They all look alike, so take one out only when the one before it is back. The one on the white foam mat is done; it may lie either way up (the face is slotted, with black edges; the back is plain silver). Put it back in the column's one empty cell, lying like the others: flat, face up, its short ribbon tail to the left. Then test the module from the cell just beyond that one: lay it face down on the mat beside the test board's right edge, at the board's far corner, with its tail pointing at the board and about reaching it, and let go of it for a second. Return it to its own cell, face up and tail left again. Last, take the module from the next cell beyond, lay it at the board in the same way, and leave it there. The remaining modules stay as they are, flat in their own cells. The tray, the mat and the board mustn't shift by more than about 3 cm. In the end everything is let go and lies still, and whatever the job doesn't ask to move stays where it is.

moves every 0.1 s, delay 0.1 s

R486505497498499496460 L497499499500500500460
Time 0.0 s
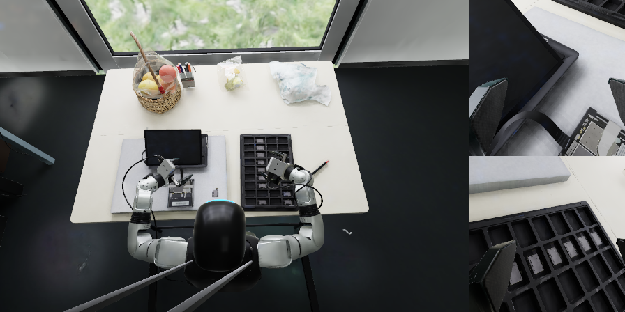C566 R524721341435550558542460581082e557706271 L446726339567543561565506424082e417710265

R472510494495498492460 L494498498500500500460
R460511491494497488465 L491497497500500500469
R470507492496497491484 L492496498501500500489
R471510490495497490494 L492496498
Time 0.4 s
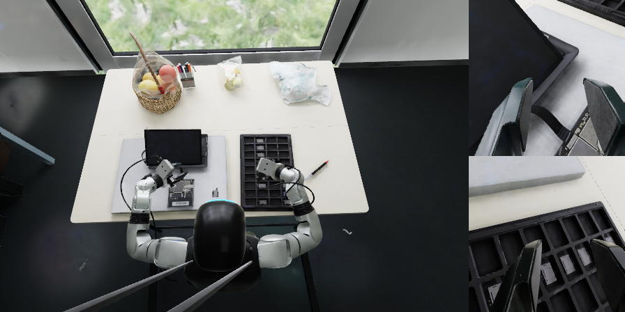C566 R515724340440560553536462585035e555706275 L444726338567543561565506424038e416710264

R467511490494497489500 L491496498
R462510489494496488500 L489496497
R463513486493497486500 L488495497
R464515484492497485500 L488494497
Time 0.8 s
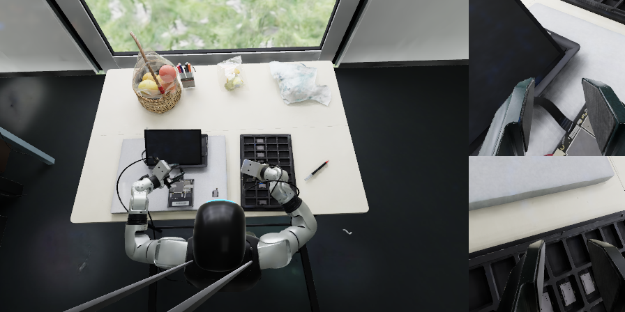C566 R503727337446571546529464589034e550705283 L441726337567543560565506424038e416709263

R470513486493497487500 L490494497
R472514485492497485500 L489495497
R469513484492497484500 L487495496
R477511488494498487500 L489495497
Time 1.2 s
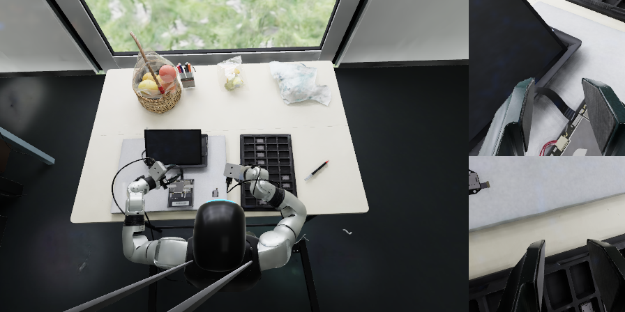C566 R490730332455582536517468593034e541702293 L438725336567543560565506424038e415708262

R483514487492499485500 L488494497
R481513487491499483500 L487494496
R474510484490497481500 L484494496
R479514484487497480500 L485494496
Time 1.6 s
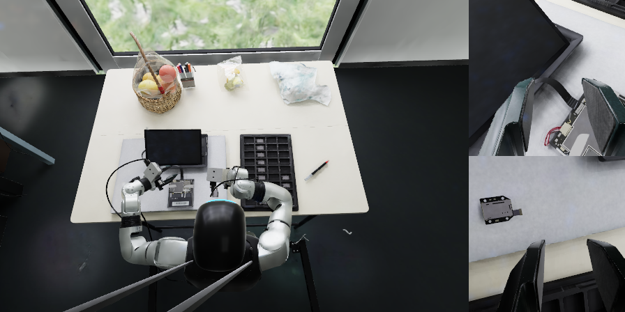C566 R480733328469591526507475596034e529698300 L434724334567543560565506424038e414707262

R491510490491499486500 L489495497
R499506494496502492500 L494496498
R498504492496501490500e479508495 L497496500
R490502487493500486500e466500496 L498497500
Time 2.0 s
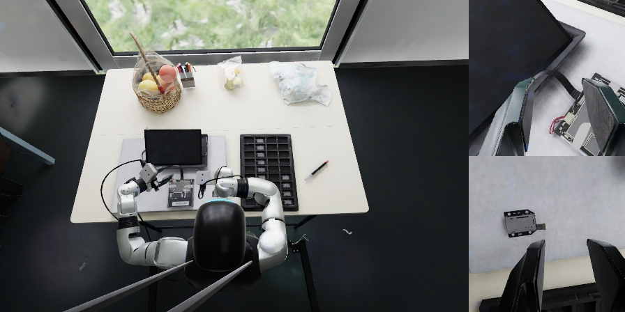C566 R478736323481597513502487599034e518694303 L432723333567543560565506424038e413706261

R491498497500500488500 L498497500
R498498496497500486500 L498497500
R498499492495499486500 L499498500
R496500490494498487500
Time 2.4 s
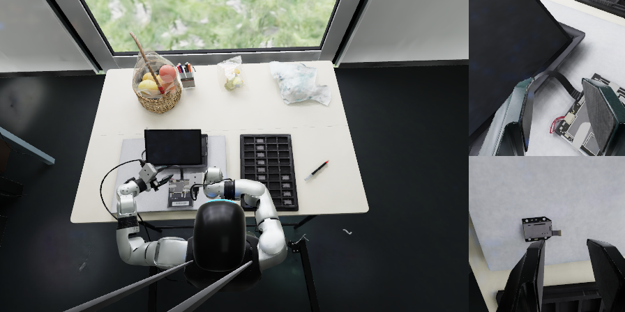C566 R474735321496599510498490599034e510692302 L432723333567542561565506424038e413706261

R502502491493499488500
R505500492494499489500
R506499492494499490500
R505499492494499491500
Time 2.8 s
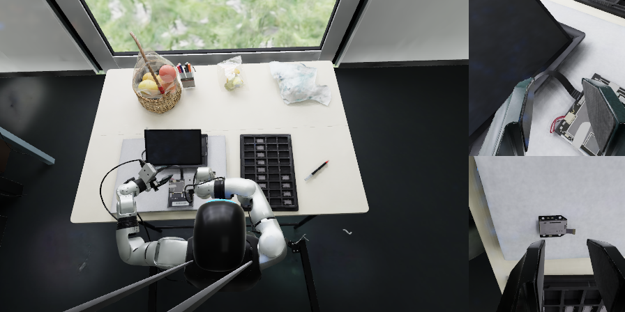C566 R474735317508600503495498600034e504687302 L432723333567542561565506424038e413706261

R503503495496500494500
R502506499499500497500
R501506501
R501503502
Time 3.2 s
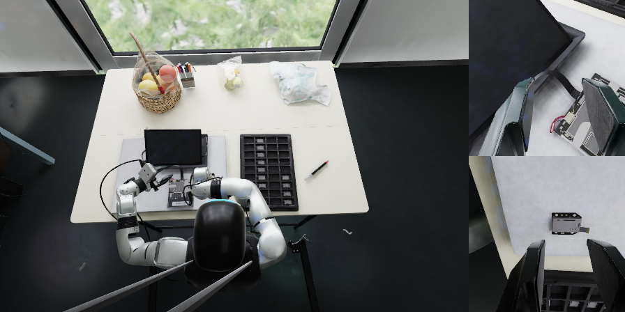C566 R475736315513599498494502600034e502685301 L432723333567542561565506424038e413706261

Re498495500
Re498494500
hold
hold
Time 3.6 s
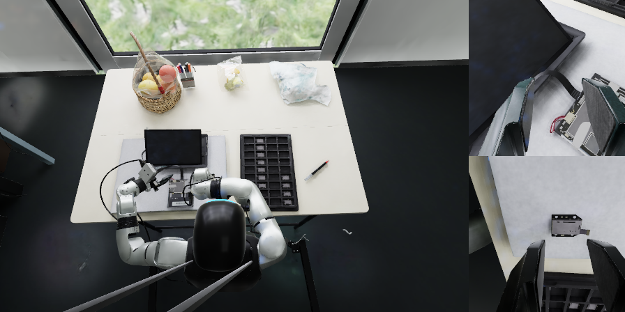C566 R475737315513599498494502600034e502685301 L432723333567542561565506424038e413706261

R501499502
hold
hold
hold
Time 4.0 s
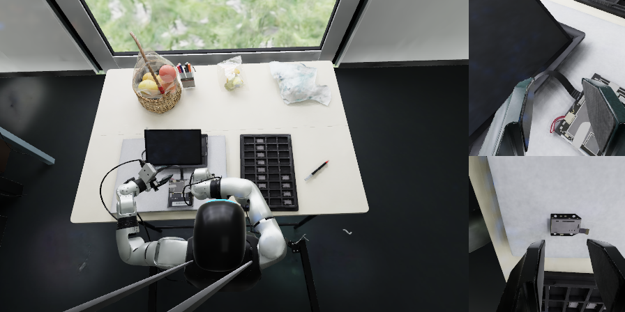C566 R475737316513599499493502600034e502685301 L432723333567542561565506424038e413706261

hold
hold
R499506501500503500500
R498513502500505500500
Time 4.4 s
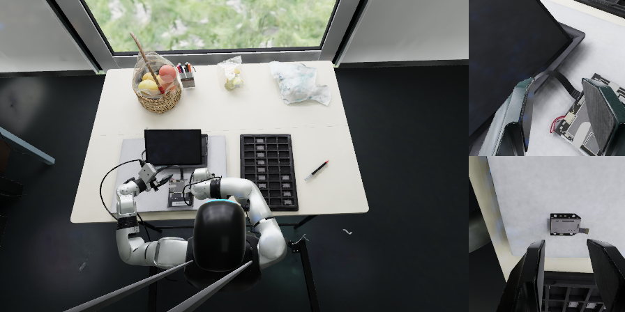C566 R475737316513599500495501600034e501685301 L432723333567542561565506424038e413706261

R498515501500505500500
R498512501
R499508502
R498507501e497500499
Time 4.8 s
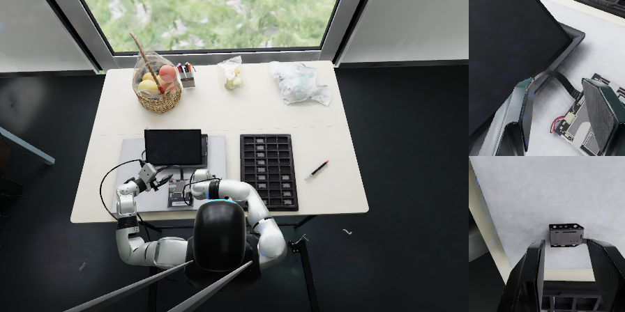C566 R475741316514599498500502600034e500688300 L432723333567542561565506424038e413706261

R498506500e497498499
R498506496
R499505496498498500489
R499504497498498500489
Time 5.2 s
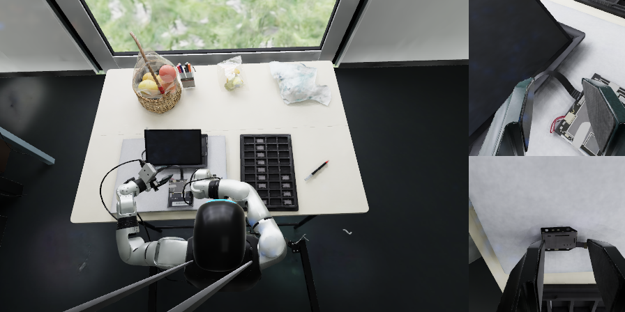C566 R475742317513599499501501600030e500687300 L432723333567542561565506424038e413706261

R499504498499498500493
R499504499
R499504499
R499504500
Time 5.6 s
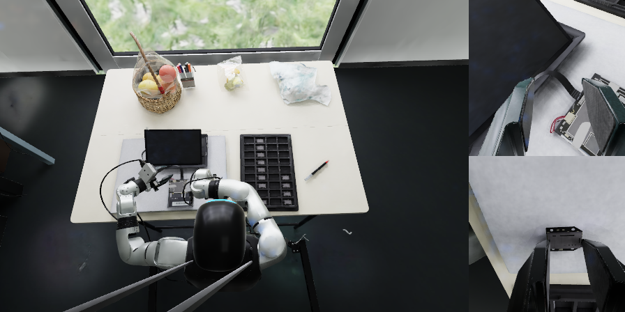C566 R475742316513599498501502600026e501686300 L432723333567542561565506424038e413706261

R499498499
R499493499
R508488499500489500500
R519484499500482500500
R524485496499475500500
R522486492498472500500
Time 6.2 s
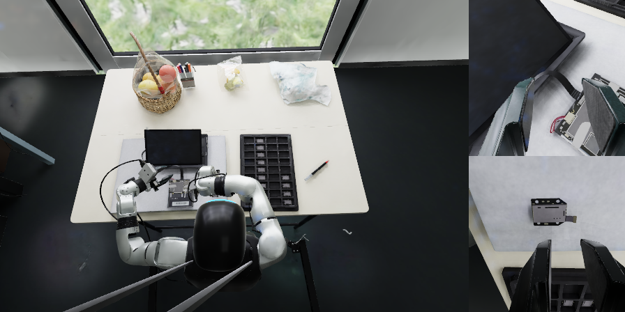C566 R482737320514599503489499599024e508683303 L432723333567542561565506424038e413706261

R521489492498472500500
R522490493498472500500
R521492493498472500500e532481502
R521492494498472500500e532480500
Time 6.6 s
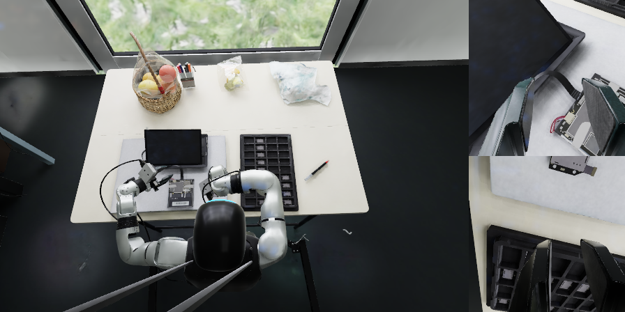C566 R491733320513599506461499592024e521677306 L432723333567542561565506424038e413706261

R521496493497472500500
R521498493497472500500
R520499493498472500500
R520499496500472501500
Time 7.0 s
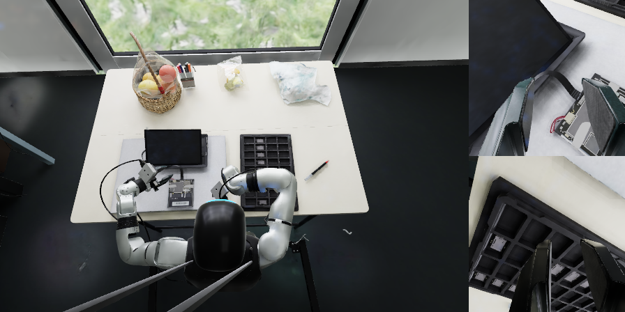C566 R500731319512599507438502578024e533672304 L432723333567542561565506424038e413706261

R520501496500472501500
R519503495500472501500
R518505495500471500500
R519506495499471500500
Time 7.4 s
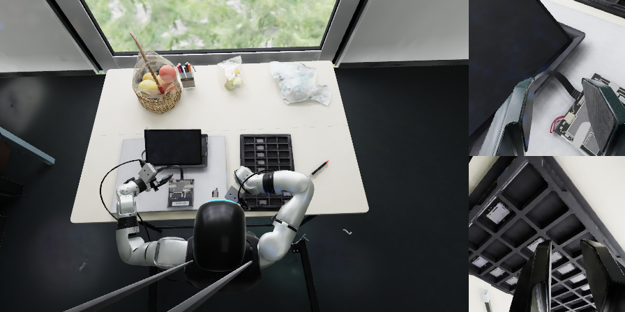C566 R509732319508599511418501558024e543669299 L432723333567542561565506424038e413706261

R520507494499471500500
R520508494499472500500
R520510495500473500500
R519511494499474500500
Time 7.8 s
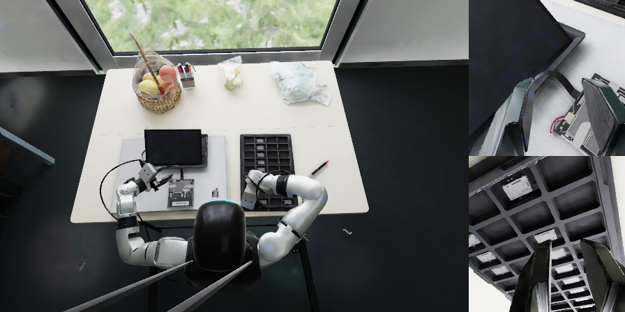C566 R516734318504599512404500529024e551668294 L432723333567542561565506424038e413706261

R514509496499482499500
R513508497499486499500
R511508498500488500500
R512508498500488500500
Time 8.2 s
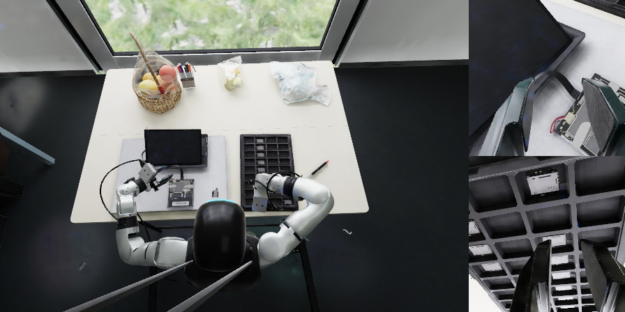C566 R521736317501599513401500511024e554668291 L432723333567542561565506424038e413706261

R510507498499490499500
R508506498499492499500
R505507498499495499500
R503509498
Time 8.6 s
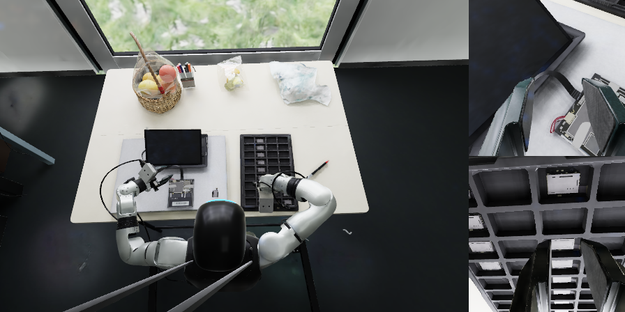C566 R523738317500599513400500501024e555668290 L432723333567542561565506424038e413706261

R501508498
R500507499
R500506500
R500504500
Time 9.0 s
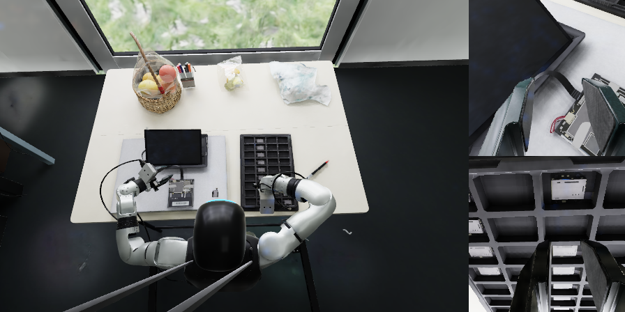C566 R524740316500599512400500500024e555669290 L432723333567542561565506424038e413706261

R500503499
R500502499
R500502499
R500502498
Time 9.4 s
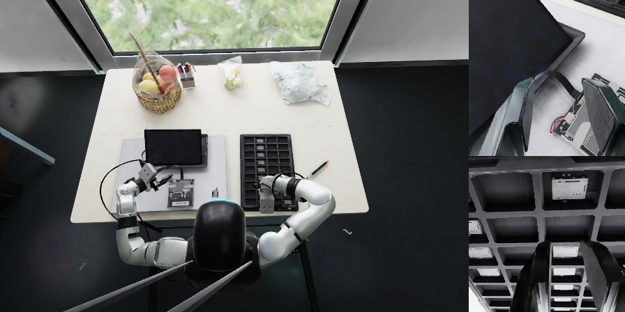C566 R524741317500599512400500500024e555669290 L432723333567542561565506424038e413706261

hold
hold
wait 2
R491492501500508500509
R483485502500516500509
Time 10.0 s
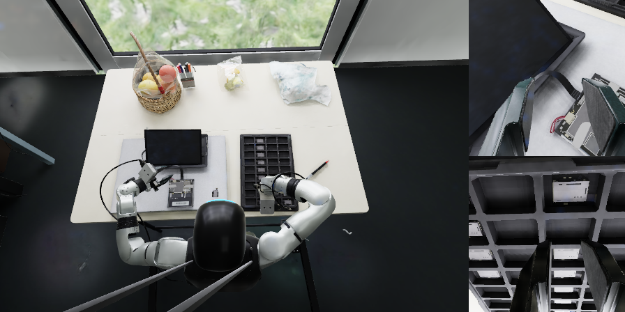C566 R524741317502599513400502501027e554669291 L432723333567542561565506424038e413706261

R475480501500523501506
R472481498499523502500
R473483497499524502500
R473485498499524502500
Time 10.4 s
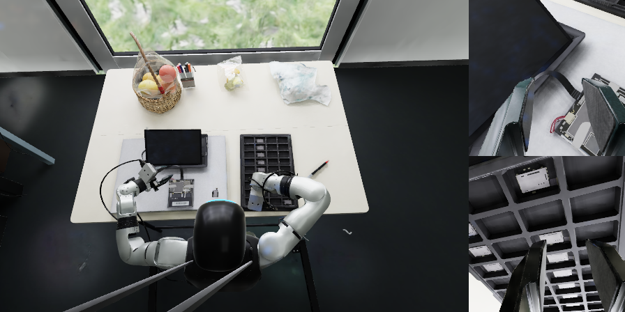C566 R516735319505599513404501529032e550669295 L432723333567542561565506424038e413706261

R474487497499524501500
R474489498500524501500
R475491498500524501500
R475492498500524501500
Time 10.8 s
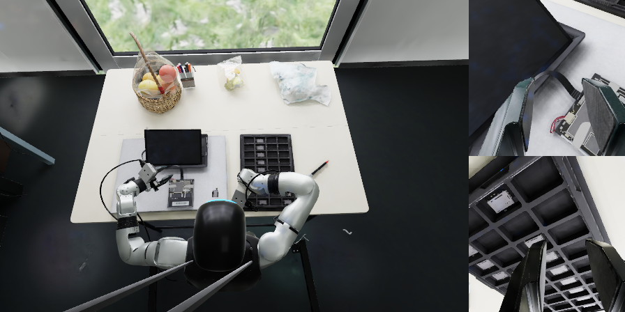C566 R507732319508599511416501554032e542670300 L432723333567542561565506424038e413706261

R475493498500525501500
R476494500500526500500
R477496502501527500500
R477498502501527501500
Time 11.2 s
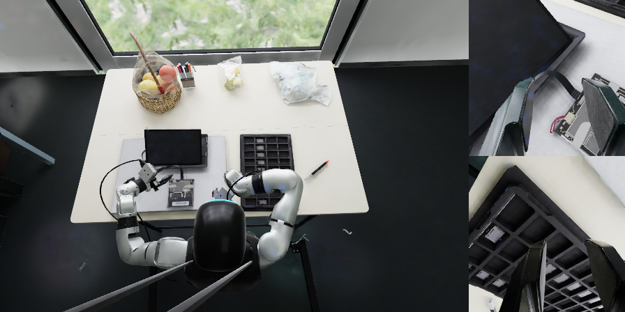C566 R497731317511599508432502573032e531672305 L432723333567542561565506424038e413706261

R477500501501527501500
R476501502500527501500
R476502501500526500500
R476502501500527500500
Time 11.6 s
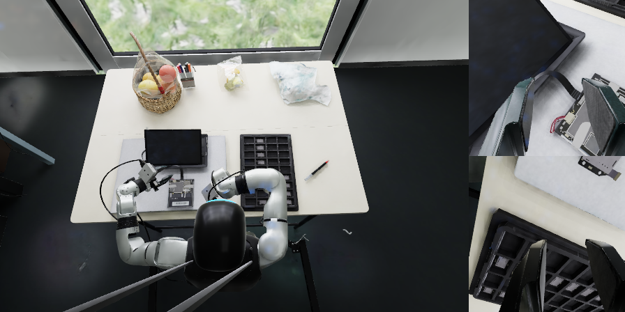C566 R488732317513599505455502589032e519676306 L432723333567542561565506424038e413706261

R475503501500527501500
R476504501500526501500
R485503501500518501500
R488502502500516500500
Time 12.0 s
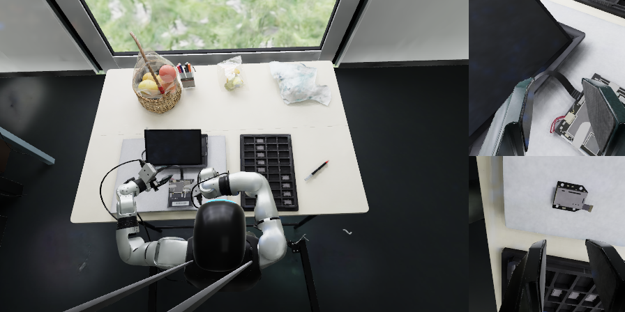C566 R479734316514599501480501598032e507679304 L432723333567542561565506424038e413706261

R489502502500515500500
R486503500500514500500
R490502501500512500500
R494501501500508500500
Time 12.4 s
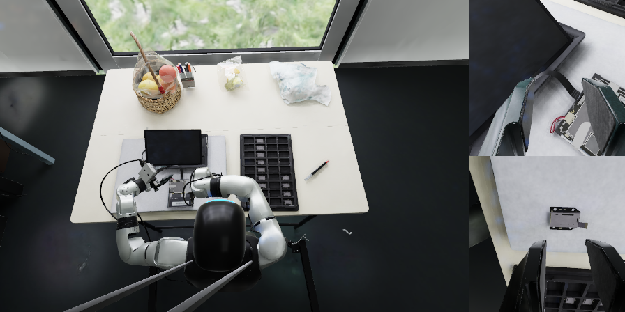C566 R475736316514599499494502600032e502681302 L432723333567542561565506424038e413706261

R499503502500505500500
R501505502
R500507502
R499506503
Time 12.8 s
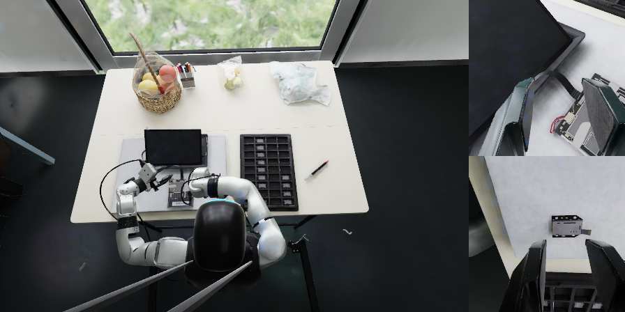C566 R474738315514599497499503600032e500683301 L432723333567542561565506424038e413706261

R500506503
R501503503
R500500503e500495501
R500499503e499494501
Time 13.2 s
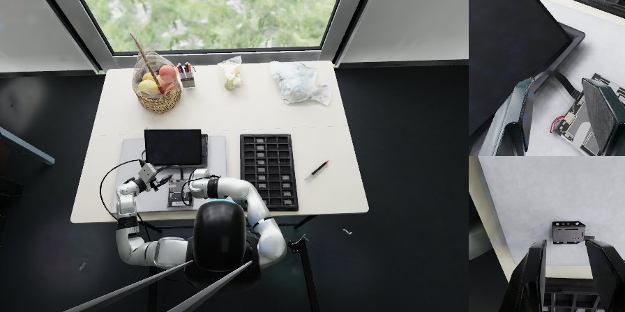C566 R474739316514599499499501600032e500684300 L432723333567542561565506424038e413706261

hold
hold
R501499502
R501499502
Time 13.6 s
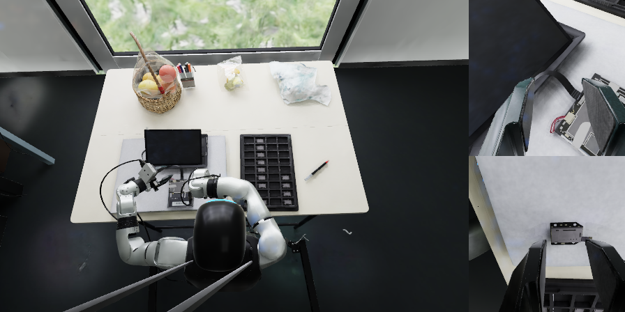C566 R474739316514599498499502600032e499683300 L432723333567542561565506424038e413706261

hold
hold
hold
hold
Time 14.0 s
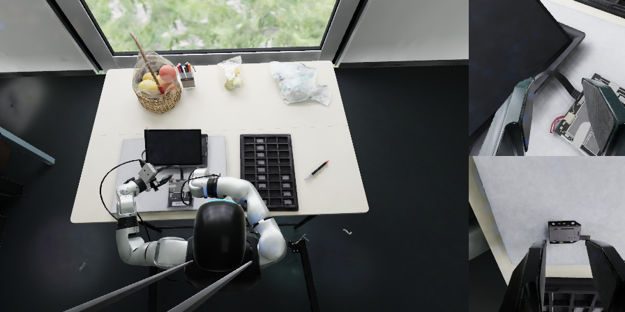C566 R474739316514599498499502600032e499683300 L432723333567542561565506424038e413706261

R500503501
R500507501500499500500
R500509500
R499509499
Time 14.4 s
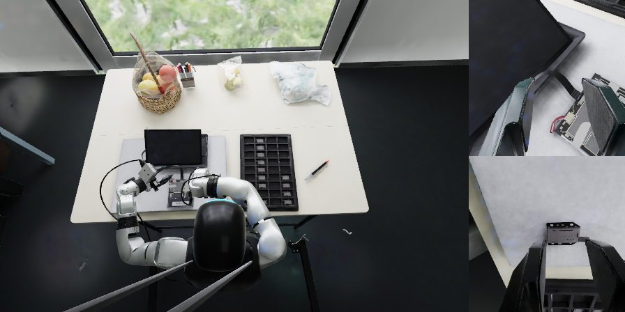C566 R474741316514599498498502600032e499684300 L432723333567542561565506424038e413706261

R499508500
R500507500
R500505501
R500504501
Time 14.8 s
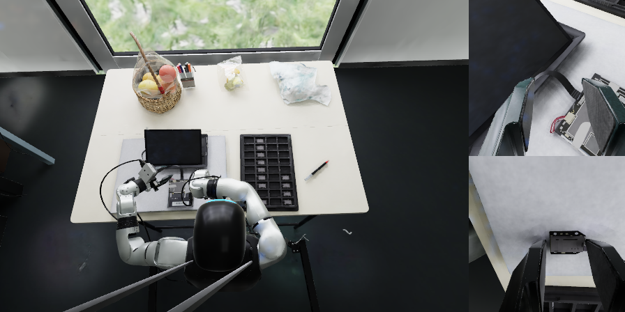C566 R474743316514599497498503600032e499685300 L432723333567542561565506424038e413706261

R501504501501500500495
R501504501501499500495
R501504500501499500494
R501504500500499500495
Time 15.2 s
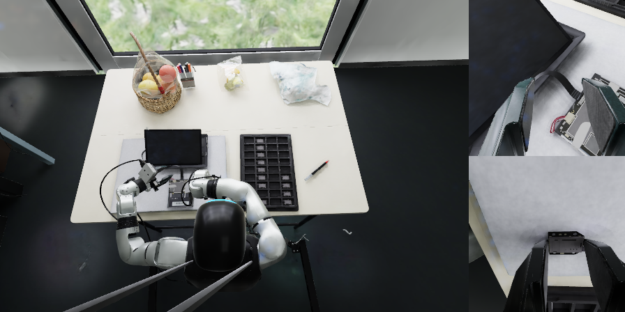C566 R474743316514599498499502600028e499685300 L432723333567542561565506424038e413706261

R501504500500499500495
R501504500500499500495
R501499499500499500507
R501494499
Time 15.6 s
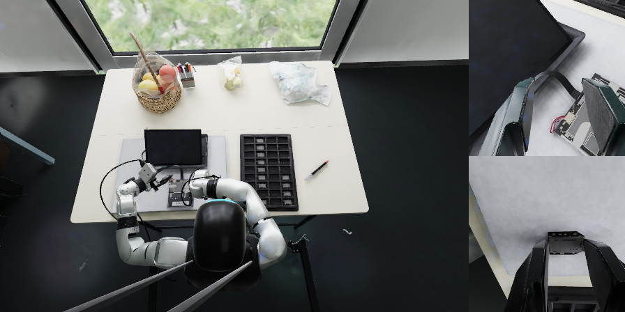C566 R474743316514599498499502600028e499684300 L432723333567542561565506424038e413706261

R501489499
R499485498
R498490495
R498496495
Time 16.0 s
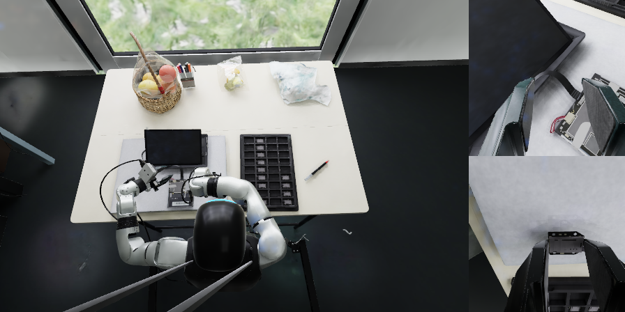C566 R475738318514599501500499600028e499683300 L432723333567542561565506424038e413706261

R499500495
R498500496
R498500496
R498500496
R498500497
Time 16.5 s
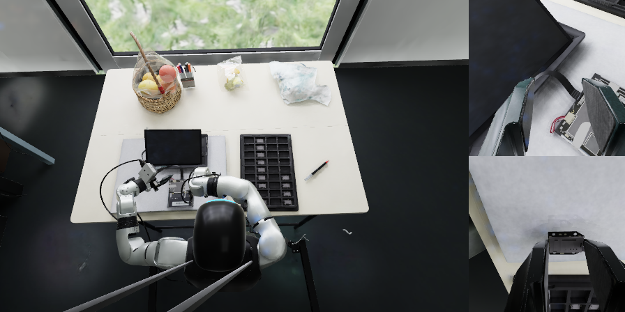C566 R475738317514599500499500600028e499682301 L432723333567542561565506424038e413706261

R499500498
hold
hold
hold
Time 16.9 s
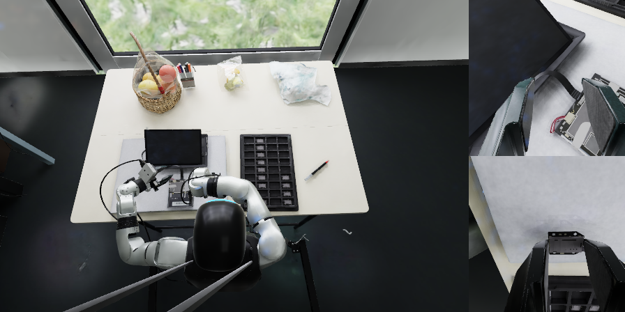C566 R474738317514599499498501600028e501682301 L432723333567542561565506424038e413706261

hold
R510496501500492500500
R520492501500484500500
R527490501500478499500
R525490498500475499500
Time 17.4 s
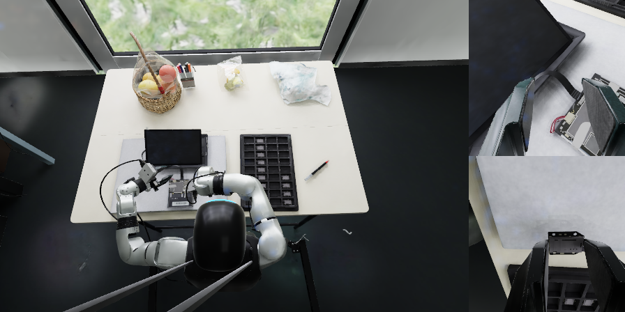C566 R481736318514599501486501599028e507679304 L432723333567542561565506424038e413706261

R524492498500475499500
R524493498500475499500
R524494499500475499500
R524495500500475500500
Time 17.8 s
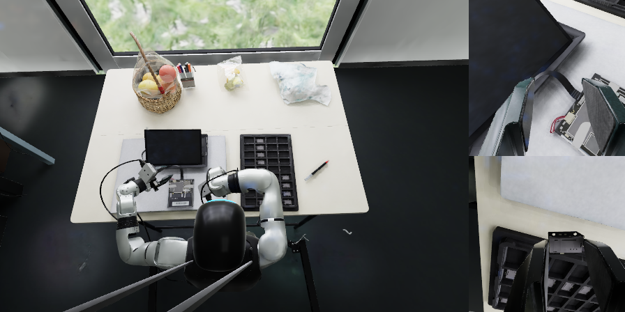C566 R490733317514599504460502592028e519674306 L432723333567542561565506424038e413706261

R523496501500474500500
R522497500500474500500
R521499500501474500500
R522500500501475500500
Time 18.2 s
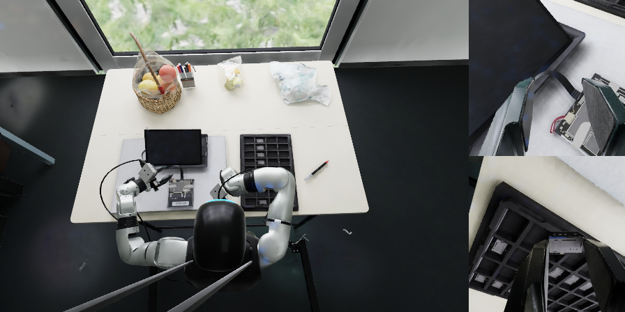C566 R499732317512599507436503577028e530669304 L432723333567542561565506424038e413706261

R521502501501475500500
R521503501501474500500
R521504500501474500500
R522505500501474499500
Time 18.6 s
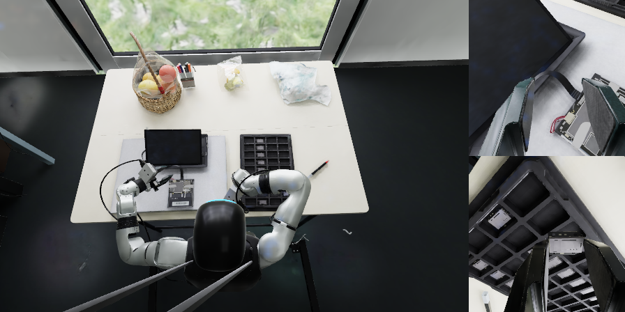C566 R508733318510599511418502557028e540667301 L432723333567542561565506424038e413706261

R521507499500474499500
R521509499500474499500
R522511498500475499500
R522511500501477499500
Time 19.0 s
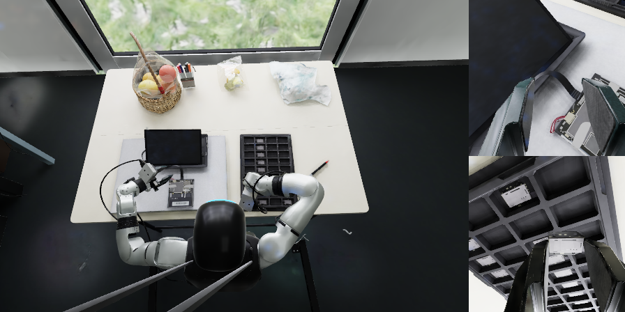C566 R515735317506599513405502530028e548665296 L432723333567542561565506424038e413706261

R516508501501484499500
R514508501500487499500
R513508503501489499500
R514508503501490499500
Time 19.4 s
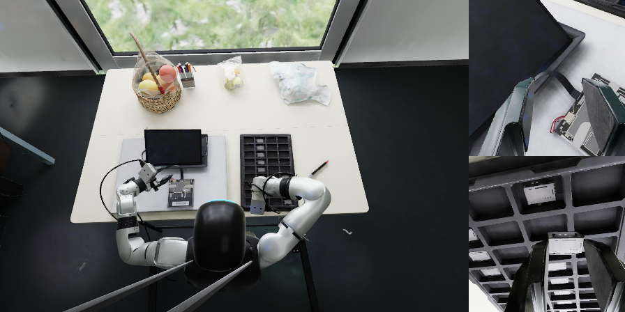C566 R519738315503599513401502511028e551665293 L432723333567542561565506424038e413706261

R513507503501492499500
R511506503501494499500
R508507504500497499500
R506509504
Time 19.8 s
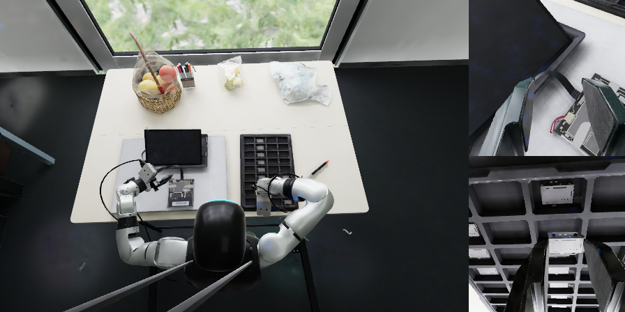C566 R522740315502599514400502501028e552666292 L432723333567542561565506424038e413706261

R505508504
R504506504
R503505504
R503504505
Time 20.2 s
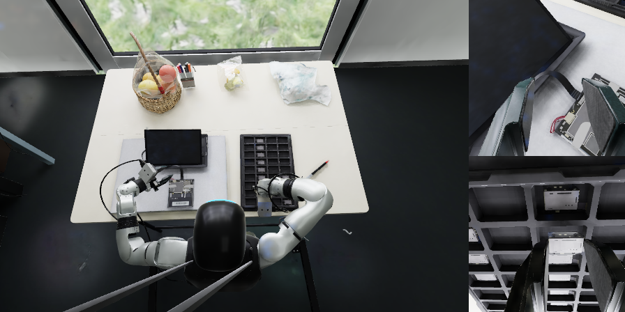C566 R522742315502599513400502501028e552667292 L432723333567542561565506424038e413706261

R504503505
R504502505
R504501504
R503501503
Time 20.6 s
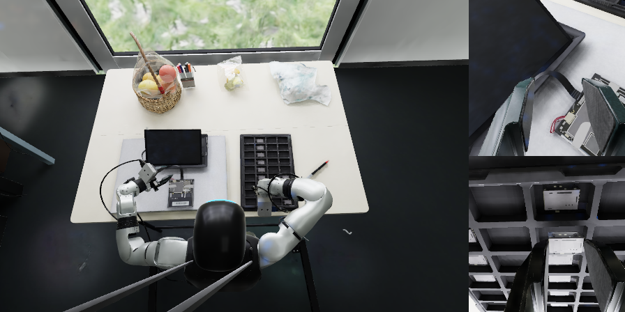C566 R522742315502599513400502501028e552667293 L432723333567542561565506424038e413706261

R503501503
R503501503
R502501502
hold
hold
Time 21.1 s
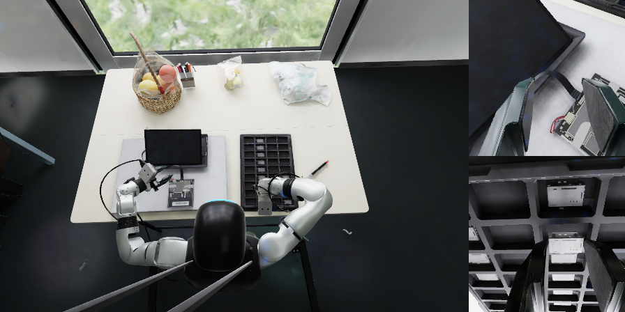C566 R523742316503599514400502502028e552667293 L432723333567542561565506424038e413706261

hold
R500502500500500500505
R500504500
R500505500
R500505501
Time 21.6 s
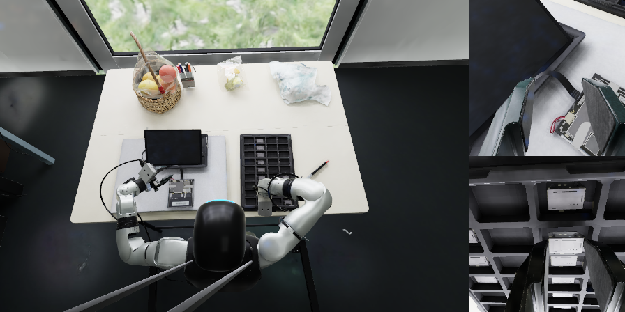C566 R523744316503599513400502502028e552668293 L432723333567542561565506424038e413706261

R500504501
R500503501
R500502501500500501514
R500502501500500501505
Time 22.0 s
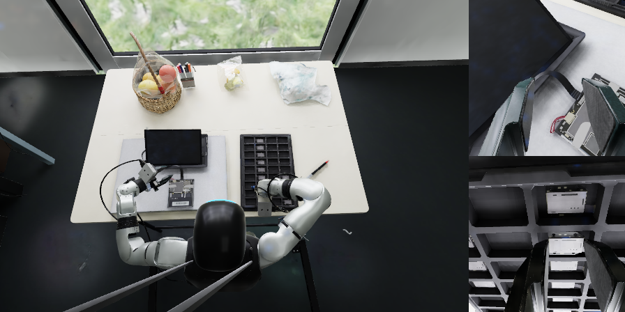C566 R523745316502599514400502502032e552669293 L432723333567542561565506424038e413706261

R500499501
R500497500
R500493500
R500490500
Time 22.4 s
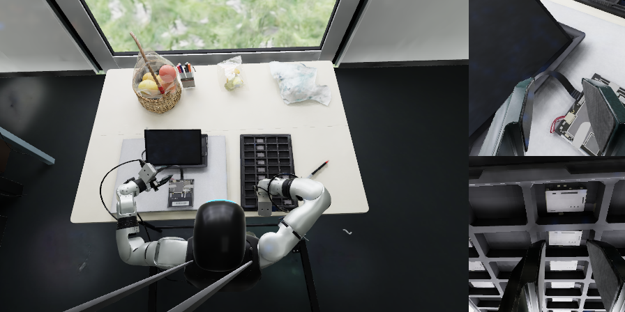C566 R523744316502599514400502501033e552668293 L432723333567542561565506424038e413706261

R500488499500500500507
R498488497499500501507
R498490505499500501505
R496493511
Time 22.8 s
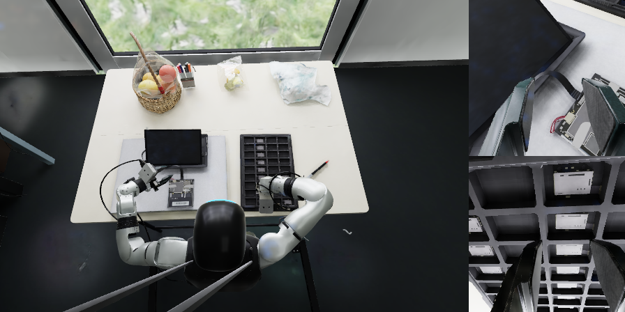C566 R524741318503599516400502502039e552666293 L432723333567542561565506424038e413706261

R497496511
R498497515501501502500
R498498512
R497499513
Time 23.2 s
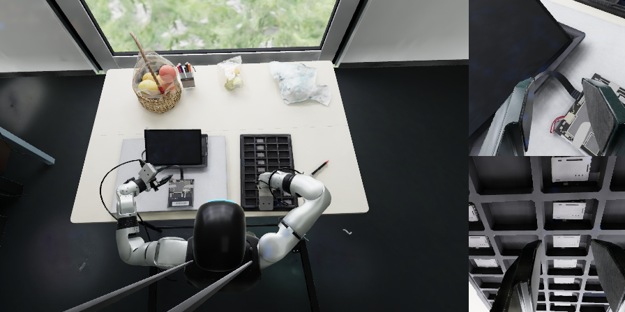C566 R524740322502599515400502500040e550666294 L432723333567542561565506424038e413706261

R498500511500500502500
R498500508
R498502505500500502491
R498504503500500501491
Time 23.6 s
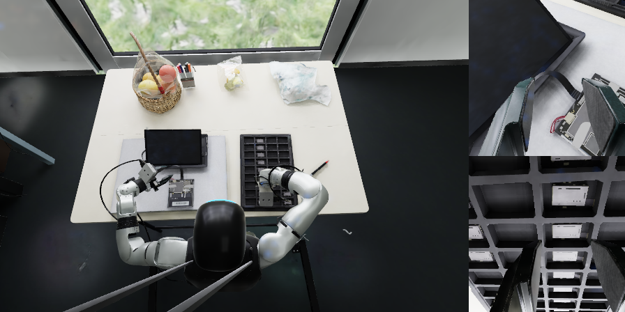C566 R524741324501599514400501500037e549667295 L432723333567542561565506424038e413706261

R498503502501500501494
R499501502
R499501502
hold
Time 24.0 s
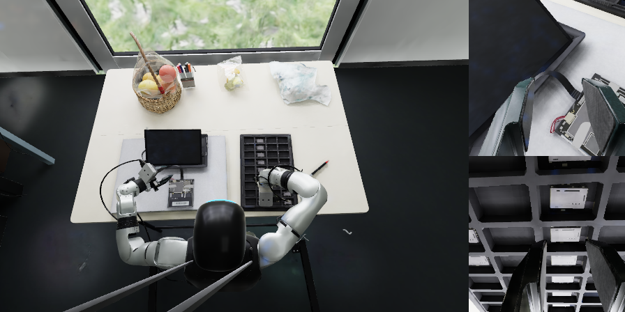C566 R523743324501599514400501500032e549667295 L432723333567542561565506424038e413706261

hold
hold
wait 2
R498502501499500501500
R498504501
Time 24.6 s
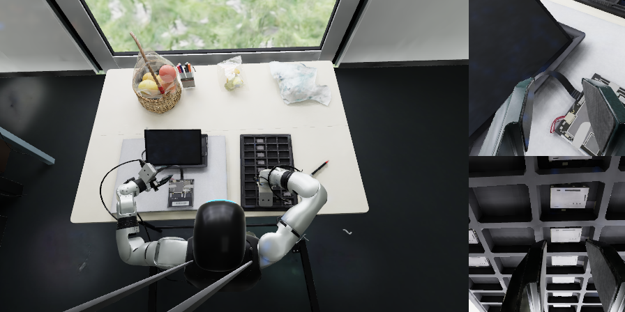C566 R523743324500599514400500500032e549668296 L432723333567542561565506424038e413706261

R499508501
R501508503
R501509503
R501508503
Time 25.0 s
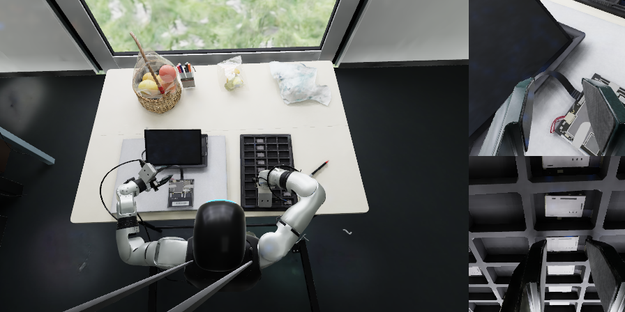C566 R523746324499599513400499500031e548669296 L432723333567542561565506424038e413706261

R501506502
R500505501
R500503501500501500495
R500503501500501500495
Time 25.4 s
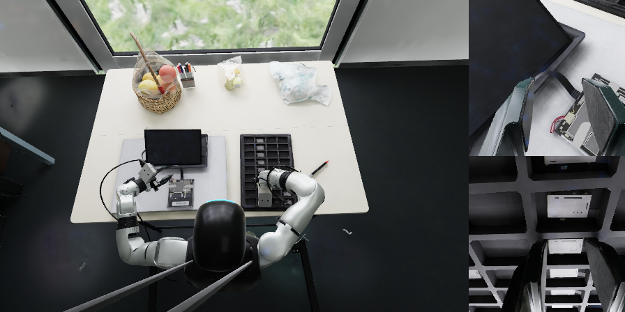C566 R523747324500599514400500500030e548670297 L432723333567542561565506424038e413706261

R500502500500501500494
R500503500500501500494
R500502500500500500495
R500503500500500500495
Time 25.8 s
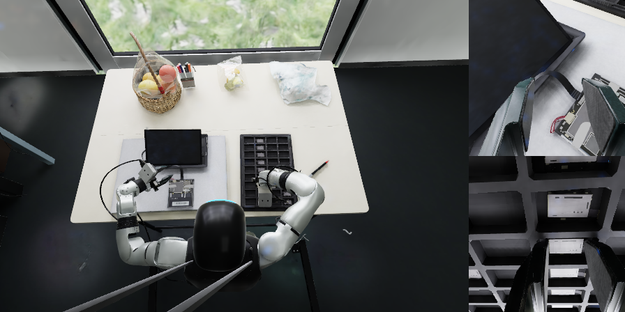C566 R523747325500599514400500500028e548670297 L432723333567542561565506424038e413706261

R500498500500500500507
R500493500
R499487500 L508498501506504504500
R500483498 L516496502512509507500
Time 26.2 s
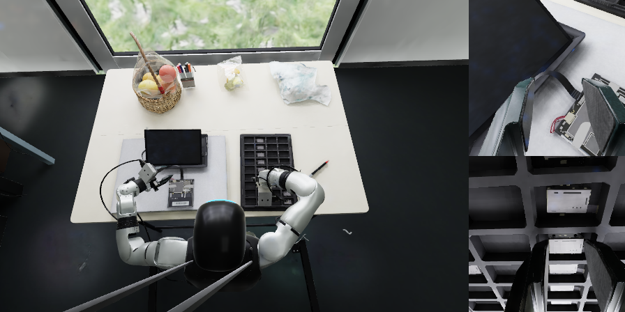C566 R523745326500599516400500500028e548669296 L432722334567542561564508424038e414706261

R500475497 L523496502516512510500
R498470495 L525497501516513510500
R490480487492504505500 L526496500517514511500
R482492480486507510500 L526496500518514511500
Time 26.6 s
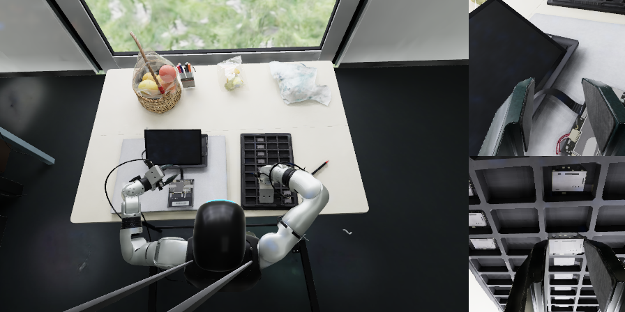C566 R524736326500599516400500503028e549665295 L439721334571538559551529419038e415708261

R476499477482509513500 L526497499518514511500
R475499479482510514500 L527497499518514511500
R476498484483512513500 L527497499517514511500
R476497485483512513500 L527498498517514510500
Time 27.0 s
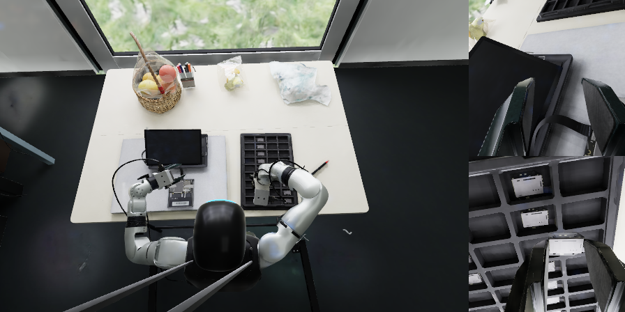C566 R515736318486599495402486514028e548665295 L447720334575536555533552421038e417710262

R474496486483512513500 L526499497517514510500
R474494487484512514500 L526500497517514510500
R473493488484512514500e500512503 L524501497517514511500
R473492490484512514500e500513503 L525502496517514510500
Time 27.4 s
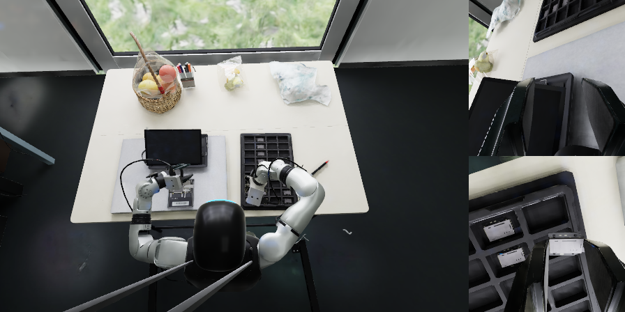C566 R507736313470593479407477530028e547668297 L455719333580534550513570430038e419712265

R472490492484512514500 L525503496517514510500
R472488494484512514500 L525504496516514510500
R473488495484512514500 L524504496516514510500
R473487496484512514500 L524504495516514510500
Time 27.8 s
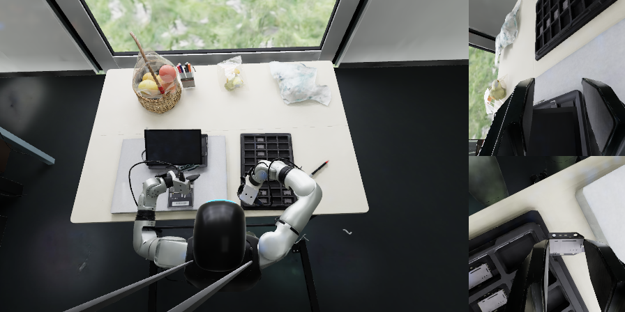C566 R499734309453582467416471547028e547673298 L463720332583535544494584446038e421713268

R473486499484512514500 L524505495517514510500
R473485500484512514500 L523505495517514510500
R474484503484512514500 L517503491516513504500
R475482504484512515500 L510499487515512498500
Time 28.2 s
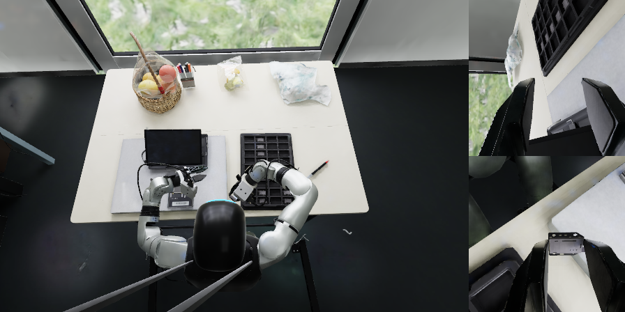C566 R490731308438567460428471563028e545677299 L469720331585535539478591466038e423714271

R476481507484512515500 L506496484514512493500
R476480508484512515500 L503494483515511491500
R477479510484512514500 L502495481515512491500
R479478512484512514500 L501495481515512491500
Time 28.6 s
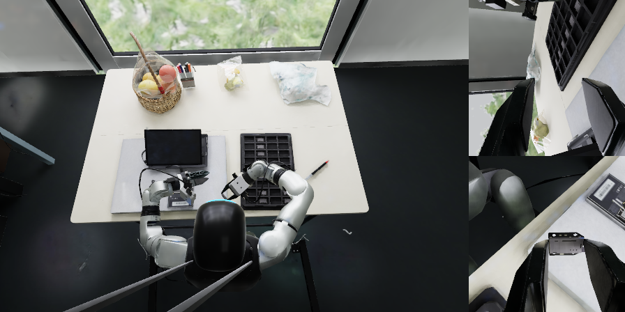C566 R483726309424548457441474576028e543681300 L470719325592521532483597485038e424715272

R482479514485512513500 L500496481514511492500
R485480514487511512500 L500496482512510493500
R487482513490509510500 L500499484509508496500
R492487509494506507500 L502502489505506498500
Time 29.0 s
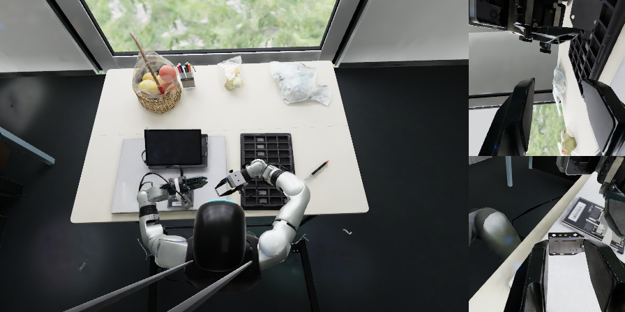C566 R478721312414531460453481586028e542685300 L469717320596508525491600502038e425715272

R494489509495505506500 L504501490504505498500
R495490508495505505500 L502500490504505498500
R494490510494505506500 L501500490505505498500
R495490509494505506500 L501501490504505497500
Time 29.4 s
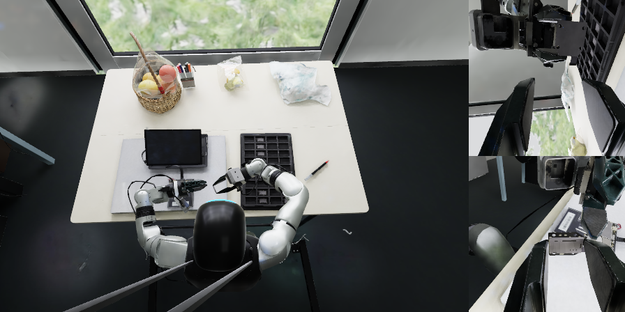C566 R476719313411524462458484589028e541686300 L469717318598504521495599508038e423714271

R495489509495505506500 L501501490504505497500
R495489509495505505500 L501500491504505498500
R496491507497504504500 L501500494503504499500e492493497
R498494505498502503500 L502501497e493493498
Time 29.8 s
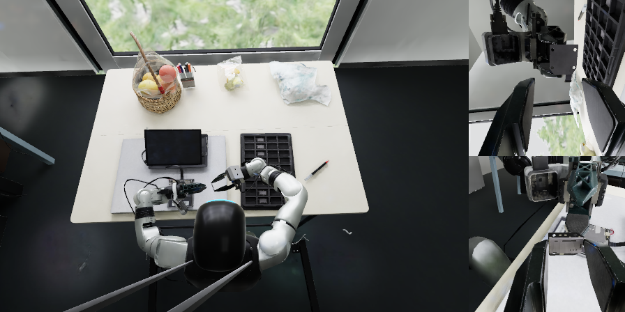C566 R474717315408518465462487592028e541687300 L468716315599500517497599513038e422713270

R500495504 L503501498
R500496504 L504499498
R499496504 L503499498
R499496504 L502499499
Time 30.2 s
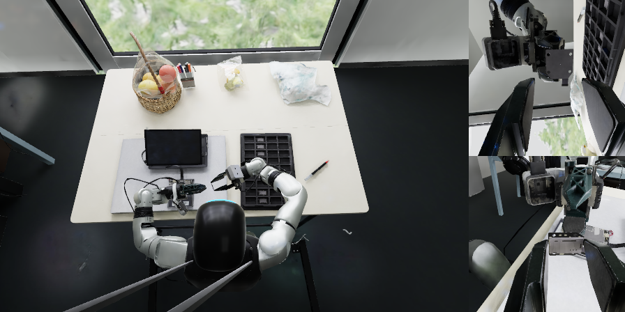C566 R474716316408518465463488592028e541687300 L468717315599500516498599514038e420712270

R499496503
R500498502
hold
hold
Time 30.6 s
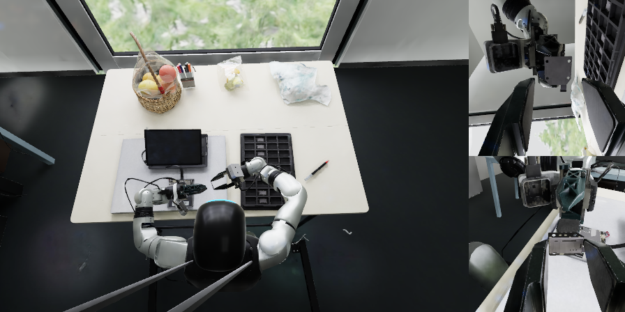C566 R474716316408517466463488592028e541687300 L469717314599499516498599513038e420712270

hold
hold
R500499500500500500505 L508501502499499500500
L517501505497499500500
L517498505
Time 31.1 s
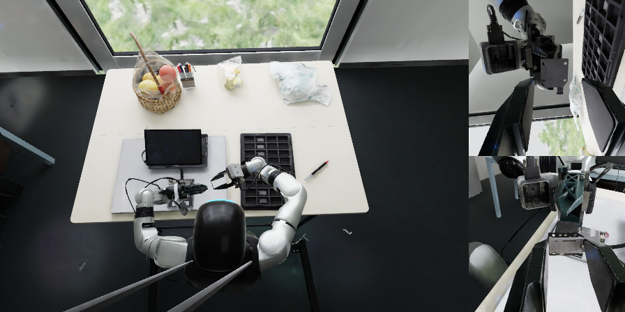C566 R474716316408516466463487592028e540687300 L472718315599501516497599512038e421713270

L512497504e498497502
L507499502e492493500
L506500502
L505498500
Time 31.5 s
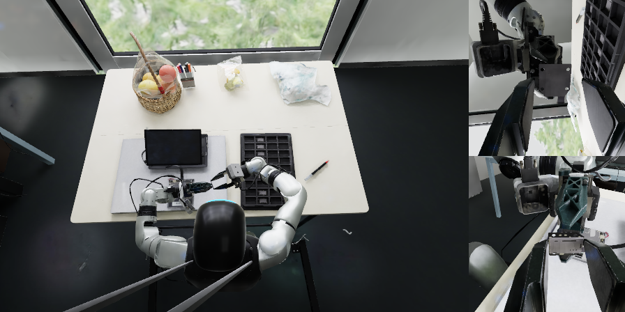C566 R474715316408516466463487592028e540687300 L474718316599501517497599510038e421713271

L503498500
L501498500501500499483e495495500
L501499500501500499483e495495500
L501499500501500499490
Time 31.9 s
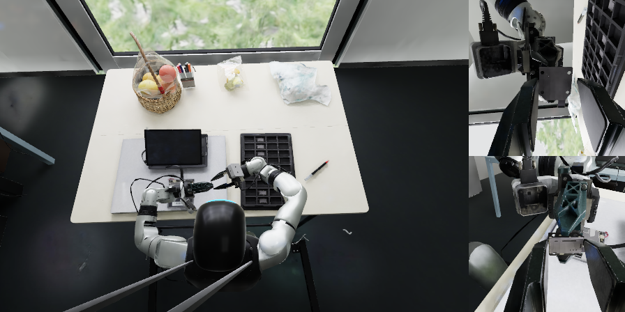C566 R474716317408517466464488592028e541687300 L475717316599500517498599511024e421712271

hold
hold
hold
R499500499501500500514 L500500500500500500507
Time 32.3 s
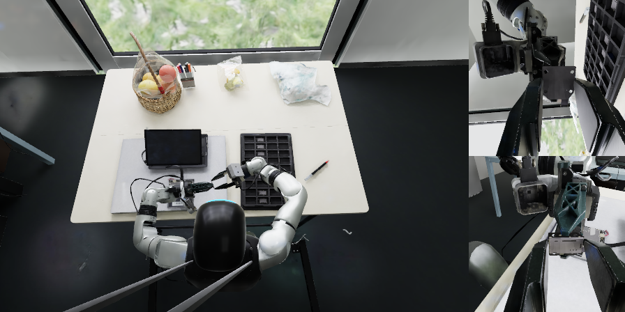C566 R475716317408517466464488592028e541687300 L475717317599499517499599511024e420711271

R499500499501500500509
hold
R500502498
R501503498
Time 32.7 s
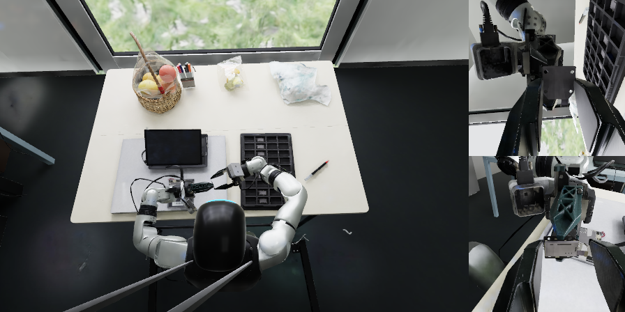C566 R474715317407517467465486593038e541687300 L475717316599500517498599511024e420711271

R500502499
R504501500 L497499498
R507501502 L494500497
R509504499503498497500 L496503507494496504500
R509508497506497495500 L499507517488492508500
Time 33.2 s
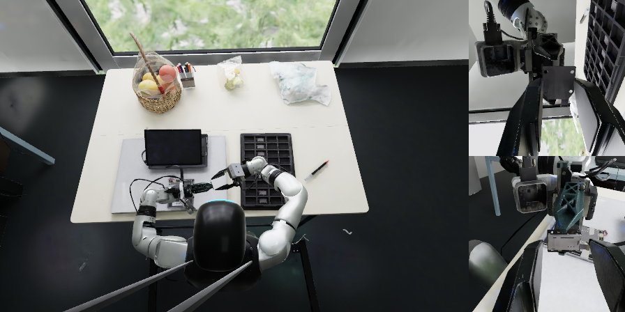C566 R476715316408517465463487592038e541687300 L474718316598502518496599510024e419710271

R509511494508495494500 L501507523483489508500
R508511492509494493500 L501509524482487508500
R508510492509494493500 L500510523482487508500
R509509490509493493500 L500509524482486508500
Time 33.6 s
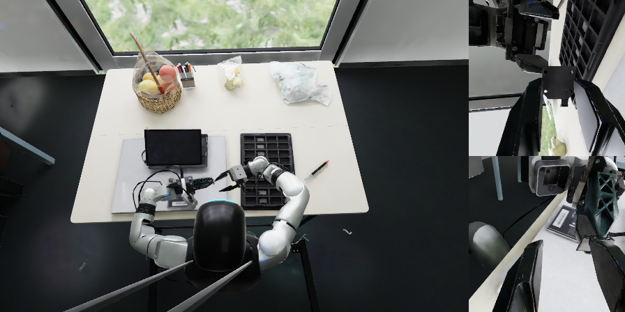C566 R479719316411530464458480589038e542685300 L474722324594519528484598489024e418708272

R508510489508492494500 L498508522482486508500
R509509492509494494500 L498509518482488508500
R509509493509494493500 L497509516483488508500
R510508493509494493500 L496509516483487509500
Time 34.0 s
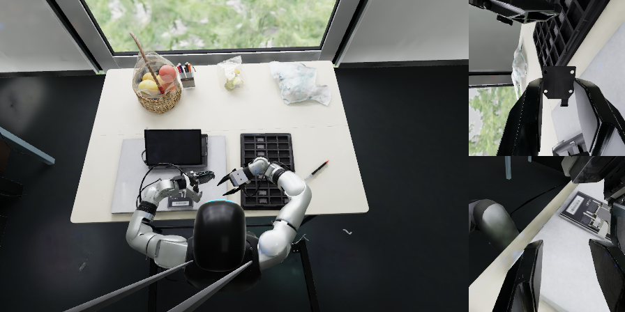C566 R482722313418541460448475582038e543683300 L474725331586536537477591466024e417706273

R510509494509494493500 L494509513483487509500
R511508495509494493500 L493509512482487509500
R511508495508494493500 L492509510483487509500
R511507496508494493500 L492509509483487510500
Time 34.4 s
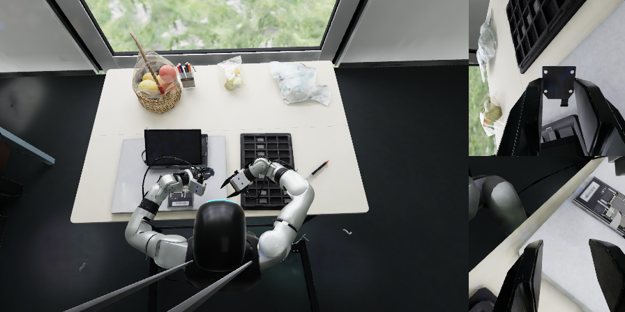C566 R486725311425552460440472575038e544680300 L472729334575553539474578444024e417704275

R507505497505496496500 L490508507483487510500
R504503498503498498500 L490508505483487510500
L489508503483487510500
L489507502483487510500
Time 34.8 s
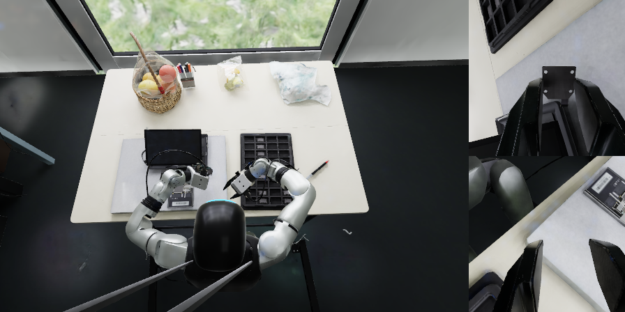C566 R487726310428557460437471572038e545678299 L469732336561570536474561425024e417703279

L489506500483487510500
L489506498483487510500
L488506496483487510500
L489506495483487510500
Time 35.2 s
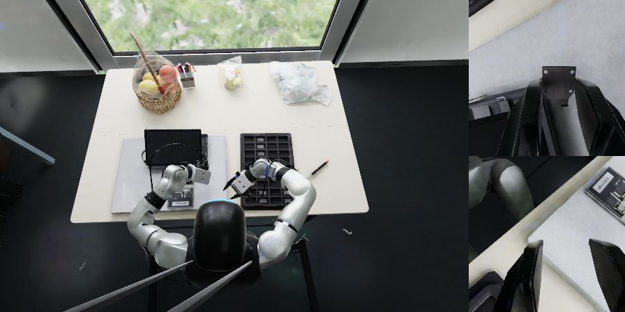C566 R487726310428557460437471572038e545678299 L465734335547584528480541411024e419701283

L489505494483487510500
L489504493484487510500
L488503492484487510500
L488503492485487510500e506484515
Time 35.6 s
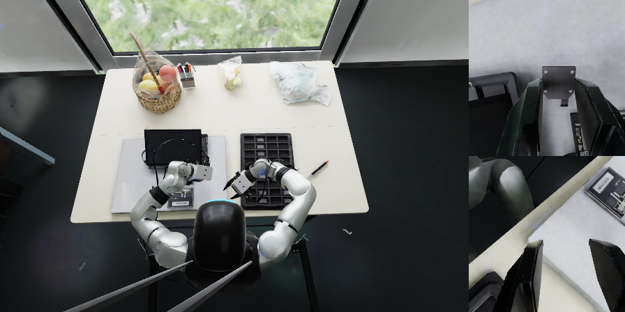C566 R487726310428557460437471572038e545678299 L462736331534593514489518402024e421698288

L491501496490490508500e503484512
L493503495490492506500
L494503495491492506500
L493500496491492506500
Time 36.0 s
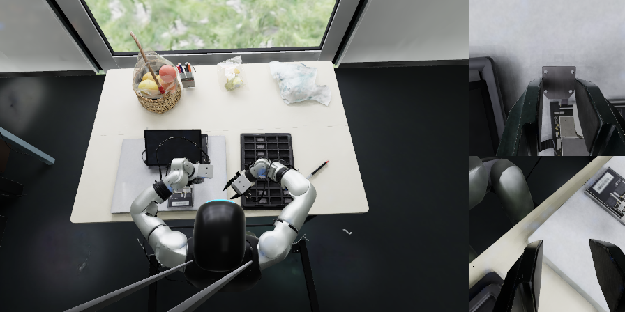C566 R487726310428557460437471572038e545678299 L460736328525597503498504400024e423694292

L495499498494493505500
L497502502498496503500e501490505
L498504504e500491503
L499503503
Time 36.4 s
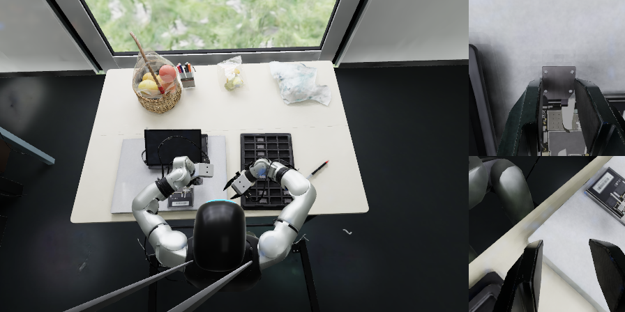C566 R487726310428557460437471572038e545678299 L459737327521598498503498400024e424692293

L500501504
L499498506
L499497507
L499496507
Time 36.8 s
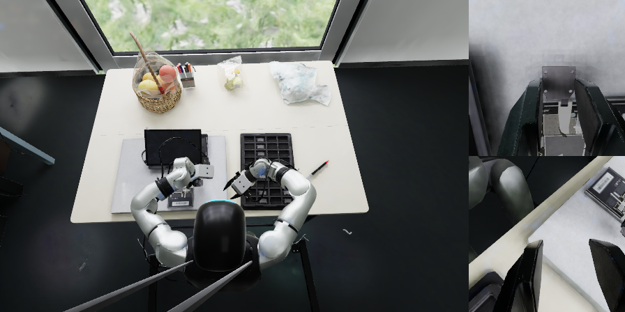C566 R487726310428557460437471572038e545678299 L459739326521598497503497400024e424691293

L499496507
L499496506
L500497505
L501498503
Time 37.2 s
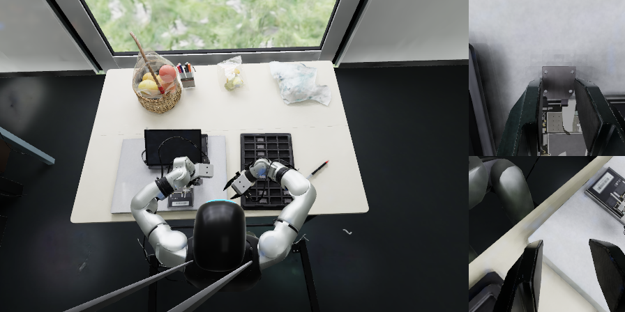C566 R487726310428557460437471572038e545678299 L459738327520598499503498400024e424691294

hold
hold
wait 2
L499507500500499501500
L498514501500498502500
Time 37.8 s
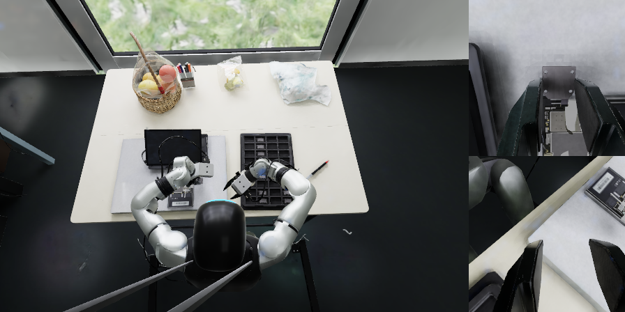C566 R487726310428557460437471572038e545678299 L459738328520598500503499400024e424691294

L497516501
L497514499
L498510499
L499508498
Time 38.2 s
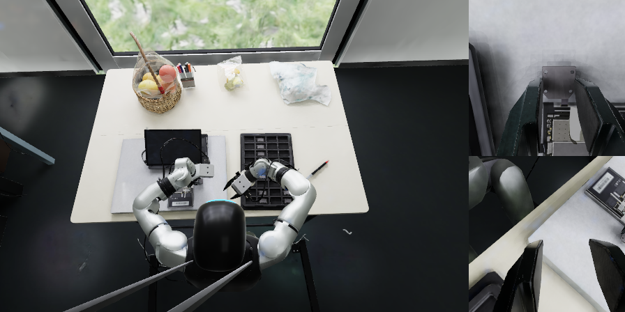C566 R487726310428557460437471572038e545678299 L459742328519598501505500400024e425693294

L499505498500500500517
L499504498499500500517
L499502498499501500510
L499502498
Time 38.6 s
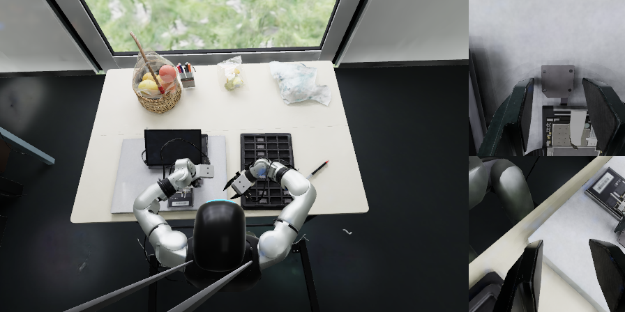C566 R487726310428557460437471571038e545678299 L458743328519598501505500400040e425693293

L499502498
L499502498
L499498498
L499494499
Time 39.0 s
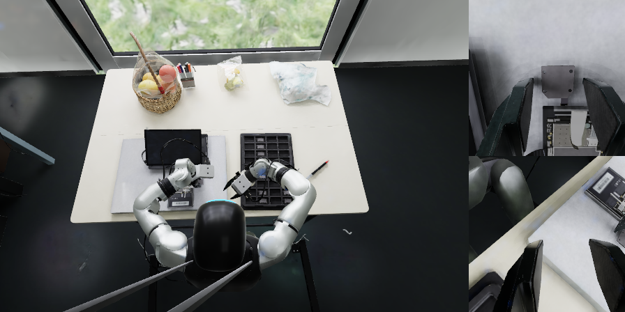C566 R487726310428557460437471571038e545678299 L458743328519598501505500400040e424693293

L500487498
L501481499
L501486499
L501493500e499491502
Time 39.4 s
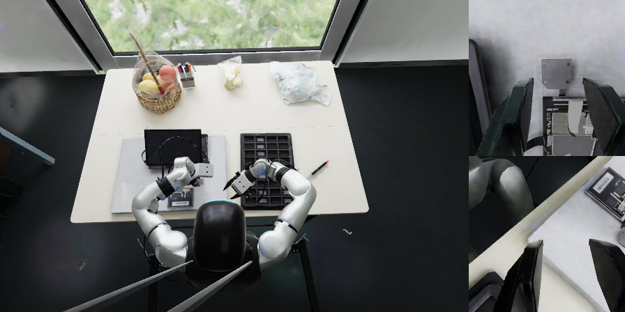C566 R487726310428557460437471571038e545678299 L458738328519598501505500400040e424691294

L501497500e499494501
hold
hold
hold
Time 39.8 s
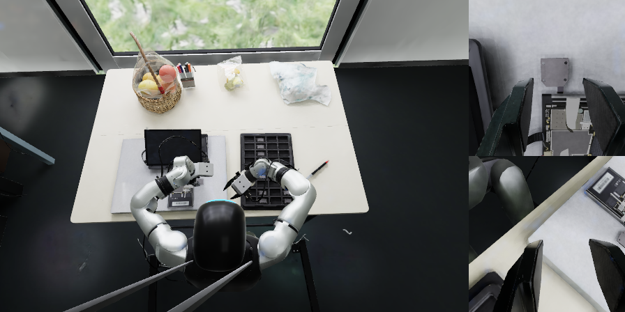C566 R487726310428557460437471571038e545678299 L458738328519598500505499400040e424690294

hold
L501505501500498499500
L501511503500495499500
L501514503500496499500
L501512503
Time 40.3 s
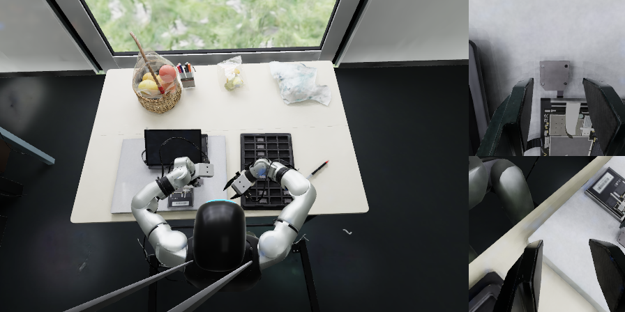C566 R487726310428557460437471571038e545678299 L459741328520598500508498400040e424691294

L500509502
L501508502
L500505502
L500505502
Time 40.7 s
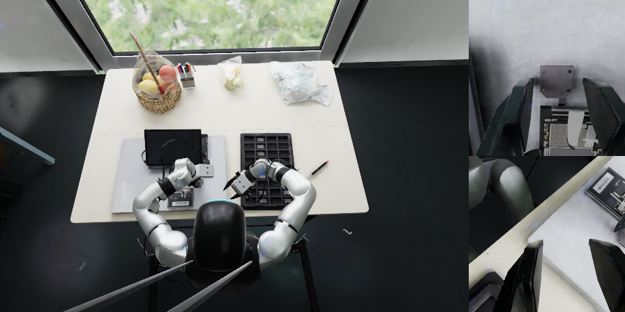C566 R487726310428557460437471571038e545678299 L459743328520598500508498400040e425692294

L501504501501500500481
L501504501501500500481
L501504498499500500489
L501504497
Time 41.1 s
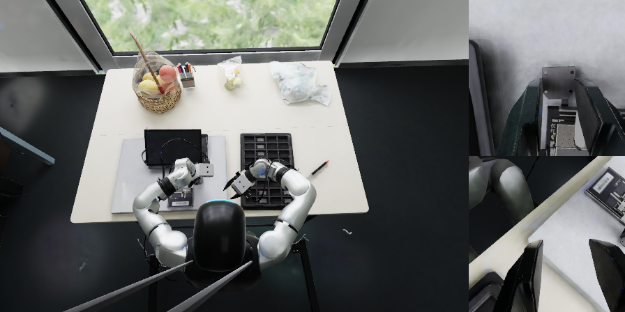C566 R487726310428557460437471571038e545678299 L458743330520598503509501400024e425693294

L501504497
L501504497
L501499497499500499507
L501493497
L503492502505504496500
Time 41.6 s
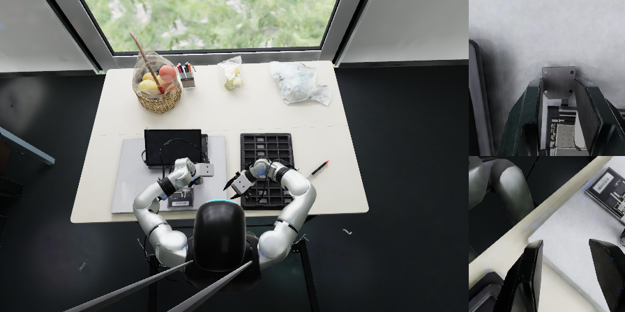C566 R487726310428557460437471571038e545678299 L459743329520598502508500400024e424693293

L504492510512509494500
L507490517519512491500
L510488518521514490500
R498498501498501502500 L511486518522514490500
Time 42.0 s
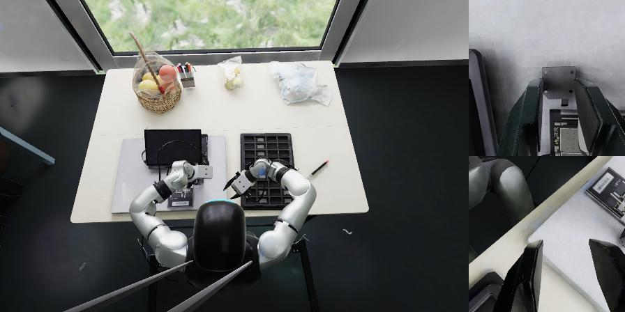C566 R487726310428557460437471571038e545678299 L460742331529595511498512401024e421694290

R496497501496502503500 L512485518522514490500
R494495502494503504500 L512484516521514490500
R492495503495504504500 L512484514521514490500
R493495506495505504500 L511483512521514490500
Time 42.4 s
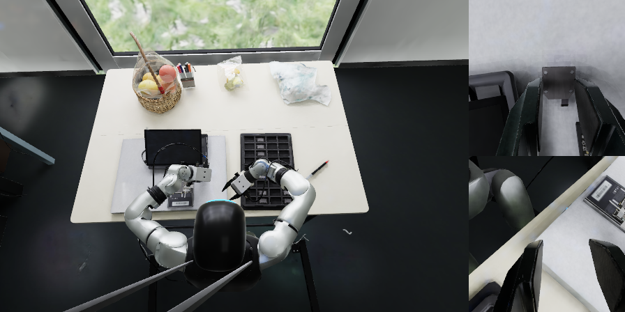C566 R485725309426551457438472574038e545679299 L464740335543587525485534407024e418695285

R495496507495505504500 L510483511521513490500
R495496507495505504500 L510482508521513490500
R495495507495505504500 L510482506521513490500
R494495507495505504500 L510482504521513490500
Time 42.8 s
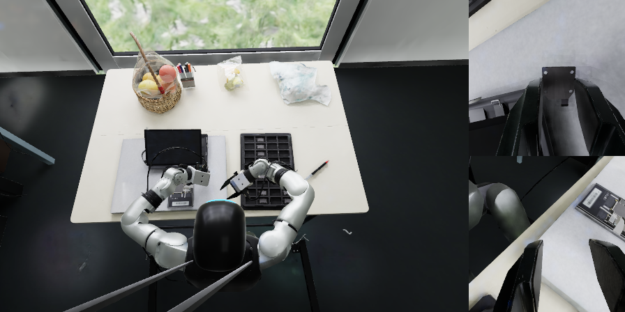C566 R484723310421545458443474578038e544681300 L467737336558574535478555420024e416696281

R494495507495505504500 L510481503521513490500
R495496508495505504500 L509481500521513490500
R495496508495505504500 L508481498521513490500
R495495508495505504500 L507481494520513490500
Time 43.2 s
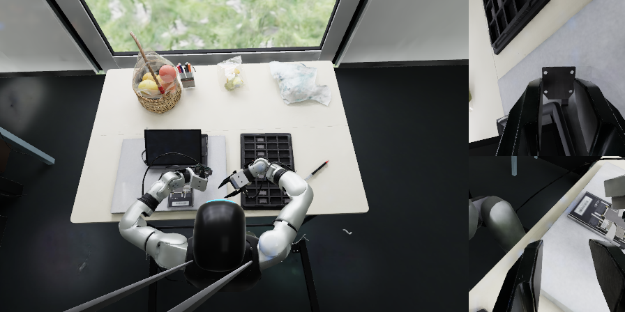C566 R482721311418538458448477582038e544682300 L470733336571557541475575439024e414697278

R495495508495505504500 L507480493520513490500
R496495508495505504500 L506480490520514490500
R496495509495505504500 L505481489520514490500
R496495509495505504500 L505482485519514490500
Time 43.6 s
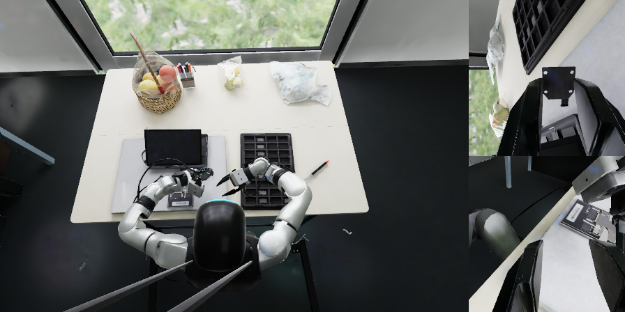C566 R480719312414531460453479586038e543684300 L472728333583539539476589461024e414699276

R495495509495505504500 L504482483519513490500
R496495509495505504500 L503482481519513490500
R496495509495505504500 L502482480519513489500
R497496509495504503500 L500483480518513490500
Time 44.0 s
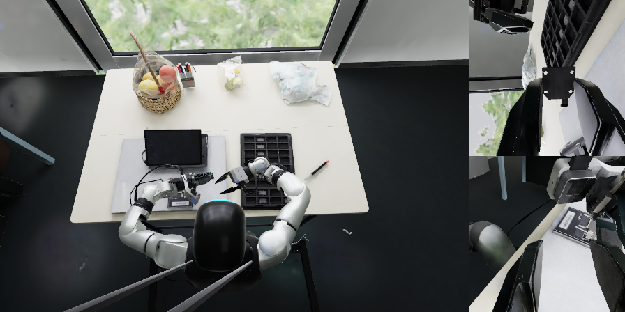C566 R479718314411525462457482589038e543685300 L473723326592521532483597485024e414700275

R497496508496504503500 L499485482516511492500
R498497508497504503500 L498488485513509493500
R499498507497503502500 L498490487510507494500
R499499507498503501500 L499491489508506495500
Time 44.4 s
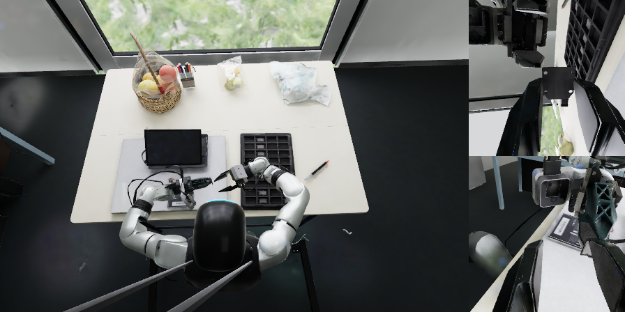C566 R478716316409520464460485591038e542686300 L473720321597508523491600502024e414701273

R499499506498503501500 L498492491507504496500
R499499505498503501500 L499491491506505496500
R499499505498502501500 L499492491506504496500
R499499505498502501500 L499492491506504496500
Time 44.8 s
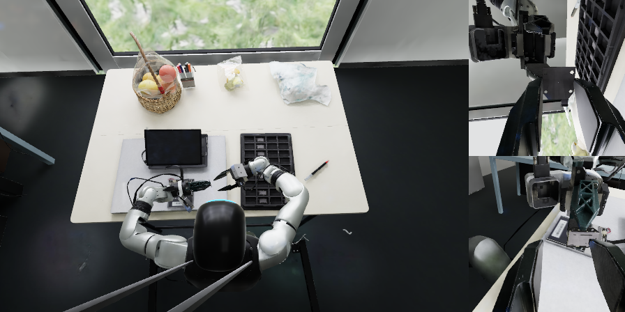C566 R477716316408518465462487592038e542687300 L472718318598503519495599509024e414702273

R500500505 L499493493505503497500
R501500505 L499494497503502498500
R500500504 L499495499
R500501503 L499495500
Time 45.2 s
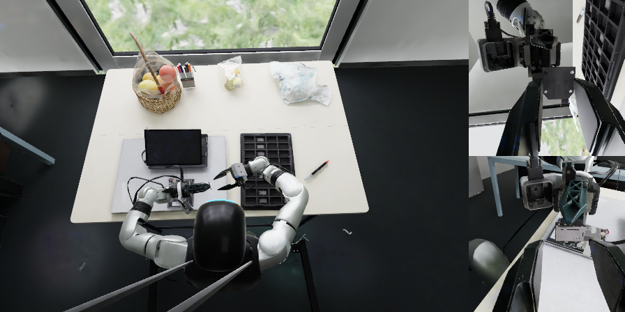C566 R477715317408517465463487592038e542687300 L472718316599501516497599513024e414702272

R500501503 L499496500
R500501503 L499496500
R501501503 L500496500
L501497500
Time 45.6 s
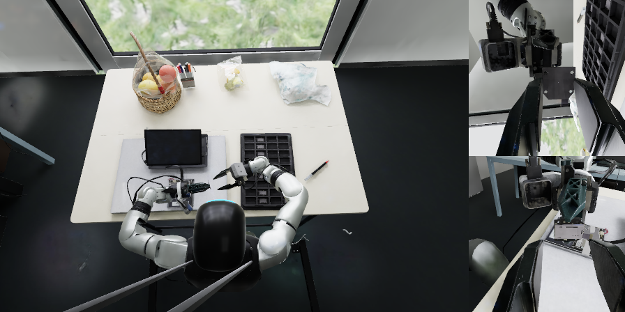C566 R477716317408517466464487592038e542687300 L472717316599501516497599513024e414702272

L501497500
hold
hold
hold
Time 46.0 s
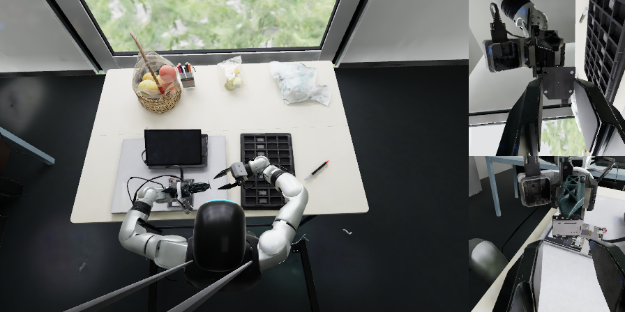C566 R477716317407517466464487592038e541687300 L472717316599500516498599513024e414702272

hold
R491500499500502498500
R483501498500503496500
R483502495500502496500
R486504489499498497500
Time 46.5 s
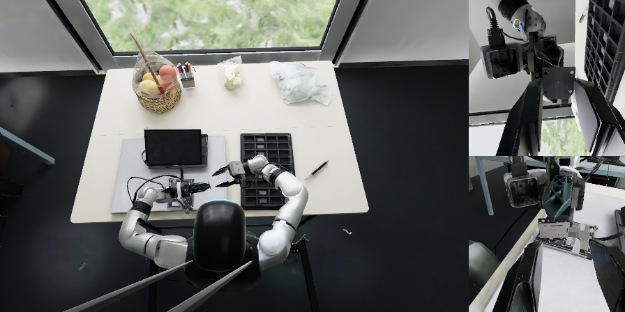C566 R474716319406520471469488594038e541686301 L472717316599500516498599513024e414702272

R491502490
R494501491
R497501493
R497501493
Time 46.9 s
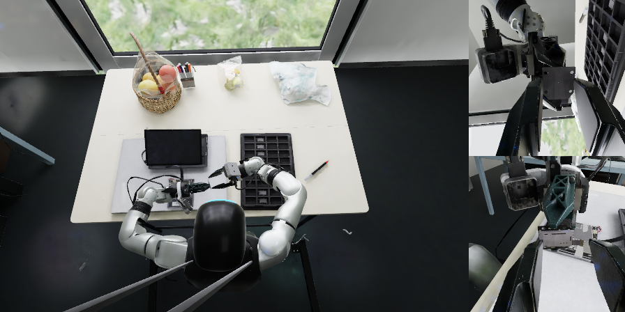C566 R472716319406520471469489594038e540686301 L472716316599500516498599513024e414702272

R498500494501498500484
R498500494501498500484
R498500494501498500490
R498499495
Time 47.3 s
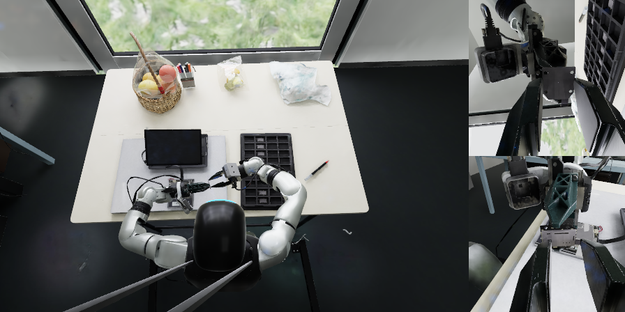C566 R472717318407521471468489594022e540686301 L472717316599500516498599513024e413701272

R499499495
R499499496
R499499497
R499499497 L500500501501500500514
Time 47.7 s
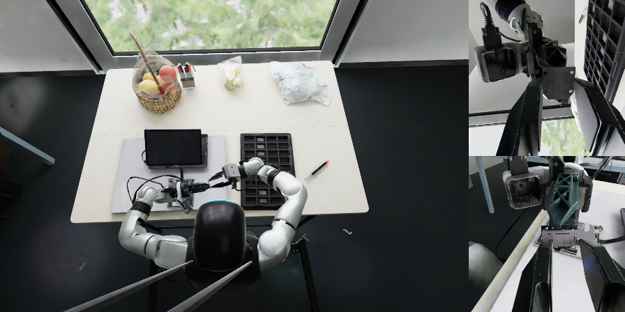C566 R472716318407521471468488594022e540685301 L472716316599500516498599513024e414701272

R499499498 L500500501500500500513
L500501500500500500508
R501501502 L499502500
R501501502 L499502500
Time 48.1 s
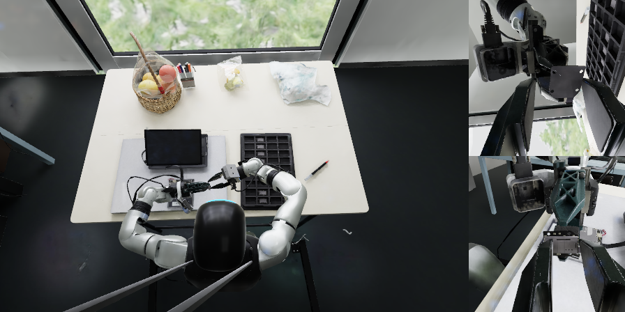C566 R471716317407520469467488594022e540685301 L472716316599499516499599514037e414701272

R501501502 L499502500
R504501503 L496502498
R508501504 L493501496
R512507499505497495500 L493502496
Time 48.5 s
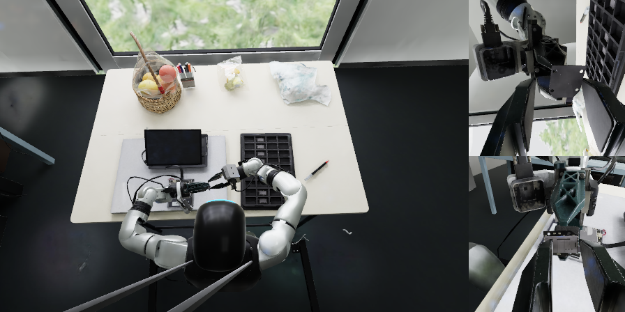C566 R472716316407520468466488593022e540685301 L471716316599499516499599513037e413701272

R515514493511493491500 L495501498
R517520489515490488500 L498500499
R518521488515489488500 L498501499
R518520487515488488500 L498501499
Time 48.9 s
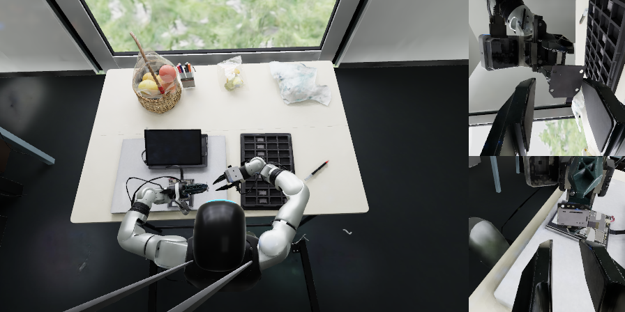C566 R477721314414536465455480587022e542683301 L470717315599499516499599513037e413701271

R519519488515489488500 L498501498
R520518491515489487500
R521518492515489487500
R522517494515488488500
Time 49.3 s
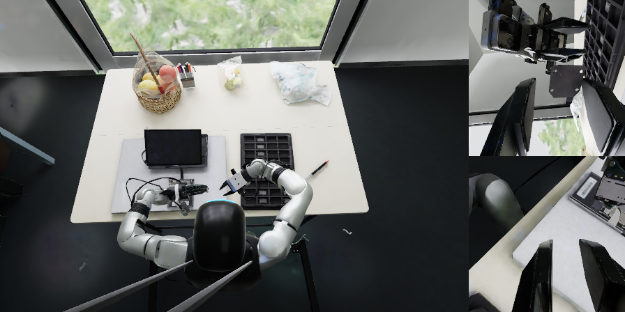C566 R484727312426556463440472575022e543679300 L470718314599499516499599512037e413701271

R524517495515489488500
R524515497515489488500
R525515498515489487500
R525514500514489487500e507495495
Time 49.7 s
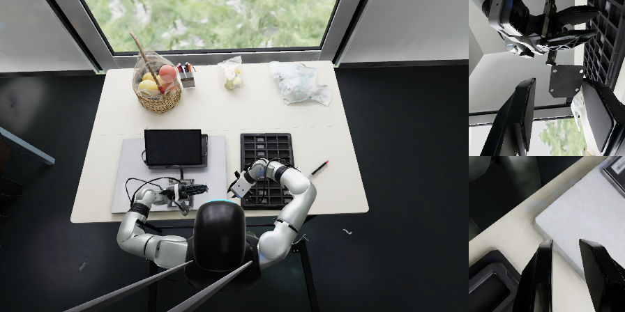C566 R492732311441573466427469561022e545675299 L470717314599500516498599513037e413701271

R526514502514489487500e508496495
R525511505515489488500
R525510506515488488500
R525508508516489488500
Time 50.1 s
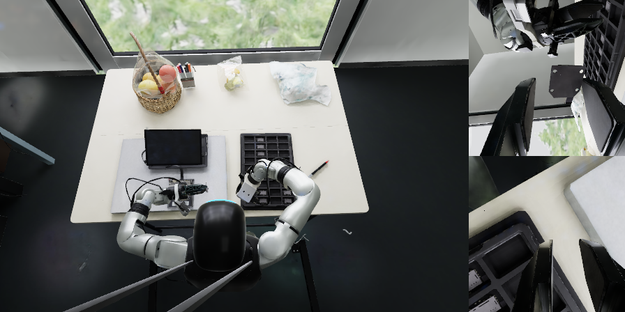C566 R501735313457586473415472545022e547673298 L470717314599500516498599513037e413701271

R526509508515489488500
R526509509515489487500
R526509511515489487500
R526507513515489487500
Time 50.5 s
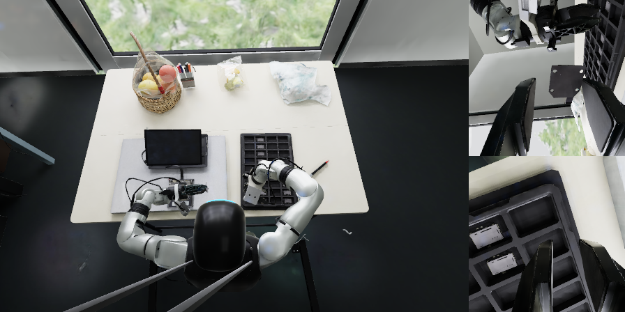C566 R509737316474595486406478528022e548670297 L470717314599500516498599513037e413701271

R526506513515489487500
R525506514515489487500
R523505514514490488500
R516504510510493492500
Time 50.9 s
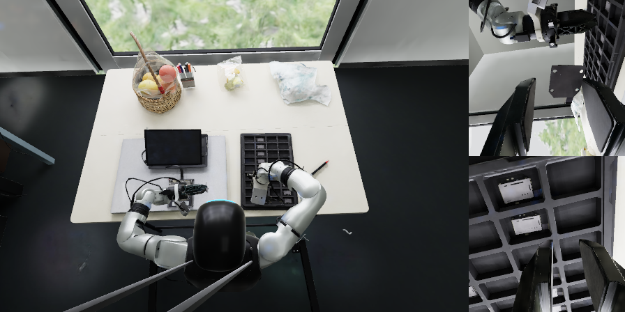C566 R517739321490599501401490512022e549668296 L470717314599500516498599513037e413701271

R513503508508494493500
R512503507508494494500
R511503508508494494500
R510502506506495495500
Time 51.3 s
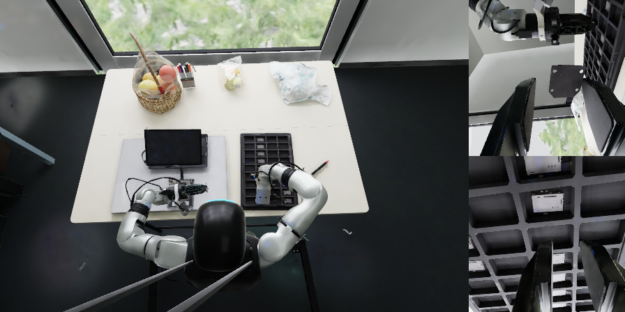C566 R521739324497599510400496504022e549668295 L470717314599500516498599513037e413701271

R507502505504497496500
R505505502502498498500
R503508500
R502508498
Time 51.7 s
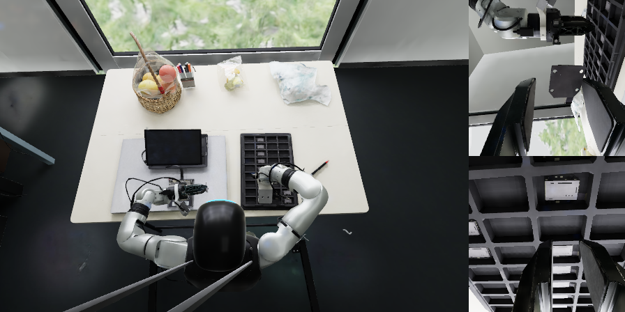C566 R523740326500599514400499501022e550668295 L470717314599500516498599513037e413701271

R501508498
R501507498
R501506498
R502504499
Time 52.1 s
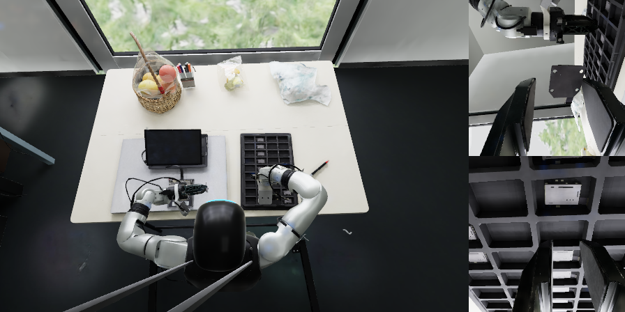C566 R523741326499599514400499501022e550669295 L470717314599500516498599513037e413701271

R502503499
R502503499
R502503499
R501503499
Re503505499
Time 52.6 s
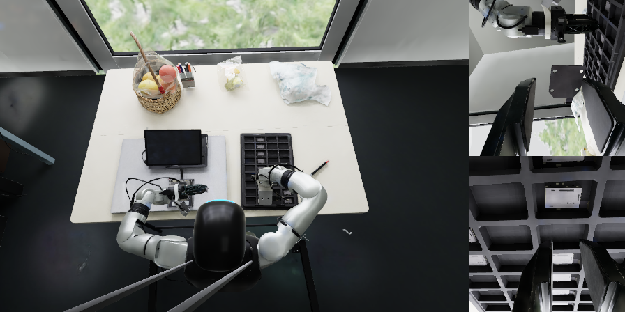C566 R523742325499599514400499500022e550669295 L470717314599500516498599513037e413701271

hold
R500498501
R500497503
R501499501
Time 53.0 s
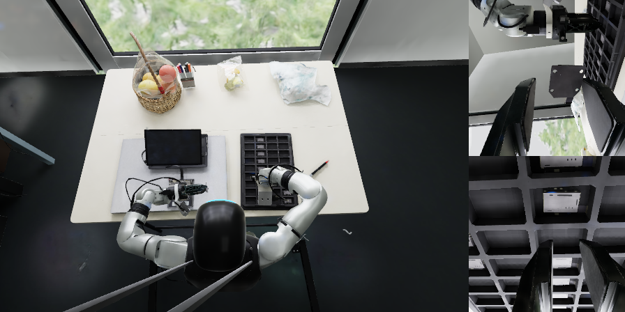C566 R523743325499599514400499500022e550670295 L470717314599500516498599513037e413701271

hold
hold
hold
hold
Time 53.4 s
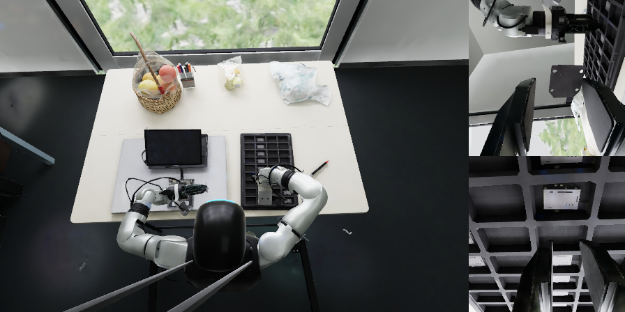C566 R522742325499599514400499500022e550670295 L470717314599500516498599513037e413701271

L500500500500500500495
L500500500500500500495
L500500500500500500494
L500500500500500500494
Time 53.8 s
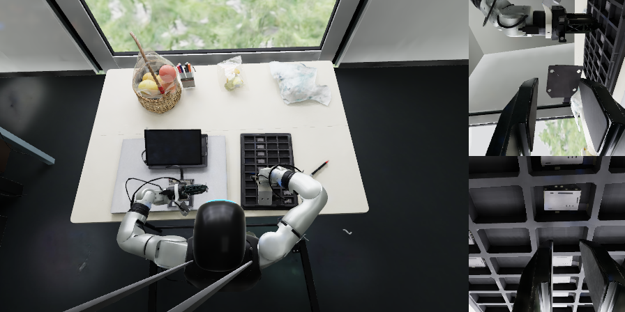C566 R523742325499599514400499500022e550670295 L470717314599500516498599513031e413701271

L500500500500500500494
L500500500500500500494
L500500500500500500494
hold
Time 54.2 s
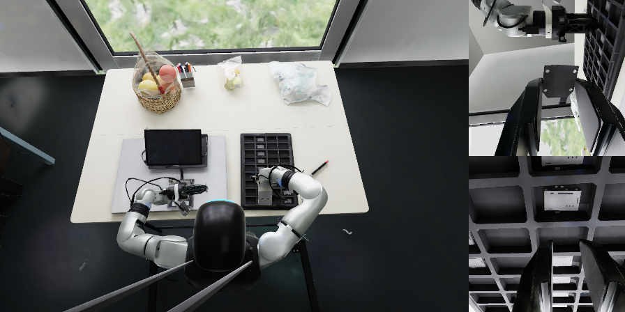C566 R523742325499599514400499500022e550670295 L470717314599500516498599513025e413701271

hold
hold
L500500500500500500507
hold
hold
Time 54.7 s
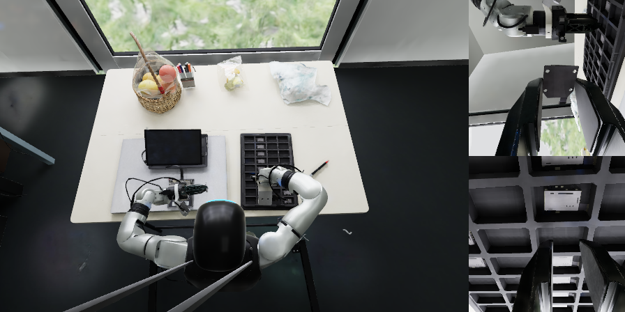C566 R523742325499599514400499500022e550670295 L470717314599500516498599513025e413701271

hold
R500489500500500500515
R500478500500500500515
R491480492495505505509
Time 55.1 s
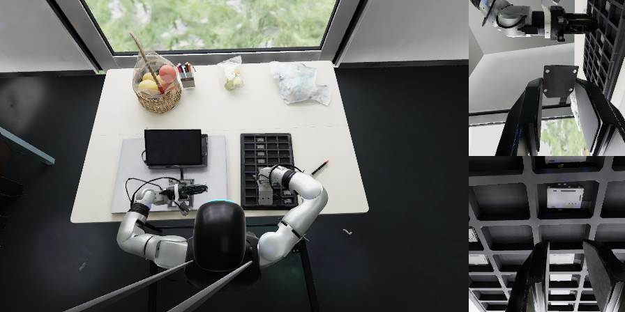C566 R524739327501599516400501501035e551669294 L470717314599500516498599513025e413701271

R480489482489509511500
R472496476484511515500
R471496477484512516500
R470496478484512516500
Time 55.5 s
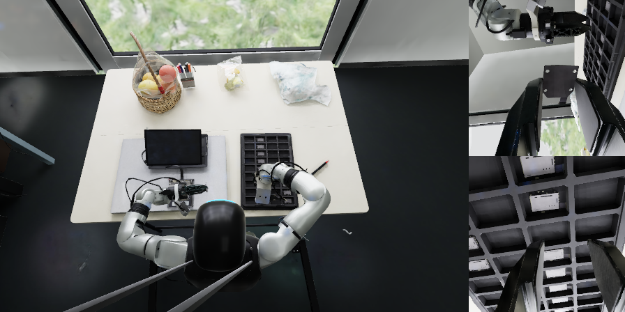C566 R518736321489599503402488514035e551668294 L470717314599500516498599513025e413701271

R470495480485513516500
R469494482485513516500
R469493483484513516500
R468492485484513517500
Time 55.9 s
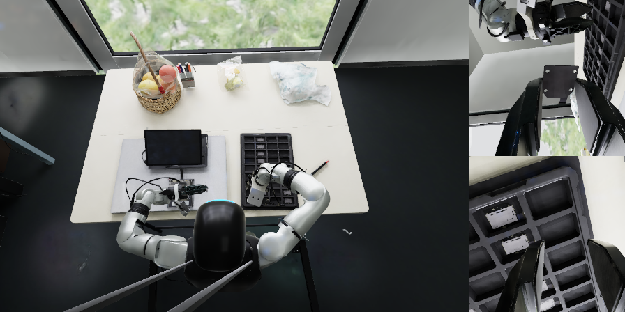C566 R509735315471595489408476532035e551669294 L470717314599500516498599513025e413701271

R468491486485513517500
R469490491485514516500
R469489493485514516500
R469488495485514516500
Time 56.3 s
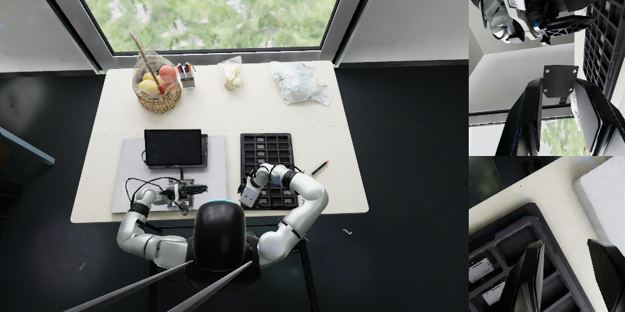C566 R499733310453585478419468549035e551672294 L470717314599500516498599513025e413701271

R471487497486515516500
R471485499486515516500e500513501
R472485500485515516500e500514501
R472482503485514516500
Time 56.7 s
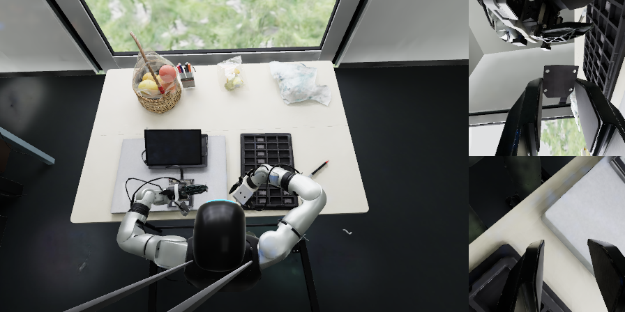C566 R490730308435571474435465568035e551675295 L470717314599500516498599513025e413701271

R473481505486514516500
R475480507486514516500
R476480508485514516500
R477479510485515516500
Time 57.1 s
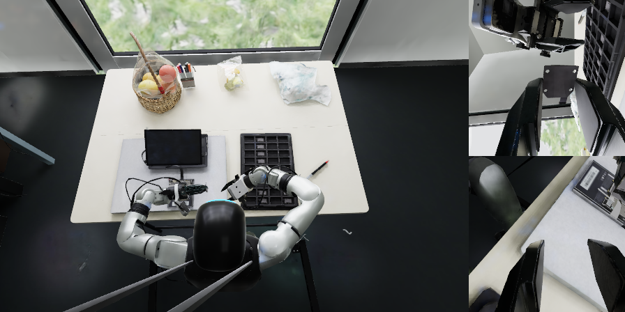C566 R483725310420554474452469582035e550679295 L470717314599500516498599513025e413701271

R479478512485515517500
R481477514485515516500
R482476515486514516500
R484482511491510512500
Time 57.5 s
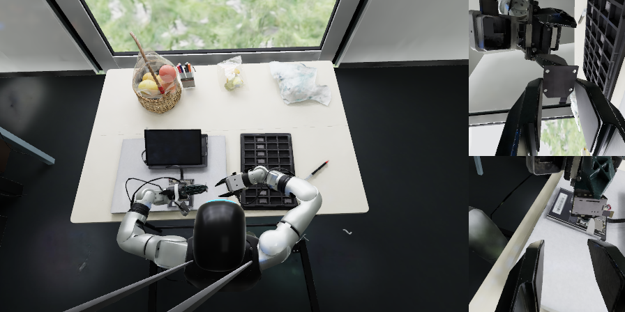C566 R477719313409536481472477593035e550682296 L470717314599500516498599513025e413701271

R487490506495505507500
R490495502499502503500
R493496502
R496497502
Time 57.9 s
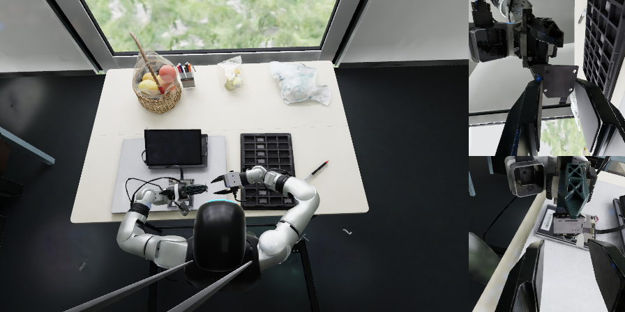C566 R474717314406531484477479595035e549683296 L470717314599500516498599513025e413701271

R496496500
R497496500
R497496500
R497496500
R497496500
R498497500
R499498500
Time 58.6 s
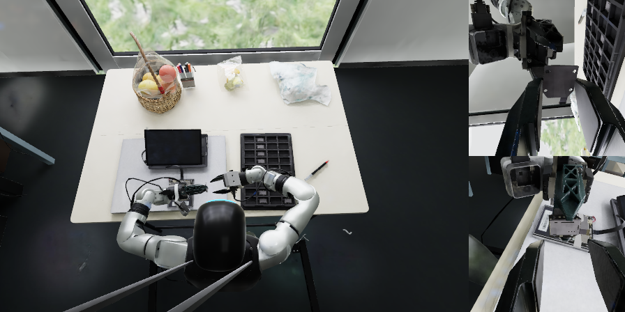C566 R473717315406530485478479595035e548683296 L470717314599500516498599513025e413701271

hold
hold
R496500499
R493500498500501499500
R491500497
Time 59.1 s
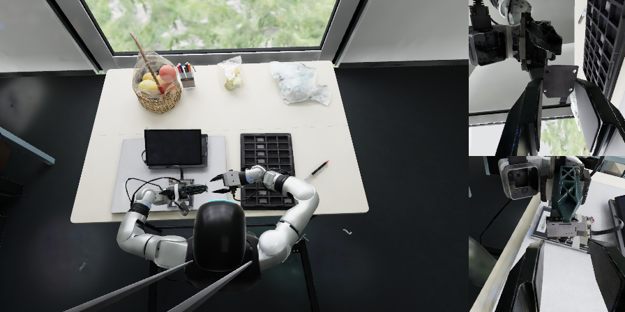C566 R472716316406530486479479595035e548683297 L470717314599500516498599513025e413701271

R493500495
R492501493
R492501494
R492501493
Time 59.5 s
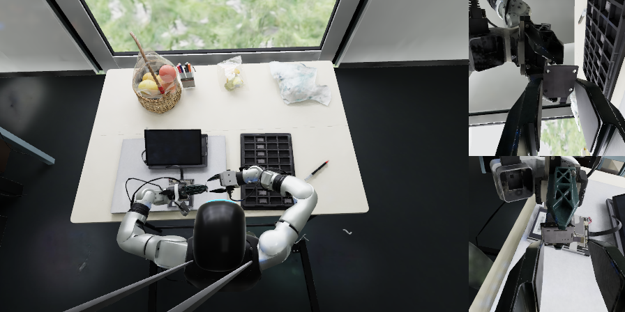C566 R470717315406531487480479596035e547683298 L470717314599500516498599513025e413701271

R494501494
R496501494
R497500494
R498500495
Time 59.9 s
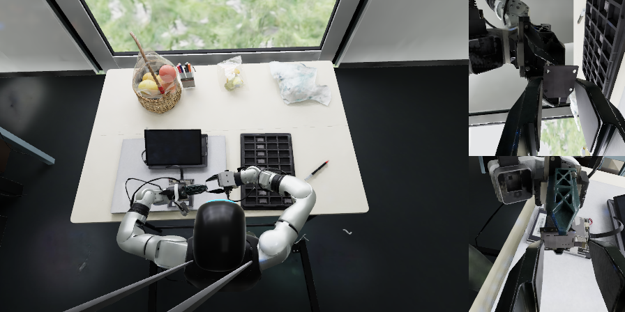C566 R469717315406531488480479596036e546683298 L470717314599500516498599513025e413701271

R498500494
R498500494
R498500495
R499500495
R499500496
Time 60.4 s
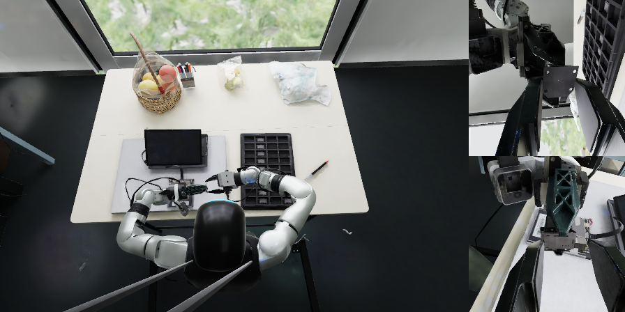C566 R469717315406531488481479596036e546683298 L470717314599500516498599513025e413701271

R499500497
hold
hold
hold
hold
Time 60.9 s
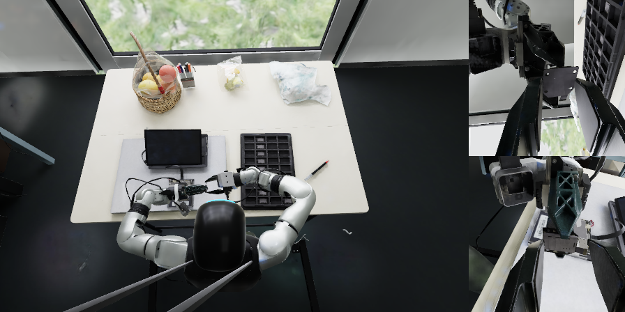C566 R468717314406531487480479596036e546683298 L470717314599500516498599513025e413701271

hold
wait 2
R501500501500501499510
R501500501500501499510
R502501503500502499506
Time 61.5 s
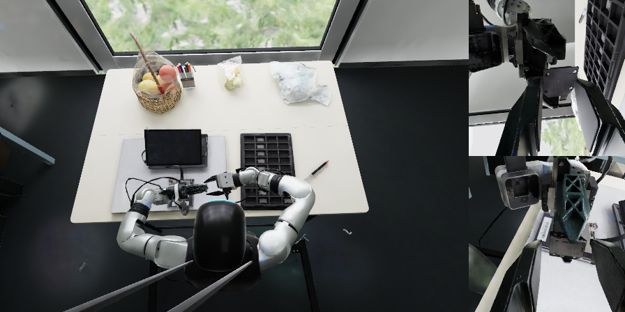C566 R468716313406530485478479595044e546683298 L470717315599499516498599514025e413701271

R502501503
R501500503
hold
R500500500500505500500
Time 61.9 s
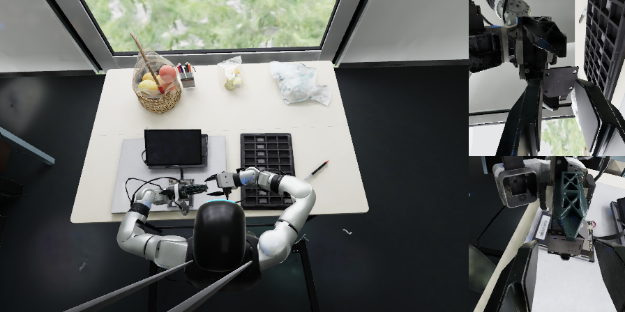C566 R468717314406531486479479596045e546683298 L470717315599499516498599514025e413701271

R500500499500510499500
R499501497500512499500
R499502496500512499500
R499501497500510499500
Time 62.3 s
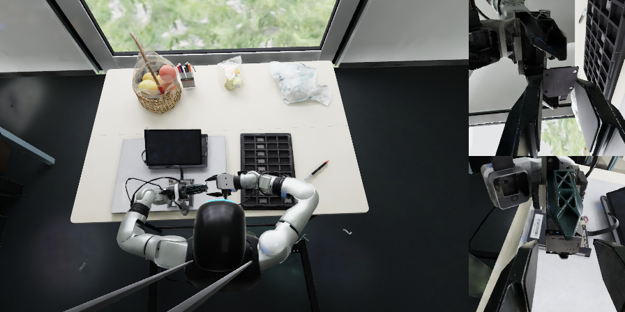C566 R468717314405532499492479597045e548682297 L470717315599500516498599514025e413701271

R500501497500508499500
R499502498499505499500
hold
hold
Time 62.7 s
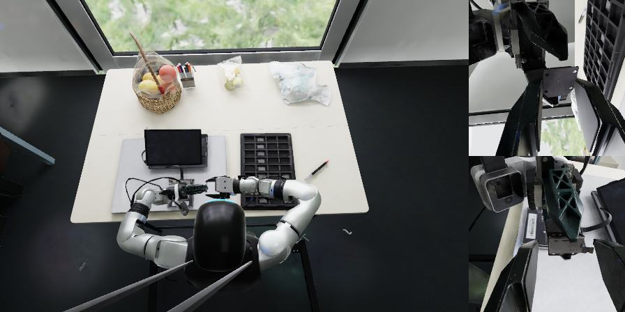C566 R468717314406533507499479598045e549682296 L470717315599500516498599514025e413701271

R500500498
R500500498
hold
hold
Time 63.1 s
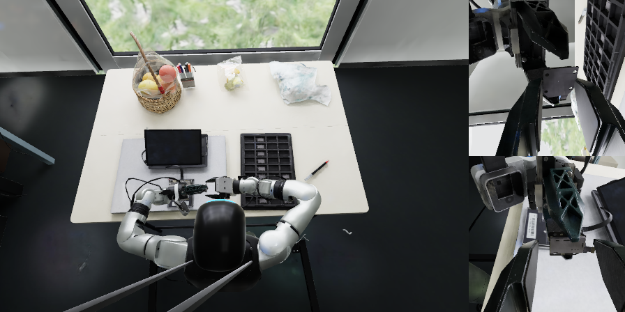C566 R468717313406533506499479598045e549682296 L470717315599500516498599514025e413701271

hold
R500500500500500500495
R500500500500500500495
R500500500500500500494
R500500500500500500494
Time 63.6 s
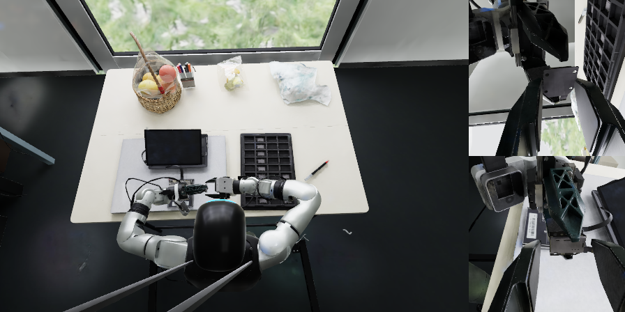C566 R468717313406533506499479598040e549682296 L470717315599500516498599514025e413701271

R500500500500500500494
R500500500500500500494
R500500500500500500494
R500500500500500500494
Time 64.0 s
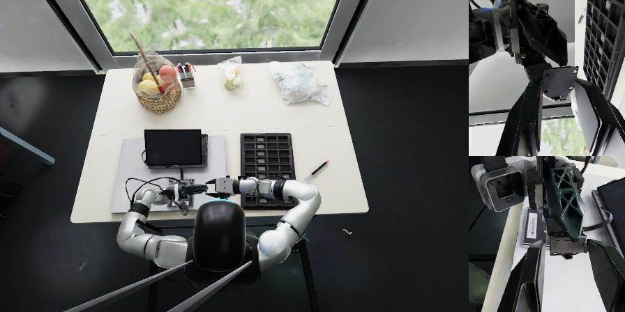C566 R468717313406533506499479598031e549682296 L470717315599500516498599514025e413701271

R500500500500500500494
R500500500500500500494
R500500500500500500494
R500500500500500500495
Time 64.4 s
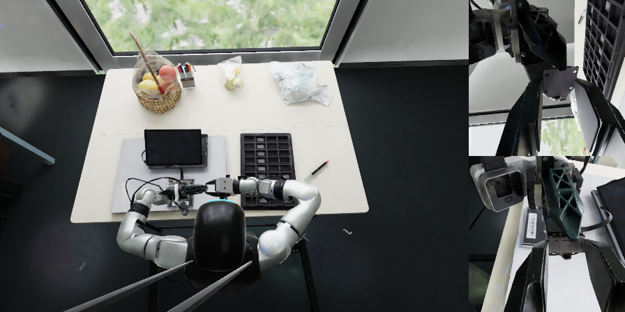C566 R468717314406533506499479598028e549682296 L470717314599500516498599513025e413701271

R500500500500500500495
R500500500500500500507
hold
hold
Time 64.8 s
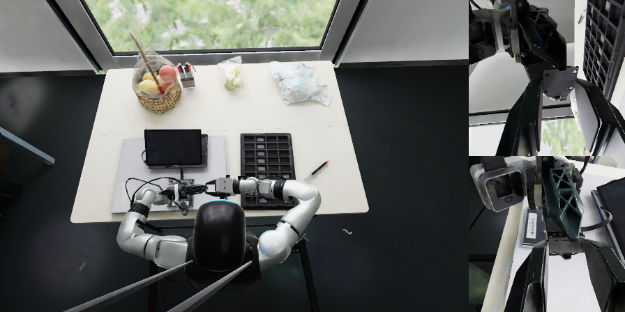C566 R468717314406533506499479598028e549682296 L470717314599500516498599513025e413701271

hold
R500500500500500500490 L500500501500500500520
L500500501500500500520
R500500500500500500504 L500500501500500500512
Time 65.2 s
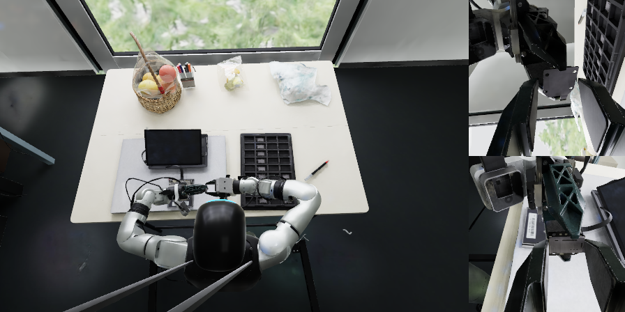C566 R468717314406533506499479598028e549682296 L470717314599500516498599513043e413701271

hold
hold
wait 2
R503499500
R507499500
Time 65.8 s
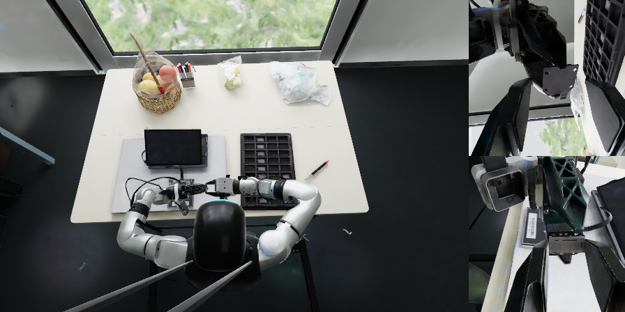C566 R468717314406533507500479598028e550681295 L470717315599500516498599513044e413701271

R513497500
R517496499
R516503494504494495500
R512511490509488491500
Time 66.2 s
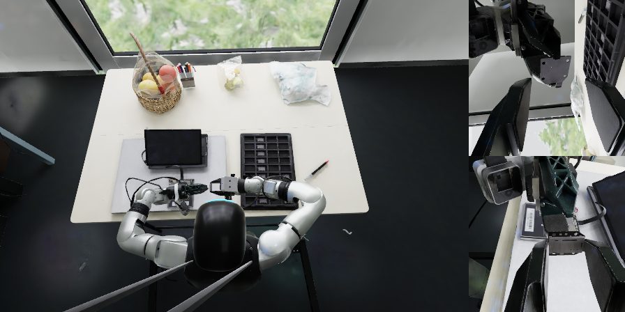C566 R474716314406534507500479598028e552680294 L470717315599500516498599513044e413701271

R511517488512485487500
R514519491513485485500
R517519495513486484500
R519519497513486484500
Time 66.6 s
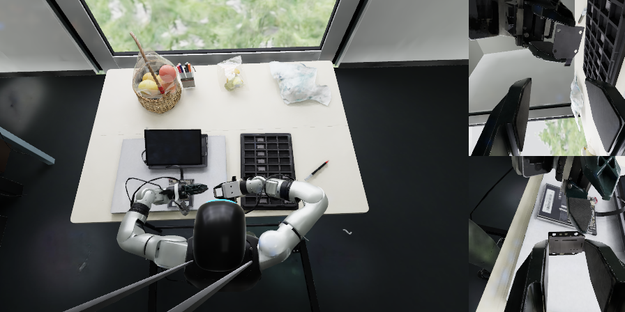C566 R477721309412548495477468592028e553677293 L470717315599500516498599513044e413701271

R521518499513487484500
R522518501513487484500
R524517502513487484500
R524517503513486485500
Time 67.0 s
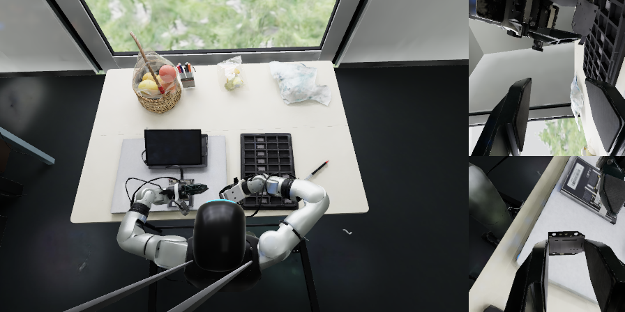C566 R483726307424564487455462581028e553674293 L470717315599500516498599513044e413701271

R526516505514486485500
R526515508514486485500
R528514511514487484500
R528513512514487484500
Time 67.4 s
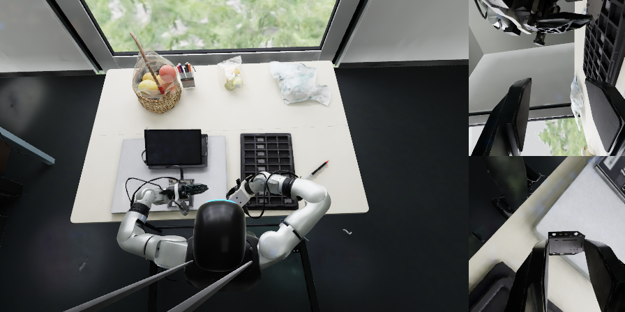C566 R491730307438577485435460564028e553672293 L470717315599500516498599513044e413701271

R530513514514487484500e502500498
R530512515514487484500e502501498
R530510518514488485500
R529509519514487485500
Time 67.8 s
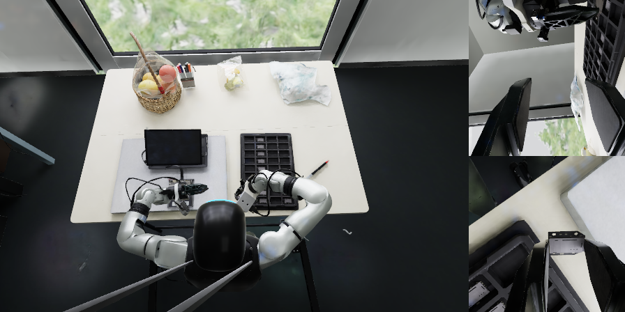C566 R500734309455588488418465546028e554672292 L470717315599500516498599513044e413701271

R530509521514487485500
R531509521514487484500
R531509522514487484500
R531508522514487484500
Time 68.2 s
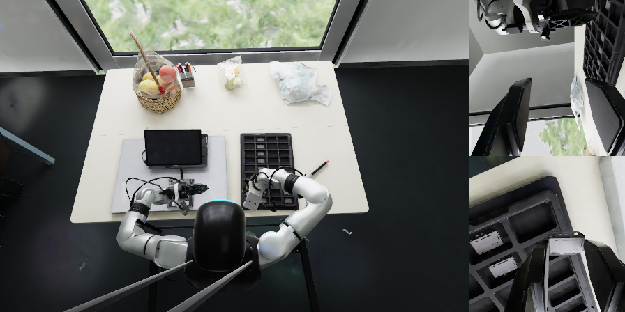C566 R509736314471596496407473526028e553670292 L470717315599500516498599513044e413701271

R531508524514487484500
R529507523513488485500
R522505519509492488500
R518504517508493490500
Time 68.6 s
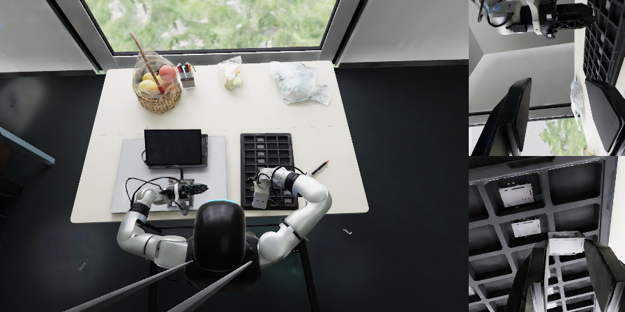C566 R517739319486599505401486509028e553670293 L470717315599500516498599513044e413701271

R516503517507494491500
R516503516507495492500
R514502515507496493500
R513502513506497494500
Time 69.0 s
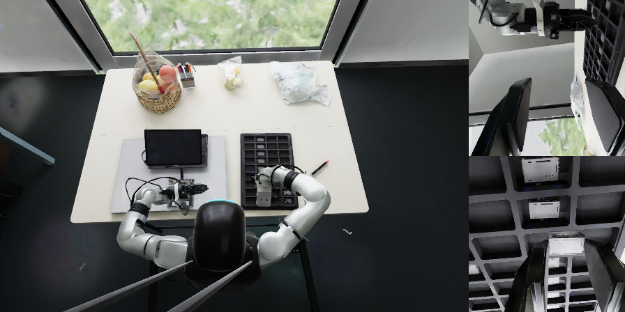C566 R520740323493599510400493500028e552670293 L470717315599500516498599513044e413701271

R510504511504498495500
R507506509503500497500
R506506507
R506506506
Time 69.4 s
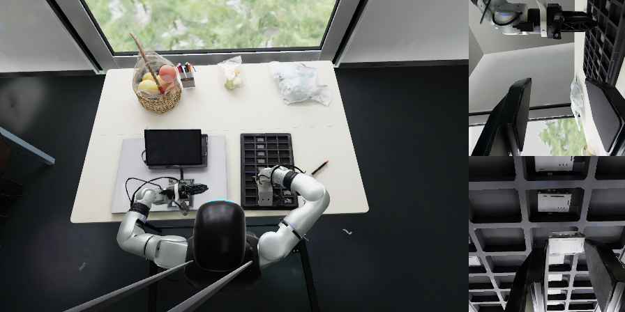C566 R521741324495599513400496497028e552670294 L470717315599500516498599513044e413701271

R506505506
R506504506
R506502506
R506501506
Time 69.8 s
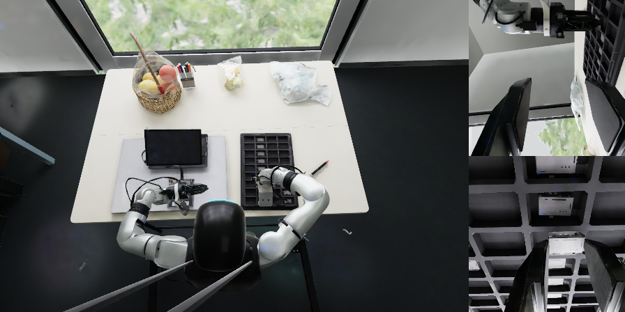C566 R521742324495599513400495497028e552671294 L470717315599500516498599513044e413701271

R505501506
R505501506
R504501505
R503501502
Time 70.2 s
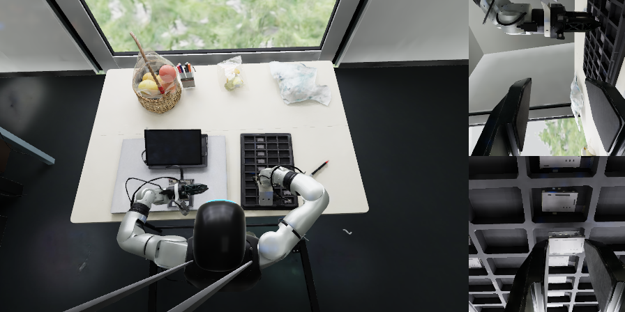C566 R522742325496599514400497498028e551671294 L470717315599500516498599513044e413701271

hold
hold
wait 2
R501501503
R502502506499501500500
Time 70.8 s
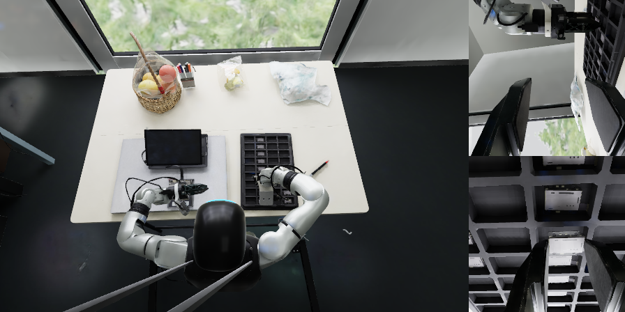C566 R523742325497599514400497498028e551671294 L470717315599500516498599513044e413701271

R502503505
R501504501
R500503499
R499502499
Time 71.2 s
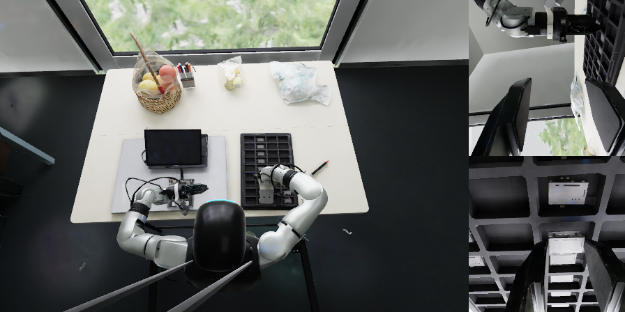C566 R523744326497599513400497500028e551672295 L470717315599500516498599513044e413701271

hold
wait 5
R500501501
R500502501500501500500
R500503500
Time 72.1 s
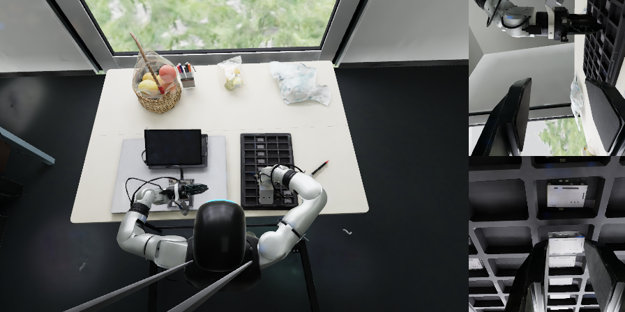C566 R523744326497599513400497499028e550672295 L470717315599500516498599513044e413701271

R500504500
R500503500
hold
R500501500500500500514
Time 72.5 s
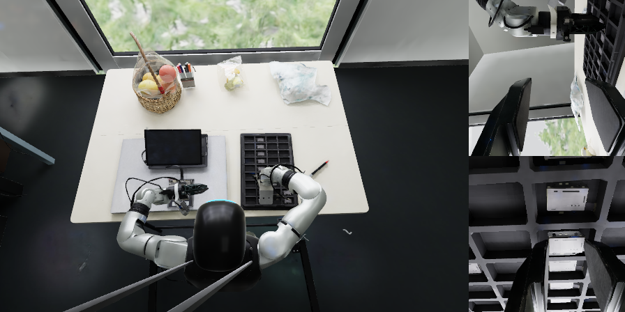C566 R523745326497599513400497500028e550673295 L470717315599500516498599513044e413701271

R501501500500500500505
R500499500
R500497500
R500493500
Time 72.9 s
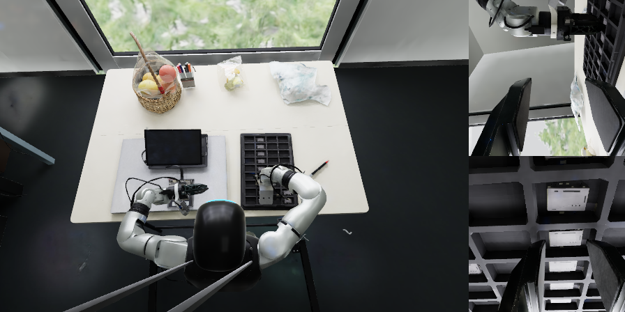C566 R523745326497599513400497500033e550673295 L470717315599500516498599513044e413701271

R500490500
R500488499500500500508
R498488497499500501508
R497489505499500500505
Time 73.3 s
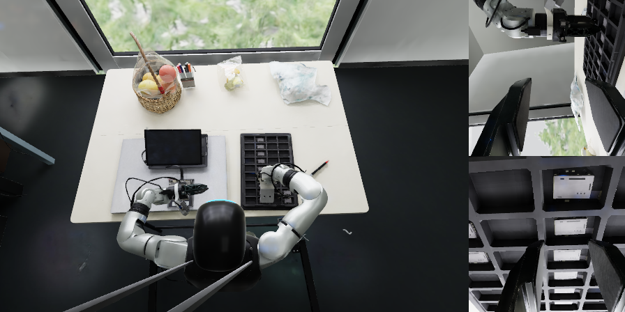C566 R525742328499599515400499501040e550671295 L470717315599500516498599513044e413701271

R495492511
R496495511
R499496514501502500500
R497497512
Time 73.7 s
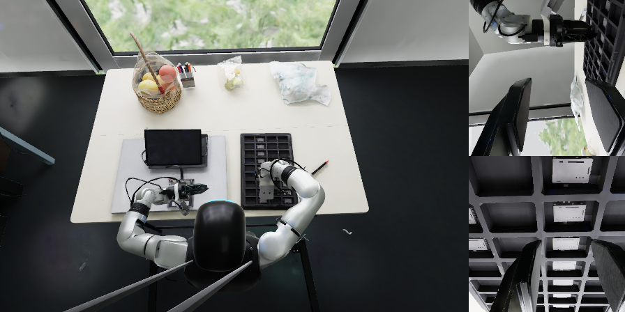C566 R524741331500599514400500500040e548671297 L470717315599500516498599513044e413701271

R497498512501501500500
R498498511
R498498508
R498501504500501501491
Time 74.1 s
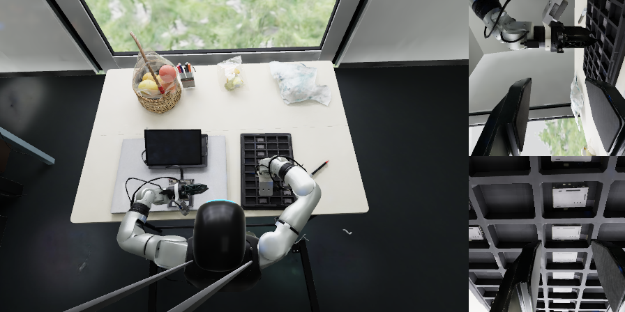C566 R524741334501599515400501500040e546672298 L470717315599500516498599513044e413701271

R498504501500501501491
R498505500500501501494
R499504502
R499501502
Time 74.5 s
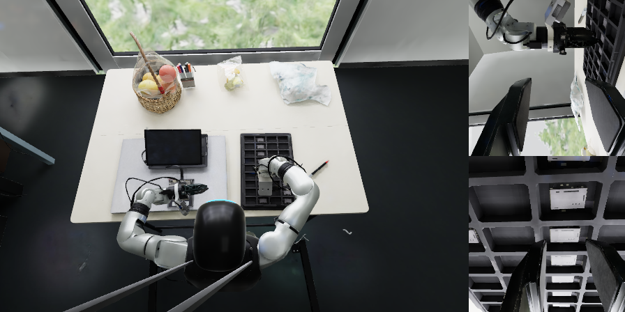C566 R524743334500599514400500501032e546672299 L470717315599500516498599513044e413701271

hold
hold
hold
R500502502
R500504503
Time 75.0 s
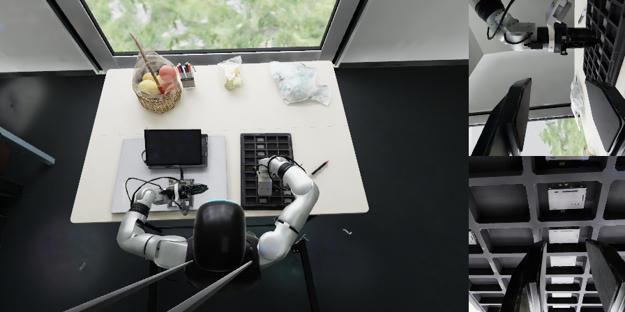C566 R523743334500599514400500501032e545673299 L470717315599500516498599513044e413701271

R500507502
R501509501
R501509500
R501508501
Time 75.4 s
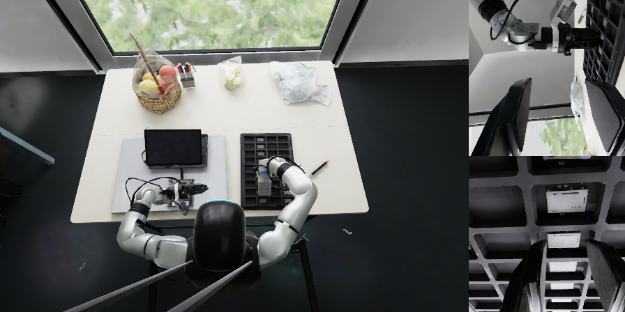C566 R523746335500599514400500501032e545674299 L470717315599500516498599513044e413701271

R501506501
R500504500
R500503500500499499495
R500503499500499499495
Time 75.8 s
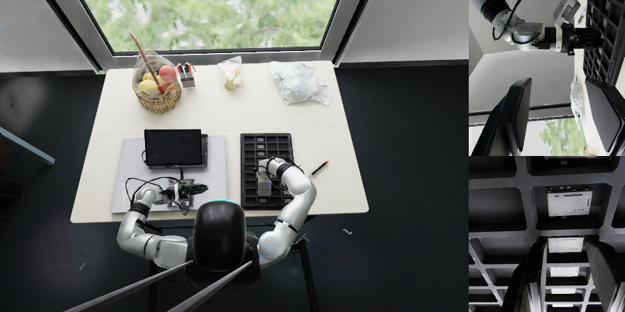C566 R523747335500599514400500501030e544675300 L470717315599500516498599513044e413701271

R500503499499500499494
R501503499499500500495
R501502499500500500495
R501503499500501500495
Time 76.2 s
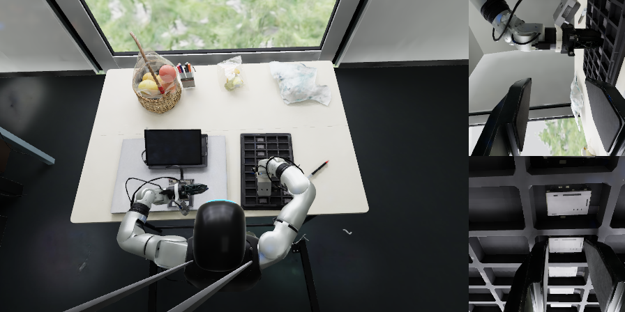C566 R523747335500599514400500500028e544675300 L470717315599500516498599513044e413701271

R501498499500501500507
R501493499
R501487499
R499481498
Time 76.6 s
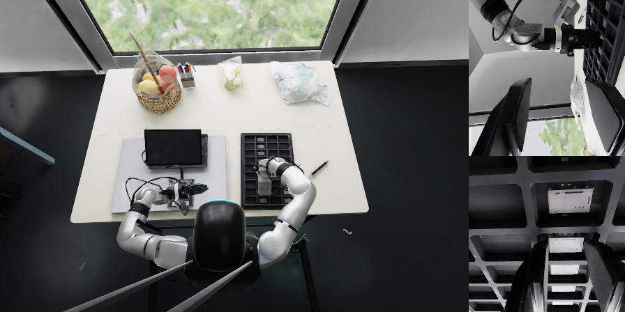C566 R525745336502599516400501502028e545674299 L470717315599500516498599513044e413701271

R497474496
R495469494
R487478486492502506500
R479490478487505511500
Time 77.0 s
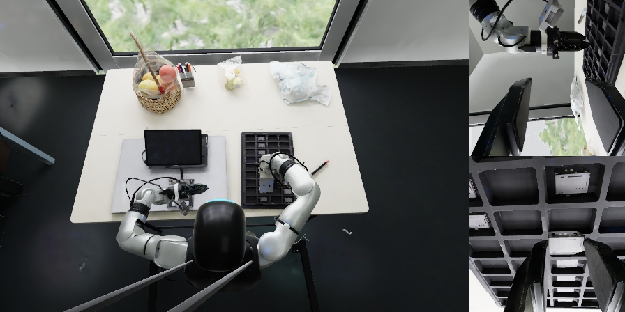C566 R525736336502599515400501504028e546670298 L470717315599500516498599513044e413701271

R473498473483508514500
R472498474483509515500
R472497476483510514500
R472495478483511514500
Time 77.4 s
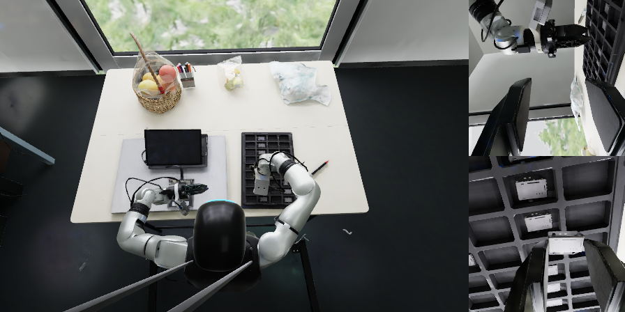C566 R517737327487599496402488515028e545670299 L470717315599500516498599513044e413701271

R471494479483511515500
R472493480483511515500
R471492482484510515500
R470491483484510515500
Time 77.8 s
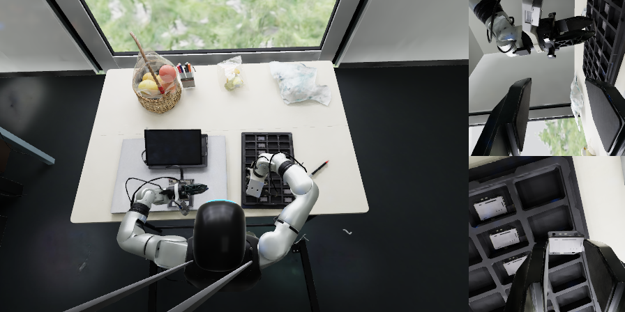C566 R508736320471594480407478531028e545673299 L470717315599500516498599513044e413701271

R470490485484511515500
R470488487484511515500e501512500
R471487489484511515500e501513500
R470485491484511516500
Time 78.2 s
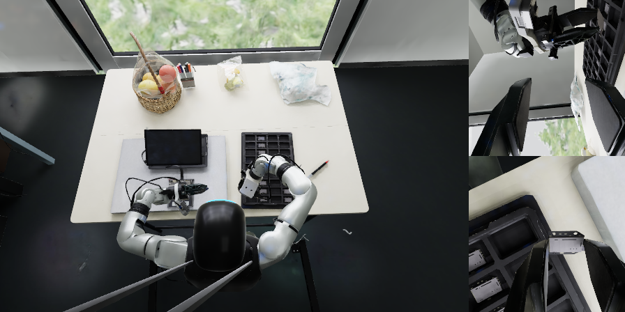C566 R500735315455583467416473548028e545676299 L470717315599500516498599513044e413701271

R470483494485511515500
R471482495484511515500
R473481496484511515500
R473481498484512516500
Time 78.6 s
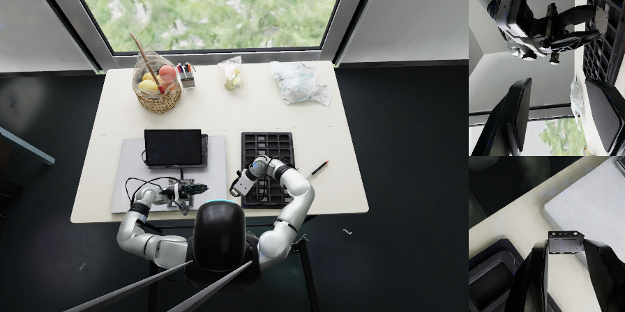C566 R491731312438568460428472563028e544680300 L470717315599500516498599513044e413701271

R474479500484512516500
R475478502484511516500
R477477504485511515500
R477476505485511515500
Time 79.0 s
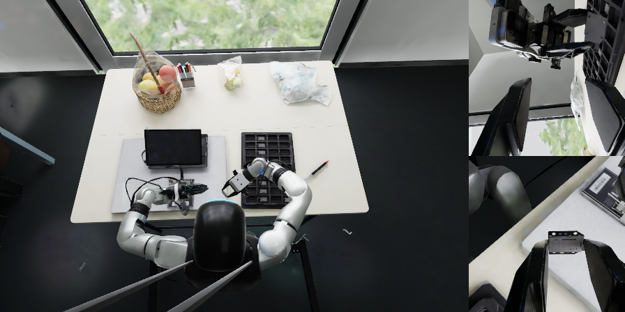C566 R483726312424549458441475577028e543684300 L470717315599500516498599513044e413701271

R480476507485511514500
R483478507487510513500
R486480508490508512500
R491485505494505508500
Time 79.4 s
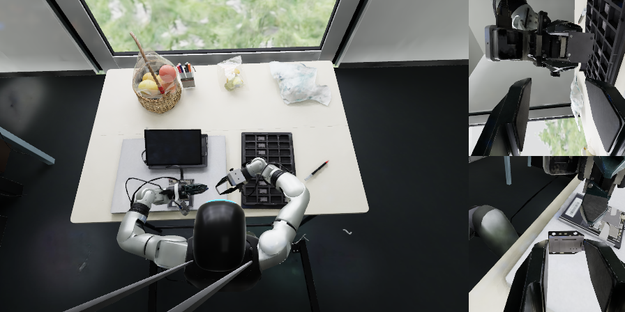C566 R478722313414532461454482587028e542687300 L470717315599500516498599513044e413701271

R492486505495504507500
R494487505495504507500
R493485505494504508500
R493486506495504508500
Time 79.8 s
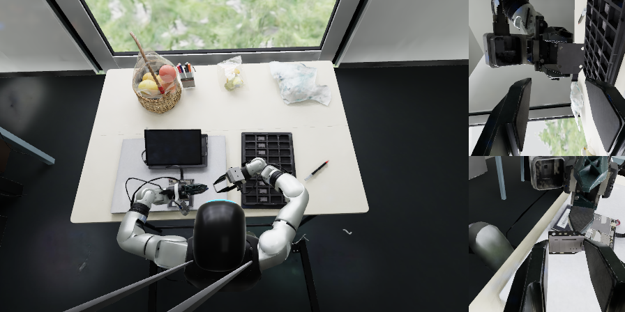C566 R476719314411525463459485590028e542688300 L470717315599500516498599513044e413701271

R493485506495504507500
R494487505496504507500
R496489504497502505500
R497491502499501504500
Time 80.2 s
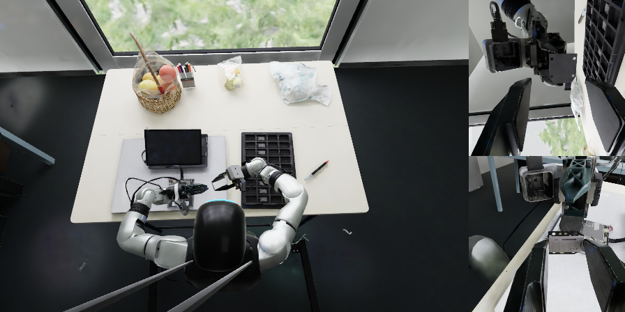C566 R475717316408519465463488592028e541689300 L470717315599500516498599513044e413701271

R497492502500501503500
R498492502500501503500
R498492502
R499493501
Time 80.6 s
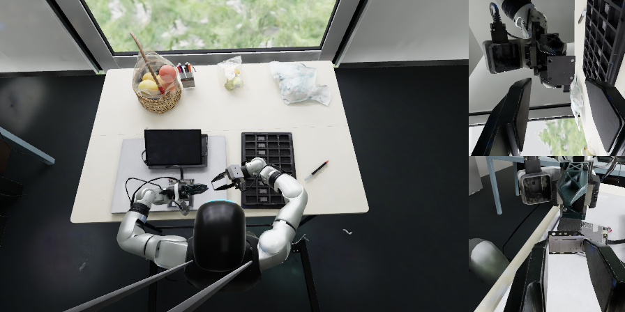C566 R474717316408518466464488592028e541689300 L470717315599500516498599513044e413701271

R499496500
R499497500
hold
hold
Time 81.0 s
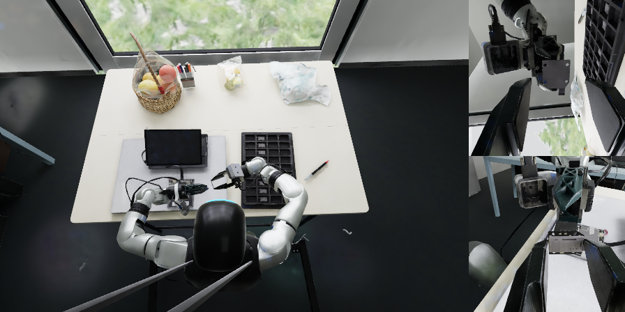C566 R474716317407517467465488593028e541689300 L470717315599500516498599513044e413701271

hold
hold
L505499501
L508499503499501499500
L510497504
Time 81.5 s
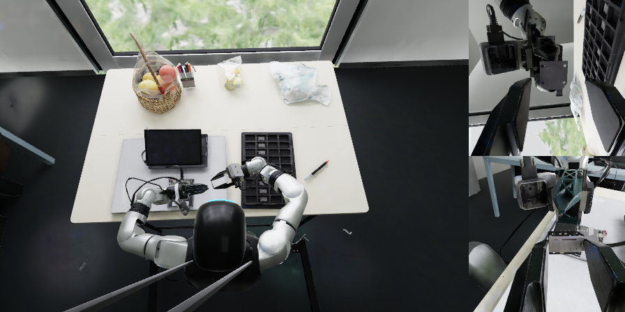C566 R474716317407517467465487593028e541689300 L471717315599500516498599513044e413701271

L509499504498501498500
L505500502
L505500502
L506500502
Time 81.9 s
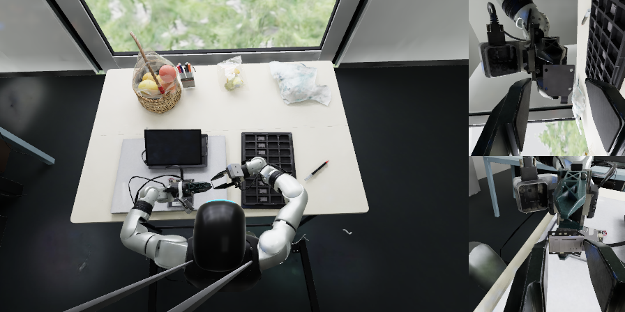C566 R474716317407517467465487593028e541689300 L474717316599498515500599512044e414702273

L506500502
L504500501
L503499501
L503499501
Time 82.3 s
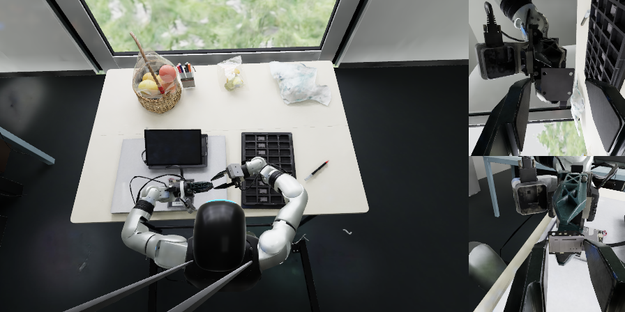C566 R474716317407517467465487593028e541689300 L475717317599499515500599511044e415703274

L502499501
L502499501501500500477
L501499500500500500477
L501499500500500500487
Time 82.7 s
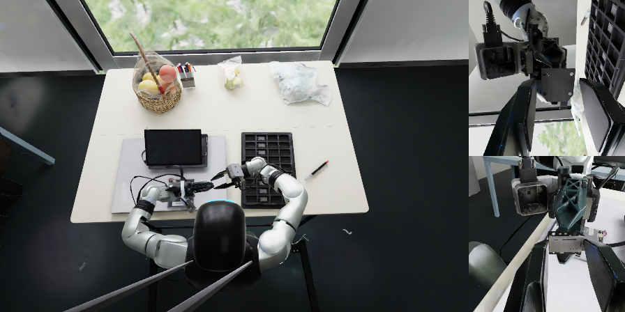C566 R474716317407517467465488593028e541689300 L475717317599498515500599512024e415703274

hold
hold
hold
L500500500500500500507
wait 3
R500500499500500500514
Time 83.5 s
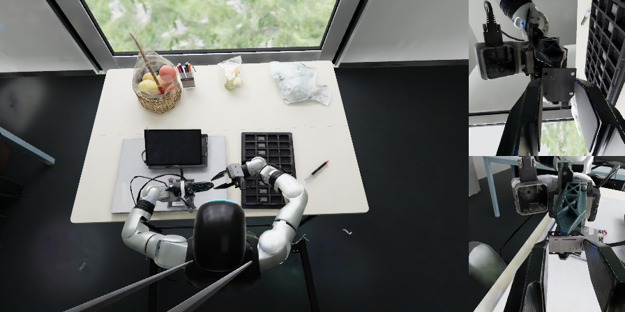C566 R474716317407517467465488593028e541689300 L475717317599499515500599511024e415703274

R500500499500500500513
R501501500500500499509
hold
hold
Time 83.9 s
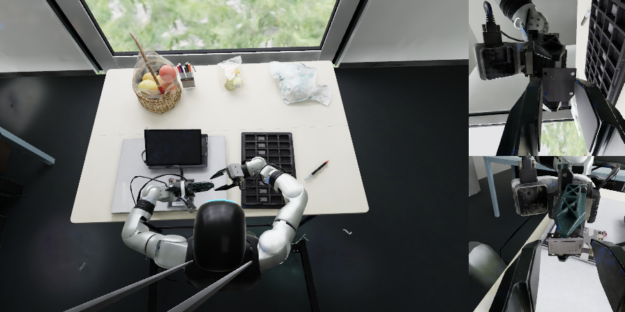C566 R474715317407517467464487592041e541689300 L476717317599499515500599511024e415703274

hold
R505501501 L497500499
R508501502 L494500498
R509504500503498498500 L495504507494496504500
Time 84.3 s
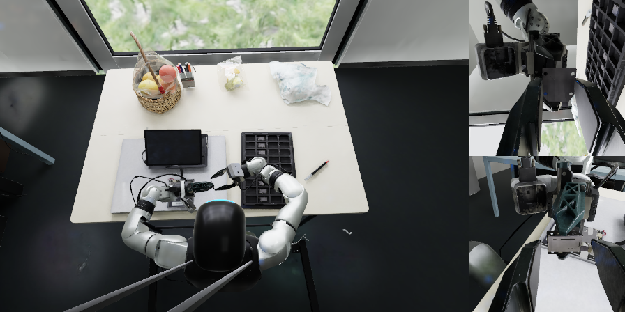C566 R475716317408518466464487592041e542688299 L475716316599498515500599512024e415703274

R509508498506496496500 L498509517488492507500
R509511496509495494500 L500510524483488508500
R511514496510494492500 L501511524482487509500
R510513493510493492500 L499511526482486510500
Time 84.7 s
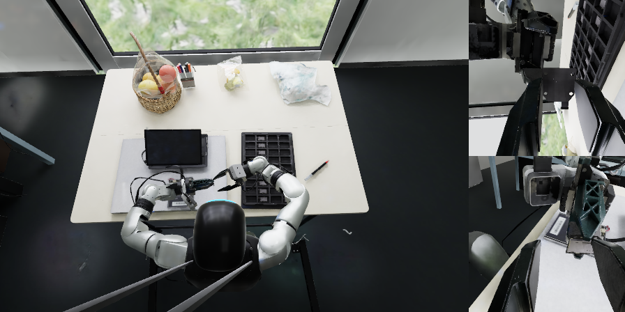C566 R478718317409525466461482591042e543687299 L476720321597510521491599494024e415702275

R510512490510491492500 L496511529483484511500
R510512486509489492500 L492512531483482511500
R509512482508487492500 L488513533483480512500
R509511479508485492500 L484515535483478513500
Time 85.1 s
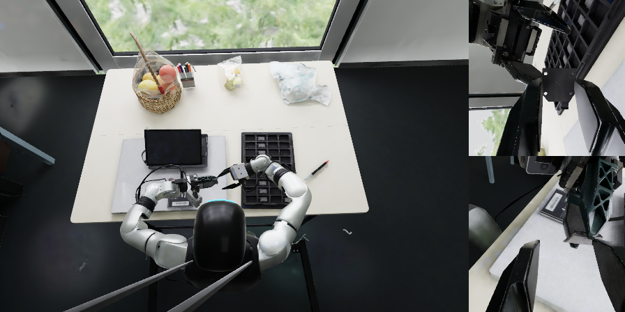C566 R482721320412538471460476588043e543685299 L479722323594526523481594474024e415700277

R509511477507483492500 L480516537483476514500
R508509475506482493500 L477517536483475515500
R510509495508492493500 L495510509482488509500
R512509497509493493500 L492511510482487510500
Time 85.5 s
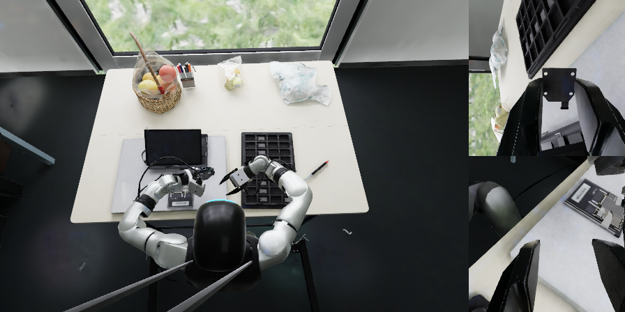C566 R484724314422549460443473578043e544683300 L473728335579547539475583450024e414697278

R512509497509493493500 L491511508482487510500
R509506498506495495500 L489511506482487510500
R505504498503497497500 L489510504482487511500
R502502498 L488510502482487511500
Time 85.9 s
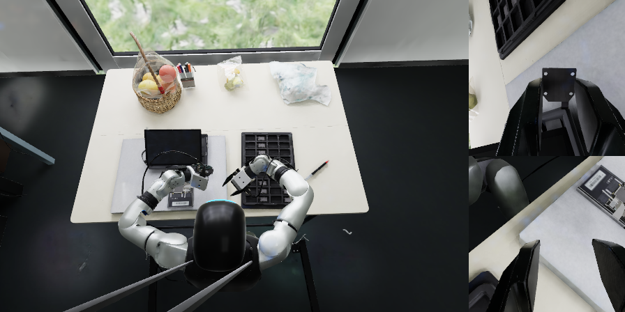C566 R487726314428556460437471572043e544682300 L470731337566565538475567430024e415695281

R502502498 L487509500482487511500
R501501498 L488509498482487510500
R501502499 L488508497483487510500
L488508495483487510500
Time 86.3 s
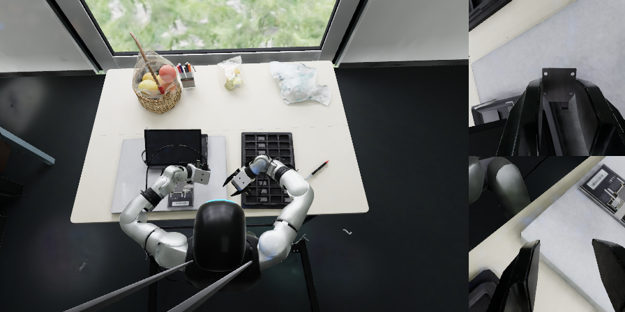C566 R487726313428557460436471571043e544681299 L466734336552580531480547414024e416693284

L488507494483487511500
L488507493482487511500
L488506492482487511500
L487506490483486511500
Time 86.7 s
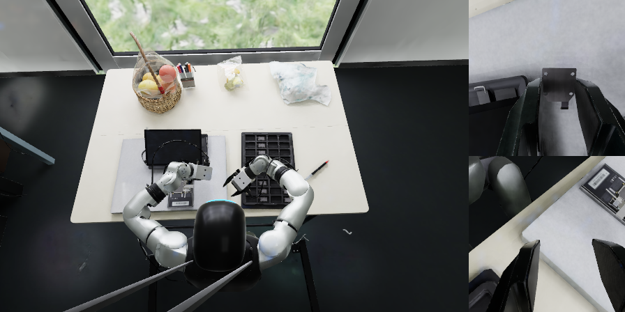C566 R487726313429557460436471571043e544681299 L464736333538591519487525404024e419692288

L486505490484486510500
L490504493489490507500
L492502495491492506500
L493501495492493506500
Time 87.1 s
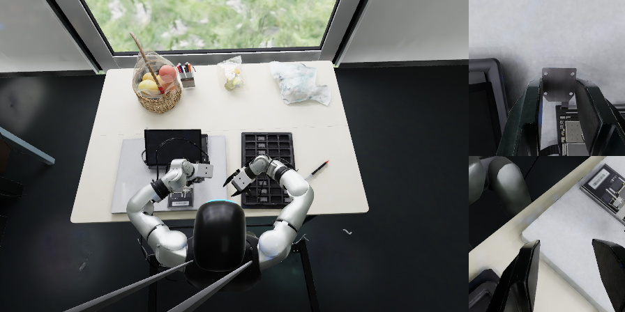C566 R487726313429557460436471571043e544681299 L461737330528596507498508400024e421690292

L493500495491492507500
L494501496493493505500
L495503499496496503500
L496505502
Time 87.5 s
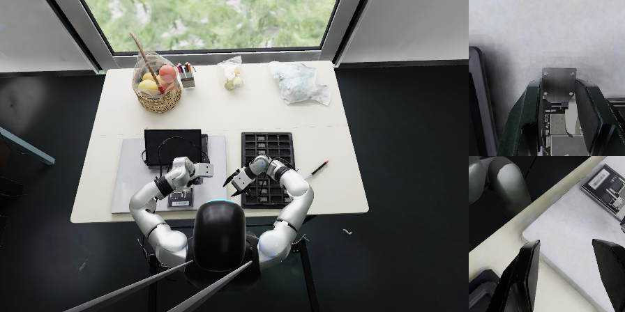C566 R487726313429557459436471571043e544681300 L459738327522598500505499400024e423689294

L498504503
L499502503
L499500504
L499499504
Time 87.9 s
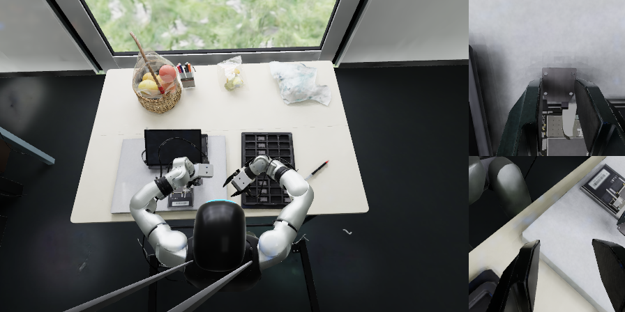C566 R487726313429557459436471571043e544682300 L459739327522598498505497400024e423690294

L499499504
L499499504
L499499504
L499499503
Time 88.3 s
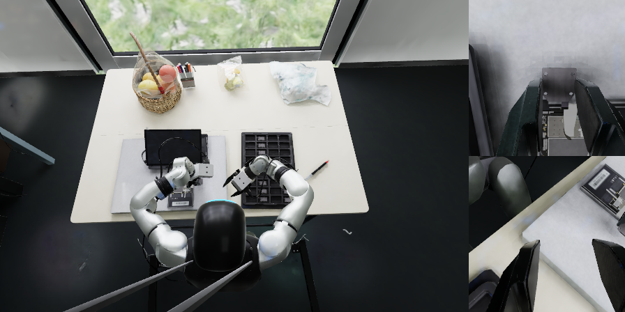C566 R487726313429557459436471571043e544682300 L459739327521598499505498400024e423690294

L500499502
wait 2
L500503501
L499507502500499500500
L499510501
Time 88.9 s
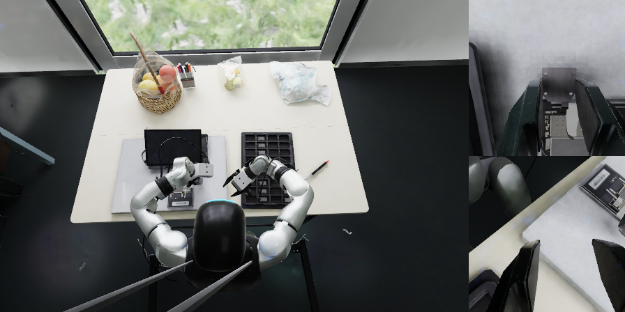C566 R487726313429557459436471571043e544682300 L459740328521598500505499400024e424690294

L499510500
L500508499
L500506499
L499504499499500501517
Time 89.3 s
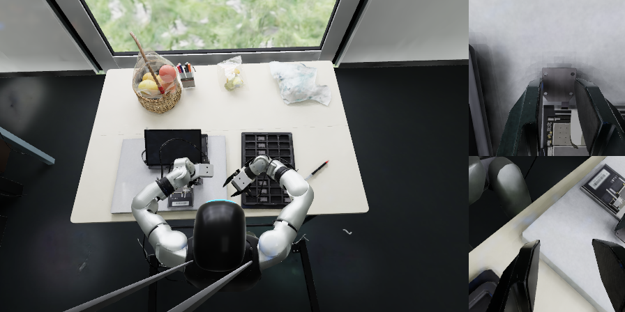C566 R487726313429557459436471571043e544682300 L459742329522598501506499400024e424692294

L499504498499500501517
L499503498499500501510
L499502498
L499502499
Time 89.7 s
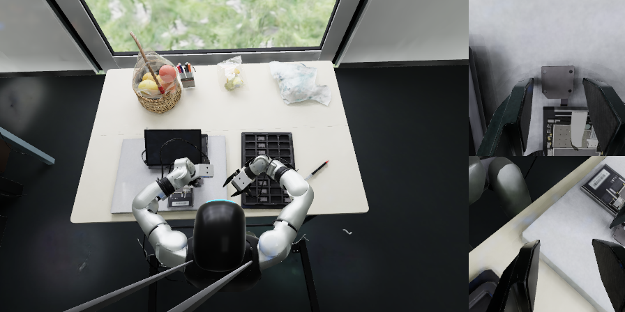C566 R487726313429557459436471571043e544682300 L459743329521598500506499400040e424692294

L500502499
L500498499
L500494499
L500487499
L500481499
L496471495
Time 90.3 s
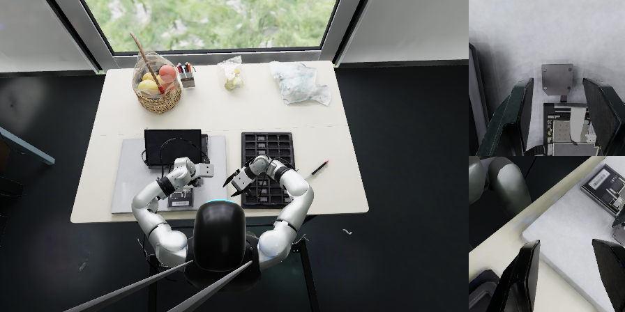C566 R487726313429557459436471571043e544682300 L458740329520598501506500400040e423689294

L493464491
L489462487
L488464483
L493477488
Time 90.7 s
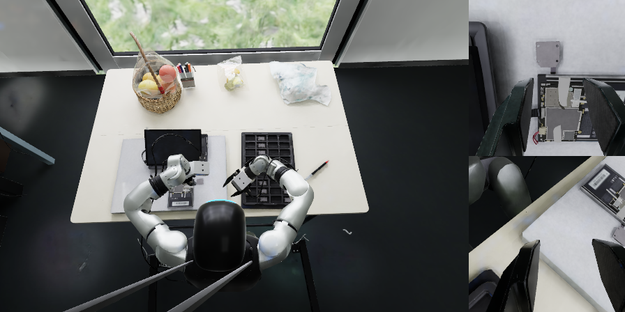C566 R487726313429557459436471571043e544682300 L454728325519598500507499400040e420684292

L499488494e495489495
L503496499e499494499
hold
hold
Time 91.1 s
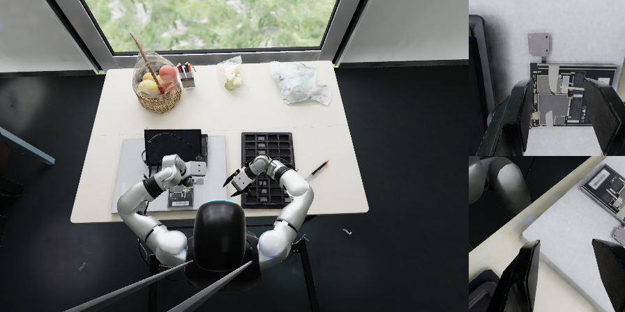C566 R487726313429557459436471571043e544682300 L454725323520598500506499400040e418680290

hold
hold
hold
hold
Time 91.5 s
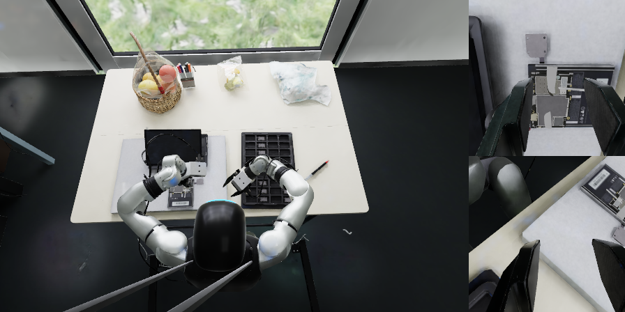C566 R487726313429557459436471571043e544682300 L454725323521598499506498400040e418680290

hold
hold
hold
hold
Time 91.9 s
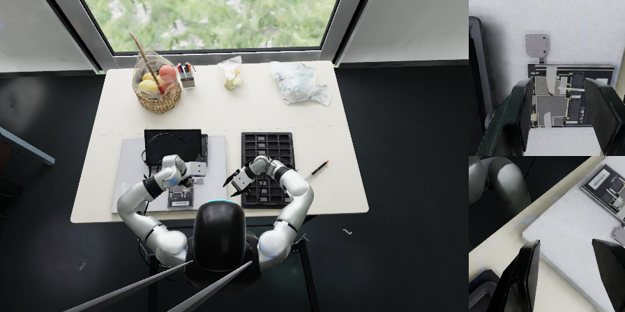C566 R487726313429557459436471571043e544682300 L454725323521598499506498400040e418680290

hold
hold
hold
hold
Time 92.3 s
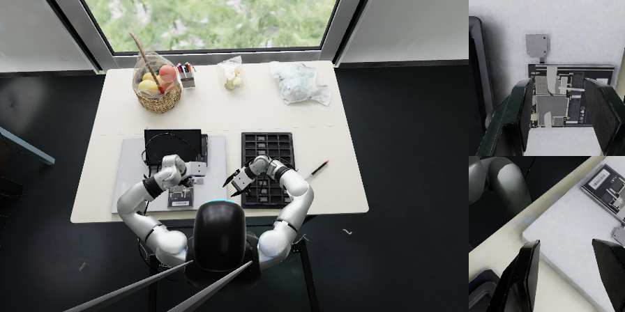C566 R487726313429557459436471571043e544682300 L454725323521598499506498400040e418680290

done
